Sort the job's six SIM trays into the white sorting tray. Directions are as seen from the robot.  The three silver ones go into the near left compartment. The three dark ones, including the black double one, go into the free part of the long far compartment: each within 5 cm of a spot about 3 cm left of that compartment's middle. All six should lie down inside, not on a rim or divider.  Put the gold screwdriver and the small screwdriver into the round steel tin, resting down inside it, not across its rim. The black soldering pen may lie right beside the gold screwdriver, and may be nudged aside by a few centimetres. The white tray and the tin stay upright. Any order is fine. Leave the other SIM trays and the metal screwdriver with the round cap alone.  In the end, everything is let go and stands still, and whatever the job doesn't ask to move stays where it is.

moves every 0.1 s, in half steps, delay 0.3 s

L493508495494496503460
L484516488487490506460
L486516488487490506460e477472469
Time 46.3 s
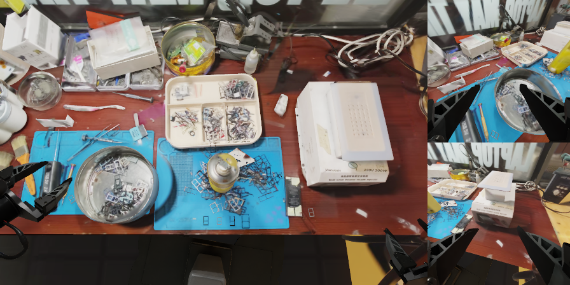C574 R607650247486559580598496520082e554633151 L407651280543558569585499448083e424634173

L486516490489492506475e471464466
L485524482484492504488
L484522484482490505500
L486518488487492506500e481476481
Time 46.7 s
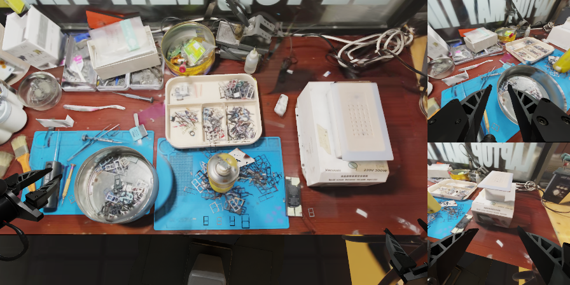C574 R607650247486559580598496520082e554633151 L404654278536564568589498454032e422631170

L486516490489492506500e481474481
L486522484487492506500
L486522486487492506500
L484522486487490506500
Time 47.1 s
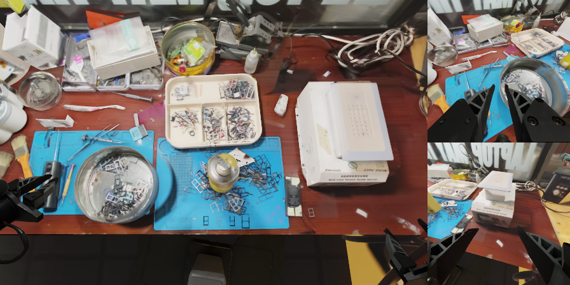C574 R607650247486559580598496520082e554633151 L400658276529572563592497461025e418627166

L489514492490494503500
L491516493488494504500
L484522490487490506500
L484524490485490506500
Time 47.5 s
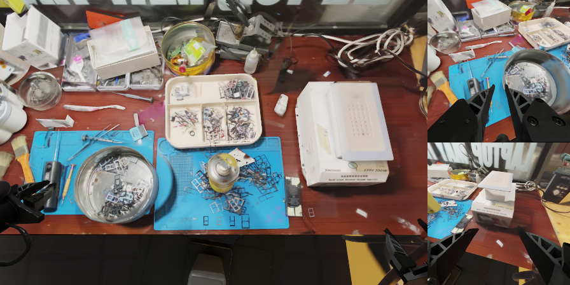C574 R607650247486559580598496520082e554633151 L397662273523578558595497468025e416624165

L489522492487490506500
L489522495487490506500
L489524494483488507500
L487524496483488507500
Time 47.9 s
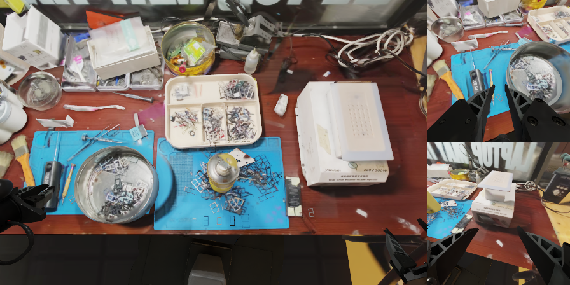C574 R607650247486559580598496520082e554633151 L394666271516584552597497475025e415624165

L494516501491492505500
L500516512498492498500e535542535
L500516514
L497522505498498500500
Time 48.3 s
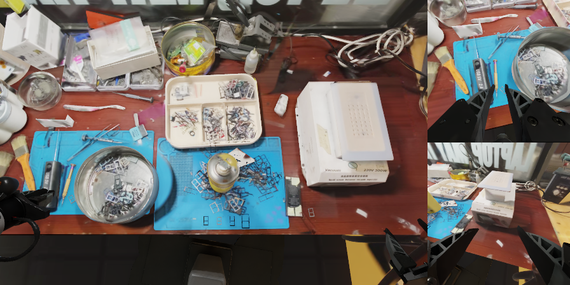C574 R607650247486559580598496520082e554633151 L391671268507591542598500482025e415627169

L498520502
L498520502e493496497
L496518503e490494497
L498518498496500501500
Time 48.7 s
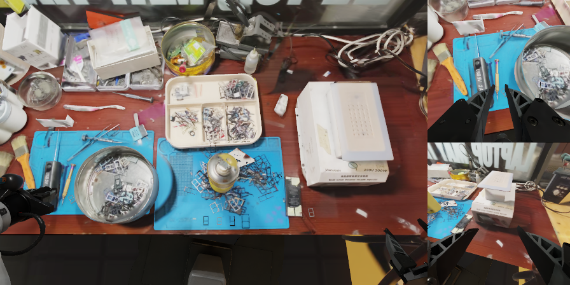C574 R607650247486559580598496520082e554633151 L391674270506591541599500485025e419632173

L498516500
L498510500
L498508502
L499510504
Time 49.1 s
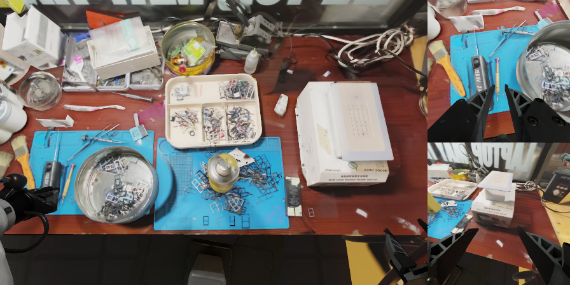C574 R607650247486559580598496520082e554633151 L390677271506591541599500485025e418631173

L501512504
L500510502
L500510502
L500510502
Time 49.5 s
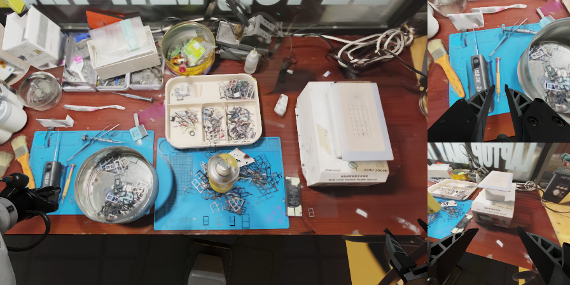C574 R607650247486559580598496520082e554633151 L390679271506591541599500485025e419632173

L500508502
L500508502
L501510504
L501510504
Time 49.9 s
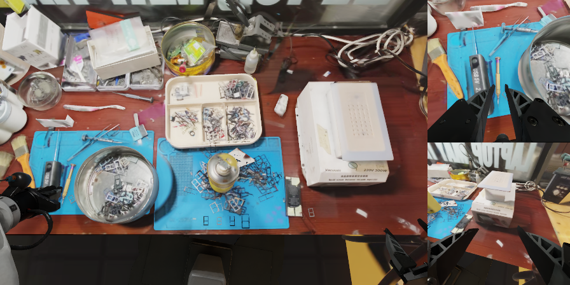C574 R607650247486559580598496520082e554633151 L390681272506591541599500485025e419632174

L500508502
L500508502
L500510502
L500508502
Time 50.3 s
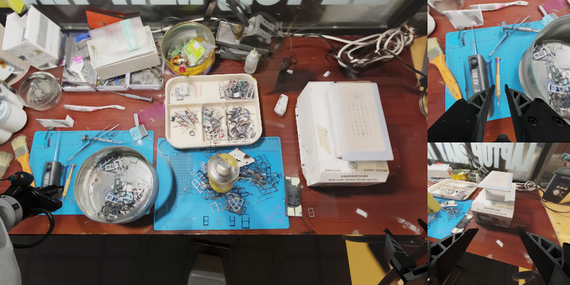C574 R607650247486559580598496520082e554633151 L390682272506591541599500485025e419633175

L500504500
hold
hold
hold
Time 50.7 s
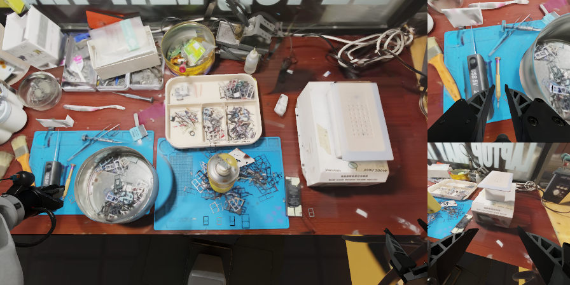C574 R607650247486559580598496520082e554633151 L390683273506591541599500486025e420633175

L500508502
L499514506
L501516508
L501514506
L501512504
L499510504
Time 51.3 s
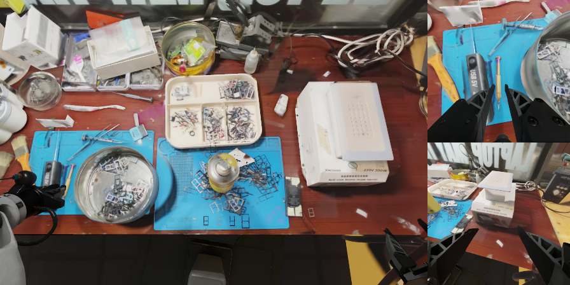C574 R607650247486559580598496520082e554633151 L390685274506591540599500486025e420634176

L501510506
L501508506
L503508504
L501508504
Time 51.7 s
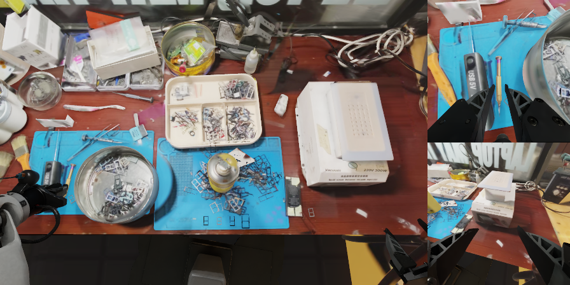C574 R607650247486559580598496520082e554633151 L390688274506591540599500486025e421635177

L501508504e512510510
L501506504e512510510
L501504504
L498506502
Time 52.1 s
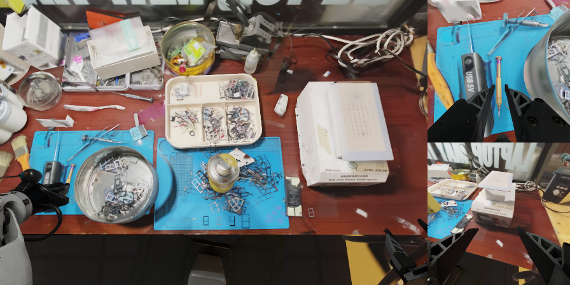C574 R607650247486559580598496520082e554633151 L390689275506591540599500485025e422635178

L498506502
L501506504
L501508504
L501508504
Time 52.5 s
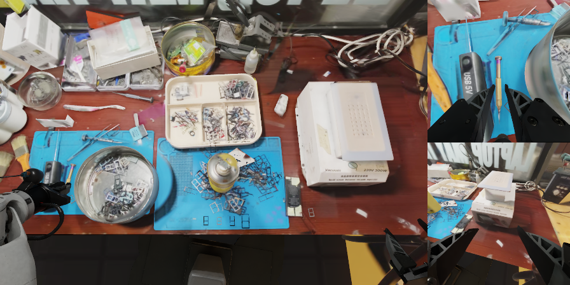C574 R607650247486559580598496520082e554633151 L390691276506591540599500485025e423637179

L500506502
Le509506509
Le509506507
hold
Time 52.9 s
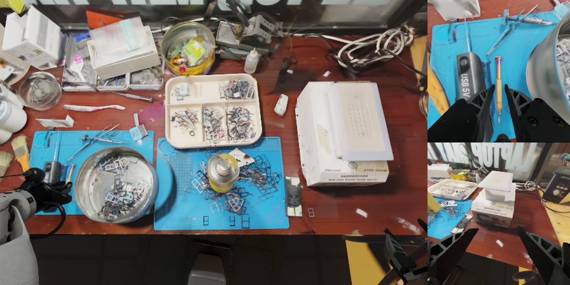C574 R607650247486559580598496520082e554633151 L390692276506591540599500486025e423637180

hold
hold
L498500500500500500494
L498500500500500500494
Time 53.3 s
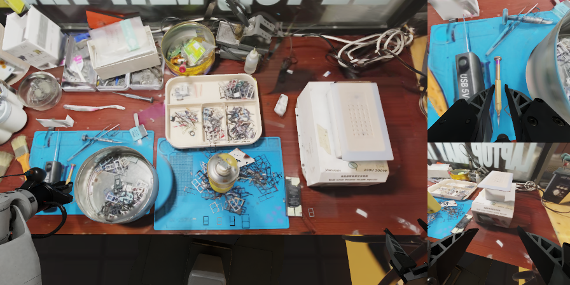C574 R607650247486559580598496520082e554633151 L391692277506591540599500485025e425638181

L500500500500500500488
L500500500500500500489
L500500500500500500492
L500500500500500500493
L500500500500500500495
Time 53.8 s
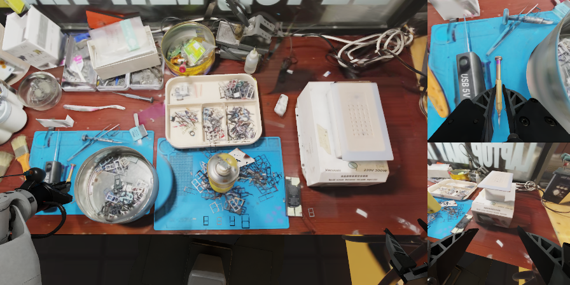C574 R607650247486559580598496520082e554633151 L390692277506591540599500485014e425638181

L500500500500500500495
L499490496500500500504
L499478490
L496470488
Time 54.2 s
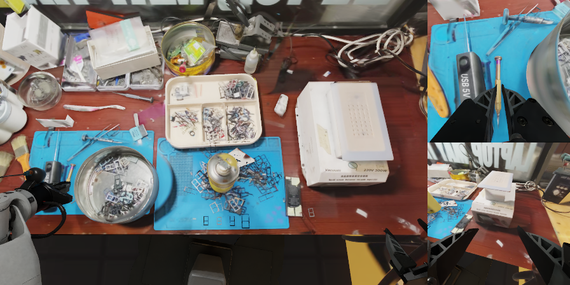C574 R607650247486559580598496520082e554633151 L390692277506591540599500485013e425638181

L496470488
L497478492
L497490496
L500496500
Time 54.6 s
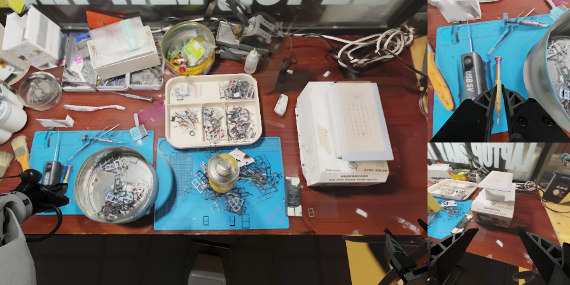C574 R607650247486559580598496520082e554633151 L390688275506591540599500486013e424637179

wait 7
L501490506502506502500e488494498
L505466523505524507500e457480498
L516440540510544513500e423462499
L539422549512562514500e397440503
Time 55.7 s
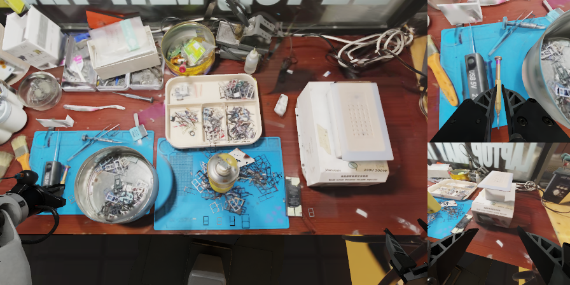C574 R607650247486559580598496520082e554633151 L390686274506591541599500485013e421635178

L567420543508574513500e383422513
L595430529503580510500e383408527
L612448508499580506500e396404537
L613466486494572503500e415412543
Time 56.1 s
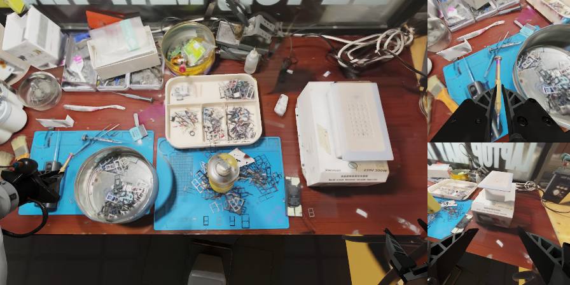C574 R607650247486559580598496520082e554633151 L397672283516588544587508452013e407626179

L596480476494556499500e441428539
L558492480494534499500e466454527
L521502489496514501500e486482512
L505502495
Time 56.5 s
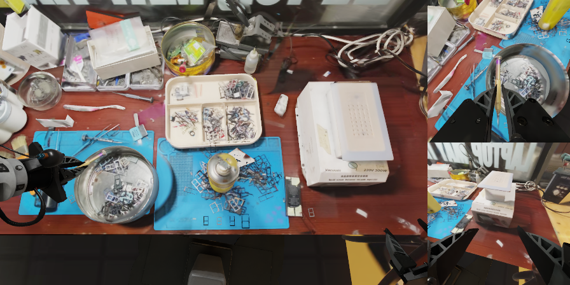C574 R607650247486559580598496520082e554633151 L420661284536588531550510414013e388610185

hold
hold
hold
hold
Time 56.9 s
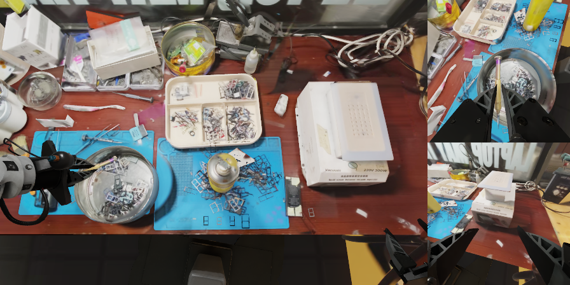C574 R607650247486559580598496520082e554633151 L425661282539589525541508409013e384605188

L502510502e501502504
L509530505498502498500e498502512
L516556510495504497500e494502527
L520574509494506499500e492500540
L517588504490506501500e490498544
L512590498490506503500e490498546
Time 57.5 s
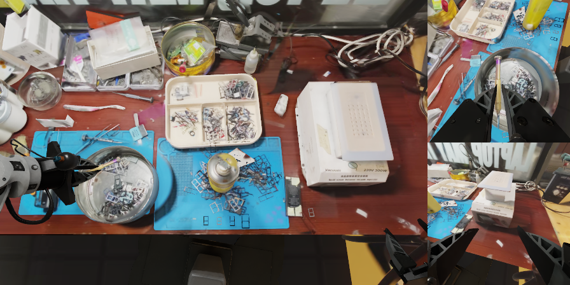C574 R607650247486559580598496520082e554633151 L426665283540589524540507409013e383605190

L501584496493506505500e492496540
L495568493493504505500e492494531
L493542495495502505500e495496521
L496516499e499498508
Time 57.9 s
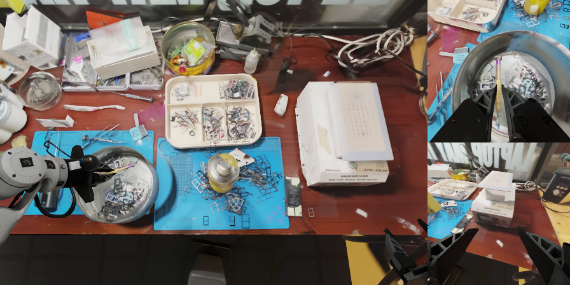C574 R607650247486559580598496520082e554633151 L429683283540590517536502407013e382605197

L498502502
L496500503
L496500503
L496502503
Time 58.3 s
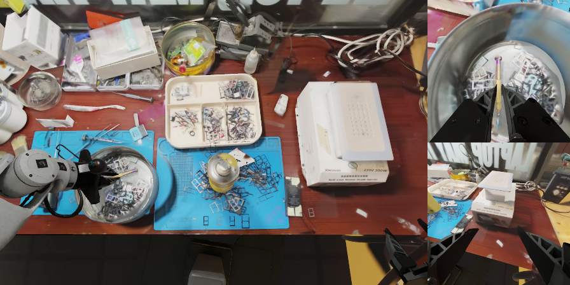C574 R607650247486559580598496520082e554633151 L429690281538591514534499406013e381604201

L496502503
hold
L498500502502500500527
L498500502502500500527
L498500500500498500516
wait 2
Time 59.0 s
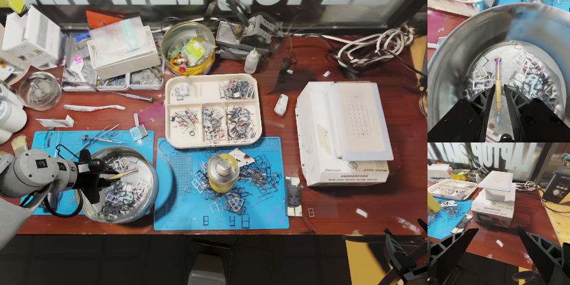C574 R607650247486559580598496520082e554633151 L429690282538591514534500406029e381604201

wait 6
L502498502500502500500e497496507
L513488506498506500500e491484523
L522478511496510501500e484466543
L524468515496512503500e478448560
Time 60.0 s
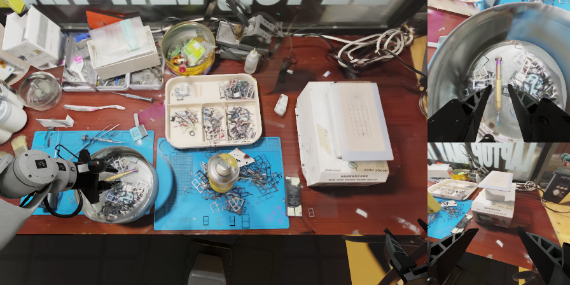C574 R607650247486559580598496520082e554633151 L429690282538591514535500406038e381604202

L518462510493514509500e478428570
L502458502488512514500e483408575
L479452497486508518500e488388572
L451450495487502524500e499374561
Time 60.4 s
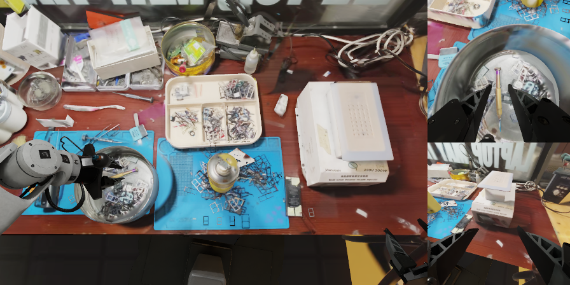C574 R607650247486559580598496520082e554633151 L433685283539592509530497405038e378596210

L426448489486494530500e509366547
L403442486487486534500e518362530
L393434485489480536500e528366514
L389430484491474534500e534376497
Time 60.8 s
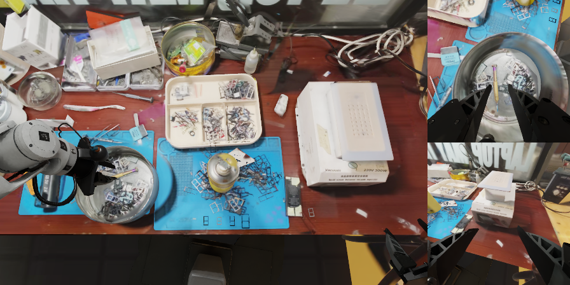C574 R607650247486559580598496520082e554633151 L429676281527596497529489405038e376574223

L394430483494472531500e536392487
L407436483498474527500e535412479
L431448484501480518500e529434480
L456466490502486512500e518460485
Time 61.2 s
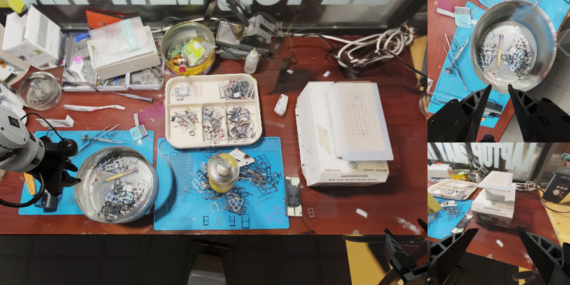C574 R607650247486559580598496520082e554633151 L408664277506599491546490412038e382549226

L481486497501494506500e507484493
L494496499
hold
hold
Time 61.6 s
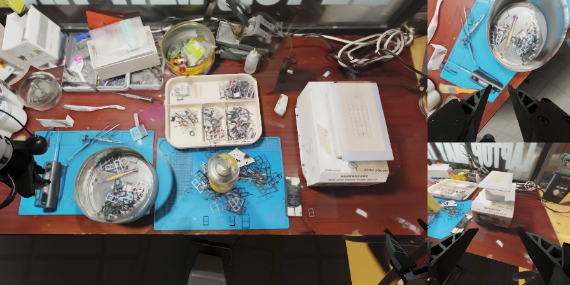C574 R607650247486559580598496520082e554633151 L397655275495599491558496419038e387537223

hold
L491520495e494512499
L482570484506500497500e475542498
L477626469509500495500e459576494
L493652449509500491500e457596494
L514642443507500491500e465592493
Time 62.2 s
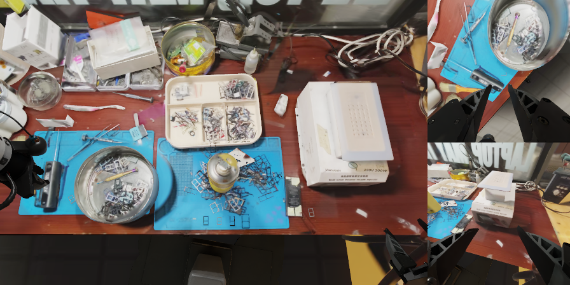C574 R607650247486559580598496520082e554633151 L395658275495600493558497419038e385539222

L518596455503500493500e479566495
L514540482e492530497
L502508500
L499500504
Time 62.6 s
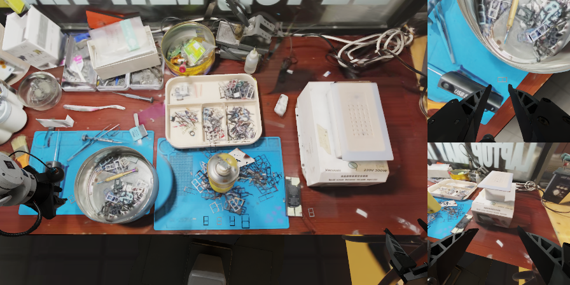C574 R607650247486559580598496520082e554633151 L394685266499600499557500418038e378555221

hold
hold
hold
hold
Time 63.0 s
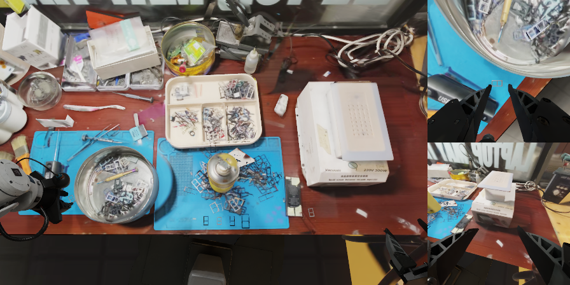C574 R607650247486559580598496520082e554633151 L395688264500600500557499418038e377558221

L498504502
L498508500
L498508500
L498508500
L500508500
L502506500
L500506500
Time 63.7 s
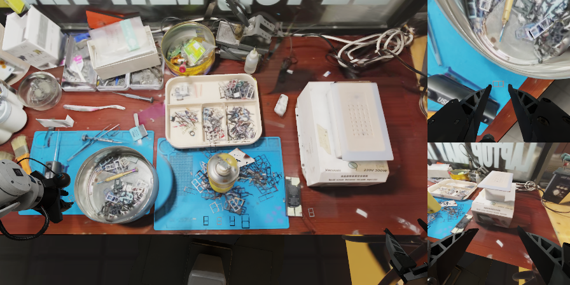C574 R607650247486559580598496520082e554633151 L394689265500600500557500418038e377559221

L500506500
L500508500
L500508500
L500508500
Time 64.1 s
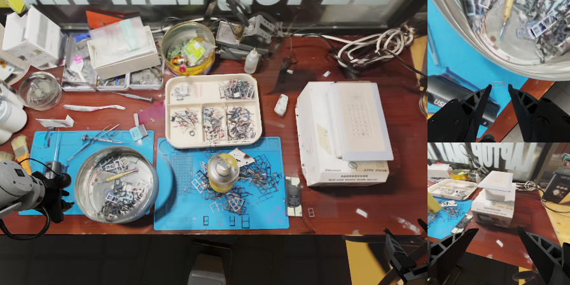C574 R607650247486559580598496520082e554633151 L394691265500600500557500418038e377560221

L500506500
hold
hold
hold
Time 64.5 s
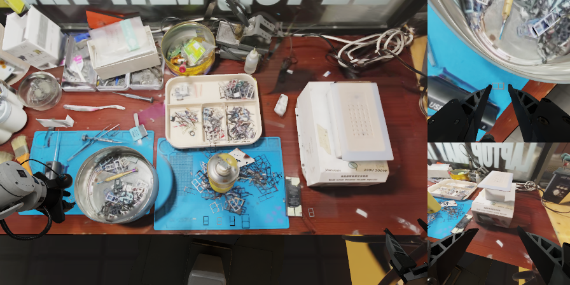C574 R607650247486559580598496520082e554633151 L394692265500600500557500418038e377562221

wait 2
L500500500
L500500500500502500495
L500500500500502500495
L502500500500500500494
L502500500500500500494
L502500498500500498494
L504500497500500498494
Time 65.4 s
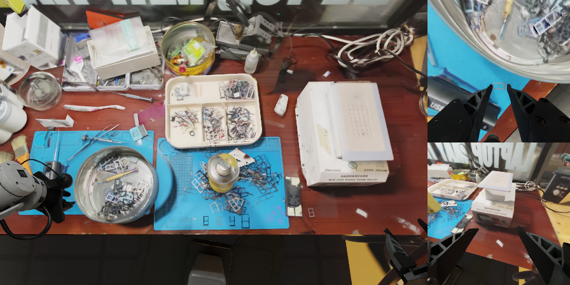C574 R607650247486559580598496520082e554633151 L394692265500600500557500418033e377562221

L502500498500500500494
L500500498500500500494
L501500496498500500494
L501500496498500500494
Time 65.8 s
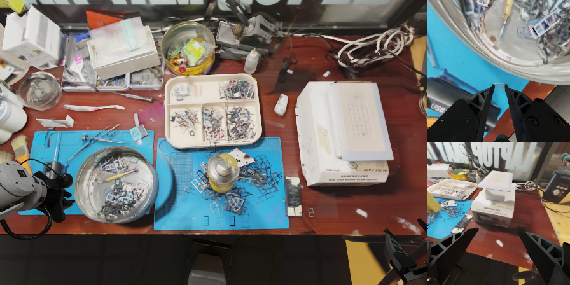C574 R607650247486559580598496520082e554633151 L394692265500600501557500418025e377562221

L502500498500500500495
L502500498500500498507
L502488498
L499476496
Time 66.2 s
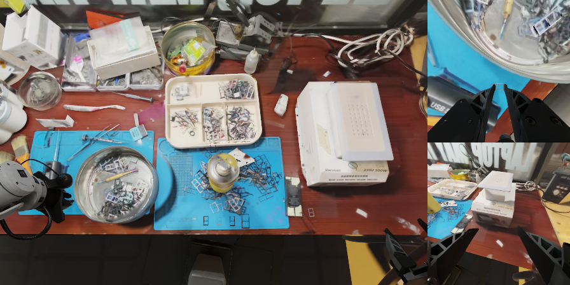C574 R607650247486559580598496520082e554633151 L394692265500600500557500418023e377562221

L502470498
L502482498
L502494500
L504500497
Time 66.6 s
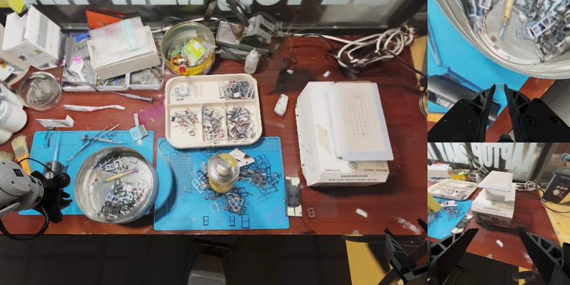C574 R607650247486559580598496520082e554633151 L394689265500600500557500418023e377559221

hold
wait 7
L501454520502502502500e507470491
L505370546507506505500e519420467
L500348555511508508500e526410454
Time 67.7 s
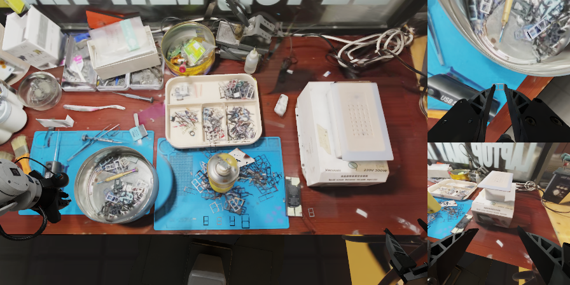C574 R607650247486559580598496520082e554633151 L394688265500600500557500418023e378556220

L497414537509504507500e516452471
L498476512
hold
hold
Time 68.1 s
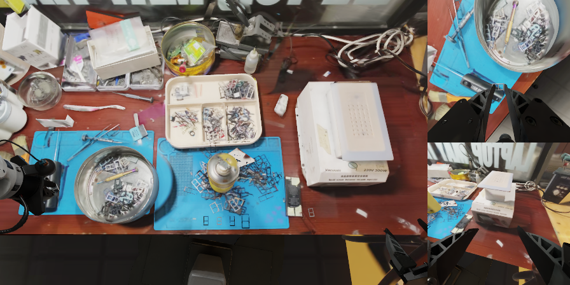C574 R607650247486559580598496520082e554633151 L395668271498600503554504416023e381546216

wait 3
L505502505502502498500e498506498
L523506517503504490500e490524497
L550512535505508479500e479550497
L573514554508514473500e474576500
L597512567510522468500e475596510
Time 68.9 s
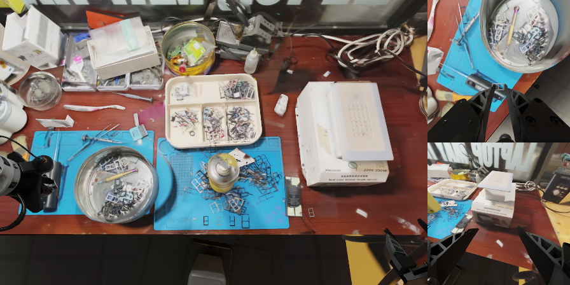C574 R607650247486559580598496520082e554633151 L397666272499600504553504415023e380546215

L617504580509528464500e482608527
L632494586511534466500e492612546
L638482589512540470500e507608562
L644468586510544474500e522598580
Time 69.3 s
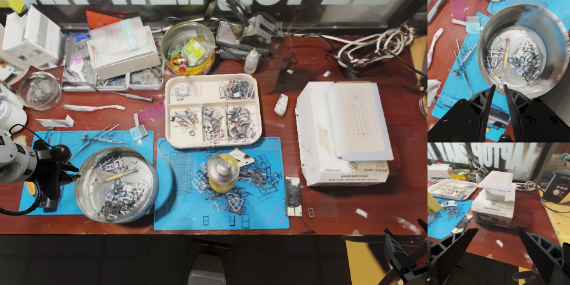C574 R607650247486559580598496520082e554633151 L413669282519598506542497409023e376561217

L637456583514546482500e535580590
L627452570513546490500e544560593
L610450559512542496500e549540590
L590452550510536499500e548522578
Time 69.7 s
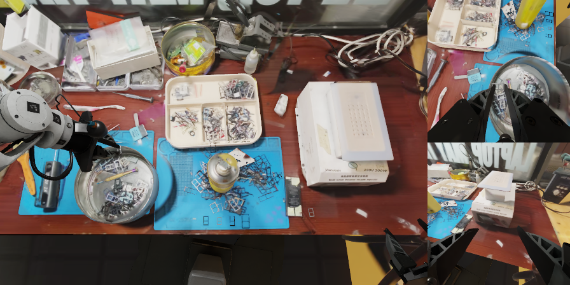C574 R607650247486559580598496520082e554633151 L436666296537593503516496401023e377580227

L564462537508526501500e539510559
L538476525507516503500e526504537
L514490512504506501500e510500515
L503498504
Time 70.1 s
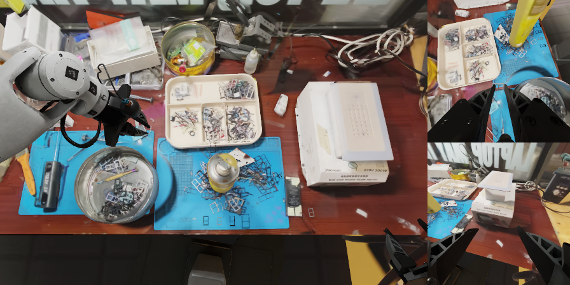C574 R607650247486559580598496520082e554633151 L459656307541591496484503401023e387589245

hold
hold
hold
L508520503498502502500e512506512
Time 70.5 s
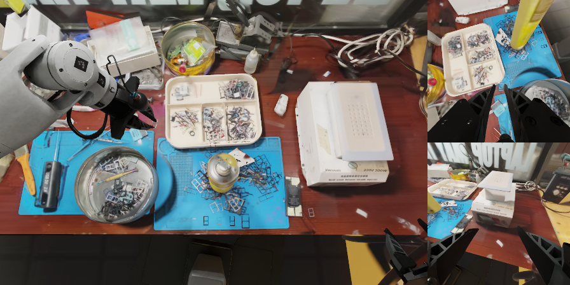C574 R607650247486559580598496520082e554633151 L462654310540592497480505402023e390590249

L526564510495508507500e538522539
L547614515490516516500e572536566
L558644512489524522500e601540580
L558640510494528527500e612536575
L544614508500526526500e603526558
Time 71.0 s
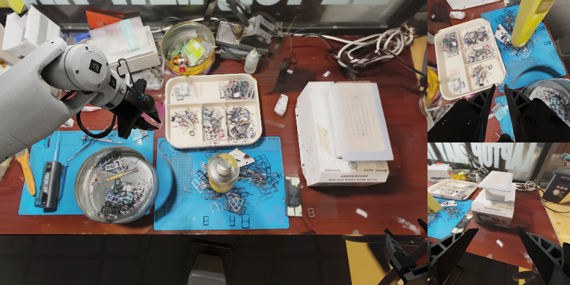C574 R607650247486559580598496520082e554633151 L465663311536593493476502403023e395592253

L531568506503520518500e570514534
L511526505501508508500e533504515
L503504504
hold
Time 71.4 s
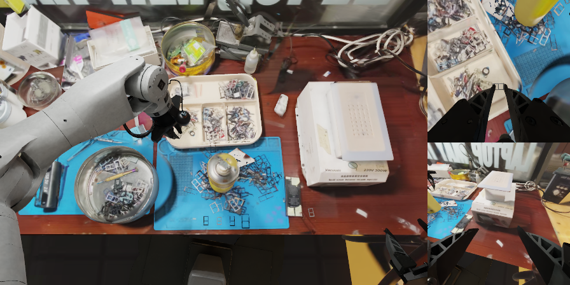C574 R607650247486559580598496520082e554633151 L475688313517597485459493409023e413598266

hold
hold
L500500502500500502514
L500500500500500502511
L502500500500500500506
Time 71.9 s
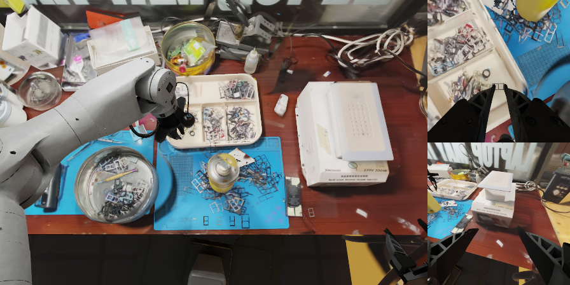C574 R607650247486559580598496520082e554633151 L475690313515598485458493410023e416599268

hold
hold
hold
hold
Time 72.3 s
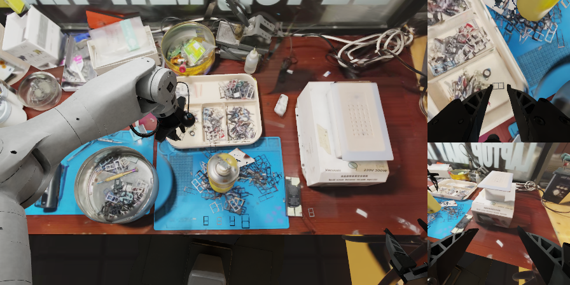C574 R607650247486559580598496520082e554633151 L475690313515598485458493410033e416598268

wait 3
L490470528506498501500e495482505
L473410577516494502500e485448510
L466392588520494501500e481440511
L481434551512496500500e488464504
L493484509
hold
hold
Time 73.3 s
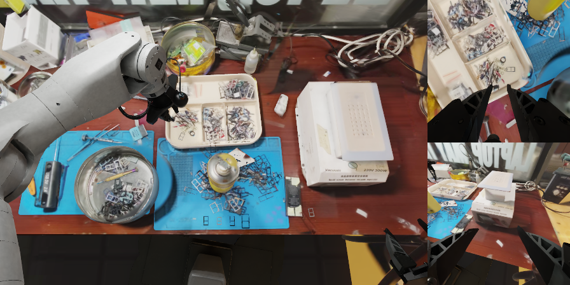C574 R607650247486559580598496520082e554633151 L472677325515599494460501408033e414591269

hold
L462512530507492503500e493504495
L370538594523474509500e477514483
L284552628535460515500e464520473
L299544590525466517500e468516476
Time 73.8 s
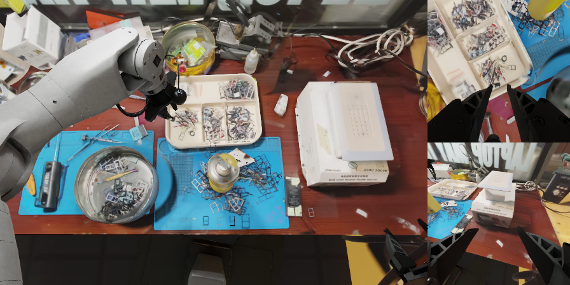C574 R607650247486559580598496520082e554633151 L471675326515599495461502408033e414590269

L403520530509484509500e486508490
L482504505
hold
hold
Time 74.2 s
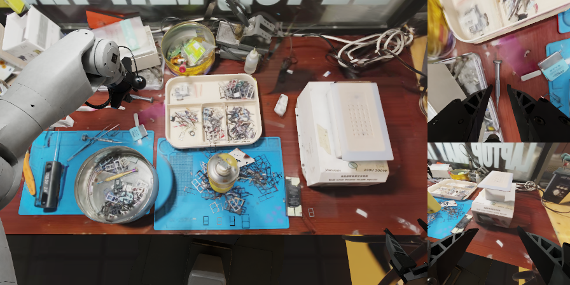C574 R607650247486559580598496520082e554633151 L437683346504599516480517404033e408593265

hold
L503506504
L505514503
L505516503500504500500
L505514503
L502512502
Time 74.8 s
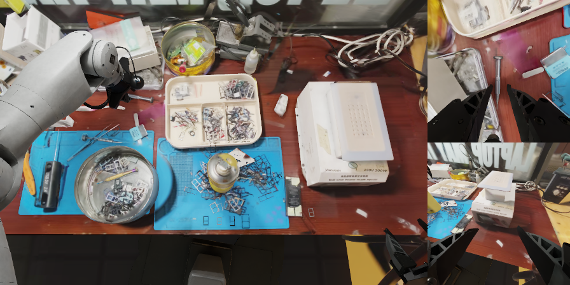C574 R607650247486559580598496520082e554633151 L436684347504598517481518403033e408593265

L502514502
L500514500
L500512500
L498510500
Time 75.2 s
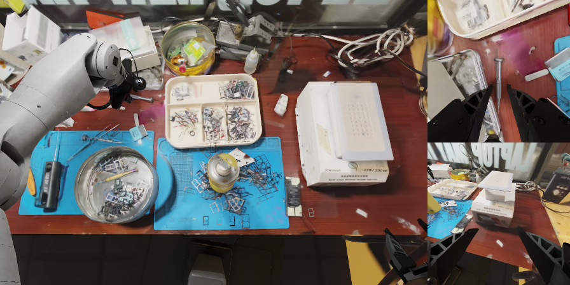C574 R607650247486559580598496520082e554633151 L437686348504598517479518404033e410595266

L498510500
L500510500
L500510500
L500510500
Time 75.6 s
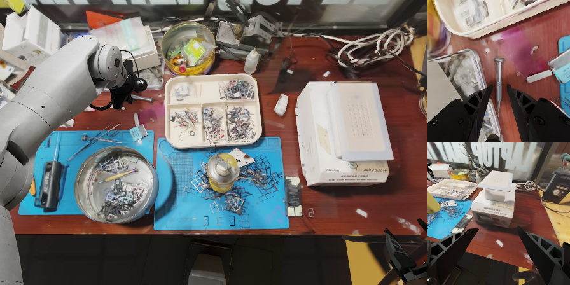C574 R607650247486559580598496520082e554633151 L437688348504598517479518404033e411596266

L498510500
L500510500
L500510500
L500510500
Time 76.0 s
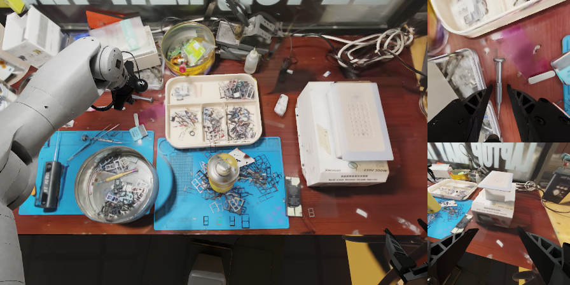C574 R607650247486559580598496520082e554633151 L437690348504598517479518404033e412596266

L498510500
L498508500
L500506500
L500504498
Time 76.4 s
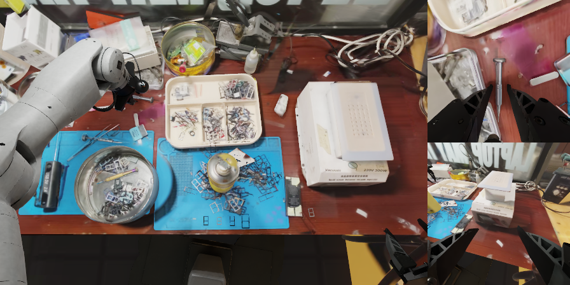C574 R607650247486559580598496520082e554633151 L437691349504598517479518404033e413597267

hold
hold
hold
hold
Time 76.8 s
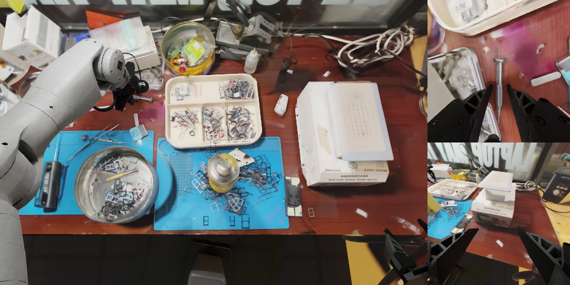C574 R607650247486559580598496520082e554633151 L437692349504598518479518404033e414597267

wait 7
L500502498
L500500498
L498500498498500500494
L500500498498500500494
L500500500500500500488
L500500500500500500488
L500498500500500500488
L500498502500500500490
L498498502500500500491
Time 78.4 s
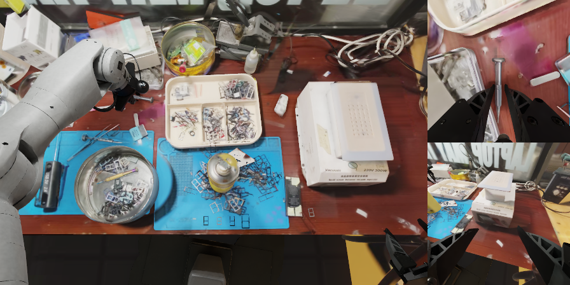C574 R607650247486559580598496520082e554633151 L437692348504598517479517404022e414597267

L498498502500500500494
L498498502500500500495
L500486500500500500504
L500474498
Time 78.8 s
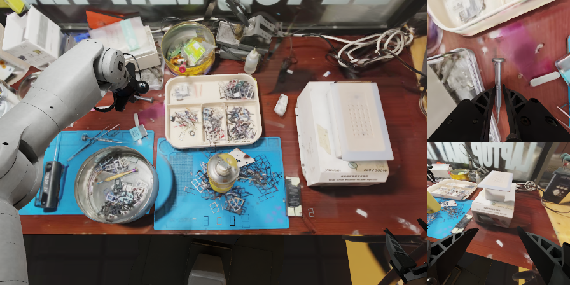C574 R607650247486559580598496520082e554633151 L437692348504598517479517404016e414597267

L498466498
L496464501
L498472502
L499482504
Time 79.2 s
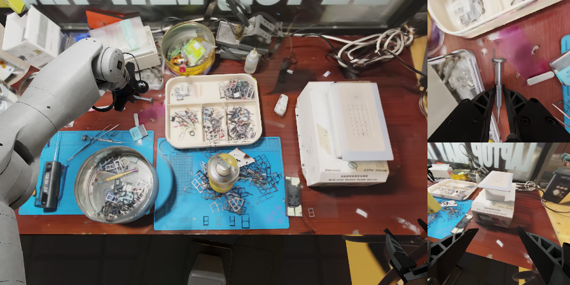C574 R607650247486559580598496520082e554633151 L437690347504599516478517404016e412596266

L501490504
L501494504
L501494504
L501494504
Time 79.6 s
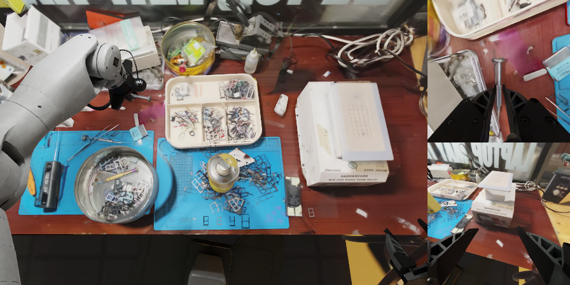C574 R607650247486559580598496520082e554633151 L437687347504599516478517404016e410595266

L501494504
L501494504
L501494504
L502496502
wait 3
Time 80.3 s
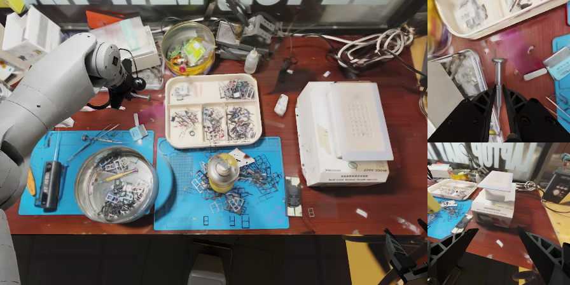C574 R607650247486559580598496520082e554633151 L437686347504599517478517404016e410594266

hold
L500494500e496496499
L499480494e488484498
L496466484499502504500e477470495
L492454471497504507500e468456490
L491446453495504505500e459446484
L484446432490502503500e452440475
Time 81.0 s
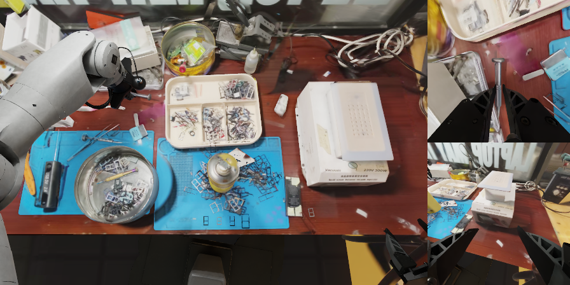C574 R607650247486559580598496520082e554633151 L437684347504599517479517404016e409593266

L481452410486500504500e449440467
L482460389482498503500e450444459
L487468370478498499500e451450453
L492476362475496498500e454458448
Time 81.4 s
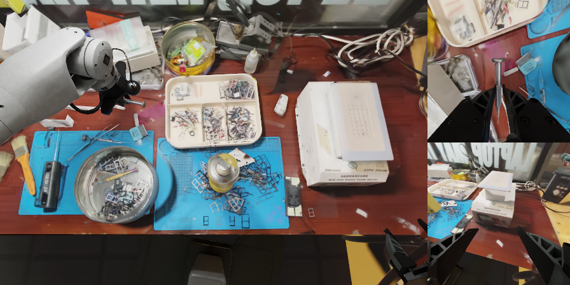C574 R607650247486559580598496520082e554633151 L435673334501600510477510403016e400582261

L502480360475494496500e458468447
L509482367477494493500e465476451
L512484385479496493500e472484458
L511488411483498494500e479492469
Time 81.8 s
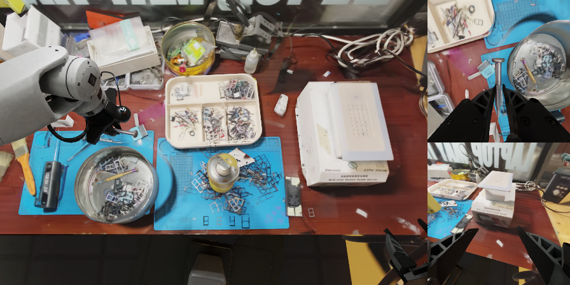C574 R607650247486559580598496520082e554633151 L434668306502600492479493402016e390572252

L509492448492498497500e489496481
L503498479e495498493
L501500496
hold
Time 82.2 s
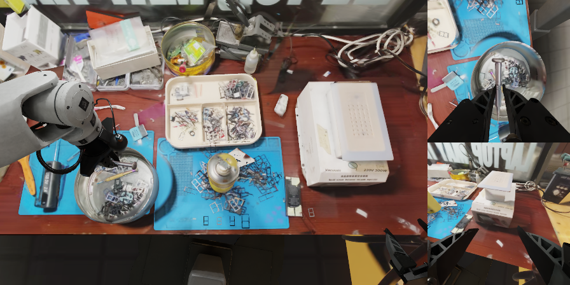C574 R607650247486559580598496520082e554633151 L436665285506598479481481404016e385569244

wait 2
L499518490498500502500e503502504
L497556468497500507500e506510513
L497596438494500511500e511520521
L491614412492502513500e514526524
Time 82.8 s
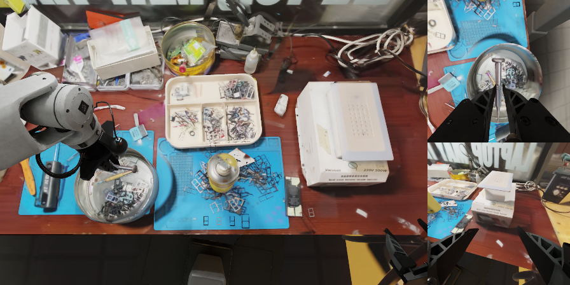C574 R607650247486559580598496520082e554633151 L437665283507597479482480404016e384569244

L487604407492504513500e513528522
L490568429492504511500e510522515
L497528464495502505500e505510507
L501506492
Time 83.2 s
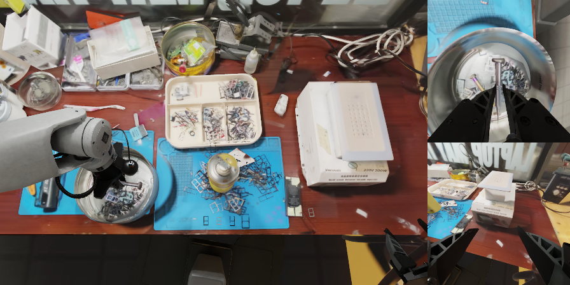C574 R607650247486559580598496520082e554633151 L436683272499597477484478404016e386572247

hold
hold
hold
hold
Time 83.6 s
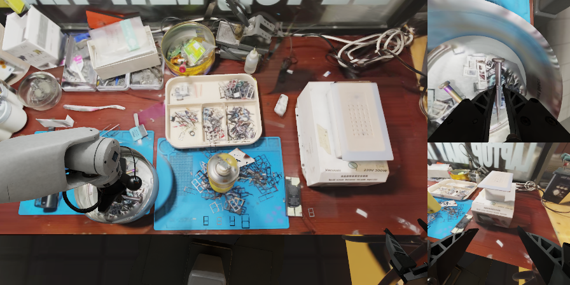C574 R607650247486559580598496520082e554633151 L435689265496597475484474405016e387575248

L500500500500500500514
L500500500500500500513
L500500500500500500509
hold
hold
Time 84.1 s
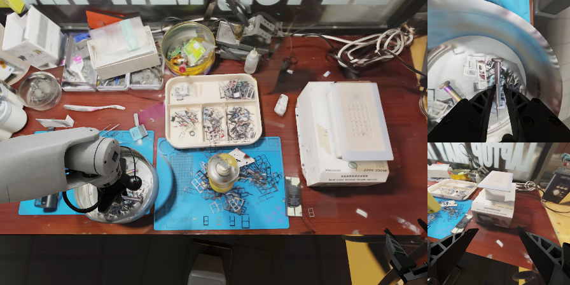C574 R607650247486559580598496520082e554633151 L435689265496597475484474405024e387575248

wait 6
L522476509501512496500e503494504
L560420524505536491500e507480509
L578376539511552492500e510470513
L560394538516544496500e509474509
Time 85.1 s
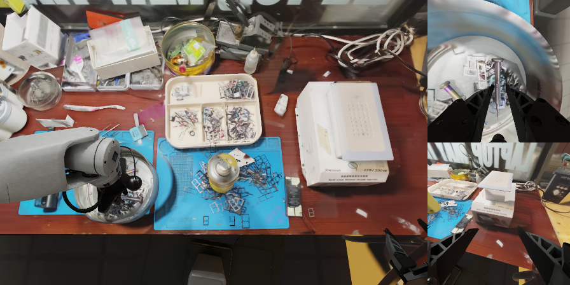C574 R607650247486559580598496520082e554633151 L435689265496597475484474405029e387575248

L527450520510520499500e505488503
L507488507
L501498504
hold
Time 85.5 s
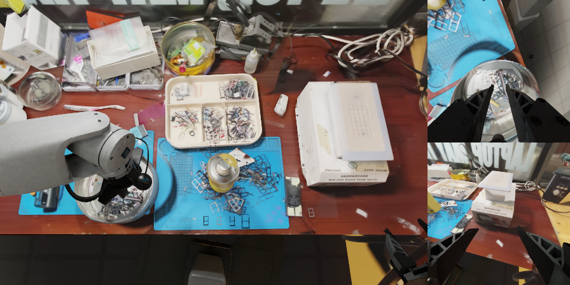C574 R607650247486559580598496520082e554633151 L446670270493598481456480413029e389570250

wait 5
L518498495502516500500e510500513
L563490475506554497500e534500542
L611478443507594495500e563504570
L632472418509612491500e582512579
L623474412510606488500e583518569
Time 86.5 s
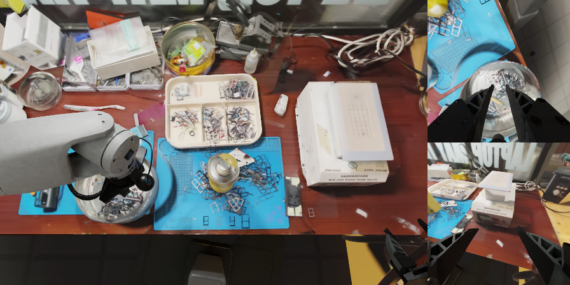C574 R607650247486559580598496520082e554633151 L450669270491598485446482418029e391570253

L581482430507572491500e561516546
L535492463501530496500e527508518
L507498491
hold
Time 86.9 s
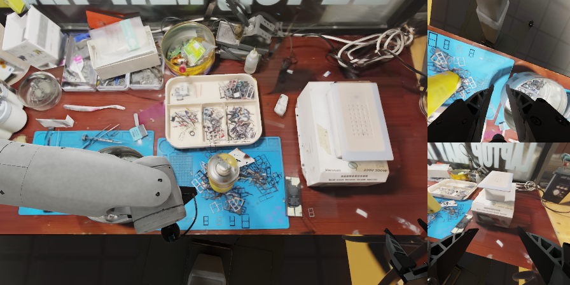C574 R607650247486559580598496520082e554633151 L473663257491600500404491472029e404572265

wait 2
L512514498498502498500e511508508
L538554499497510496500e544528526
L567598490497520494500e583554541
L583620470495526493500e603572542
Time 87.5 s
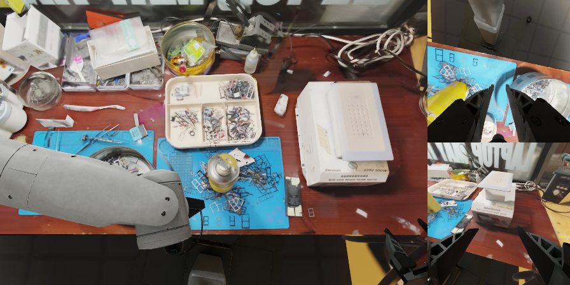C574 R607650247486559580598496520082e554633151 L475663254492600501402492479029e407572267

L581614456495526493500e601572528
L555578460497518494500e571554514
L521534475498508498500e531524504
L503510492
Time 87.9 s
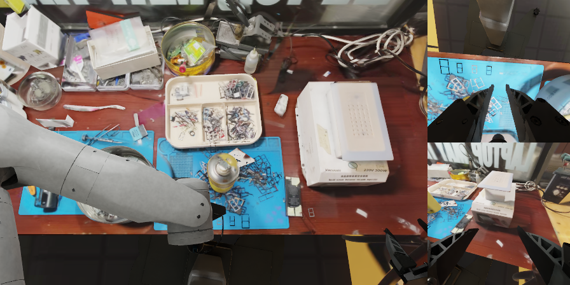C574 R607650247486559580598496520082e554633151 L491682252499600501400499493029e422582274

hold
hold
hold
L498506500
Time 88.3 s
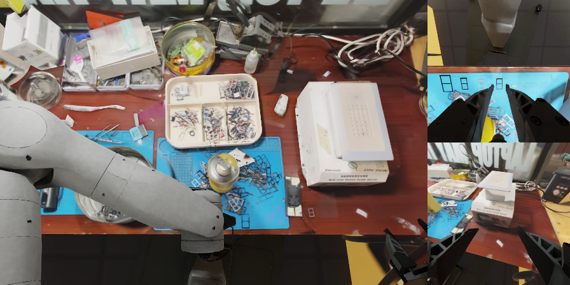C574 R607650247486559580598496520082e554633151 L496688248500600500400500499029e430588276

L496508503
L496508503
L496506503
L496506503
L498508502
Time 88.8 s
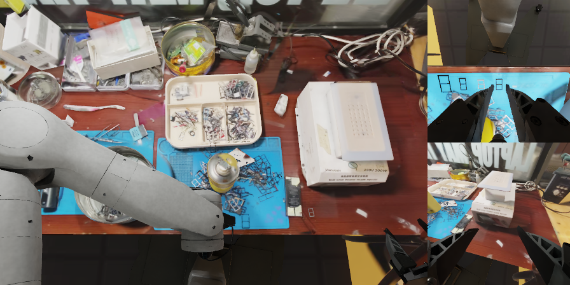C574 R607650247486559580598496520082e554633151 L495689249500600500400500499029e430588276

L498508500
L498508500
L500508500
L500508500
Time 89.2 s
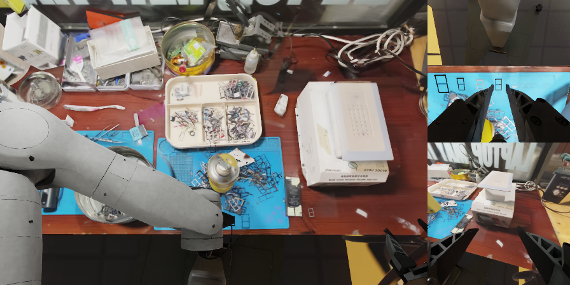C574 R607650247486559580598496520082e554633151 L495691249500600500400500499029e429589275

L500508498
L500506498
hold
hold
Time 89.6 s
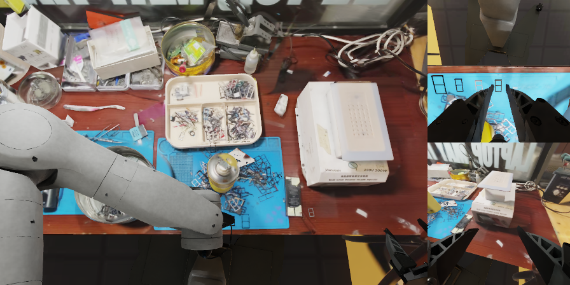C574 R607650247486559580598496520082e554633151 L495692249500600500400500499029e430590275

hold
L500502500
L500500500
L500500500500500500495
L500500500500500500495
L498500500500500500494
L498500500500500500494
L498500500500500500494
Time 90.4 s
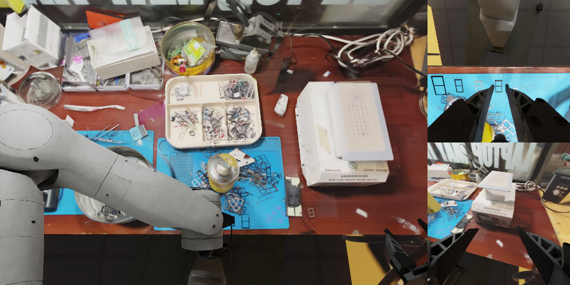C574 R607650247486559580598496520082e554633151 L495692249500600500400500499026e430590275

L498500500500500500494
L498500500500500500494
L500500498500500500494
L500500498500500500495
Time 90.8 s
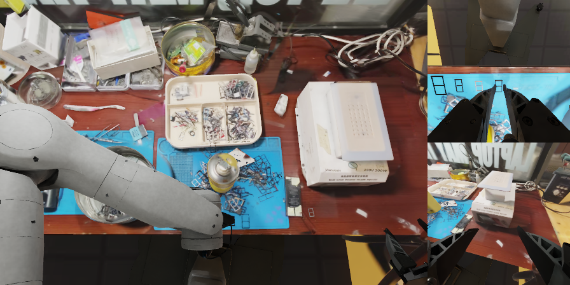C574 R607650247486559580598496520082e554633151 L495692249500600500400500499019e430590275

L500500500500500500495
L500500500500500500495
L500500500500500500495
L500488500500500500507
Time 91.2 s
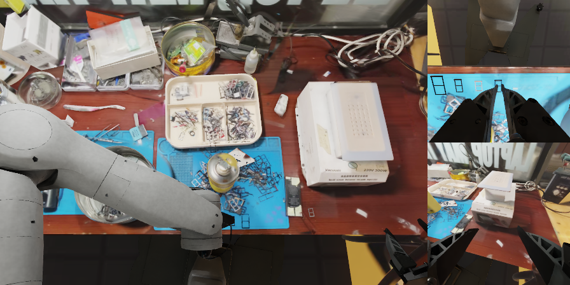C574 R607650247486559580598496520082e554633151 L495692249500600500400500499013e430590275

L500476500
L502470502
L503480504
L502492502
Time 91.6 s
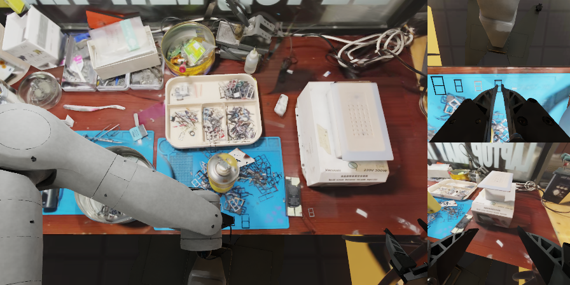C574 R607650247486559580598496520082e554633151 L495691249500600500400500499013e429589275

hold
hold
hold
hold
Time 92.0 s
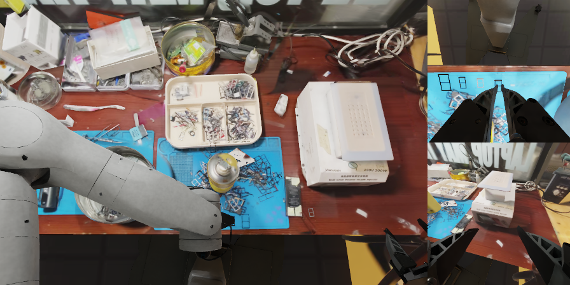C574 R607650247486559580598496520082e554633151 L495688249500600500400500499013e428587275

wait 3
L489490508498500502500e492490499
L457464522497500508500e465464495
L421428540496498513500e429434484
L402396547496498513500e402414468
L399378543497498510500e389408447
L409374529499500506500e391420429
L426386517502504500500e402438421
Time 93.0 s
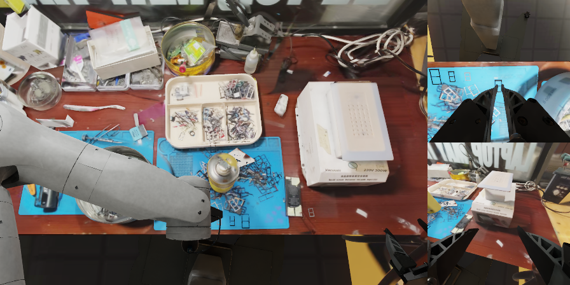C574 R607650247486559580598496520082e554633151 L483678252493600495400493500013e419579273

L447412508503504495500e423460428
L470446504e455480452
L488478504e483494480
L498494502
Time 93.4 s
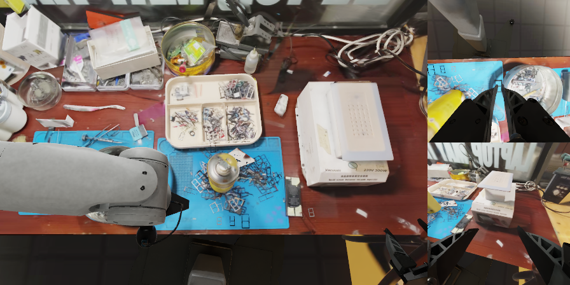C574 R607650247486559580598496520082e554633151 L465655255488599493401488503013e399564261

hold
hold
hold
L503502508e505500503
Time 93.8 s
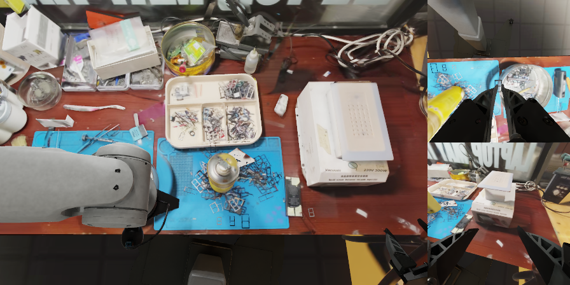C574 R607650247486559580598496520082e554633151 L462650256489599494401489502013e394562255

L512506527504500497500e509502509
L524514553507498495500e514506516
L534520578511496492500e522510523
L542524597513496490500e529514530
L549528614517494490500e535520533
L553534630519494489500e542526538
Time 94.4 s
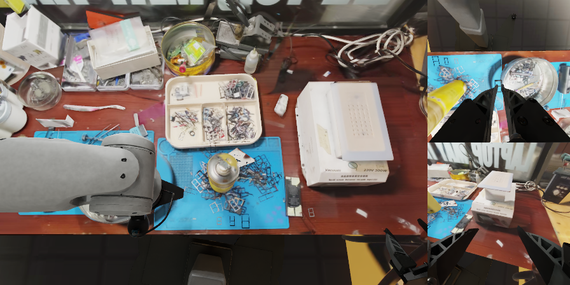C574 R607650247486559580598496520082e554633151 L466651264492600498400492501013e396563258

L558538635518496487500e546532540
L559540639518496487500e550538539
L557544639519496489500e554544537
L554548636519496489500e557550534
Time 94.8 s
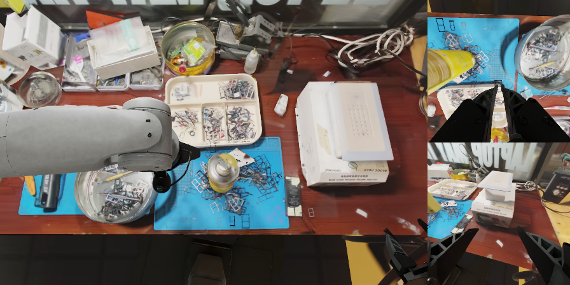C574 R607650247486559580598496520082e554633151 L476657289501599511400501498013e403567264

L553552628519496489500e557554528
L545554617517496490500e558556524
L539558601513498492500e557558518
L531562588511498494500e556560512
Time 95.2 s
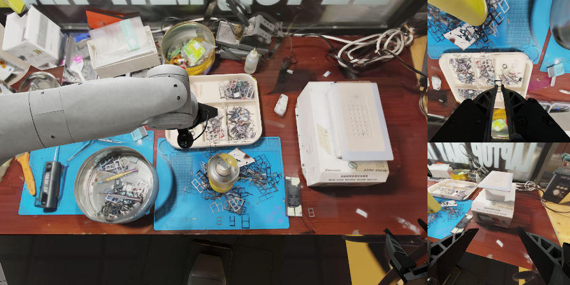C574 R607650247486559580598496520082e554633151 L488665319509596526401511496013e414576271

L526564571509498495500e553558506
L518564556506496497500e549554503
L512562543504498499500e546550499
L508556529504498499500e538542497
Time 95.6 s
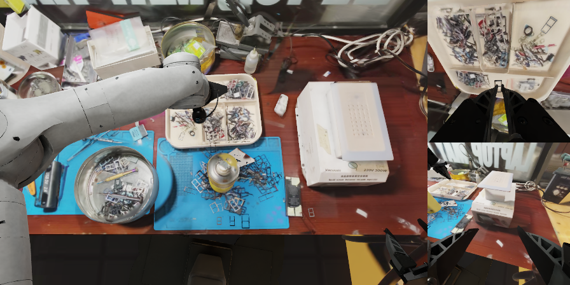C574 R607650247486559580598496520082e554633151 L496675341515592537402517496013e425587274

L503548518e529534494
L502536512e521526495
L501524506e514516496
L502512502e506506497
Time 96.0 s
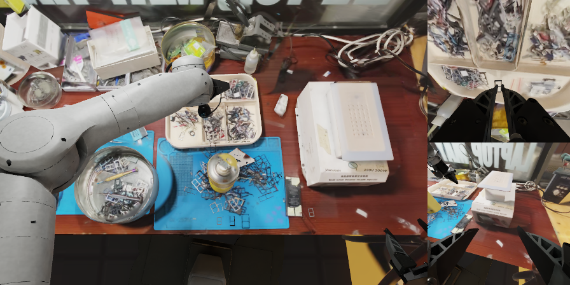C574 R607650247486559580598496520082e554633151 L498686350515590541402518495013e433596274

hold
hold
hold
hold
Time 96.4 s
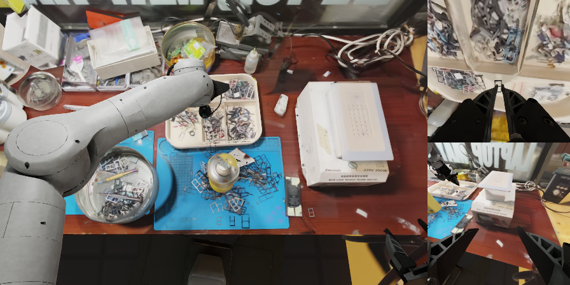C574 R607650247486559580598496520082e554633151 L498690351515590541402518495013e436599274

L500502500502500500516
L500500500502500500516
L500500498500500500510
hold
hold
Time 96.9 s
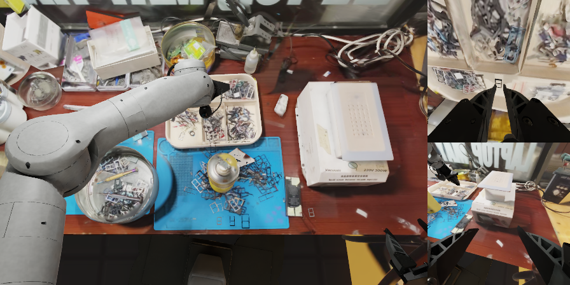C574 R607650247486559580598496520082e554633151 L498690351515590541402519495023e436599274

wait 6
L494494499e494494501
L479476493496502503500e479476505
L455452484491504505500e458452506
L433430471487504508500e438430505
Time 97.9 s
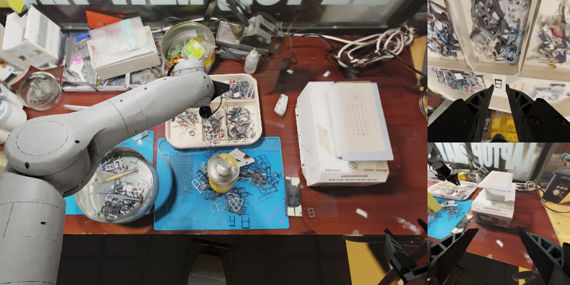C574 R607650247486559580598496520082e554633151 L498690351515590541402519495028e435598274

L414418454483504510500e423414497
L403414427477504511500e415408484
L397414404475504512500e409408471
L402418383473504508500e409414457
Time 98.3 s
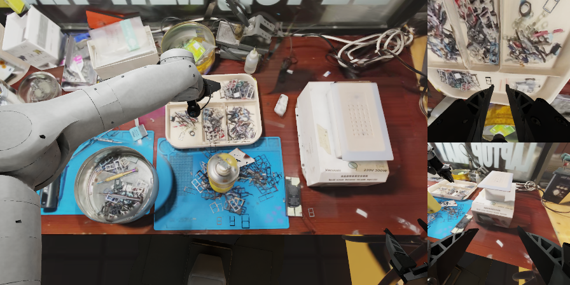C574 R607650247486559580598496520082e554633151 L489680344512594532401514496028e426588274

L414426369470504504500e415426446
L431436371472504502500e425442442
L451448382476504499500e440458446
L468462406481504497500e455472456
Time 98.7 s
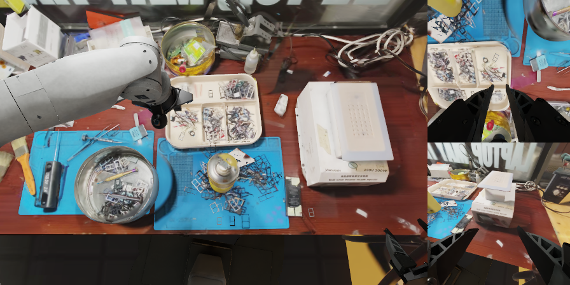C574 R607650247486559580598496520082e554633151 L471667324506599513400507497028e410572269

L482476444490504497500e474484471
L491490479e490494489
L497498496
hold
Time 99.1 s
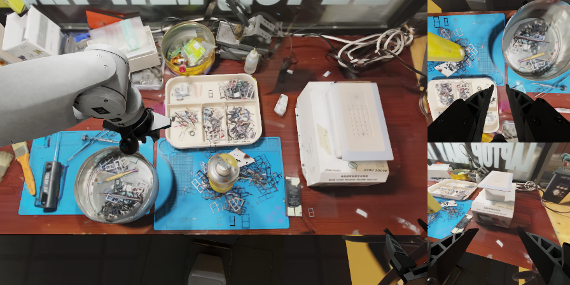C574 R607650247486559580598496520082e554633151 L460656297507600493400507499028e397563258

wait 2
L504508487499502504500e505504505
L518532455499512510500e512518516
L539554409501524518500e524538529
L553564367499530520500e533558536
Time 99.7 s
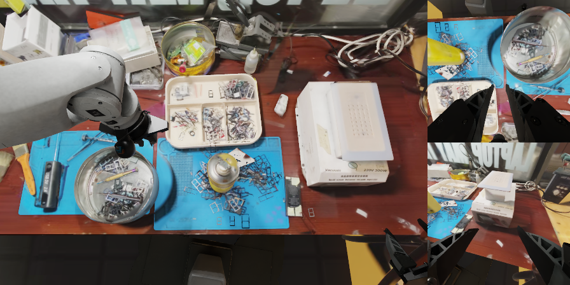C574 R607650247486559580598496520082e554633151 L459655296507599492400507499028e396562257

L564556341498534512500e537572535
L565538333499532504500e536580527
L560518342500526498500e533580519
L550502368499520492500e528570512
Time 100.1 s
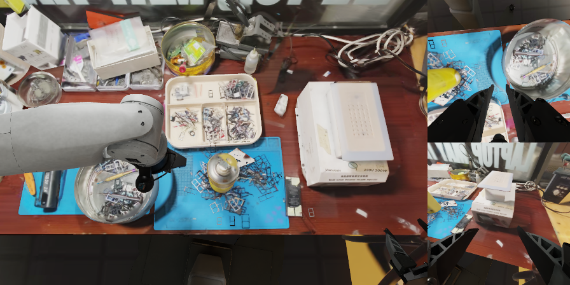C574 R607650247486559580598496520082e554633151 L467665277492600495401493514028e401571262

L532496413497512492500e517546504
L513498462497504496500e508522503
L505500491
hold
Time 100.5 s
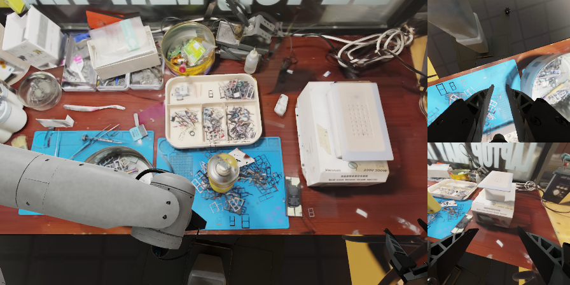C574 R607650247486559580598496520082e554633151 L477668249493600497405494530028e406584266

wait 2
L514508498500496500500e516504510
L546532493496486499500e548508527
L579562491493474495500e587512542
L597580498497468496500e614514546
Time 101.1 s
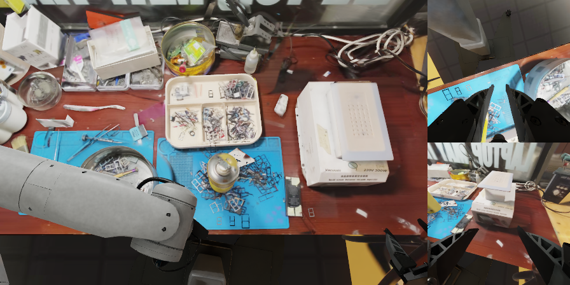C574 R607650247486559580598496520082e554633151 L478668246494600496405495530028e409587267

L597584512508470499500e625512538
L584574522514476498500e613510526
L553548519512486498500e574504511
L520518509506496499500e531500504
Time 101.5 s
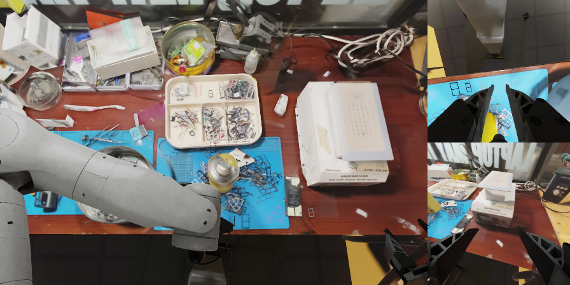C574 R607650247486559580598496520082e554633151 L495681246499600494400499509028e424589274

L502504502
hold
hold
hold
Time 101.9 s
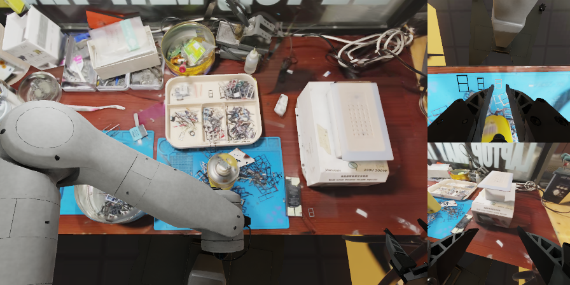C574 R607650247486559580598496520082e554633151 L505689249501600500400501500028e438590277

L500504500
L500506502
L500508502
L500510500
L500510500
L500508500
L500508500
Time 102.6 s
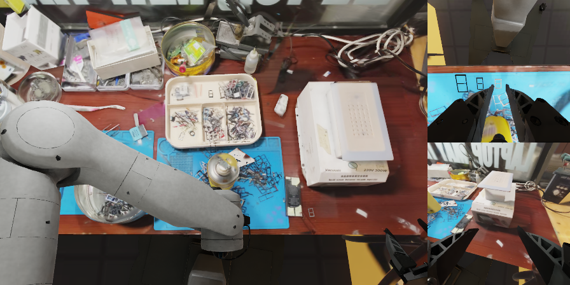C574 R607650247486559580598496520082e554633151 L505690249500600500400500500028e438590277

L500510500
L500510500
L502508500
L502506500
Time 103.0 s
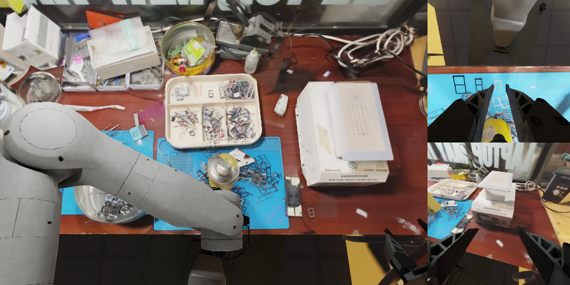C574 R607650247486559580598496520082e554633151 L504691249500600500400500500028e438591276

hold
hold
hold
L500502500
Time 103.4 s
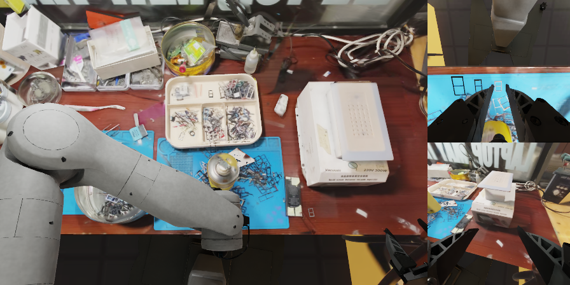C574 R607650247486559580598496520082e554633151 L505692249500600500400500500028e439592276

L500500500
L500500500500500500495
L500500500500500500495
L500500500500500500494
L500500500500500500494
L500500500500500500494
L500500500500500500494
L500500500500500500494
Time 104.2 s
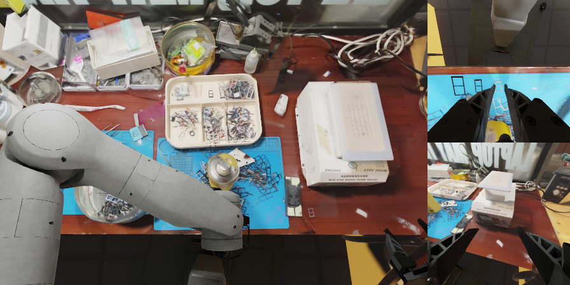C574 R607650247486559580598496520082e554633151 L505692249500600500400500500022e439592276

L500500500500500500494
L500500500500500500495
L500500500500500500495
L500500500500500500495
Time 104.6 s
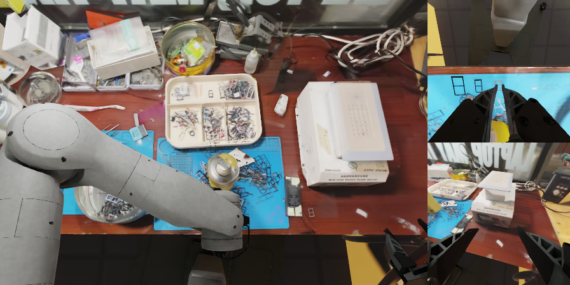C574 R607650247486559580598496520082e554633151 L505692249500600500400500500014e439592276

L500500500500500500495
L500488500498500502507
L500476500
L504468501
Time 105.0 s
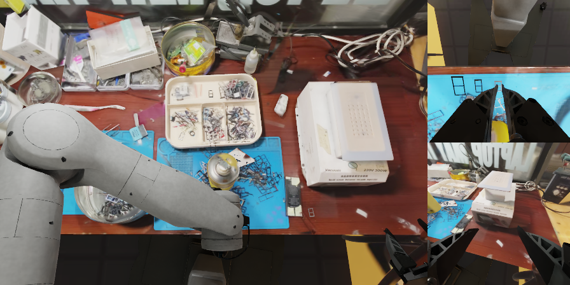C574 R607650247486559580598496520082e554633151 L505692249500600500400500500013e439591276

L502480502
L503494504
hold
hold
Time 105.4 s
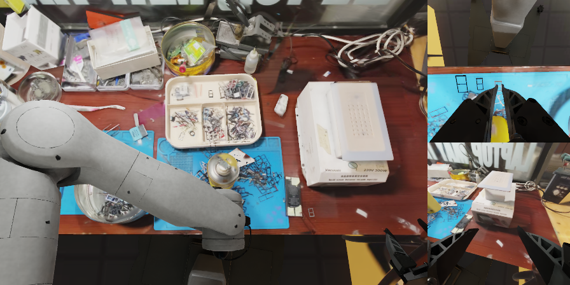C574 R607650247486559580598496520082e554633151 L504688249499600499400499500013e438590277

L492488497500502500500e486496500
L466460491496508501500e455488494
L439426487492514501500e417478488
L422406491496516503500e396472477
L417404500502518502500e394472469
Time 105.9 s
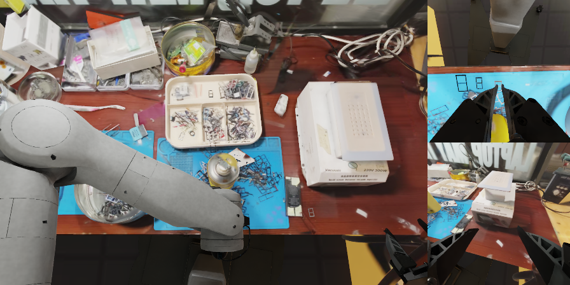C574 R607650247486559580598496520082e554633151 L502686248499600499400499502013e435589276

L428418504506516501500e408476465
L452446507508510501500e442484474
L482478503e476494487
L496494503
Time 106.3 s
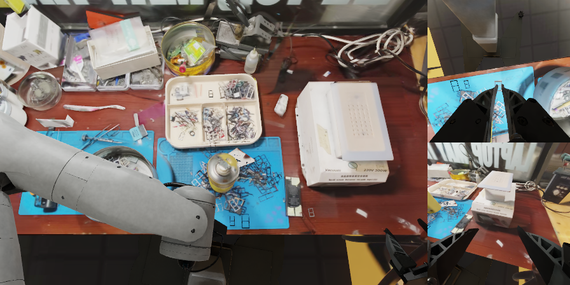C574 R607650247486559580598496520082e554633151 L486668246495600497401496516013e418584272

hold
hold
hold
hold
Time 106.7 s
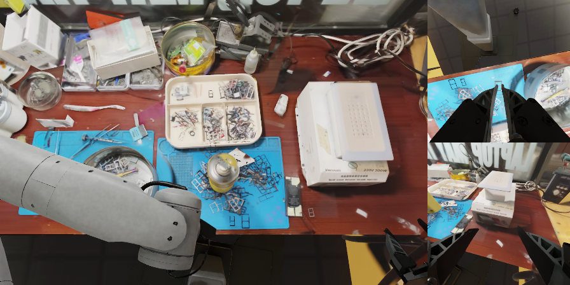C574 R607650247486559580598496520082e554633151 L482664246495600500402495518013e411582269

L493498523502496500500e489488495
L473488579506486499500e458456478
L449470635512474496500e429428454
L437448663515466490500e414422434
L440436646514466484500e423436426
L458448599510474486500e448462445
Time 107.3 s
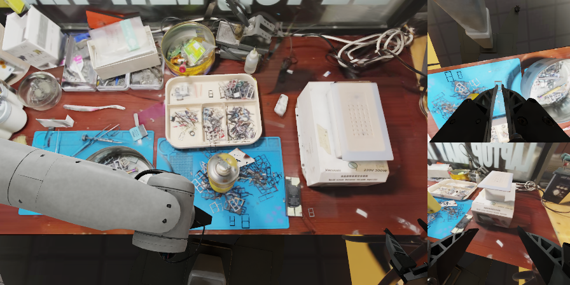C574 R607650247486559580598496520082e554633151 L479662256496600502401496513013e406578266

L480476543505488493500e478486475
L495496509
hold
hold
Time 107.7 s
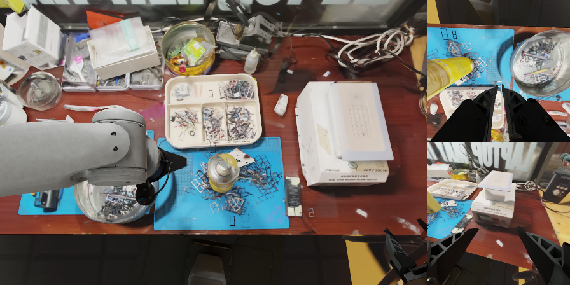C574 R607650247486559580598496520082e554633151 L469652280504600509400505495013e393567255

hold
L503508510500496500500e505502505
L511528535502490498500e515508518
L520554568503482493500e529518532
L523582590505476493500e541530543
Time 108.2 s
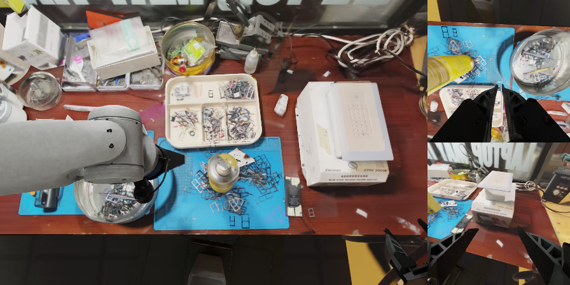C574 R607650247486559580598496520082e554633151 L469652280505599509400505494013e393567255

L519604602509474495500e551542547
L515616603512476496500e555550547
L510618596514480498500e556554540
L506608580514486498500e551554531
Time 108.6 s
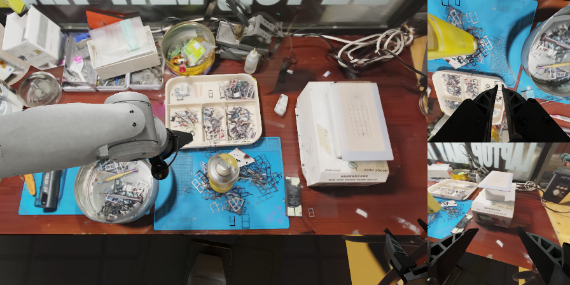C574 R607650247486559580598496520082e554633151 L474664297509598515403512480013e399571261

L502586556512490500500e541546520
L499554533508494501500e526530512
L501526510e511514505
L498508502
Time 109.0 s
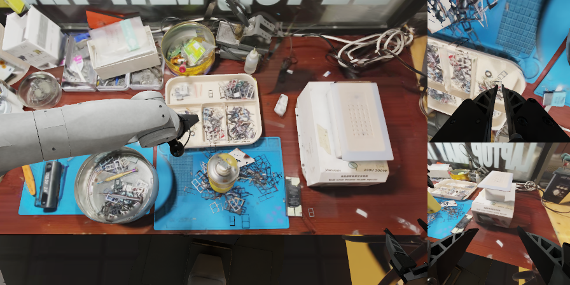C574 R607650247486559580598496520082e554633151 L476683315509596526406517470013e408580268

hold
hold
hold
L500500502500500500517
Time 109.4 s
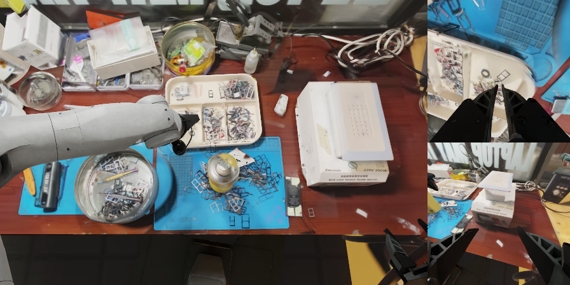C574 R607650247486559580598496520082e554633151 L476690319508595530407518468013e411584269

L500500500500500500517
L502500500500500500510
hold
hold
hold
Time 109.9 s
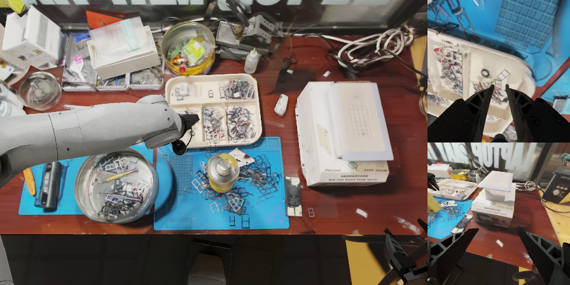C574 R607650247486559580598496520082e554633151 L475690319508595530407518468028e411583269

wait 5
L501490492498500500500e500492500
L505464467492500503500e496470503
L506430432487498508500e492442501
L498406401482498513500e489422495
L482396375478502517500e486410488
L464396362477502522500e483408480
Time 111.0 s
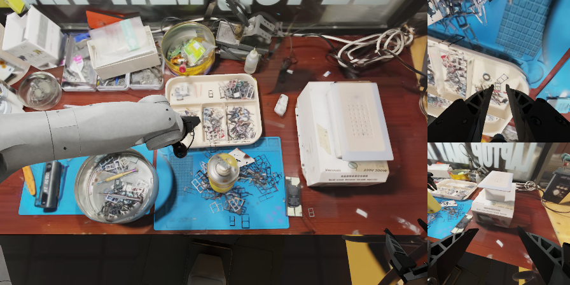C574 R607650247486559580598496520082e554633151 L476685313506597525407514466029e411579269

L450406364477502524500e484418476
L449426388483504521500e484436476
L464454432490502514500e489460481
L484480474497500505500e495482491
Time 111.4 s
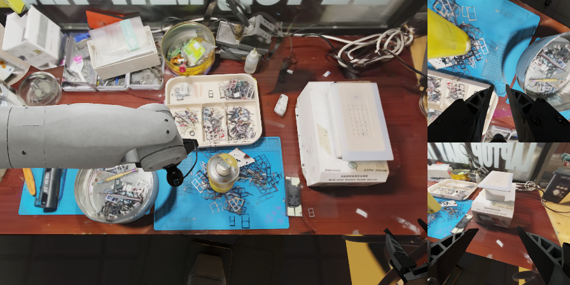C574 R607650247486559580598496520082e554633151 L472668289493599509407497464029e409565268

L495496497
hold
hold
hold
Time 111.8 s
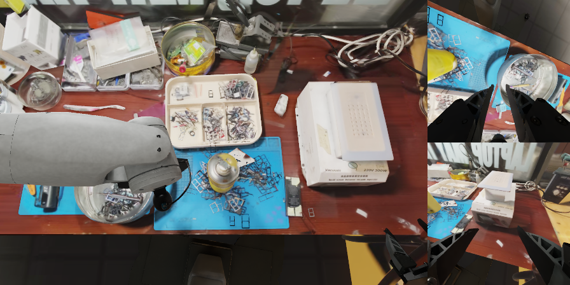C574 R607650247486559580598496520082e554633151 L465658273483599501407485467029e407556264

L509508466496510503500e510514511
L532516400493530505500e529548530
L549516347490544503500e544578542
L543510362490536497500e537572533
L522504428492518497500e518538514
L505502481498506498500
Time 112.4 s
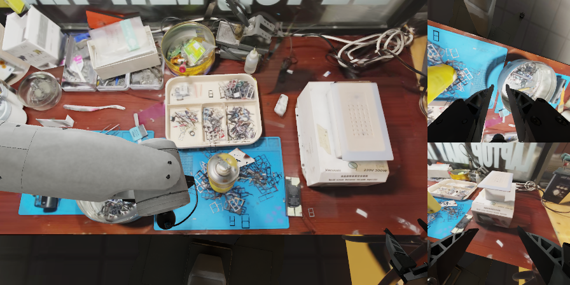C574 R607650247486559580598496520082e554633151 L469659261481598502404481479029e410561267

hold
hold
hold
hold
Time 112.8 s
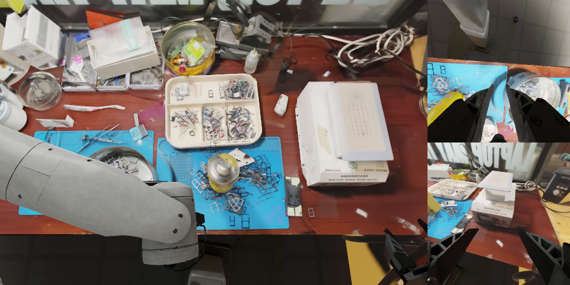C574 R607650247486559580598496520082e554633151 L473660248482598500402482491029e414569271

L508506503e509502505
L531524506500500498500e535508517
L560548509501500496500e569516530
L582568506503504493500e600524536
L598580504507506491500e620532531
L609586498511508490500e630538522
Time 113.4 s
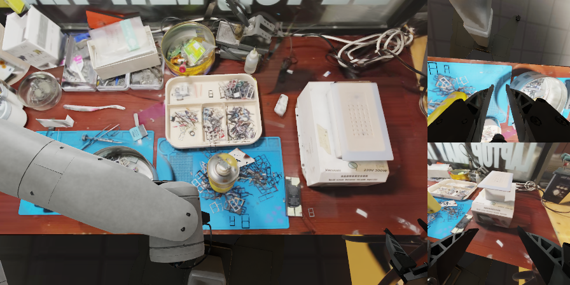C574 R607650247486559580598496520082e554633151 L478663250484599501402484491029e419570273

L612582492510510488500e633540509
L605570487510512488500e617536497
L585552486511510490500e594530490
L555532488507506493500e559520491
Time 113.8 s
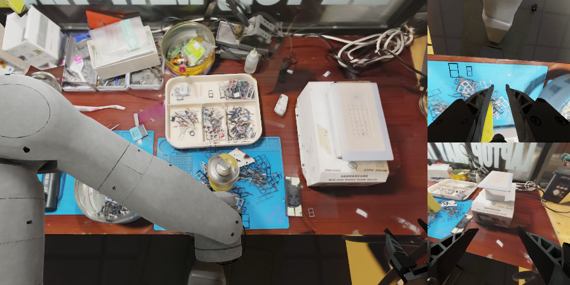C574 R607650247486559580598496520082e554633151 L499679251493599508400493493029e442576278

L521514493e523508495
L504504499
hold
hold
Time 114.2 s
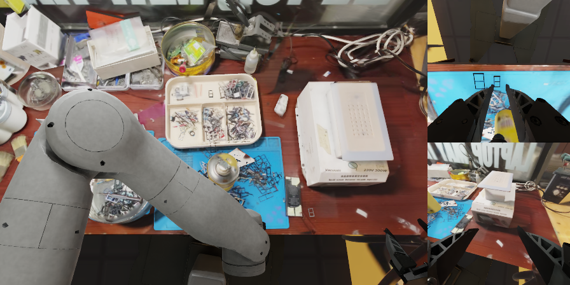C574 R607650247486559580598496520082e554633151 L514688249500599514400500499029e458581277

hold
L500504502
L500506500500502500500
L500508498
L502508500
L502508500
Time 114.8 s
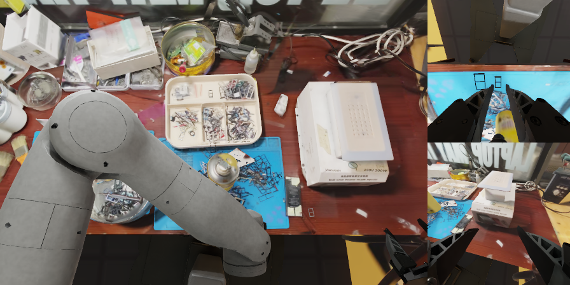C574 R607650247486559580598496520082e554633151 L514689249500599514400500499029e459581277

L502508500
L500508500
L500508500
L500508500
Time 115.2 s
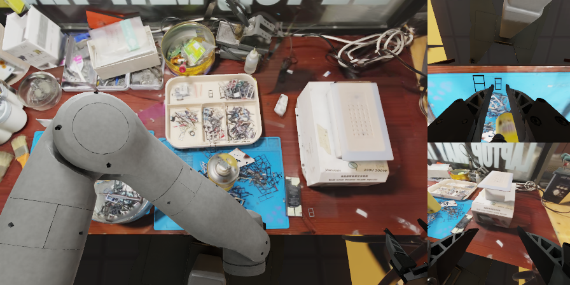C574 R607650247486559580598496520082e554633151 L514691249500599514400500499029e459582277

L502508500
L502504500
hold
hold
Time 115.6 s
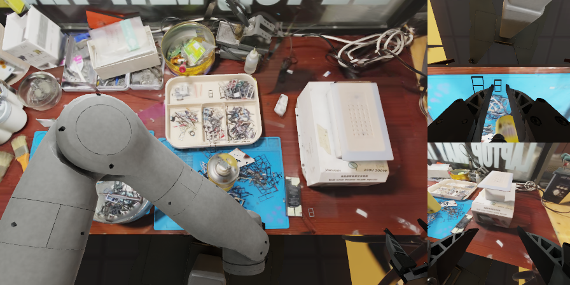C574 R607650247486559580598496520082e554633151 L514692249500599514400500499029e459583277

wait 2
L500500500
L500500500500502500495
L500500500500502500495
L500500500500500500494
L500500500500500500494
L500500500500500500494
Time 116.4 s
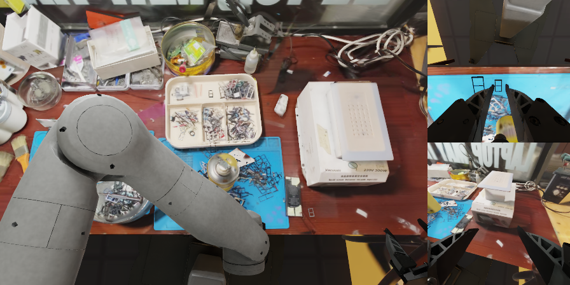C574 R607650247486559580598496520082e554633151 L514692249500599514400500500026e459583277

L498500500500500500494
L498500500500500500494
L500500500500500500494
L498500500500500500495
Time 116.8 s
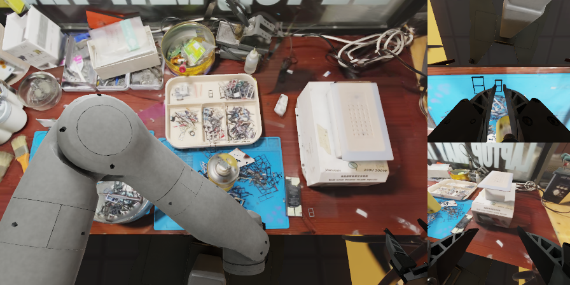C574 R607650247486559580598496520082e554633151 L514692249500599514400500500019e459583277

L498500500500500500495
L498500500500500500495
L498500500500500502495
L500488500500500502507
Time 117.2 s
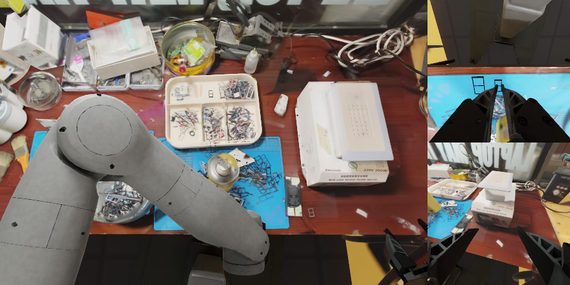C574 R607650247486559580598496520082e554633151 L514692249500599514400500500013e459583277

L500476500
L504468499
L502480502
L502492502
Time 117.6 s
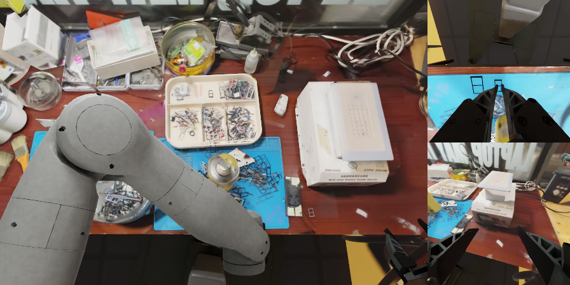C574 R607650247486559580598496520082e554633151 L514691249499599514400499500013e459583277

hold
hold
L518482497499500494500e498494500
L560438495500500484500e498484502
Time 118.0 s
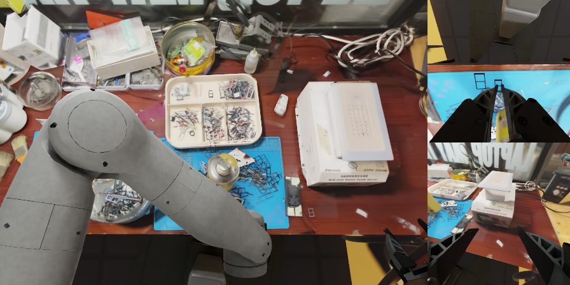C574 R607650247486559580598496520082e554633151 L514688249499599514400500500013e459581277

L600388494502500473500e500472502
L614356490503502467500e500466502
L597360488504504469500e500468500
L564402493505502479500e500478500
L526458498503502490500e502490500
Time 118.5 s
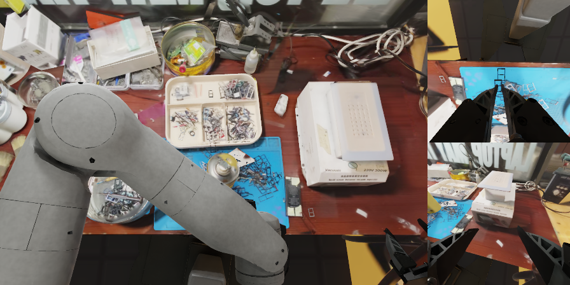C574 R607650247486559580598496520082e554633151 L528672247512598514401512500013e459577278

L506492497
hold
hold
hold
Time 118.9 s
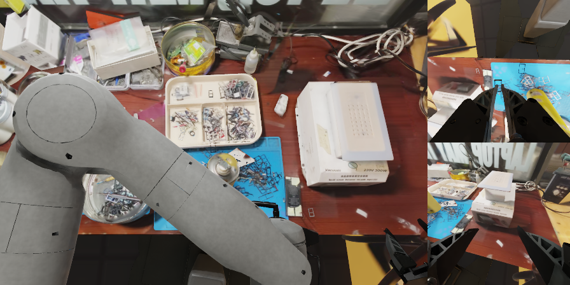C574 R607650247486559580598496520082e554633151 L538656246525596516403525502013e458573278

L506502515502498500500e504498499
L523500559510492499500e504494499
L542496619518486495500e504492499
L549490671525482494500e504488499
L542482706532478495500e504486499
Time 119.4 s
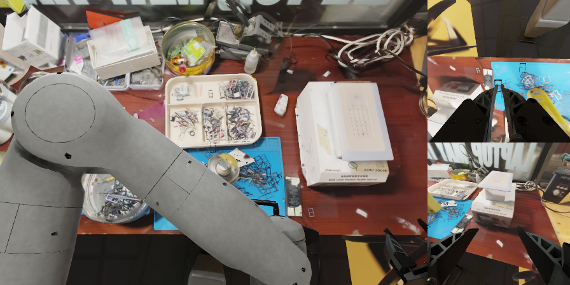C574 R607650247486559580598496520082e554633151 L540656249525595518403525501013e458572278

L526470723534478497500e504484497
L507458717532478497500e504484497
L490452695530480500500e502486498
L482456654524484501500e504490497
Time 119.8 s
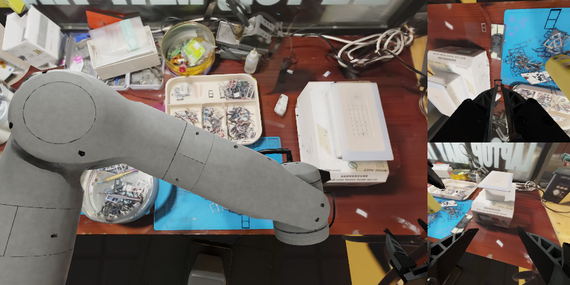C574 R607650247486559580598496520082e554633151 L548654285525589538404529494013e459570277

L485472595516490502500e504494499
L494488539506496501500e504498499
L501498506
hold
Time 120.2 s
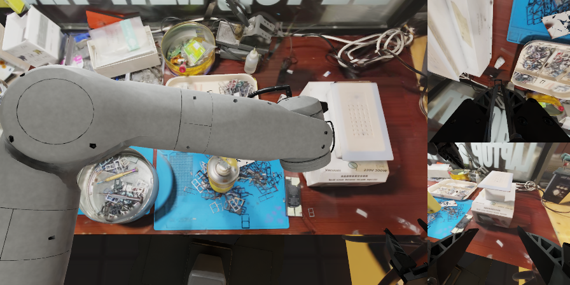C574 R607650247486559580598496520082e554633151 L547645320519580557406531488013e459568277

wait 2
L492512515e496504501
L463544550501504504500e482514505
L416590589497506510500e465526507
L369626612492506513500e453538509
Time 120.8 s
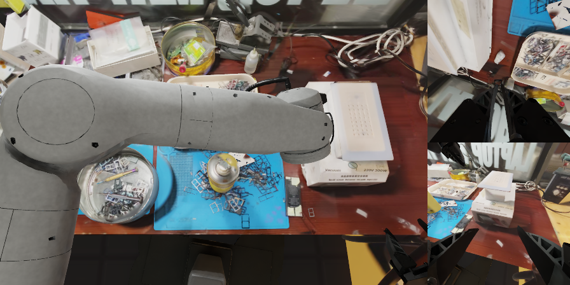C574 R607650247486559580598496520082e554633151 L546644323519579558406531488013e459568277

L332648607488504514500e444544506
L308652584484504514500e442544502
L309638552480504513500e445540500
L337606530481500509500e453532497
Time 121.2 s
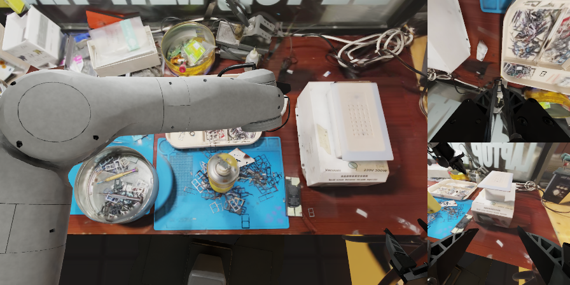C574 R607650247486559580598496520082e554633151 L529663341518582554403525495013e452573278

L393564514489498506500e469520498
L454526503e488508498
L490506499
hold
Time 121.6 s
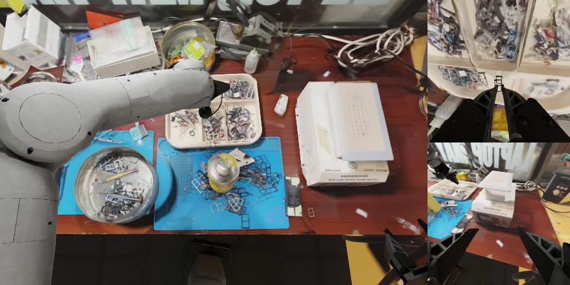C574 R607650247486559580598496520082e554633151 L498686350514589543402518495013e443580279

hold
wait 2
L498502500500500500525
L498502500500500500525
L498502500500500500514
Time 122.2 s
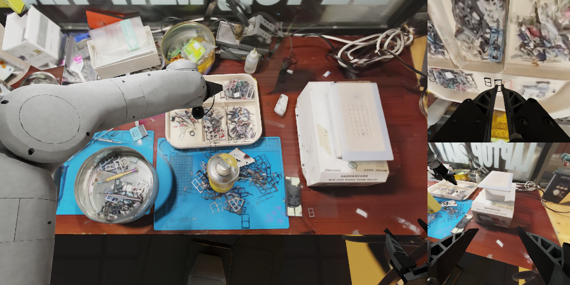C574 R607650247486559580598496520082e554633151 L493690351513590542402517495013e441581278

hold
hold
hold
hold
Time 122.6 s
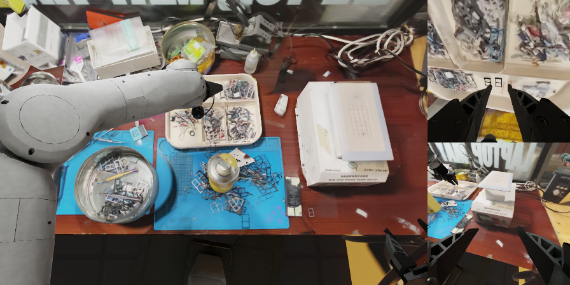C574 R607650247486559580598496520082e554633151 L493690351513590542402517495036e441580278

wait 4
L510488499e502494500
L537458493e510476503
L574418483498498500500e523454503
L605382469496500503500e535438501
L614362451497502505500e538426499
L609354432497506508500e539418492
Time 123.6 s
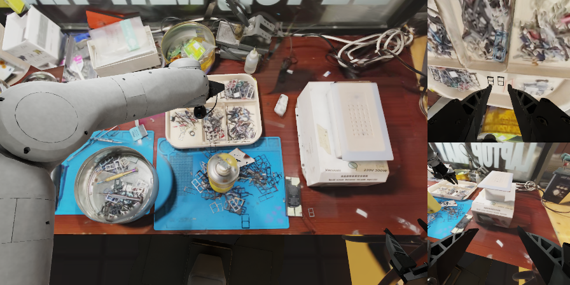C574 R607650247486559580598496520082e554633151 L496685349511591541401515493036e443577278

L593360420498508512500e538420486
L573378419498510512500e534428483
L550406428499510510500e526442484
L530440453501506508500e514464488
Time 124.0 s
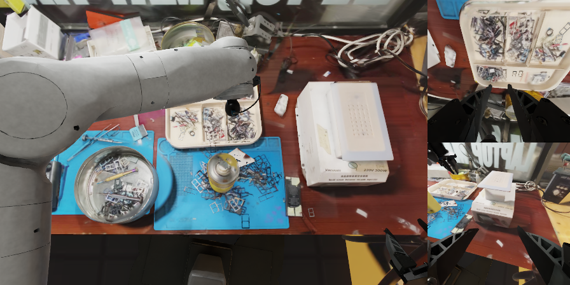C574 R607650247486559580598496520082e554633151 L515659337505593537401508493036e449564278

L515474480e509486495
L507494493
L503498495
L504498497
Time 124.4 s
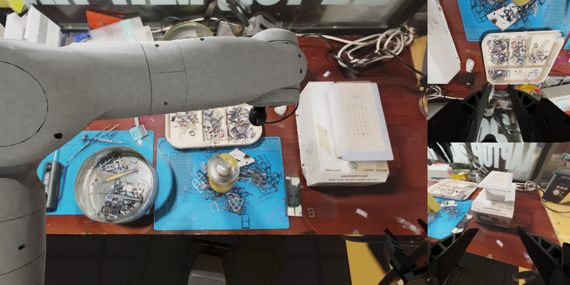C574 R607650247486559580598496520082e554633151 L523644326500593536400501498036e454554275

L504498497
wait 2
L510508484498502500500e506504501
L532530445496502503500e523518503
L559556388495504505500e545536502
L579574337491508505500e563550499
L580574302489508506500e572560494
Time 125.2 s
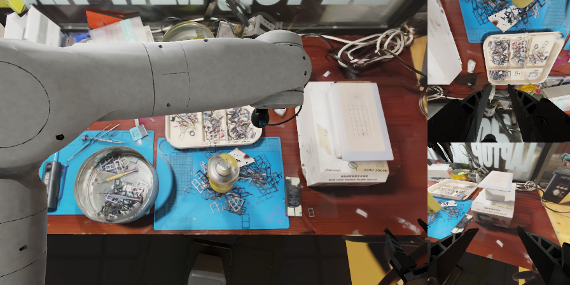C574 R607650247486559580598496520082e554633151 L525644323500593536400501497036e456555275

L570564288486510504500e571562488
L555546294484510500500e564556485
L536528329486506500500e550546485
L520514390492504499500e533530487
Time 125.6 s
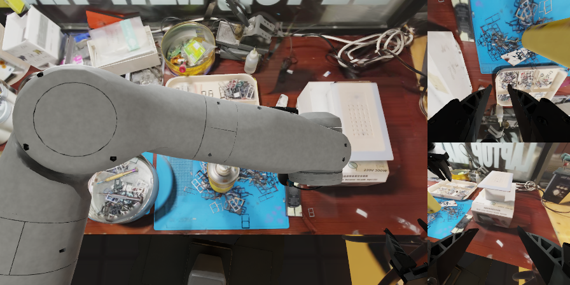C574 R607650247486559580598496520082e554633151 L538657291497595531400497499036e467564275

L510506454e513514494
L503502490
hold
hold
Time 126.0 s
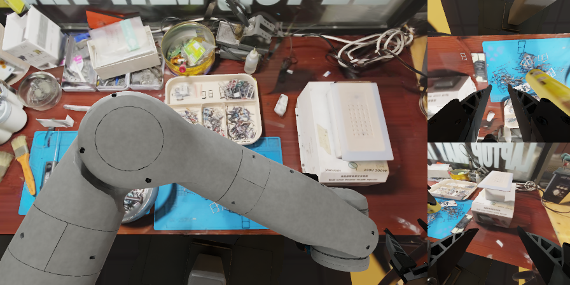C574 R607650247486559580598496520082e554633151 L545662262497597524400497503036e476572272

hold
L491518495498500500500e494508503
L463560481494498499500e479522509
L424606463490496497500e460538516
L397626442486496498500e450548517
L394612437486496500500e451546513
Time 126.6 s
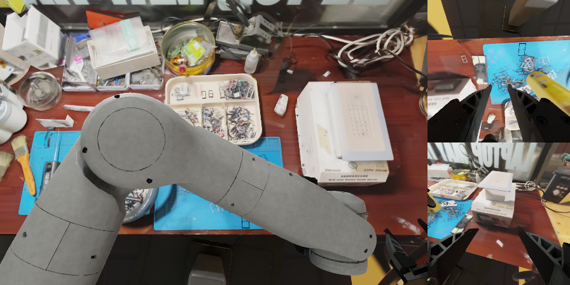C574 R607650247486559580598496520082e554633151 L544665261499597523400498503036e476574272

L420572451488498502500e467532509
L462530477494500503500e484514502
L489506495
L498502500
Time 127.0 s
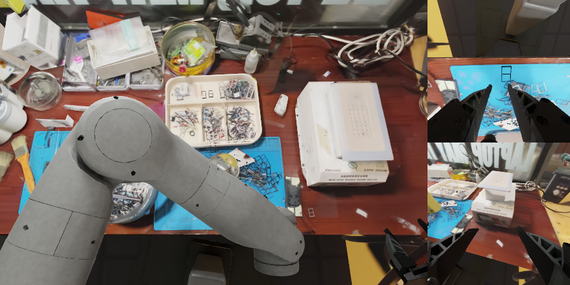C574 R607650247486559580598496520082e554633151 L527687250501599515400501500036e468581275

hold
hold
hold
L500504500
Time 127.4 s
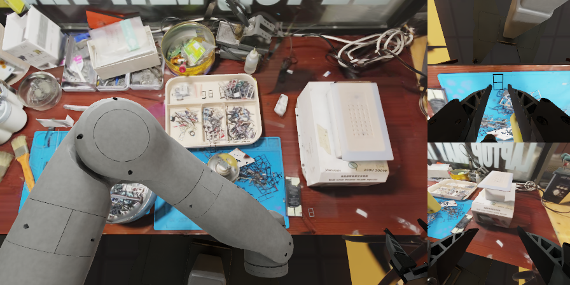C574 R607650247486559580598496520082e554633151 L524689249500599514400500500036e466583275

L500506500
L500508500
L500510502500498500500
L500510502
L500508500
L500508500
L500508500
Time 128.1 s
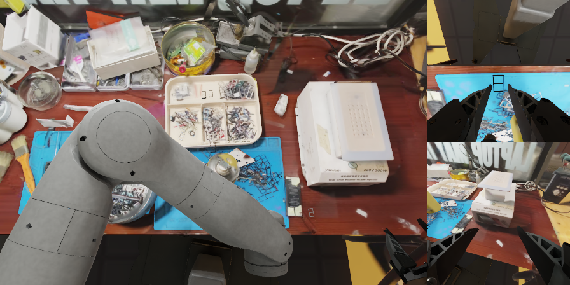C574 R607650247486559580598496520082e554633151 L524690249500599514400500499036e467584275

L498510502
L500508502
L500506500
hold
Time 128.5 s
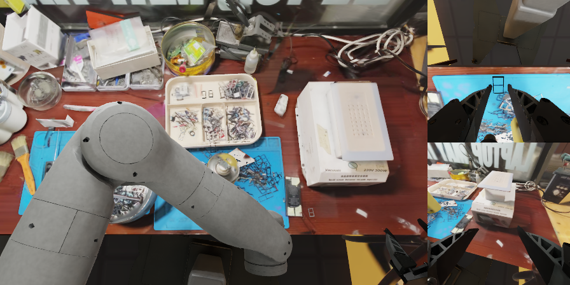C574 R607650247486559580598496520082e554633151 L524692249500599514400500499036e467585275

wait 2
L500500500
hold
L500500500500500500495
L500500500500500500495
L498500500500500500494
L498500500500500500494
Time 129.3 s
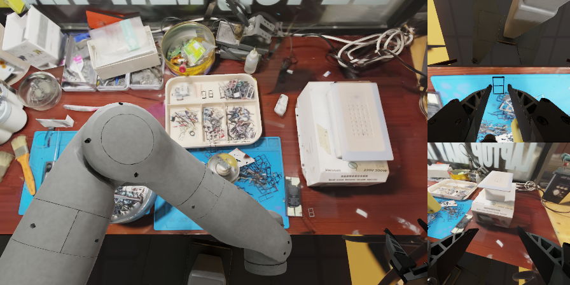C574 R607650247486559580598496520082e554633151 L524692249500599514400500499036e467585275

L498500500500500500494
L498500500500500500494
L500500500500500500494
L500500500500500500494
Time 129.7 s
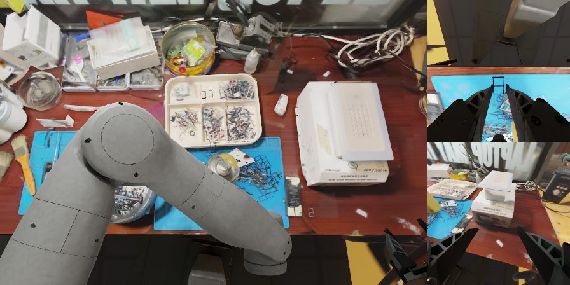C574 R607650247486559580598496520082e554633151 L524692249500599514400500499027e467585275

L500500500500500500494
L500500500500500500494
L500500500500500500495
L500500500500500500495
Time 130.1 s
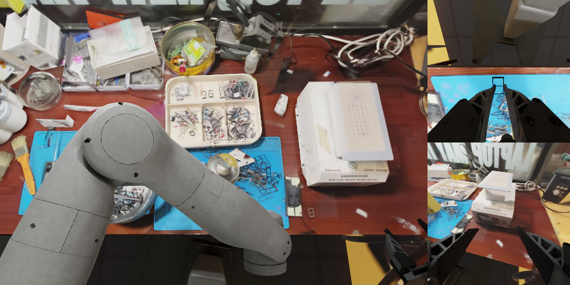C574 R607650247486559580598496520082e554633151 L524692249500599514400500499021e467585275

L500488500500500500507
L500476500
L502470502
L502482502
L502492502
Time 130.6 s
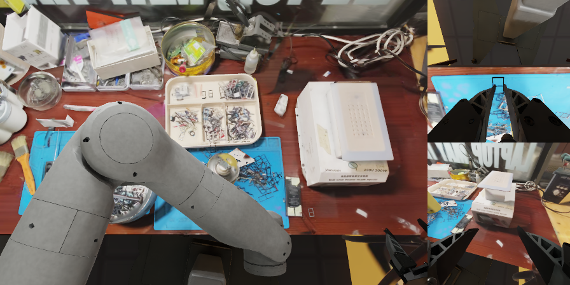C574 R607650247486559580598496520082e554633151 L524691249499599514400500499021e467584275

hold
hold
hold
hold
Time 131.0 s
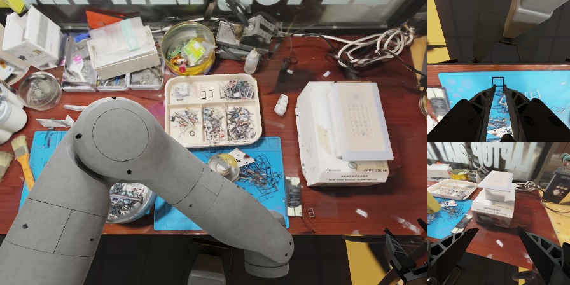C574 R607650247486559580598496520082e554633151 L524688249500599514400500499021e467581275

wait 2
L527462520507498495500e508474501
L585376556522498485500e526418496
L625308569535500475500e538376484
L604330546529502478500e531392479
L545420516515504492500e516448488
L509482505
hold
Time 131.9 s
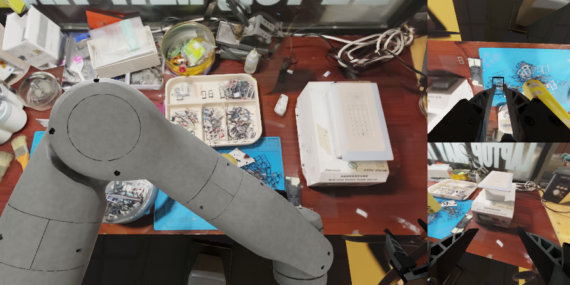C574 R607650247486559580598496520082e554633151 L540662258510595529401511498021e470568274

hold
hold
L504500514e496502503
L509500547502498498500e487502506
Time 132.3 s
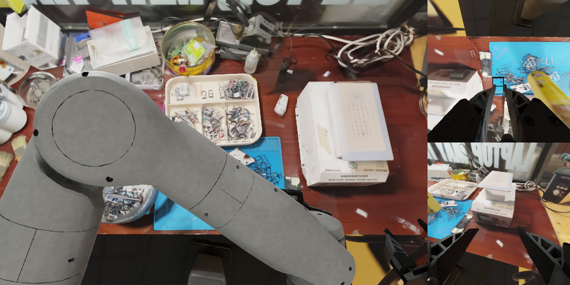C574 R607650247486559580598496520082e554633151 L543656259512594532401513500021e472562273

L514500595503494493500e473502510
L508500638505492493500e462504514
L494500671507492495500e454504515
L473498692508490497500e450506515
L450496699506490499500e445506514
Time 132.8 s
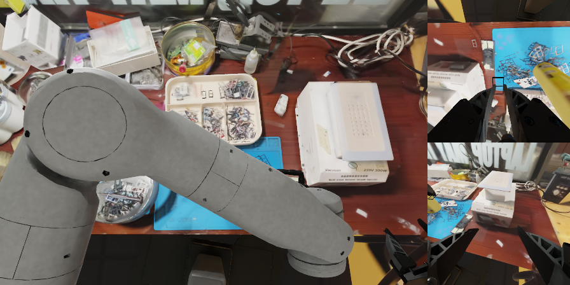C574 R607650247486559580598496520082e554633151 L546656272514593534401516499021e468562274

L429494692506490499500e445506512
L412494674506488499500e447506510
L408496645504490501500e454506507
L420498607502492502500e466506503
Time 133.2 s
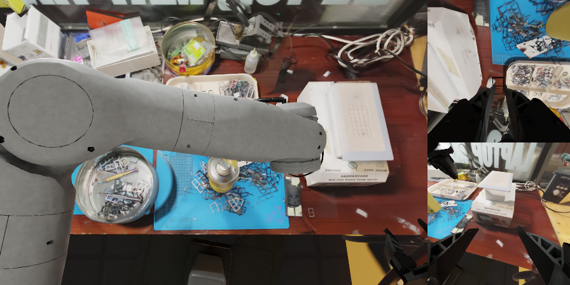C574 R607650247486559580598496520082e554633151 L540655310515591539402517497021e459563277

L448500562502494502500e480504503
L477502526e492502501
L495502505
hold
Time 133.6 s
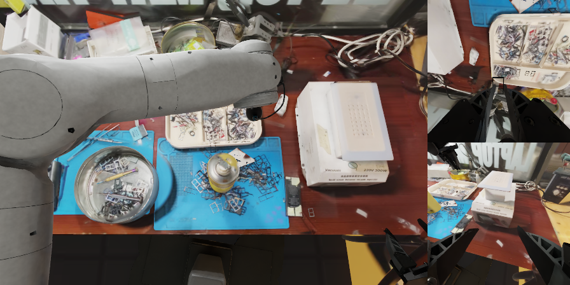C574 R607650247486559580598496520082e554633151 L524654336512590542402517492021e450564278

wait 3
L482522515e492512501
L436570548502500498500e470536504
L373628569e446564506
L322666558499500504500e431578500
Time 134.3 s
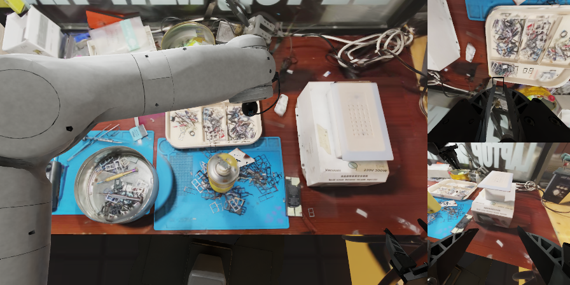C574 R607650247486559580598496520082e554633151 L523654339512590543402517492021e449565278

L320664528497502507500e434574493
L369616503495500507500e454550492
L443552494e481522497
L492510497
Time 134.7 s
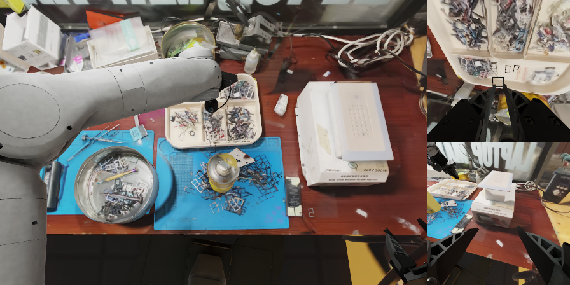C574 R607650247486559580598496520082e554633151 L498679351514589544402518495021e440575278

hold
hold
hold
L502500500500500498516
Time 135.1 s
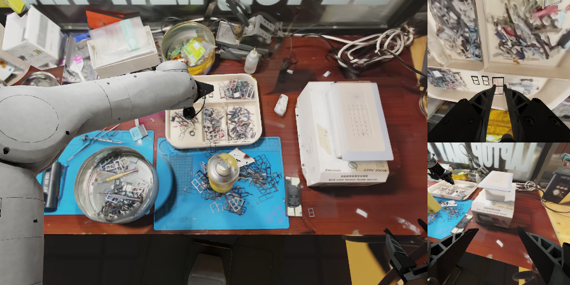C574 R607650247486559580598496520082e554633151 L486689350511590542401515494021e435581278

L502500500500500498517
L500500500500500500510
hold
hold
hold
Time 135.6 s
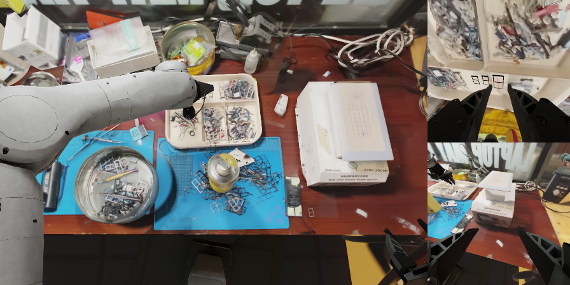C574 R607650247486559580598496520082e554633151 L486689351512590542401516494036e435581278

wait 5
L492488499498500500500e490492499
L469452498494496499500e461474494
L441398500492492497500e423450483
L426348503493492497500e394434469
L421312499497496496500e382432450
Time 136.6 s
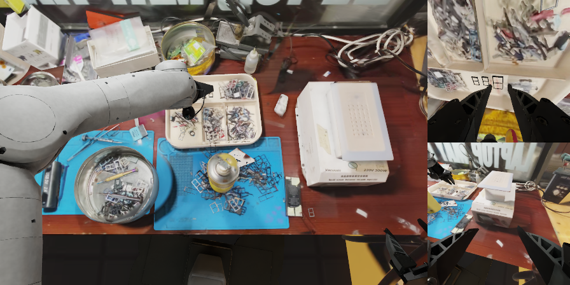C574 R607650247486559580598496520082e554633151 L484688349511591540401515494037e432579277

L422296495505500495500e382440436
L426302491512502496500e393452429
L435336487514504498500e418468433
L458394492512502498500e449482455
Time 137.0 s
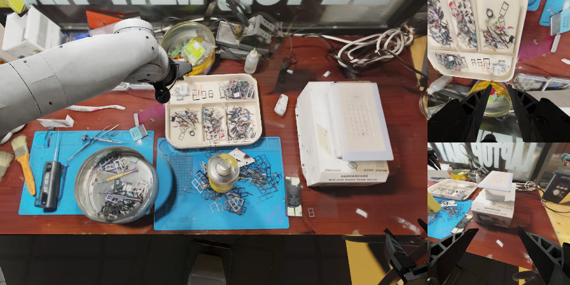C574 R607650247486559580598496520082e554633151 L470658347510593535401514491037e413568270

L481456497506500499500e479494479
L498490498
hold
hold
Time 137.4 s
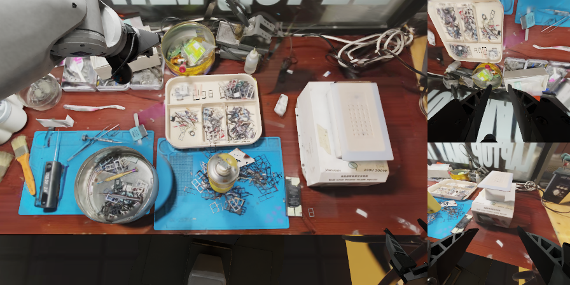C574 R607650247486559580598496520082e554633150 L459630345511590542401515494037e399562260

hold
R500502502497496494500e508496497
R497510510490482475500e529488492
R493520521481462450500e556474484
R484528529472442433500e580458482
R470534533469424424500e597444484
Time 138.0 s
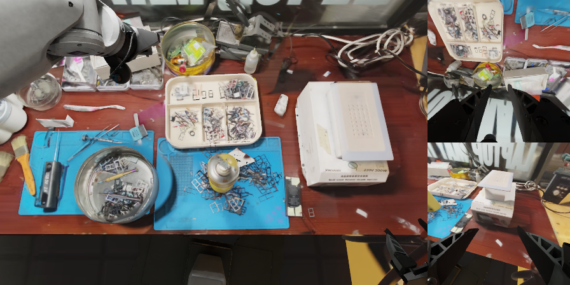C574 R607651247487561578597491523082e557632150 L459630345511590542401515494037e398562259

R456538531470408419500e604432491
R438544521470396419500e605422499
R422552507469390426500e601418512
R410556491471390440500e590420523
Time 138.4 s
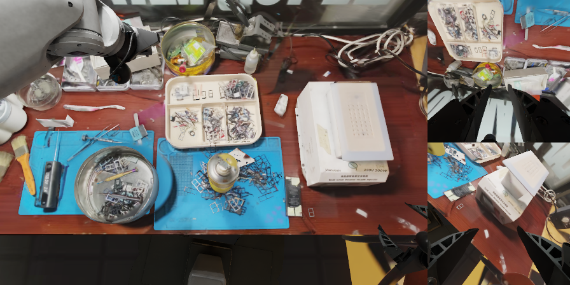C574 R605657253493581559561457567082e573623147 L459630345511590542401515494037e398562259

R411556474471396452500e577426531
R422552463474410463500e564436535
R438540463480430477500e545450530
R461526469486458488500e525472519
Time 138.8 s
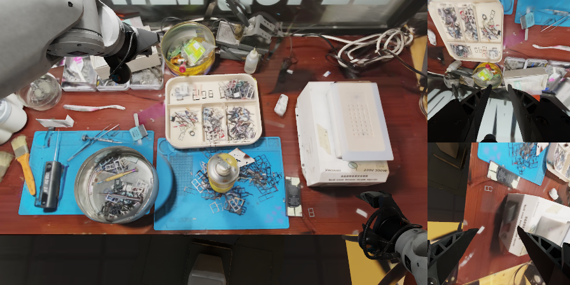C574 R591666254501593538471464589082e593607150 L459630345511590542401515494037e398562259

R484512484493484495500e509490509
R493504495
hold
hold
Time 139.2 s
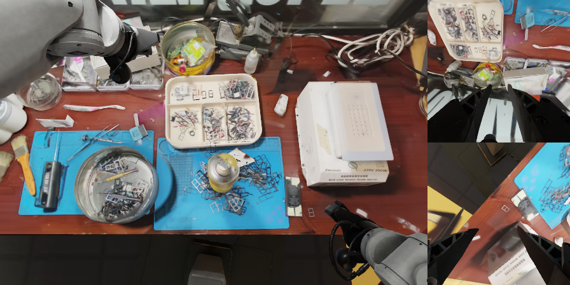C574 R581673249503596527432482571082e601598155 L459630345511590542401515494037e398562259

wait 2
R500502502500498500500e505496503
R500504512501488496500e517482520
R497510521501474492500e534464540
R491518523499464490500e543448560
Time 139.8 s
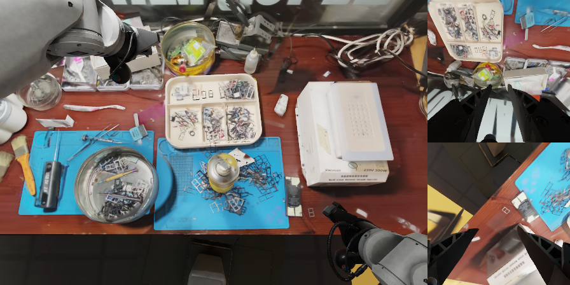C574 R580673248503596527431482570082e601598156 L459630345511590542401515494037e398562259

R487524524497456490500e546436578
R483528519494448489500e542428593
R482532513492446487500e533426604
R480534503488444490500e520428610
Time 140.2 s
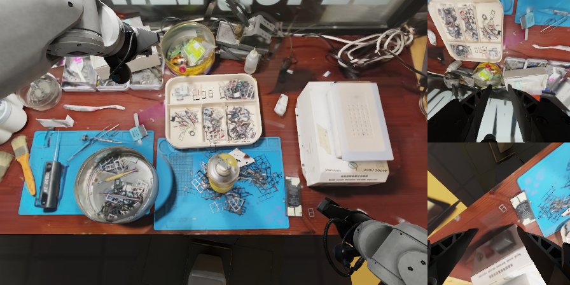C574 R579675254502596529417486554082e609589166 L459630345511590542401515494037e398562259

R482534499487446492500e508434608
R495530491486452490500e496440600
R494526487487458492500e490452586
R495520482487470494500e487466566
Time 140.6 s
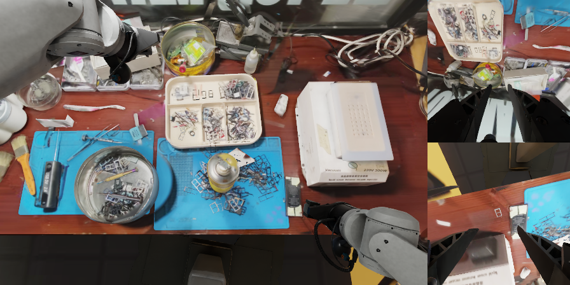C574 R574682256498597524402494517082e615575187 L459630345511590542401515494037e398562259

R500512488491482495500e490480540
R501506494496492499500e496492515
R501504496
R501502496
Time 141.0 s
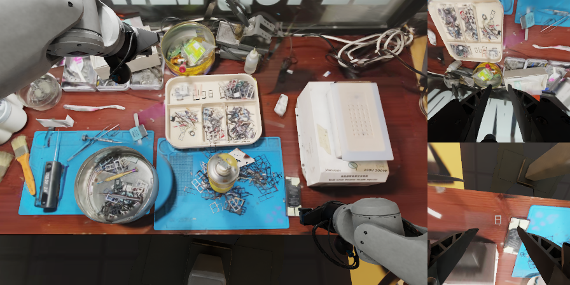C574 R572686255498599515400500491082e613565203 L459630345511590542401515494037e398562259

hold
hold
hold
hold
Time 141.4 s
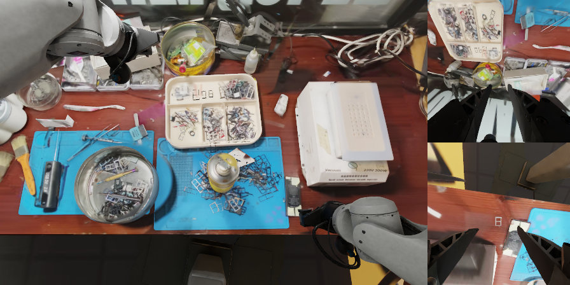C574 R573686254499599514401500488082e613565205 L459630345511590542401515494037e398562259

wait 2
R500506500500502500460
R500510500500502500460
R498510502500500500461
R497508507502500500480
R499504506502500500493
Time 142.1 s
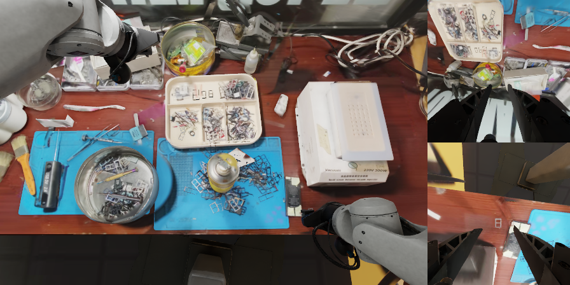C574 R573687253498599514401500489058e613565205 L459630345511590542401515494037e398562259

R499504506
R499506506
R499506504
R499506506
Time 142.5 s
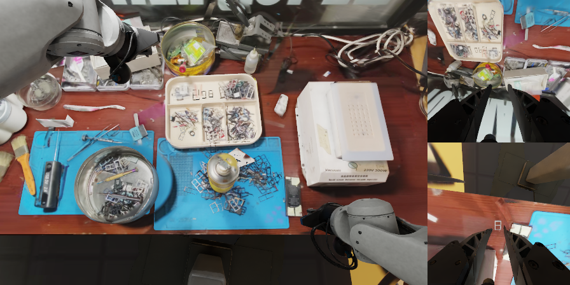C574 R573689253499599514401500489029e613565207 L459630345511590542401515494037e398562259

R497506507
R497506507
R499502506
R499502506
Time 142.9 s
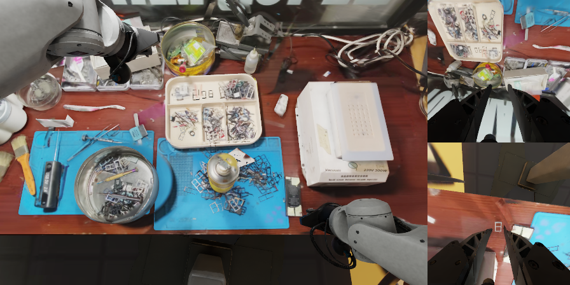C574 R573691253499599514401500489029e612566208 L459630345511590542401515494037e398562259

R497504507
R497506507
R499506506
R499506504
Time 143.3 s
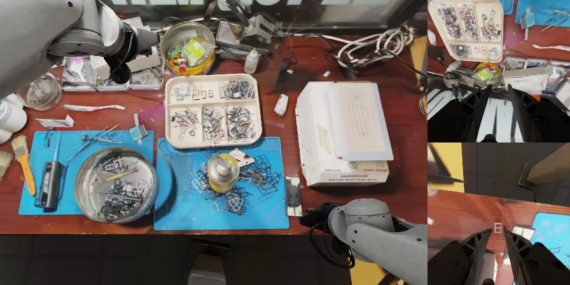C574 R573692253499599513401500489029e612566209 L459630345511590542401515494037e398562259

R499504506
R497502507
R497500507
R499500504
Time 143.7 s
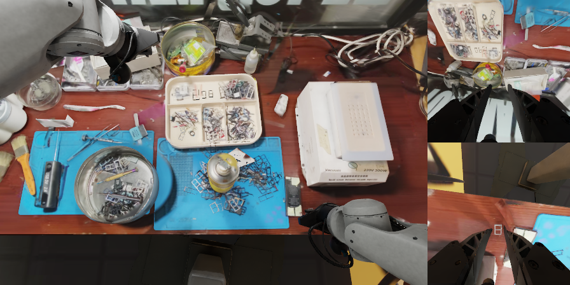C574 R573693253499599513401500489029e612567211 L459630345511590542401515494037e398562259

hold
hold
hold
hold
R500502502
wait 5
R500500502
R500500502500500500495
R500500502500500500495
R502500502500500500494
R502500502500502500494
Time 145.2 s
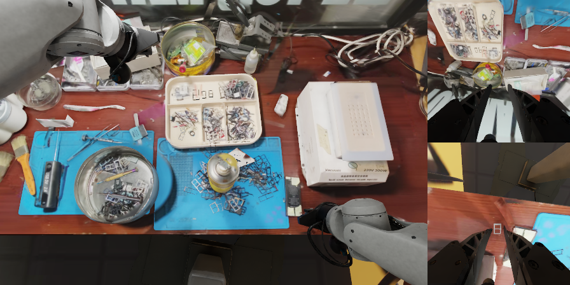C574 R572693254499599514401500489028e612567211 L459630345511590542401515494037e398562259

R502500502500502500494
R500500502500500500494
R500500502500500500494
R500500500500500500494
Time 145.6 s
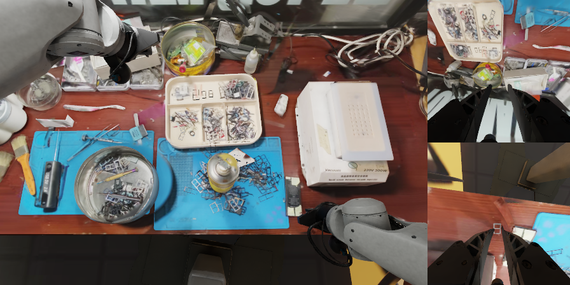C574 R572693254498599514401500489019e612567211 L459630345511590542401515494037e398562259

R500500500500500500495
R500500500500500500495
R500500500500500500495
R500500500500500500495
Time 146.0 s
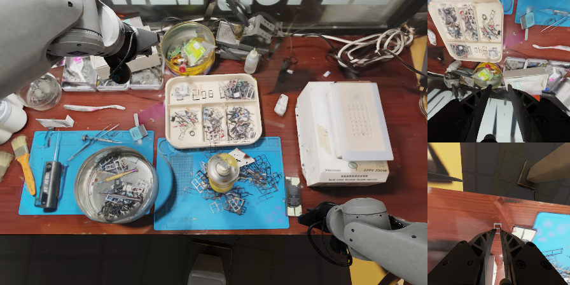C574 R572693254498599514401500489013e612567211 L459630345511590542401515494037e398562259

R500488500500500500507
R500476500
R500470502
R500482500
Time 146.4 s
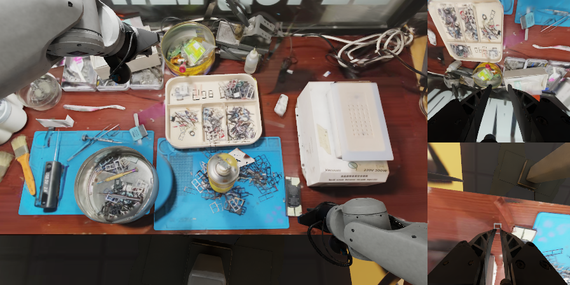C574 R572693254498599514401500489013e612567211 L459630345511590542401515494037e398562259

R500494500
hold
hold
hold
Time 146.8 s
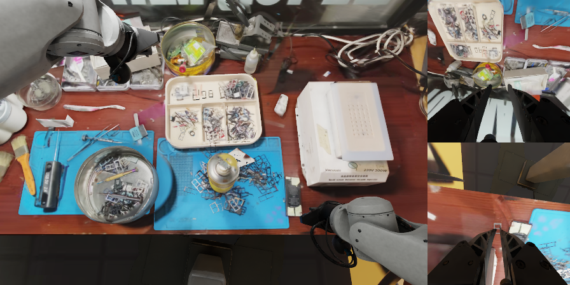C574 R572689254498599514401500489013e612565207 L459630345511590542401515494037e398562259

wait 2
R502498502500502500500e500500498
R507490503500510502500e502498486
R511478506501522506500e506496469
R508466511502530512500e508498454
R501458518503534518500e508504442
R487450524503538524500e507514436
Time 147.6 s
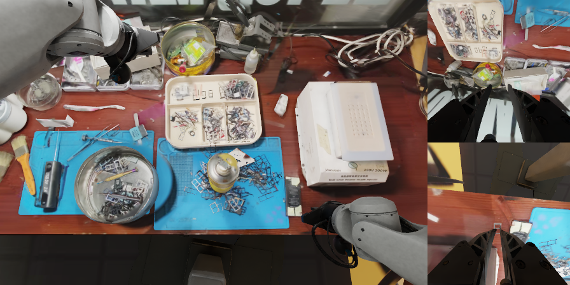C574 R573687254497599514400498495013e613565204 L459630345511590542401515494037e398562259

R468442531505540532500e507526434
R445434538506536540500e503538437
R424424547507532546500e500550445
R407412554509526551500e498562456
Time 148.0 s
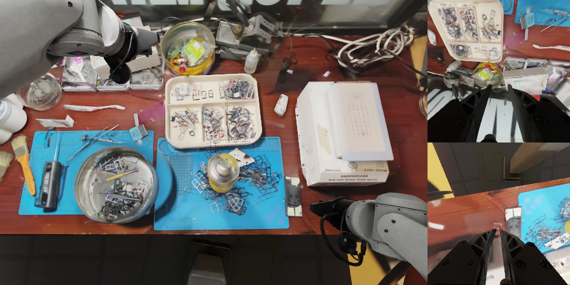C574 R571679257486598516404483522013e614567193 L459630345511590542401515494037e398562259

R395400554510518555500e495572466
R390388550510510555500e491572483
R381376545510502557500e489592492
R367358542511496563500e483618494
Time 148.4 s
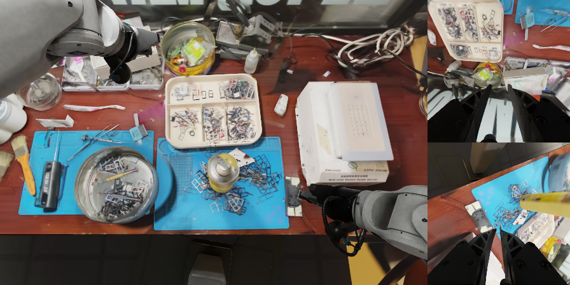C574 R554662266457587525423450540013e615576183 L459630345511590542401515494037e398562259

R363346534513492563500e480640499
R390366520511488551500e473656498
R436416505508490527500e470664490
R470456504504494514500e469668482
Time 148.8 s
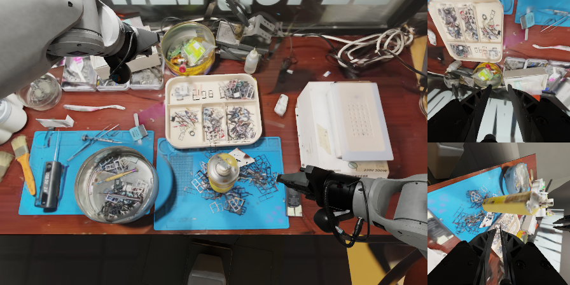C574 R533641273431565530446425537013e615576185 L459630345511590542401515494037e398562259

R486480504503498506500e470668476
R499494504e470670472
R498496502e469670470
R501496504e469670470
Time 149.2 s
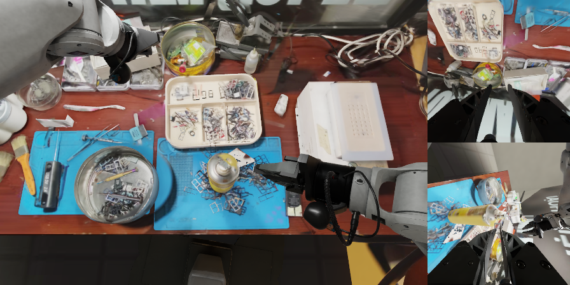C574 R521625274417549528460414531013e615576189 L459630345511590542401515494037e398562259

R501496504e470670472
R501498504e470670472
R501498504e470670472
R501498504e470670472
R501498504e470670472
R501498504e470670472
Re470670472
Re469670470
Re469670470
Re469670470
Re469670470
R504500501e500500498
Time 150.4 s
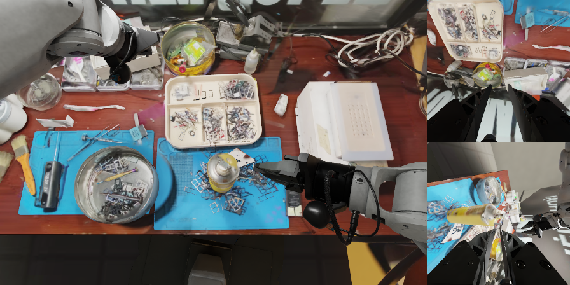C574 R520625275417548529460414531013e615576189 L459630345511590542401515494037e398562259

R516502510500506500500e499500494
R531506520498512500500e500500488
R549512529496520499500e499500482
R566514537494526499500e498500474
R582516539492530501500e498502470
R599520542490536503500e497504464
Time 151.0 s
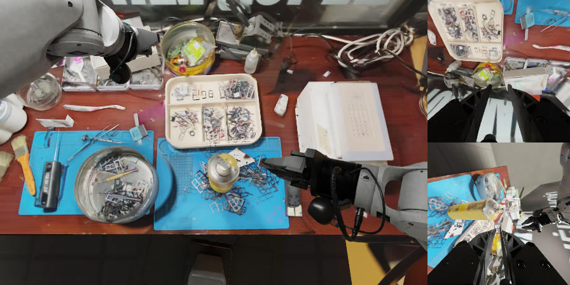C574 R525625278419549534462414533013e615576187 L459630345511590542401515494037e398562259

R614522544490542503500e494510460
R625526540489546506500e492518457
R634530533490550512500e489526453
R639534526490552514500e487534453
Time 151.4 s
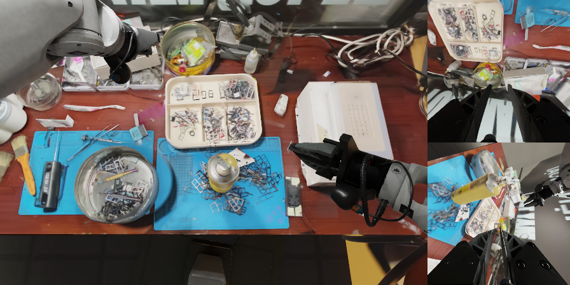C574 R543628287429550550473415546013e614577181 L459630345511590542401515494037e398562259

R638544516488552518500e484542456
R633554509487552524500e482550460
R623568498486552528500e479558467
R604582493485552533500e474566473
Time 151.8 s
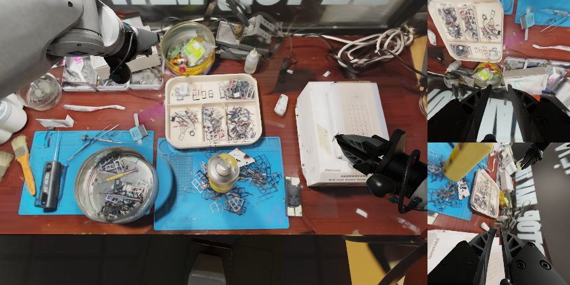C574 R572634294447549569499418558013e612583172 L459630345511590542401515494037e398562259

R579596491483548537500e471574484
R548608493482542541500e469580496
R523640489474538544500e465586509
R487682482464532548500e461588522
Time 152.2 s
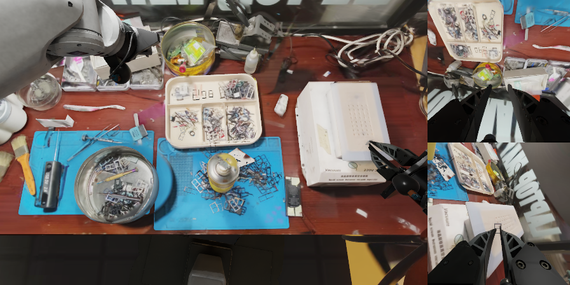C574 R596647295465547581538428558013e608594165 L459630345511590542401515494037e398562259

R500500500500500500500
R500500500500500500500
R504528497496508513500
R498508500
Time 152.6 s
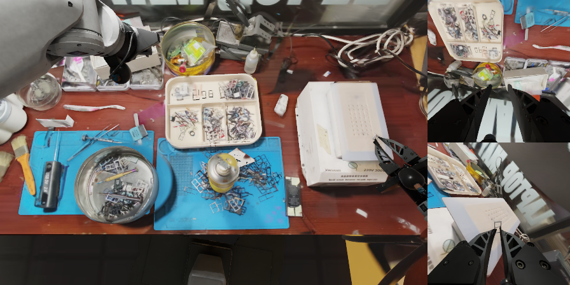C574 R600648298470538587558434549012e604603165 L459630345511590542401515494037e398562259

R496502501
R496502499e494514499
R496502499e493514497
hold
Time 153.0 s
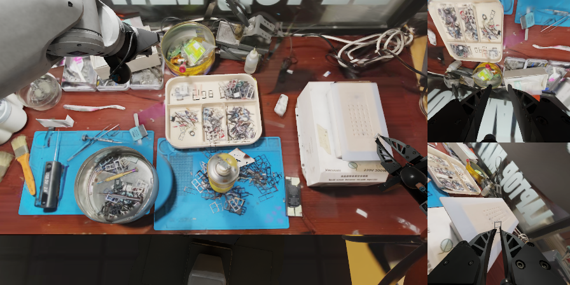C574 R601647298470538587557434549012e605601165 L459630345511590542401515494037e398562259

hold
R496502501
R496502501
R496504499
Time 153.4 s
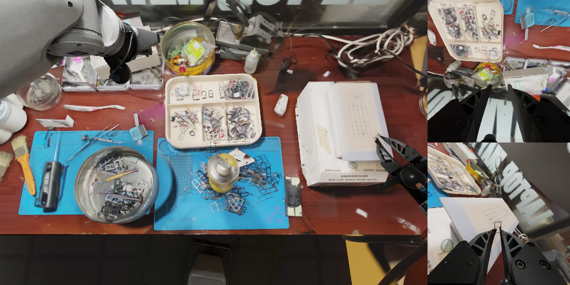C574 R600647298470538587557434549012e604603165 L459630345511590542401515494037e398562259

R496504499
R496504499
R496492499
R496480499
R498470500
R498472500
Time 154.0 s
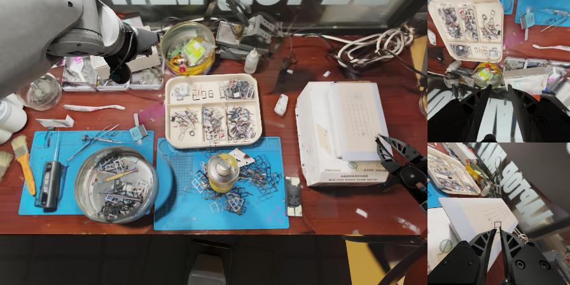C574 R600647299470538587557434549012e604603165 L459630345511590542401515494037e398562259

R498472498
R498472498
R500470500
R500472500
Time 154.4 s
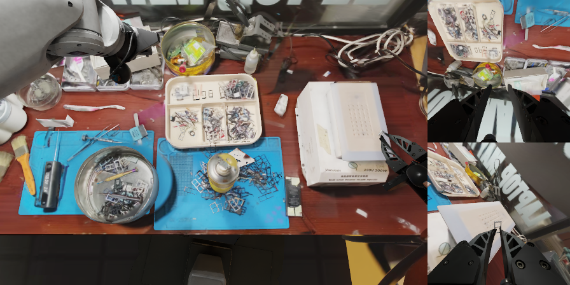C574 R600642298470539587557434549012e604602164 L459630345511590542401515494037e398562259

R498484500
R498496500
hold
hold
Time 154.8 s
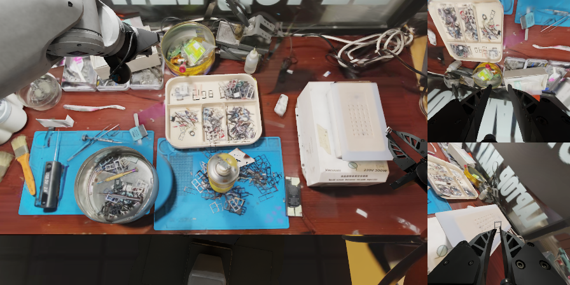C574 R600636298470538587557434549012e604601163 L459630345511590542401515494037e398562259

R494502501e498506500
R484506504498498502500e492522503
R467512511496496503500e486540512
R451508521494496503500e481554523
R430500534494492503500e477566538
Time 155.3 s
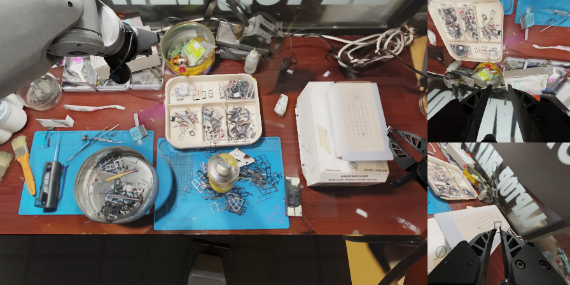C574 R600636299470539587557434549012e604603164 L459630345511590542401515494037e398562259

R412486545497488505500e474570554
R399472553499486506500e472568569
R389458557503484504500e471560579
R388448553504482501500e474548583
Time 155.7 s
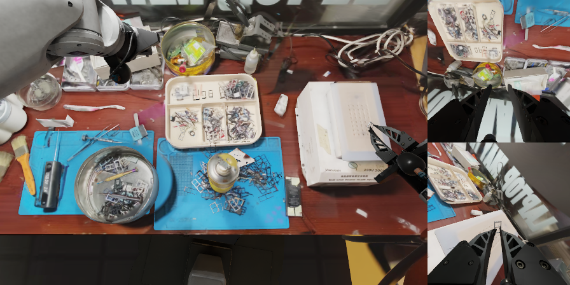C574 R590638303466543584556438554012e600614170 L459630345511590542401515494037e398562259

R397446543504482501500e477534578
R418452534502486500500e483522565
R446468520502492500500e490512542
R475484508e496504517
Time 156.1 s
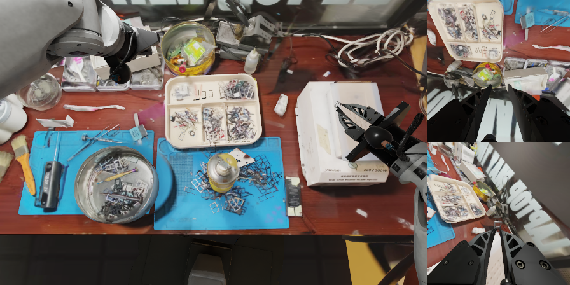C574 R569631314457542580551439560012e594625184 L459630345511590542401515494037e398562259

R492498499
R496500499
R496502501
R496502501
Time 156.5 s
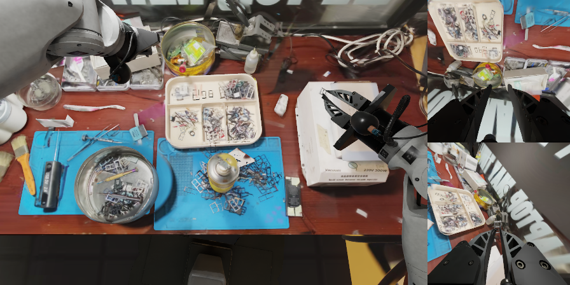C574 R560625317453541578548438562012e592627192 L459630345511590542401515494037e398562259

R496502499
R496502499
R496502499
R496502499
R496502499
R496502499
R496502499
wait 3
R496508503498498502500e499502504
R484524512493498507500e492506515
R466546527488498516500e482514531
R443568537483494521500e472520546
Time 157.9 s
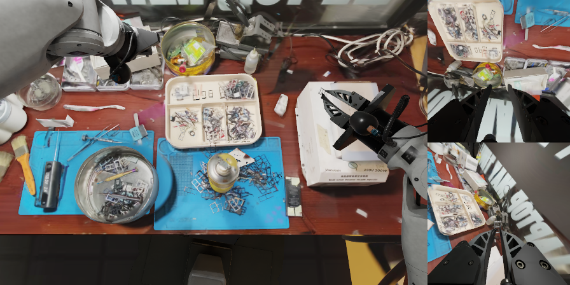C574 R560626317453541578548438562012e591628192 L459630345511590542401515494037e398562259

R417586544477492524500e464520560
R388594547471488524500e456518573
R361600542469484523500e450512584
R339602531468480517500e444504591
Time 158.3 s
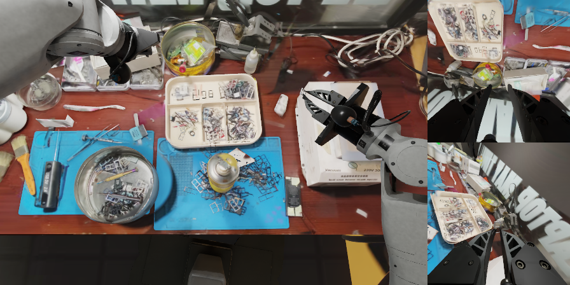C574 R551637323446543572553451569012e587630199 L459630345511590542401515494037e398562259

R327602521467476509500e439496596
R326594509468474501500e435484598
R340588497471474492500e435474596
R363582488475474483500e438466588
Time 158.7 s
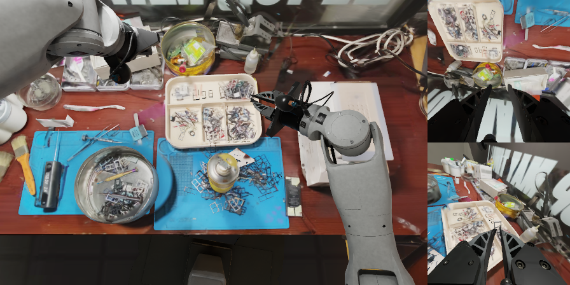C574 R521659330431549553548476584012e577632216 L459630345511590542401515494037e398562259

R393576485480478477500e439460580
R424564489486482474500e443458569
R453554495490486473500e450458558
R474540502494488475500e458460546
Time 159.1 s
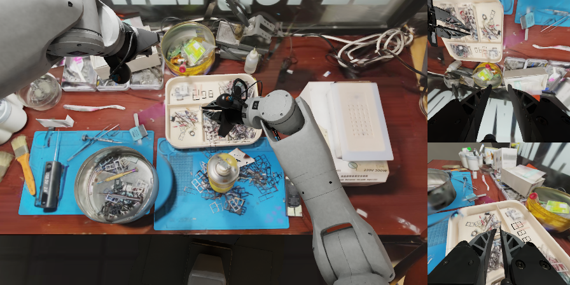C574 R489677328428563528531493595012e563627234 L459630345511590542401515494037e398562259

R491528505497492480500e468470533
R499514506498496488500e483482519
R503506504e493492507
hold
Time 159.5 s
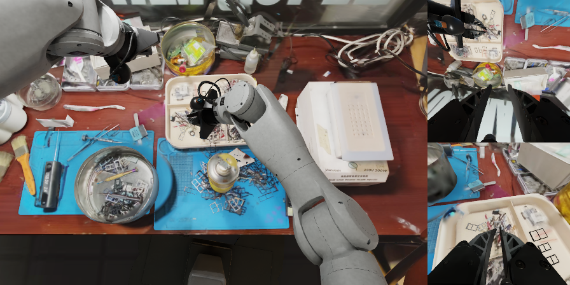C574 R479687327438576517520495598012e554620245 L459630345511590542401515494037e398562259

hold
hold
hold
R500498500500500500516
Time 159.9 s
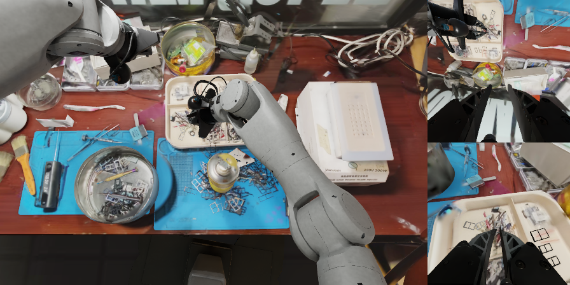C574 R479689327440579515518495598012e552618247 L459630345511590542401515494037e398562259

R500498500500500500516
R500498500500500500509
hold
hold
hold
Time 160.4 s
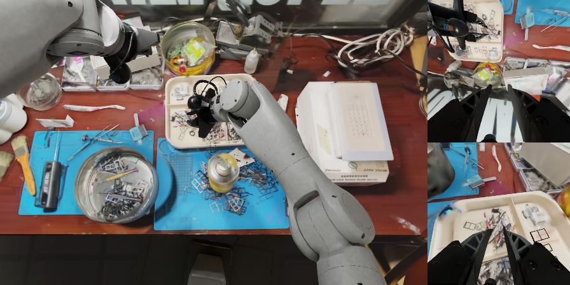C574 R479689327440579515518495598027e552618247 L459630345511590542401515494037e398562259

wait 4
R515478506502498500500e517492504
R553422517504490501500e557462514
R596358518506478501500e598424522
R623318500508472497500e621396515
R625316470503472495500e623388498
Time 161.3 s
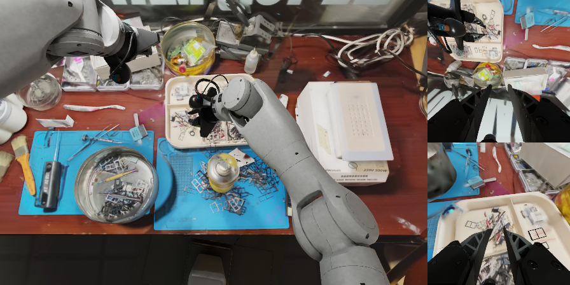C574 R482685327440578514516495599027e556615248 L459630345511590542401515494037e398562259

R606346448499474496500e601400483
R567404458500484498500e564434483
R526464482502494498500e525474490
R505498495
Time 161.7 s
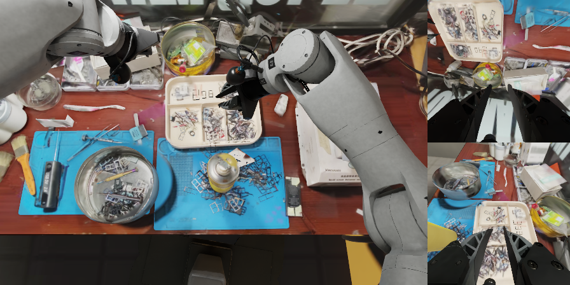C574 R505650323438578503498495600027e577598249 L459630345511590542401515494037e398562259

hold
hold
hold
hold
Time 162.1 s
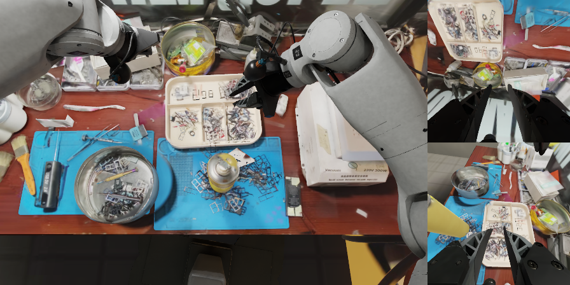C574 R511641320439579500493494600027e584591247 L459630345511590542401515494037e398562259

hold
hold
hold
hold
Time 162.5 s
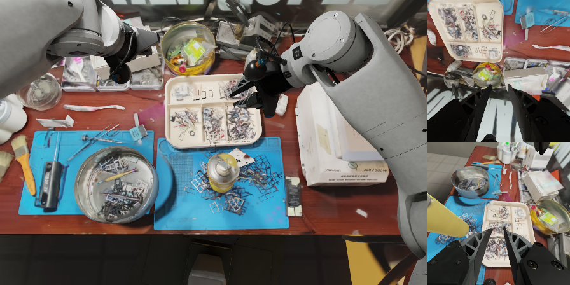C574 R511642320439579500493494600027e584591247 L459630345511590542401515494037e398562259

hold
hold
hold
hold
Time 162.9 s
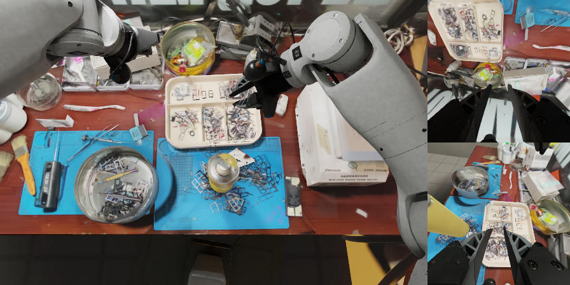C574 R511642319439579500493494600027e584591247 L459630345511590542401515494037e398562259

hold
hold
hold
hold
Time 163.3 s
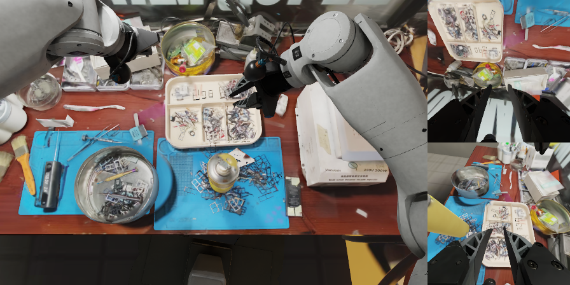C574 R511642319439579500493494600027e584591247 L459630345511590542401515494037e398562259

done
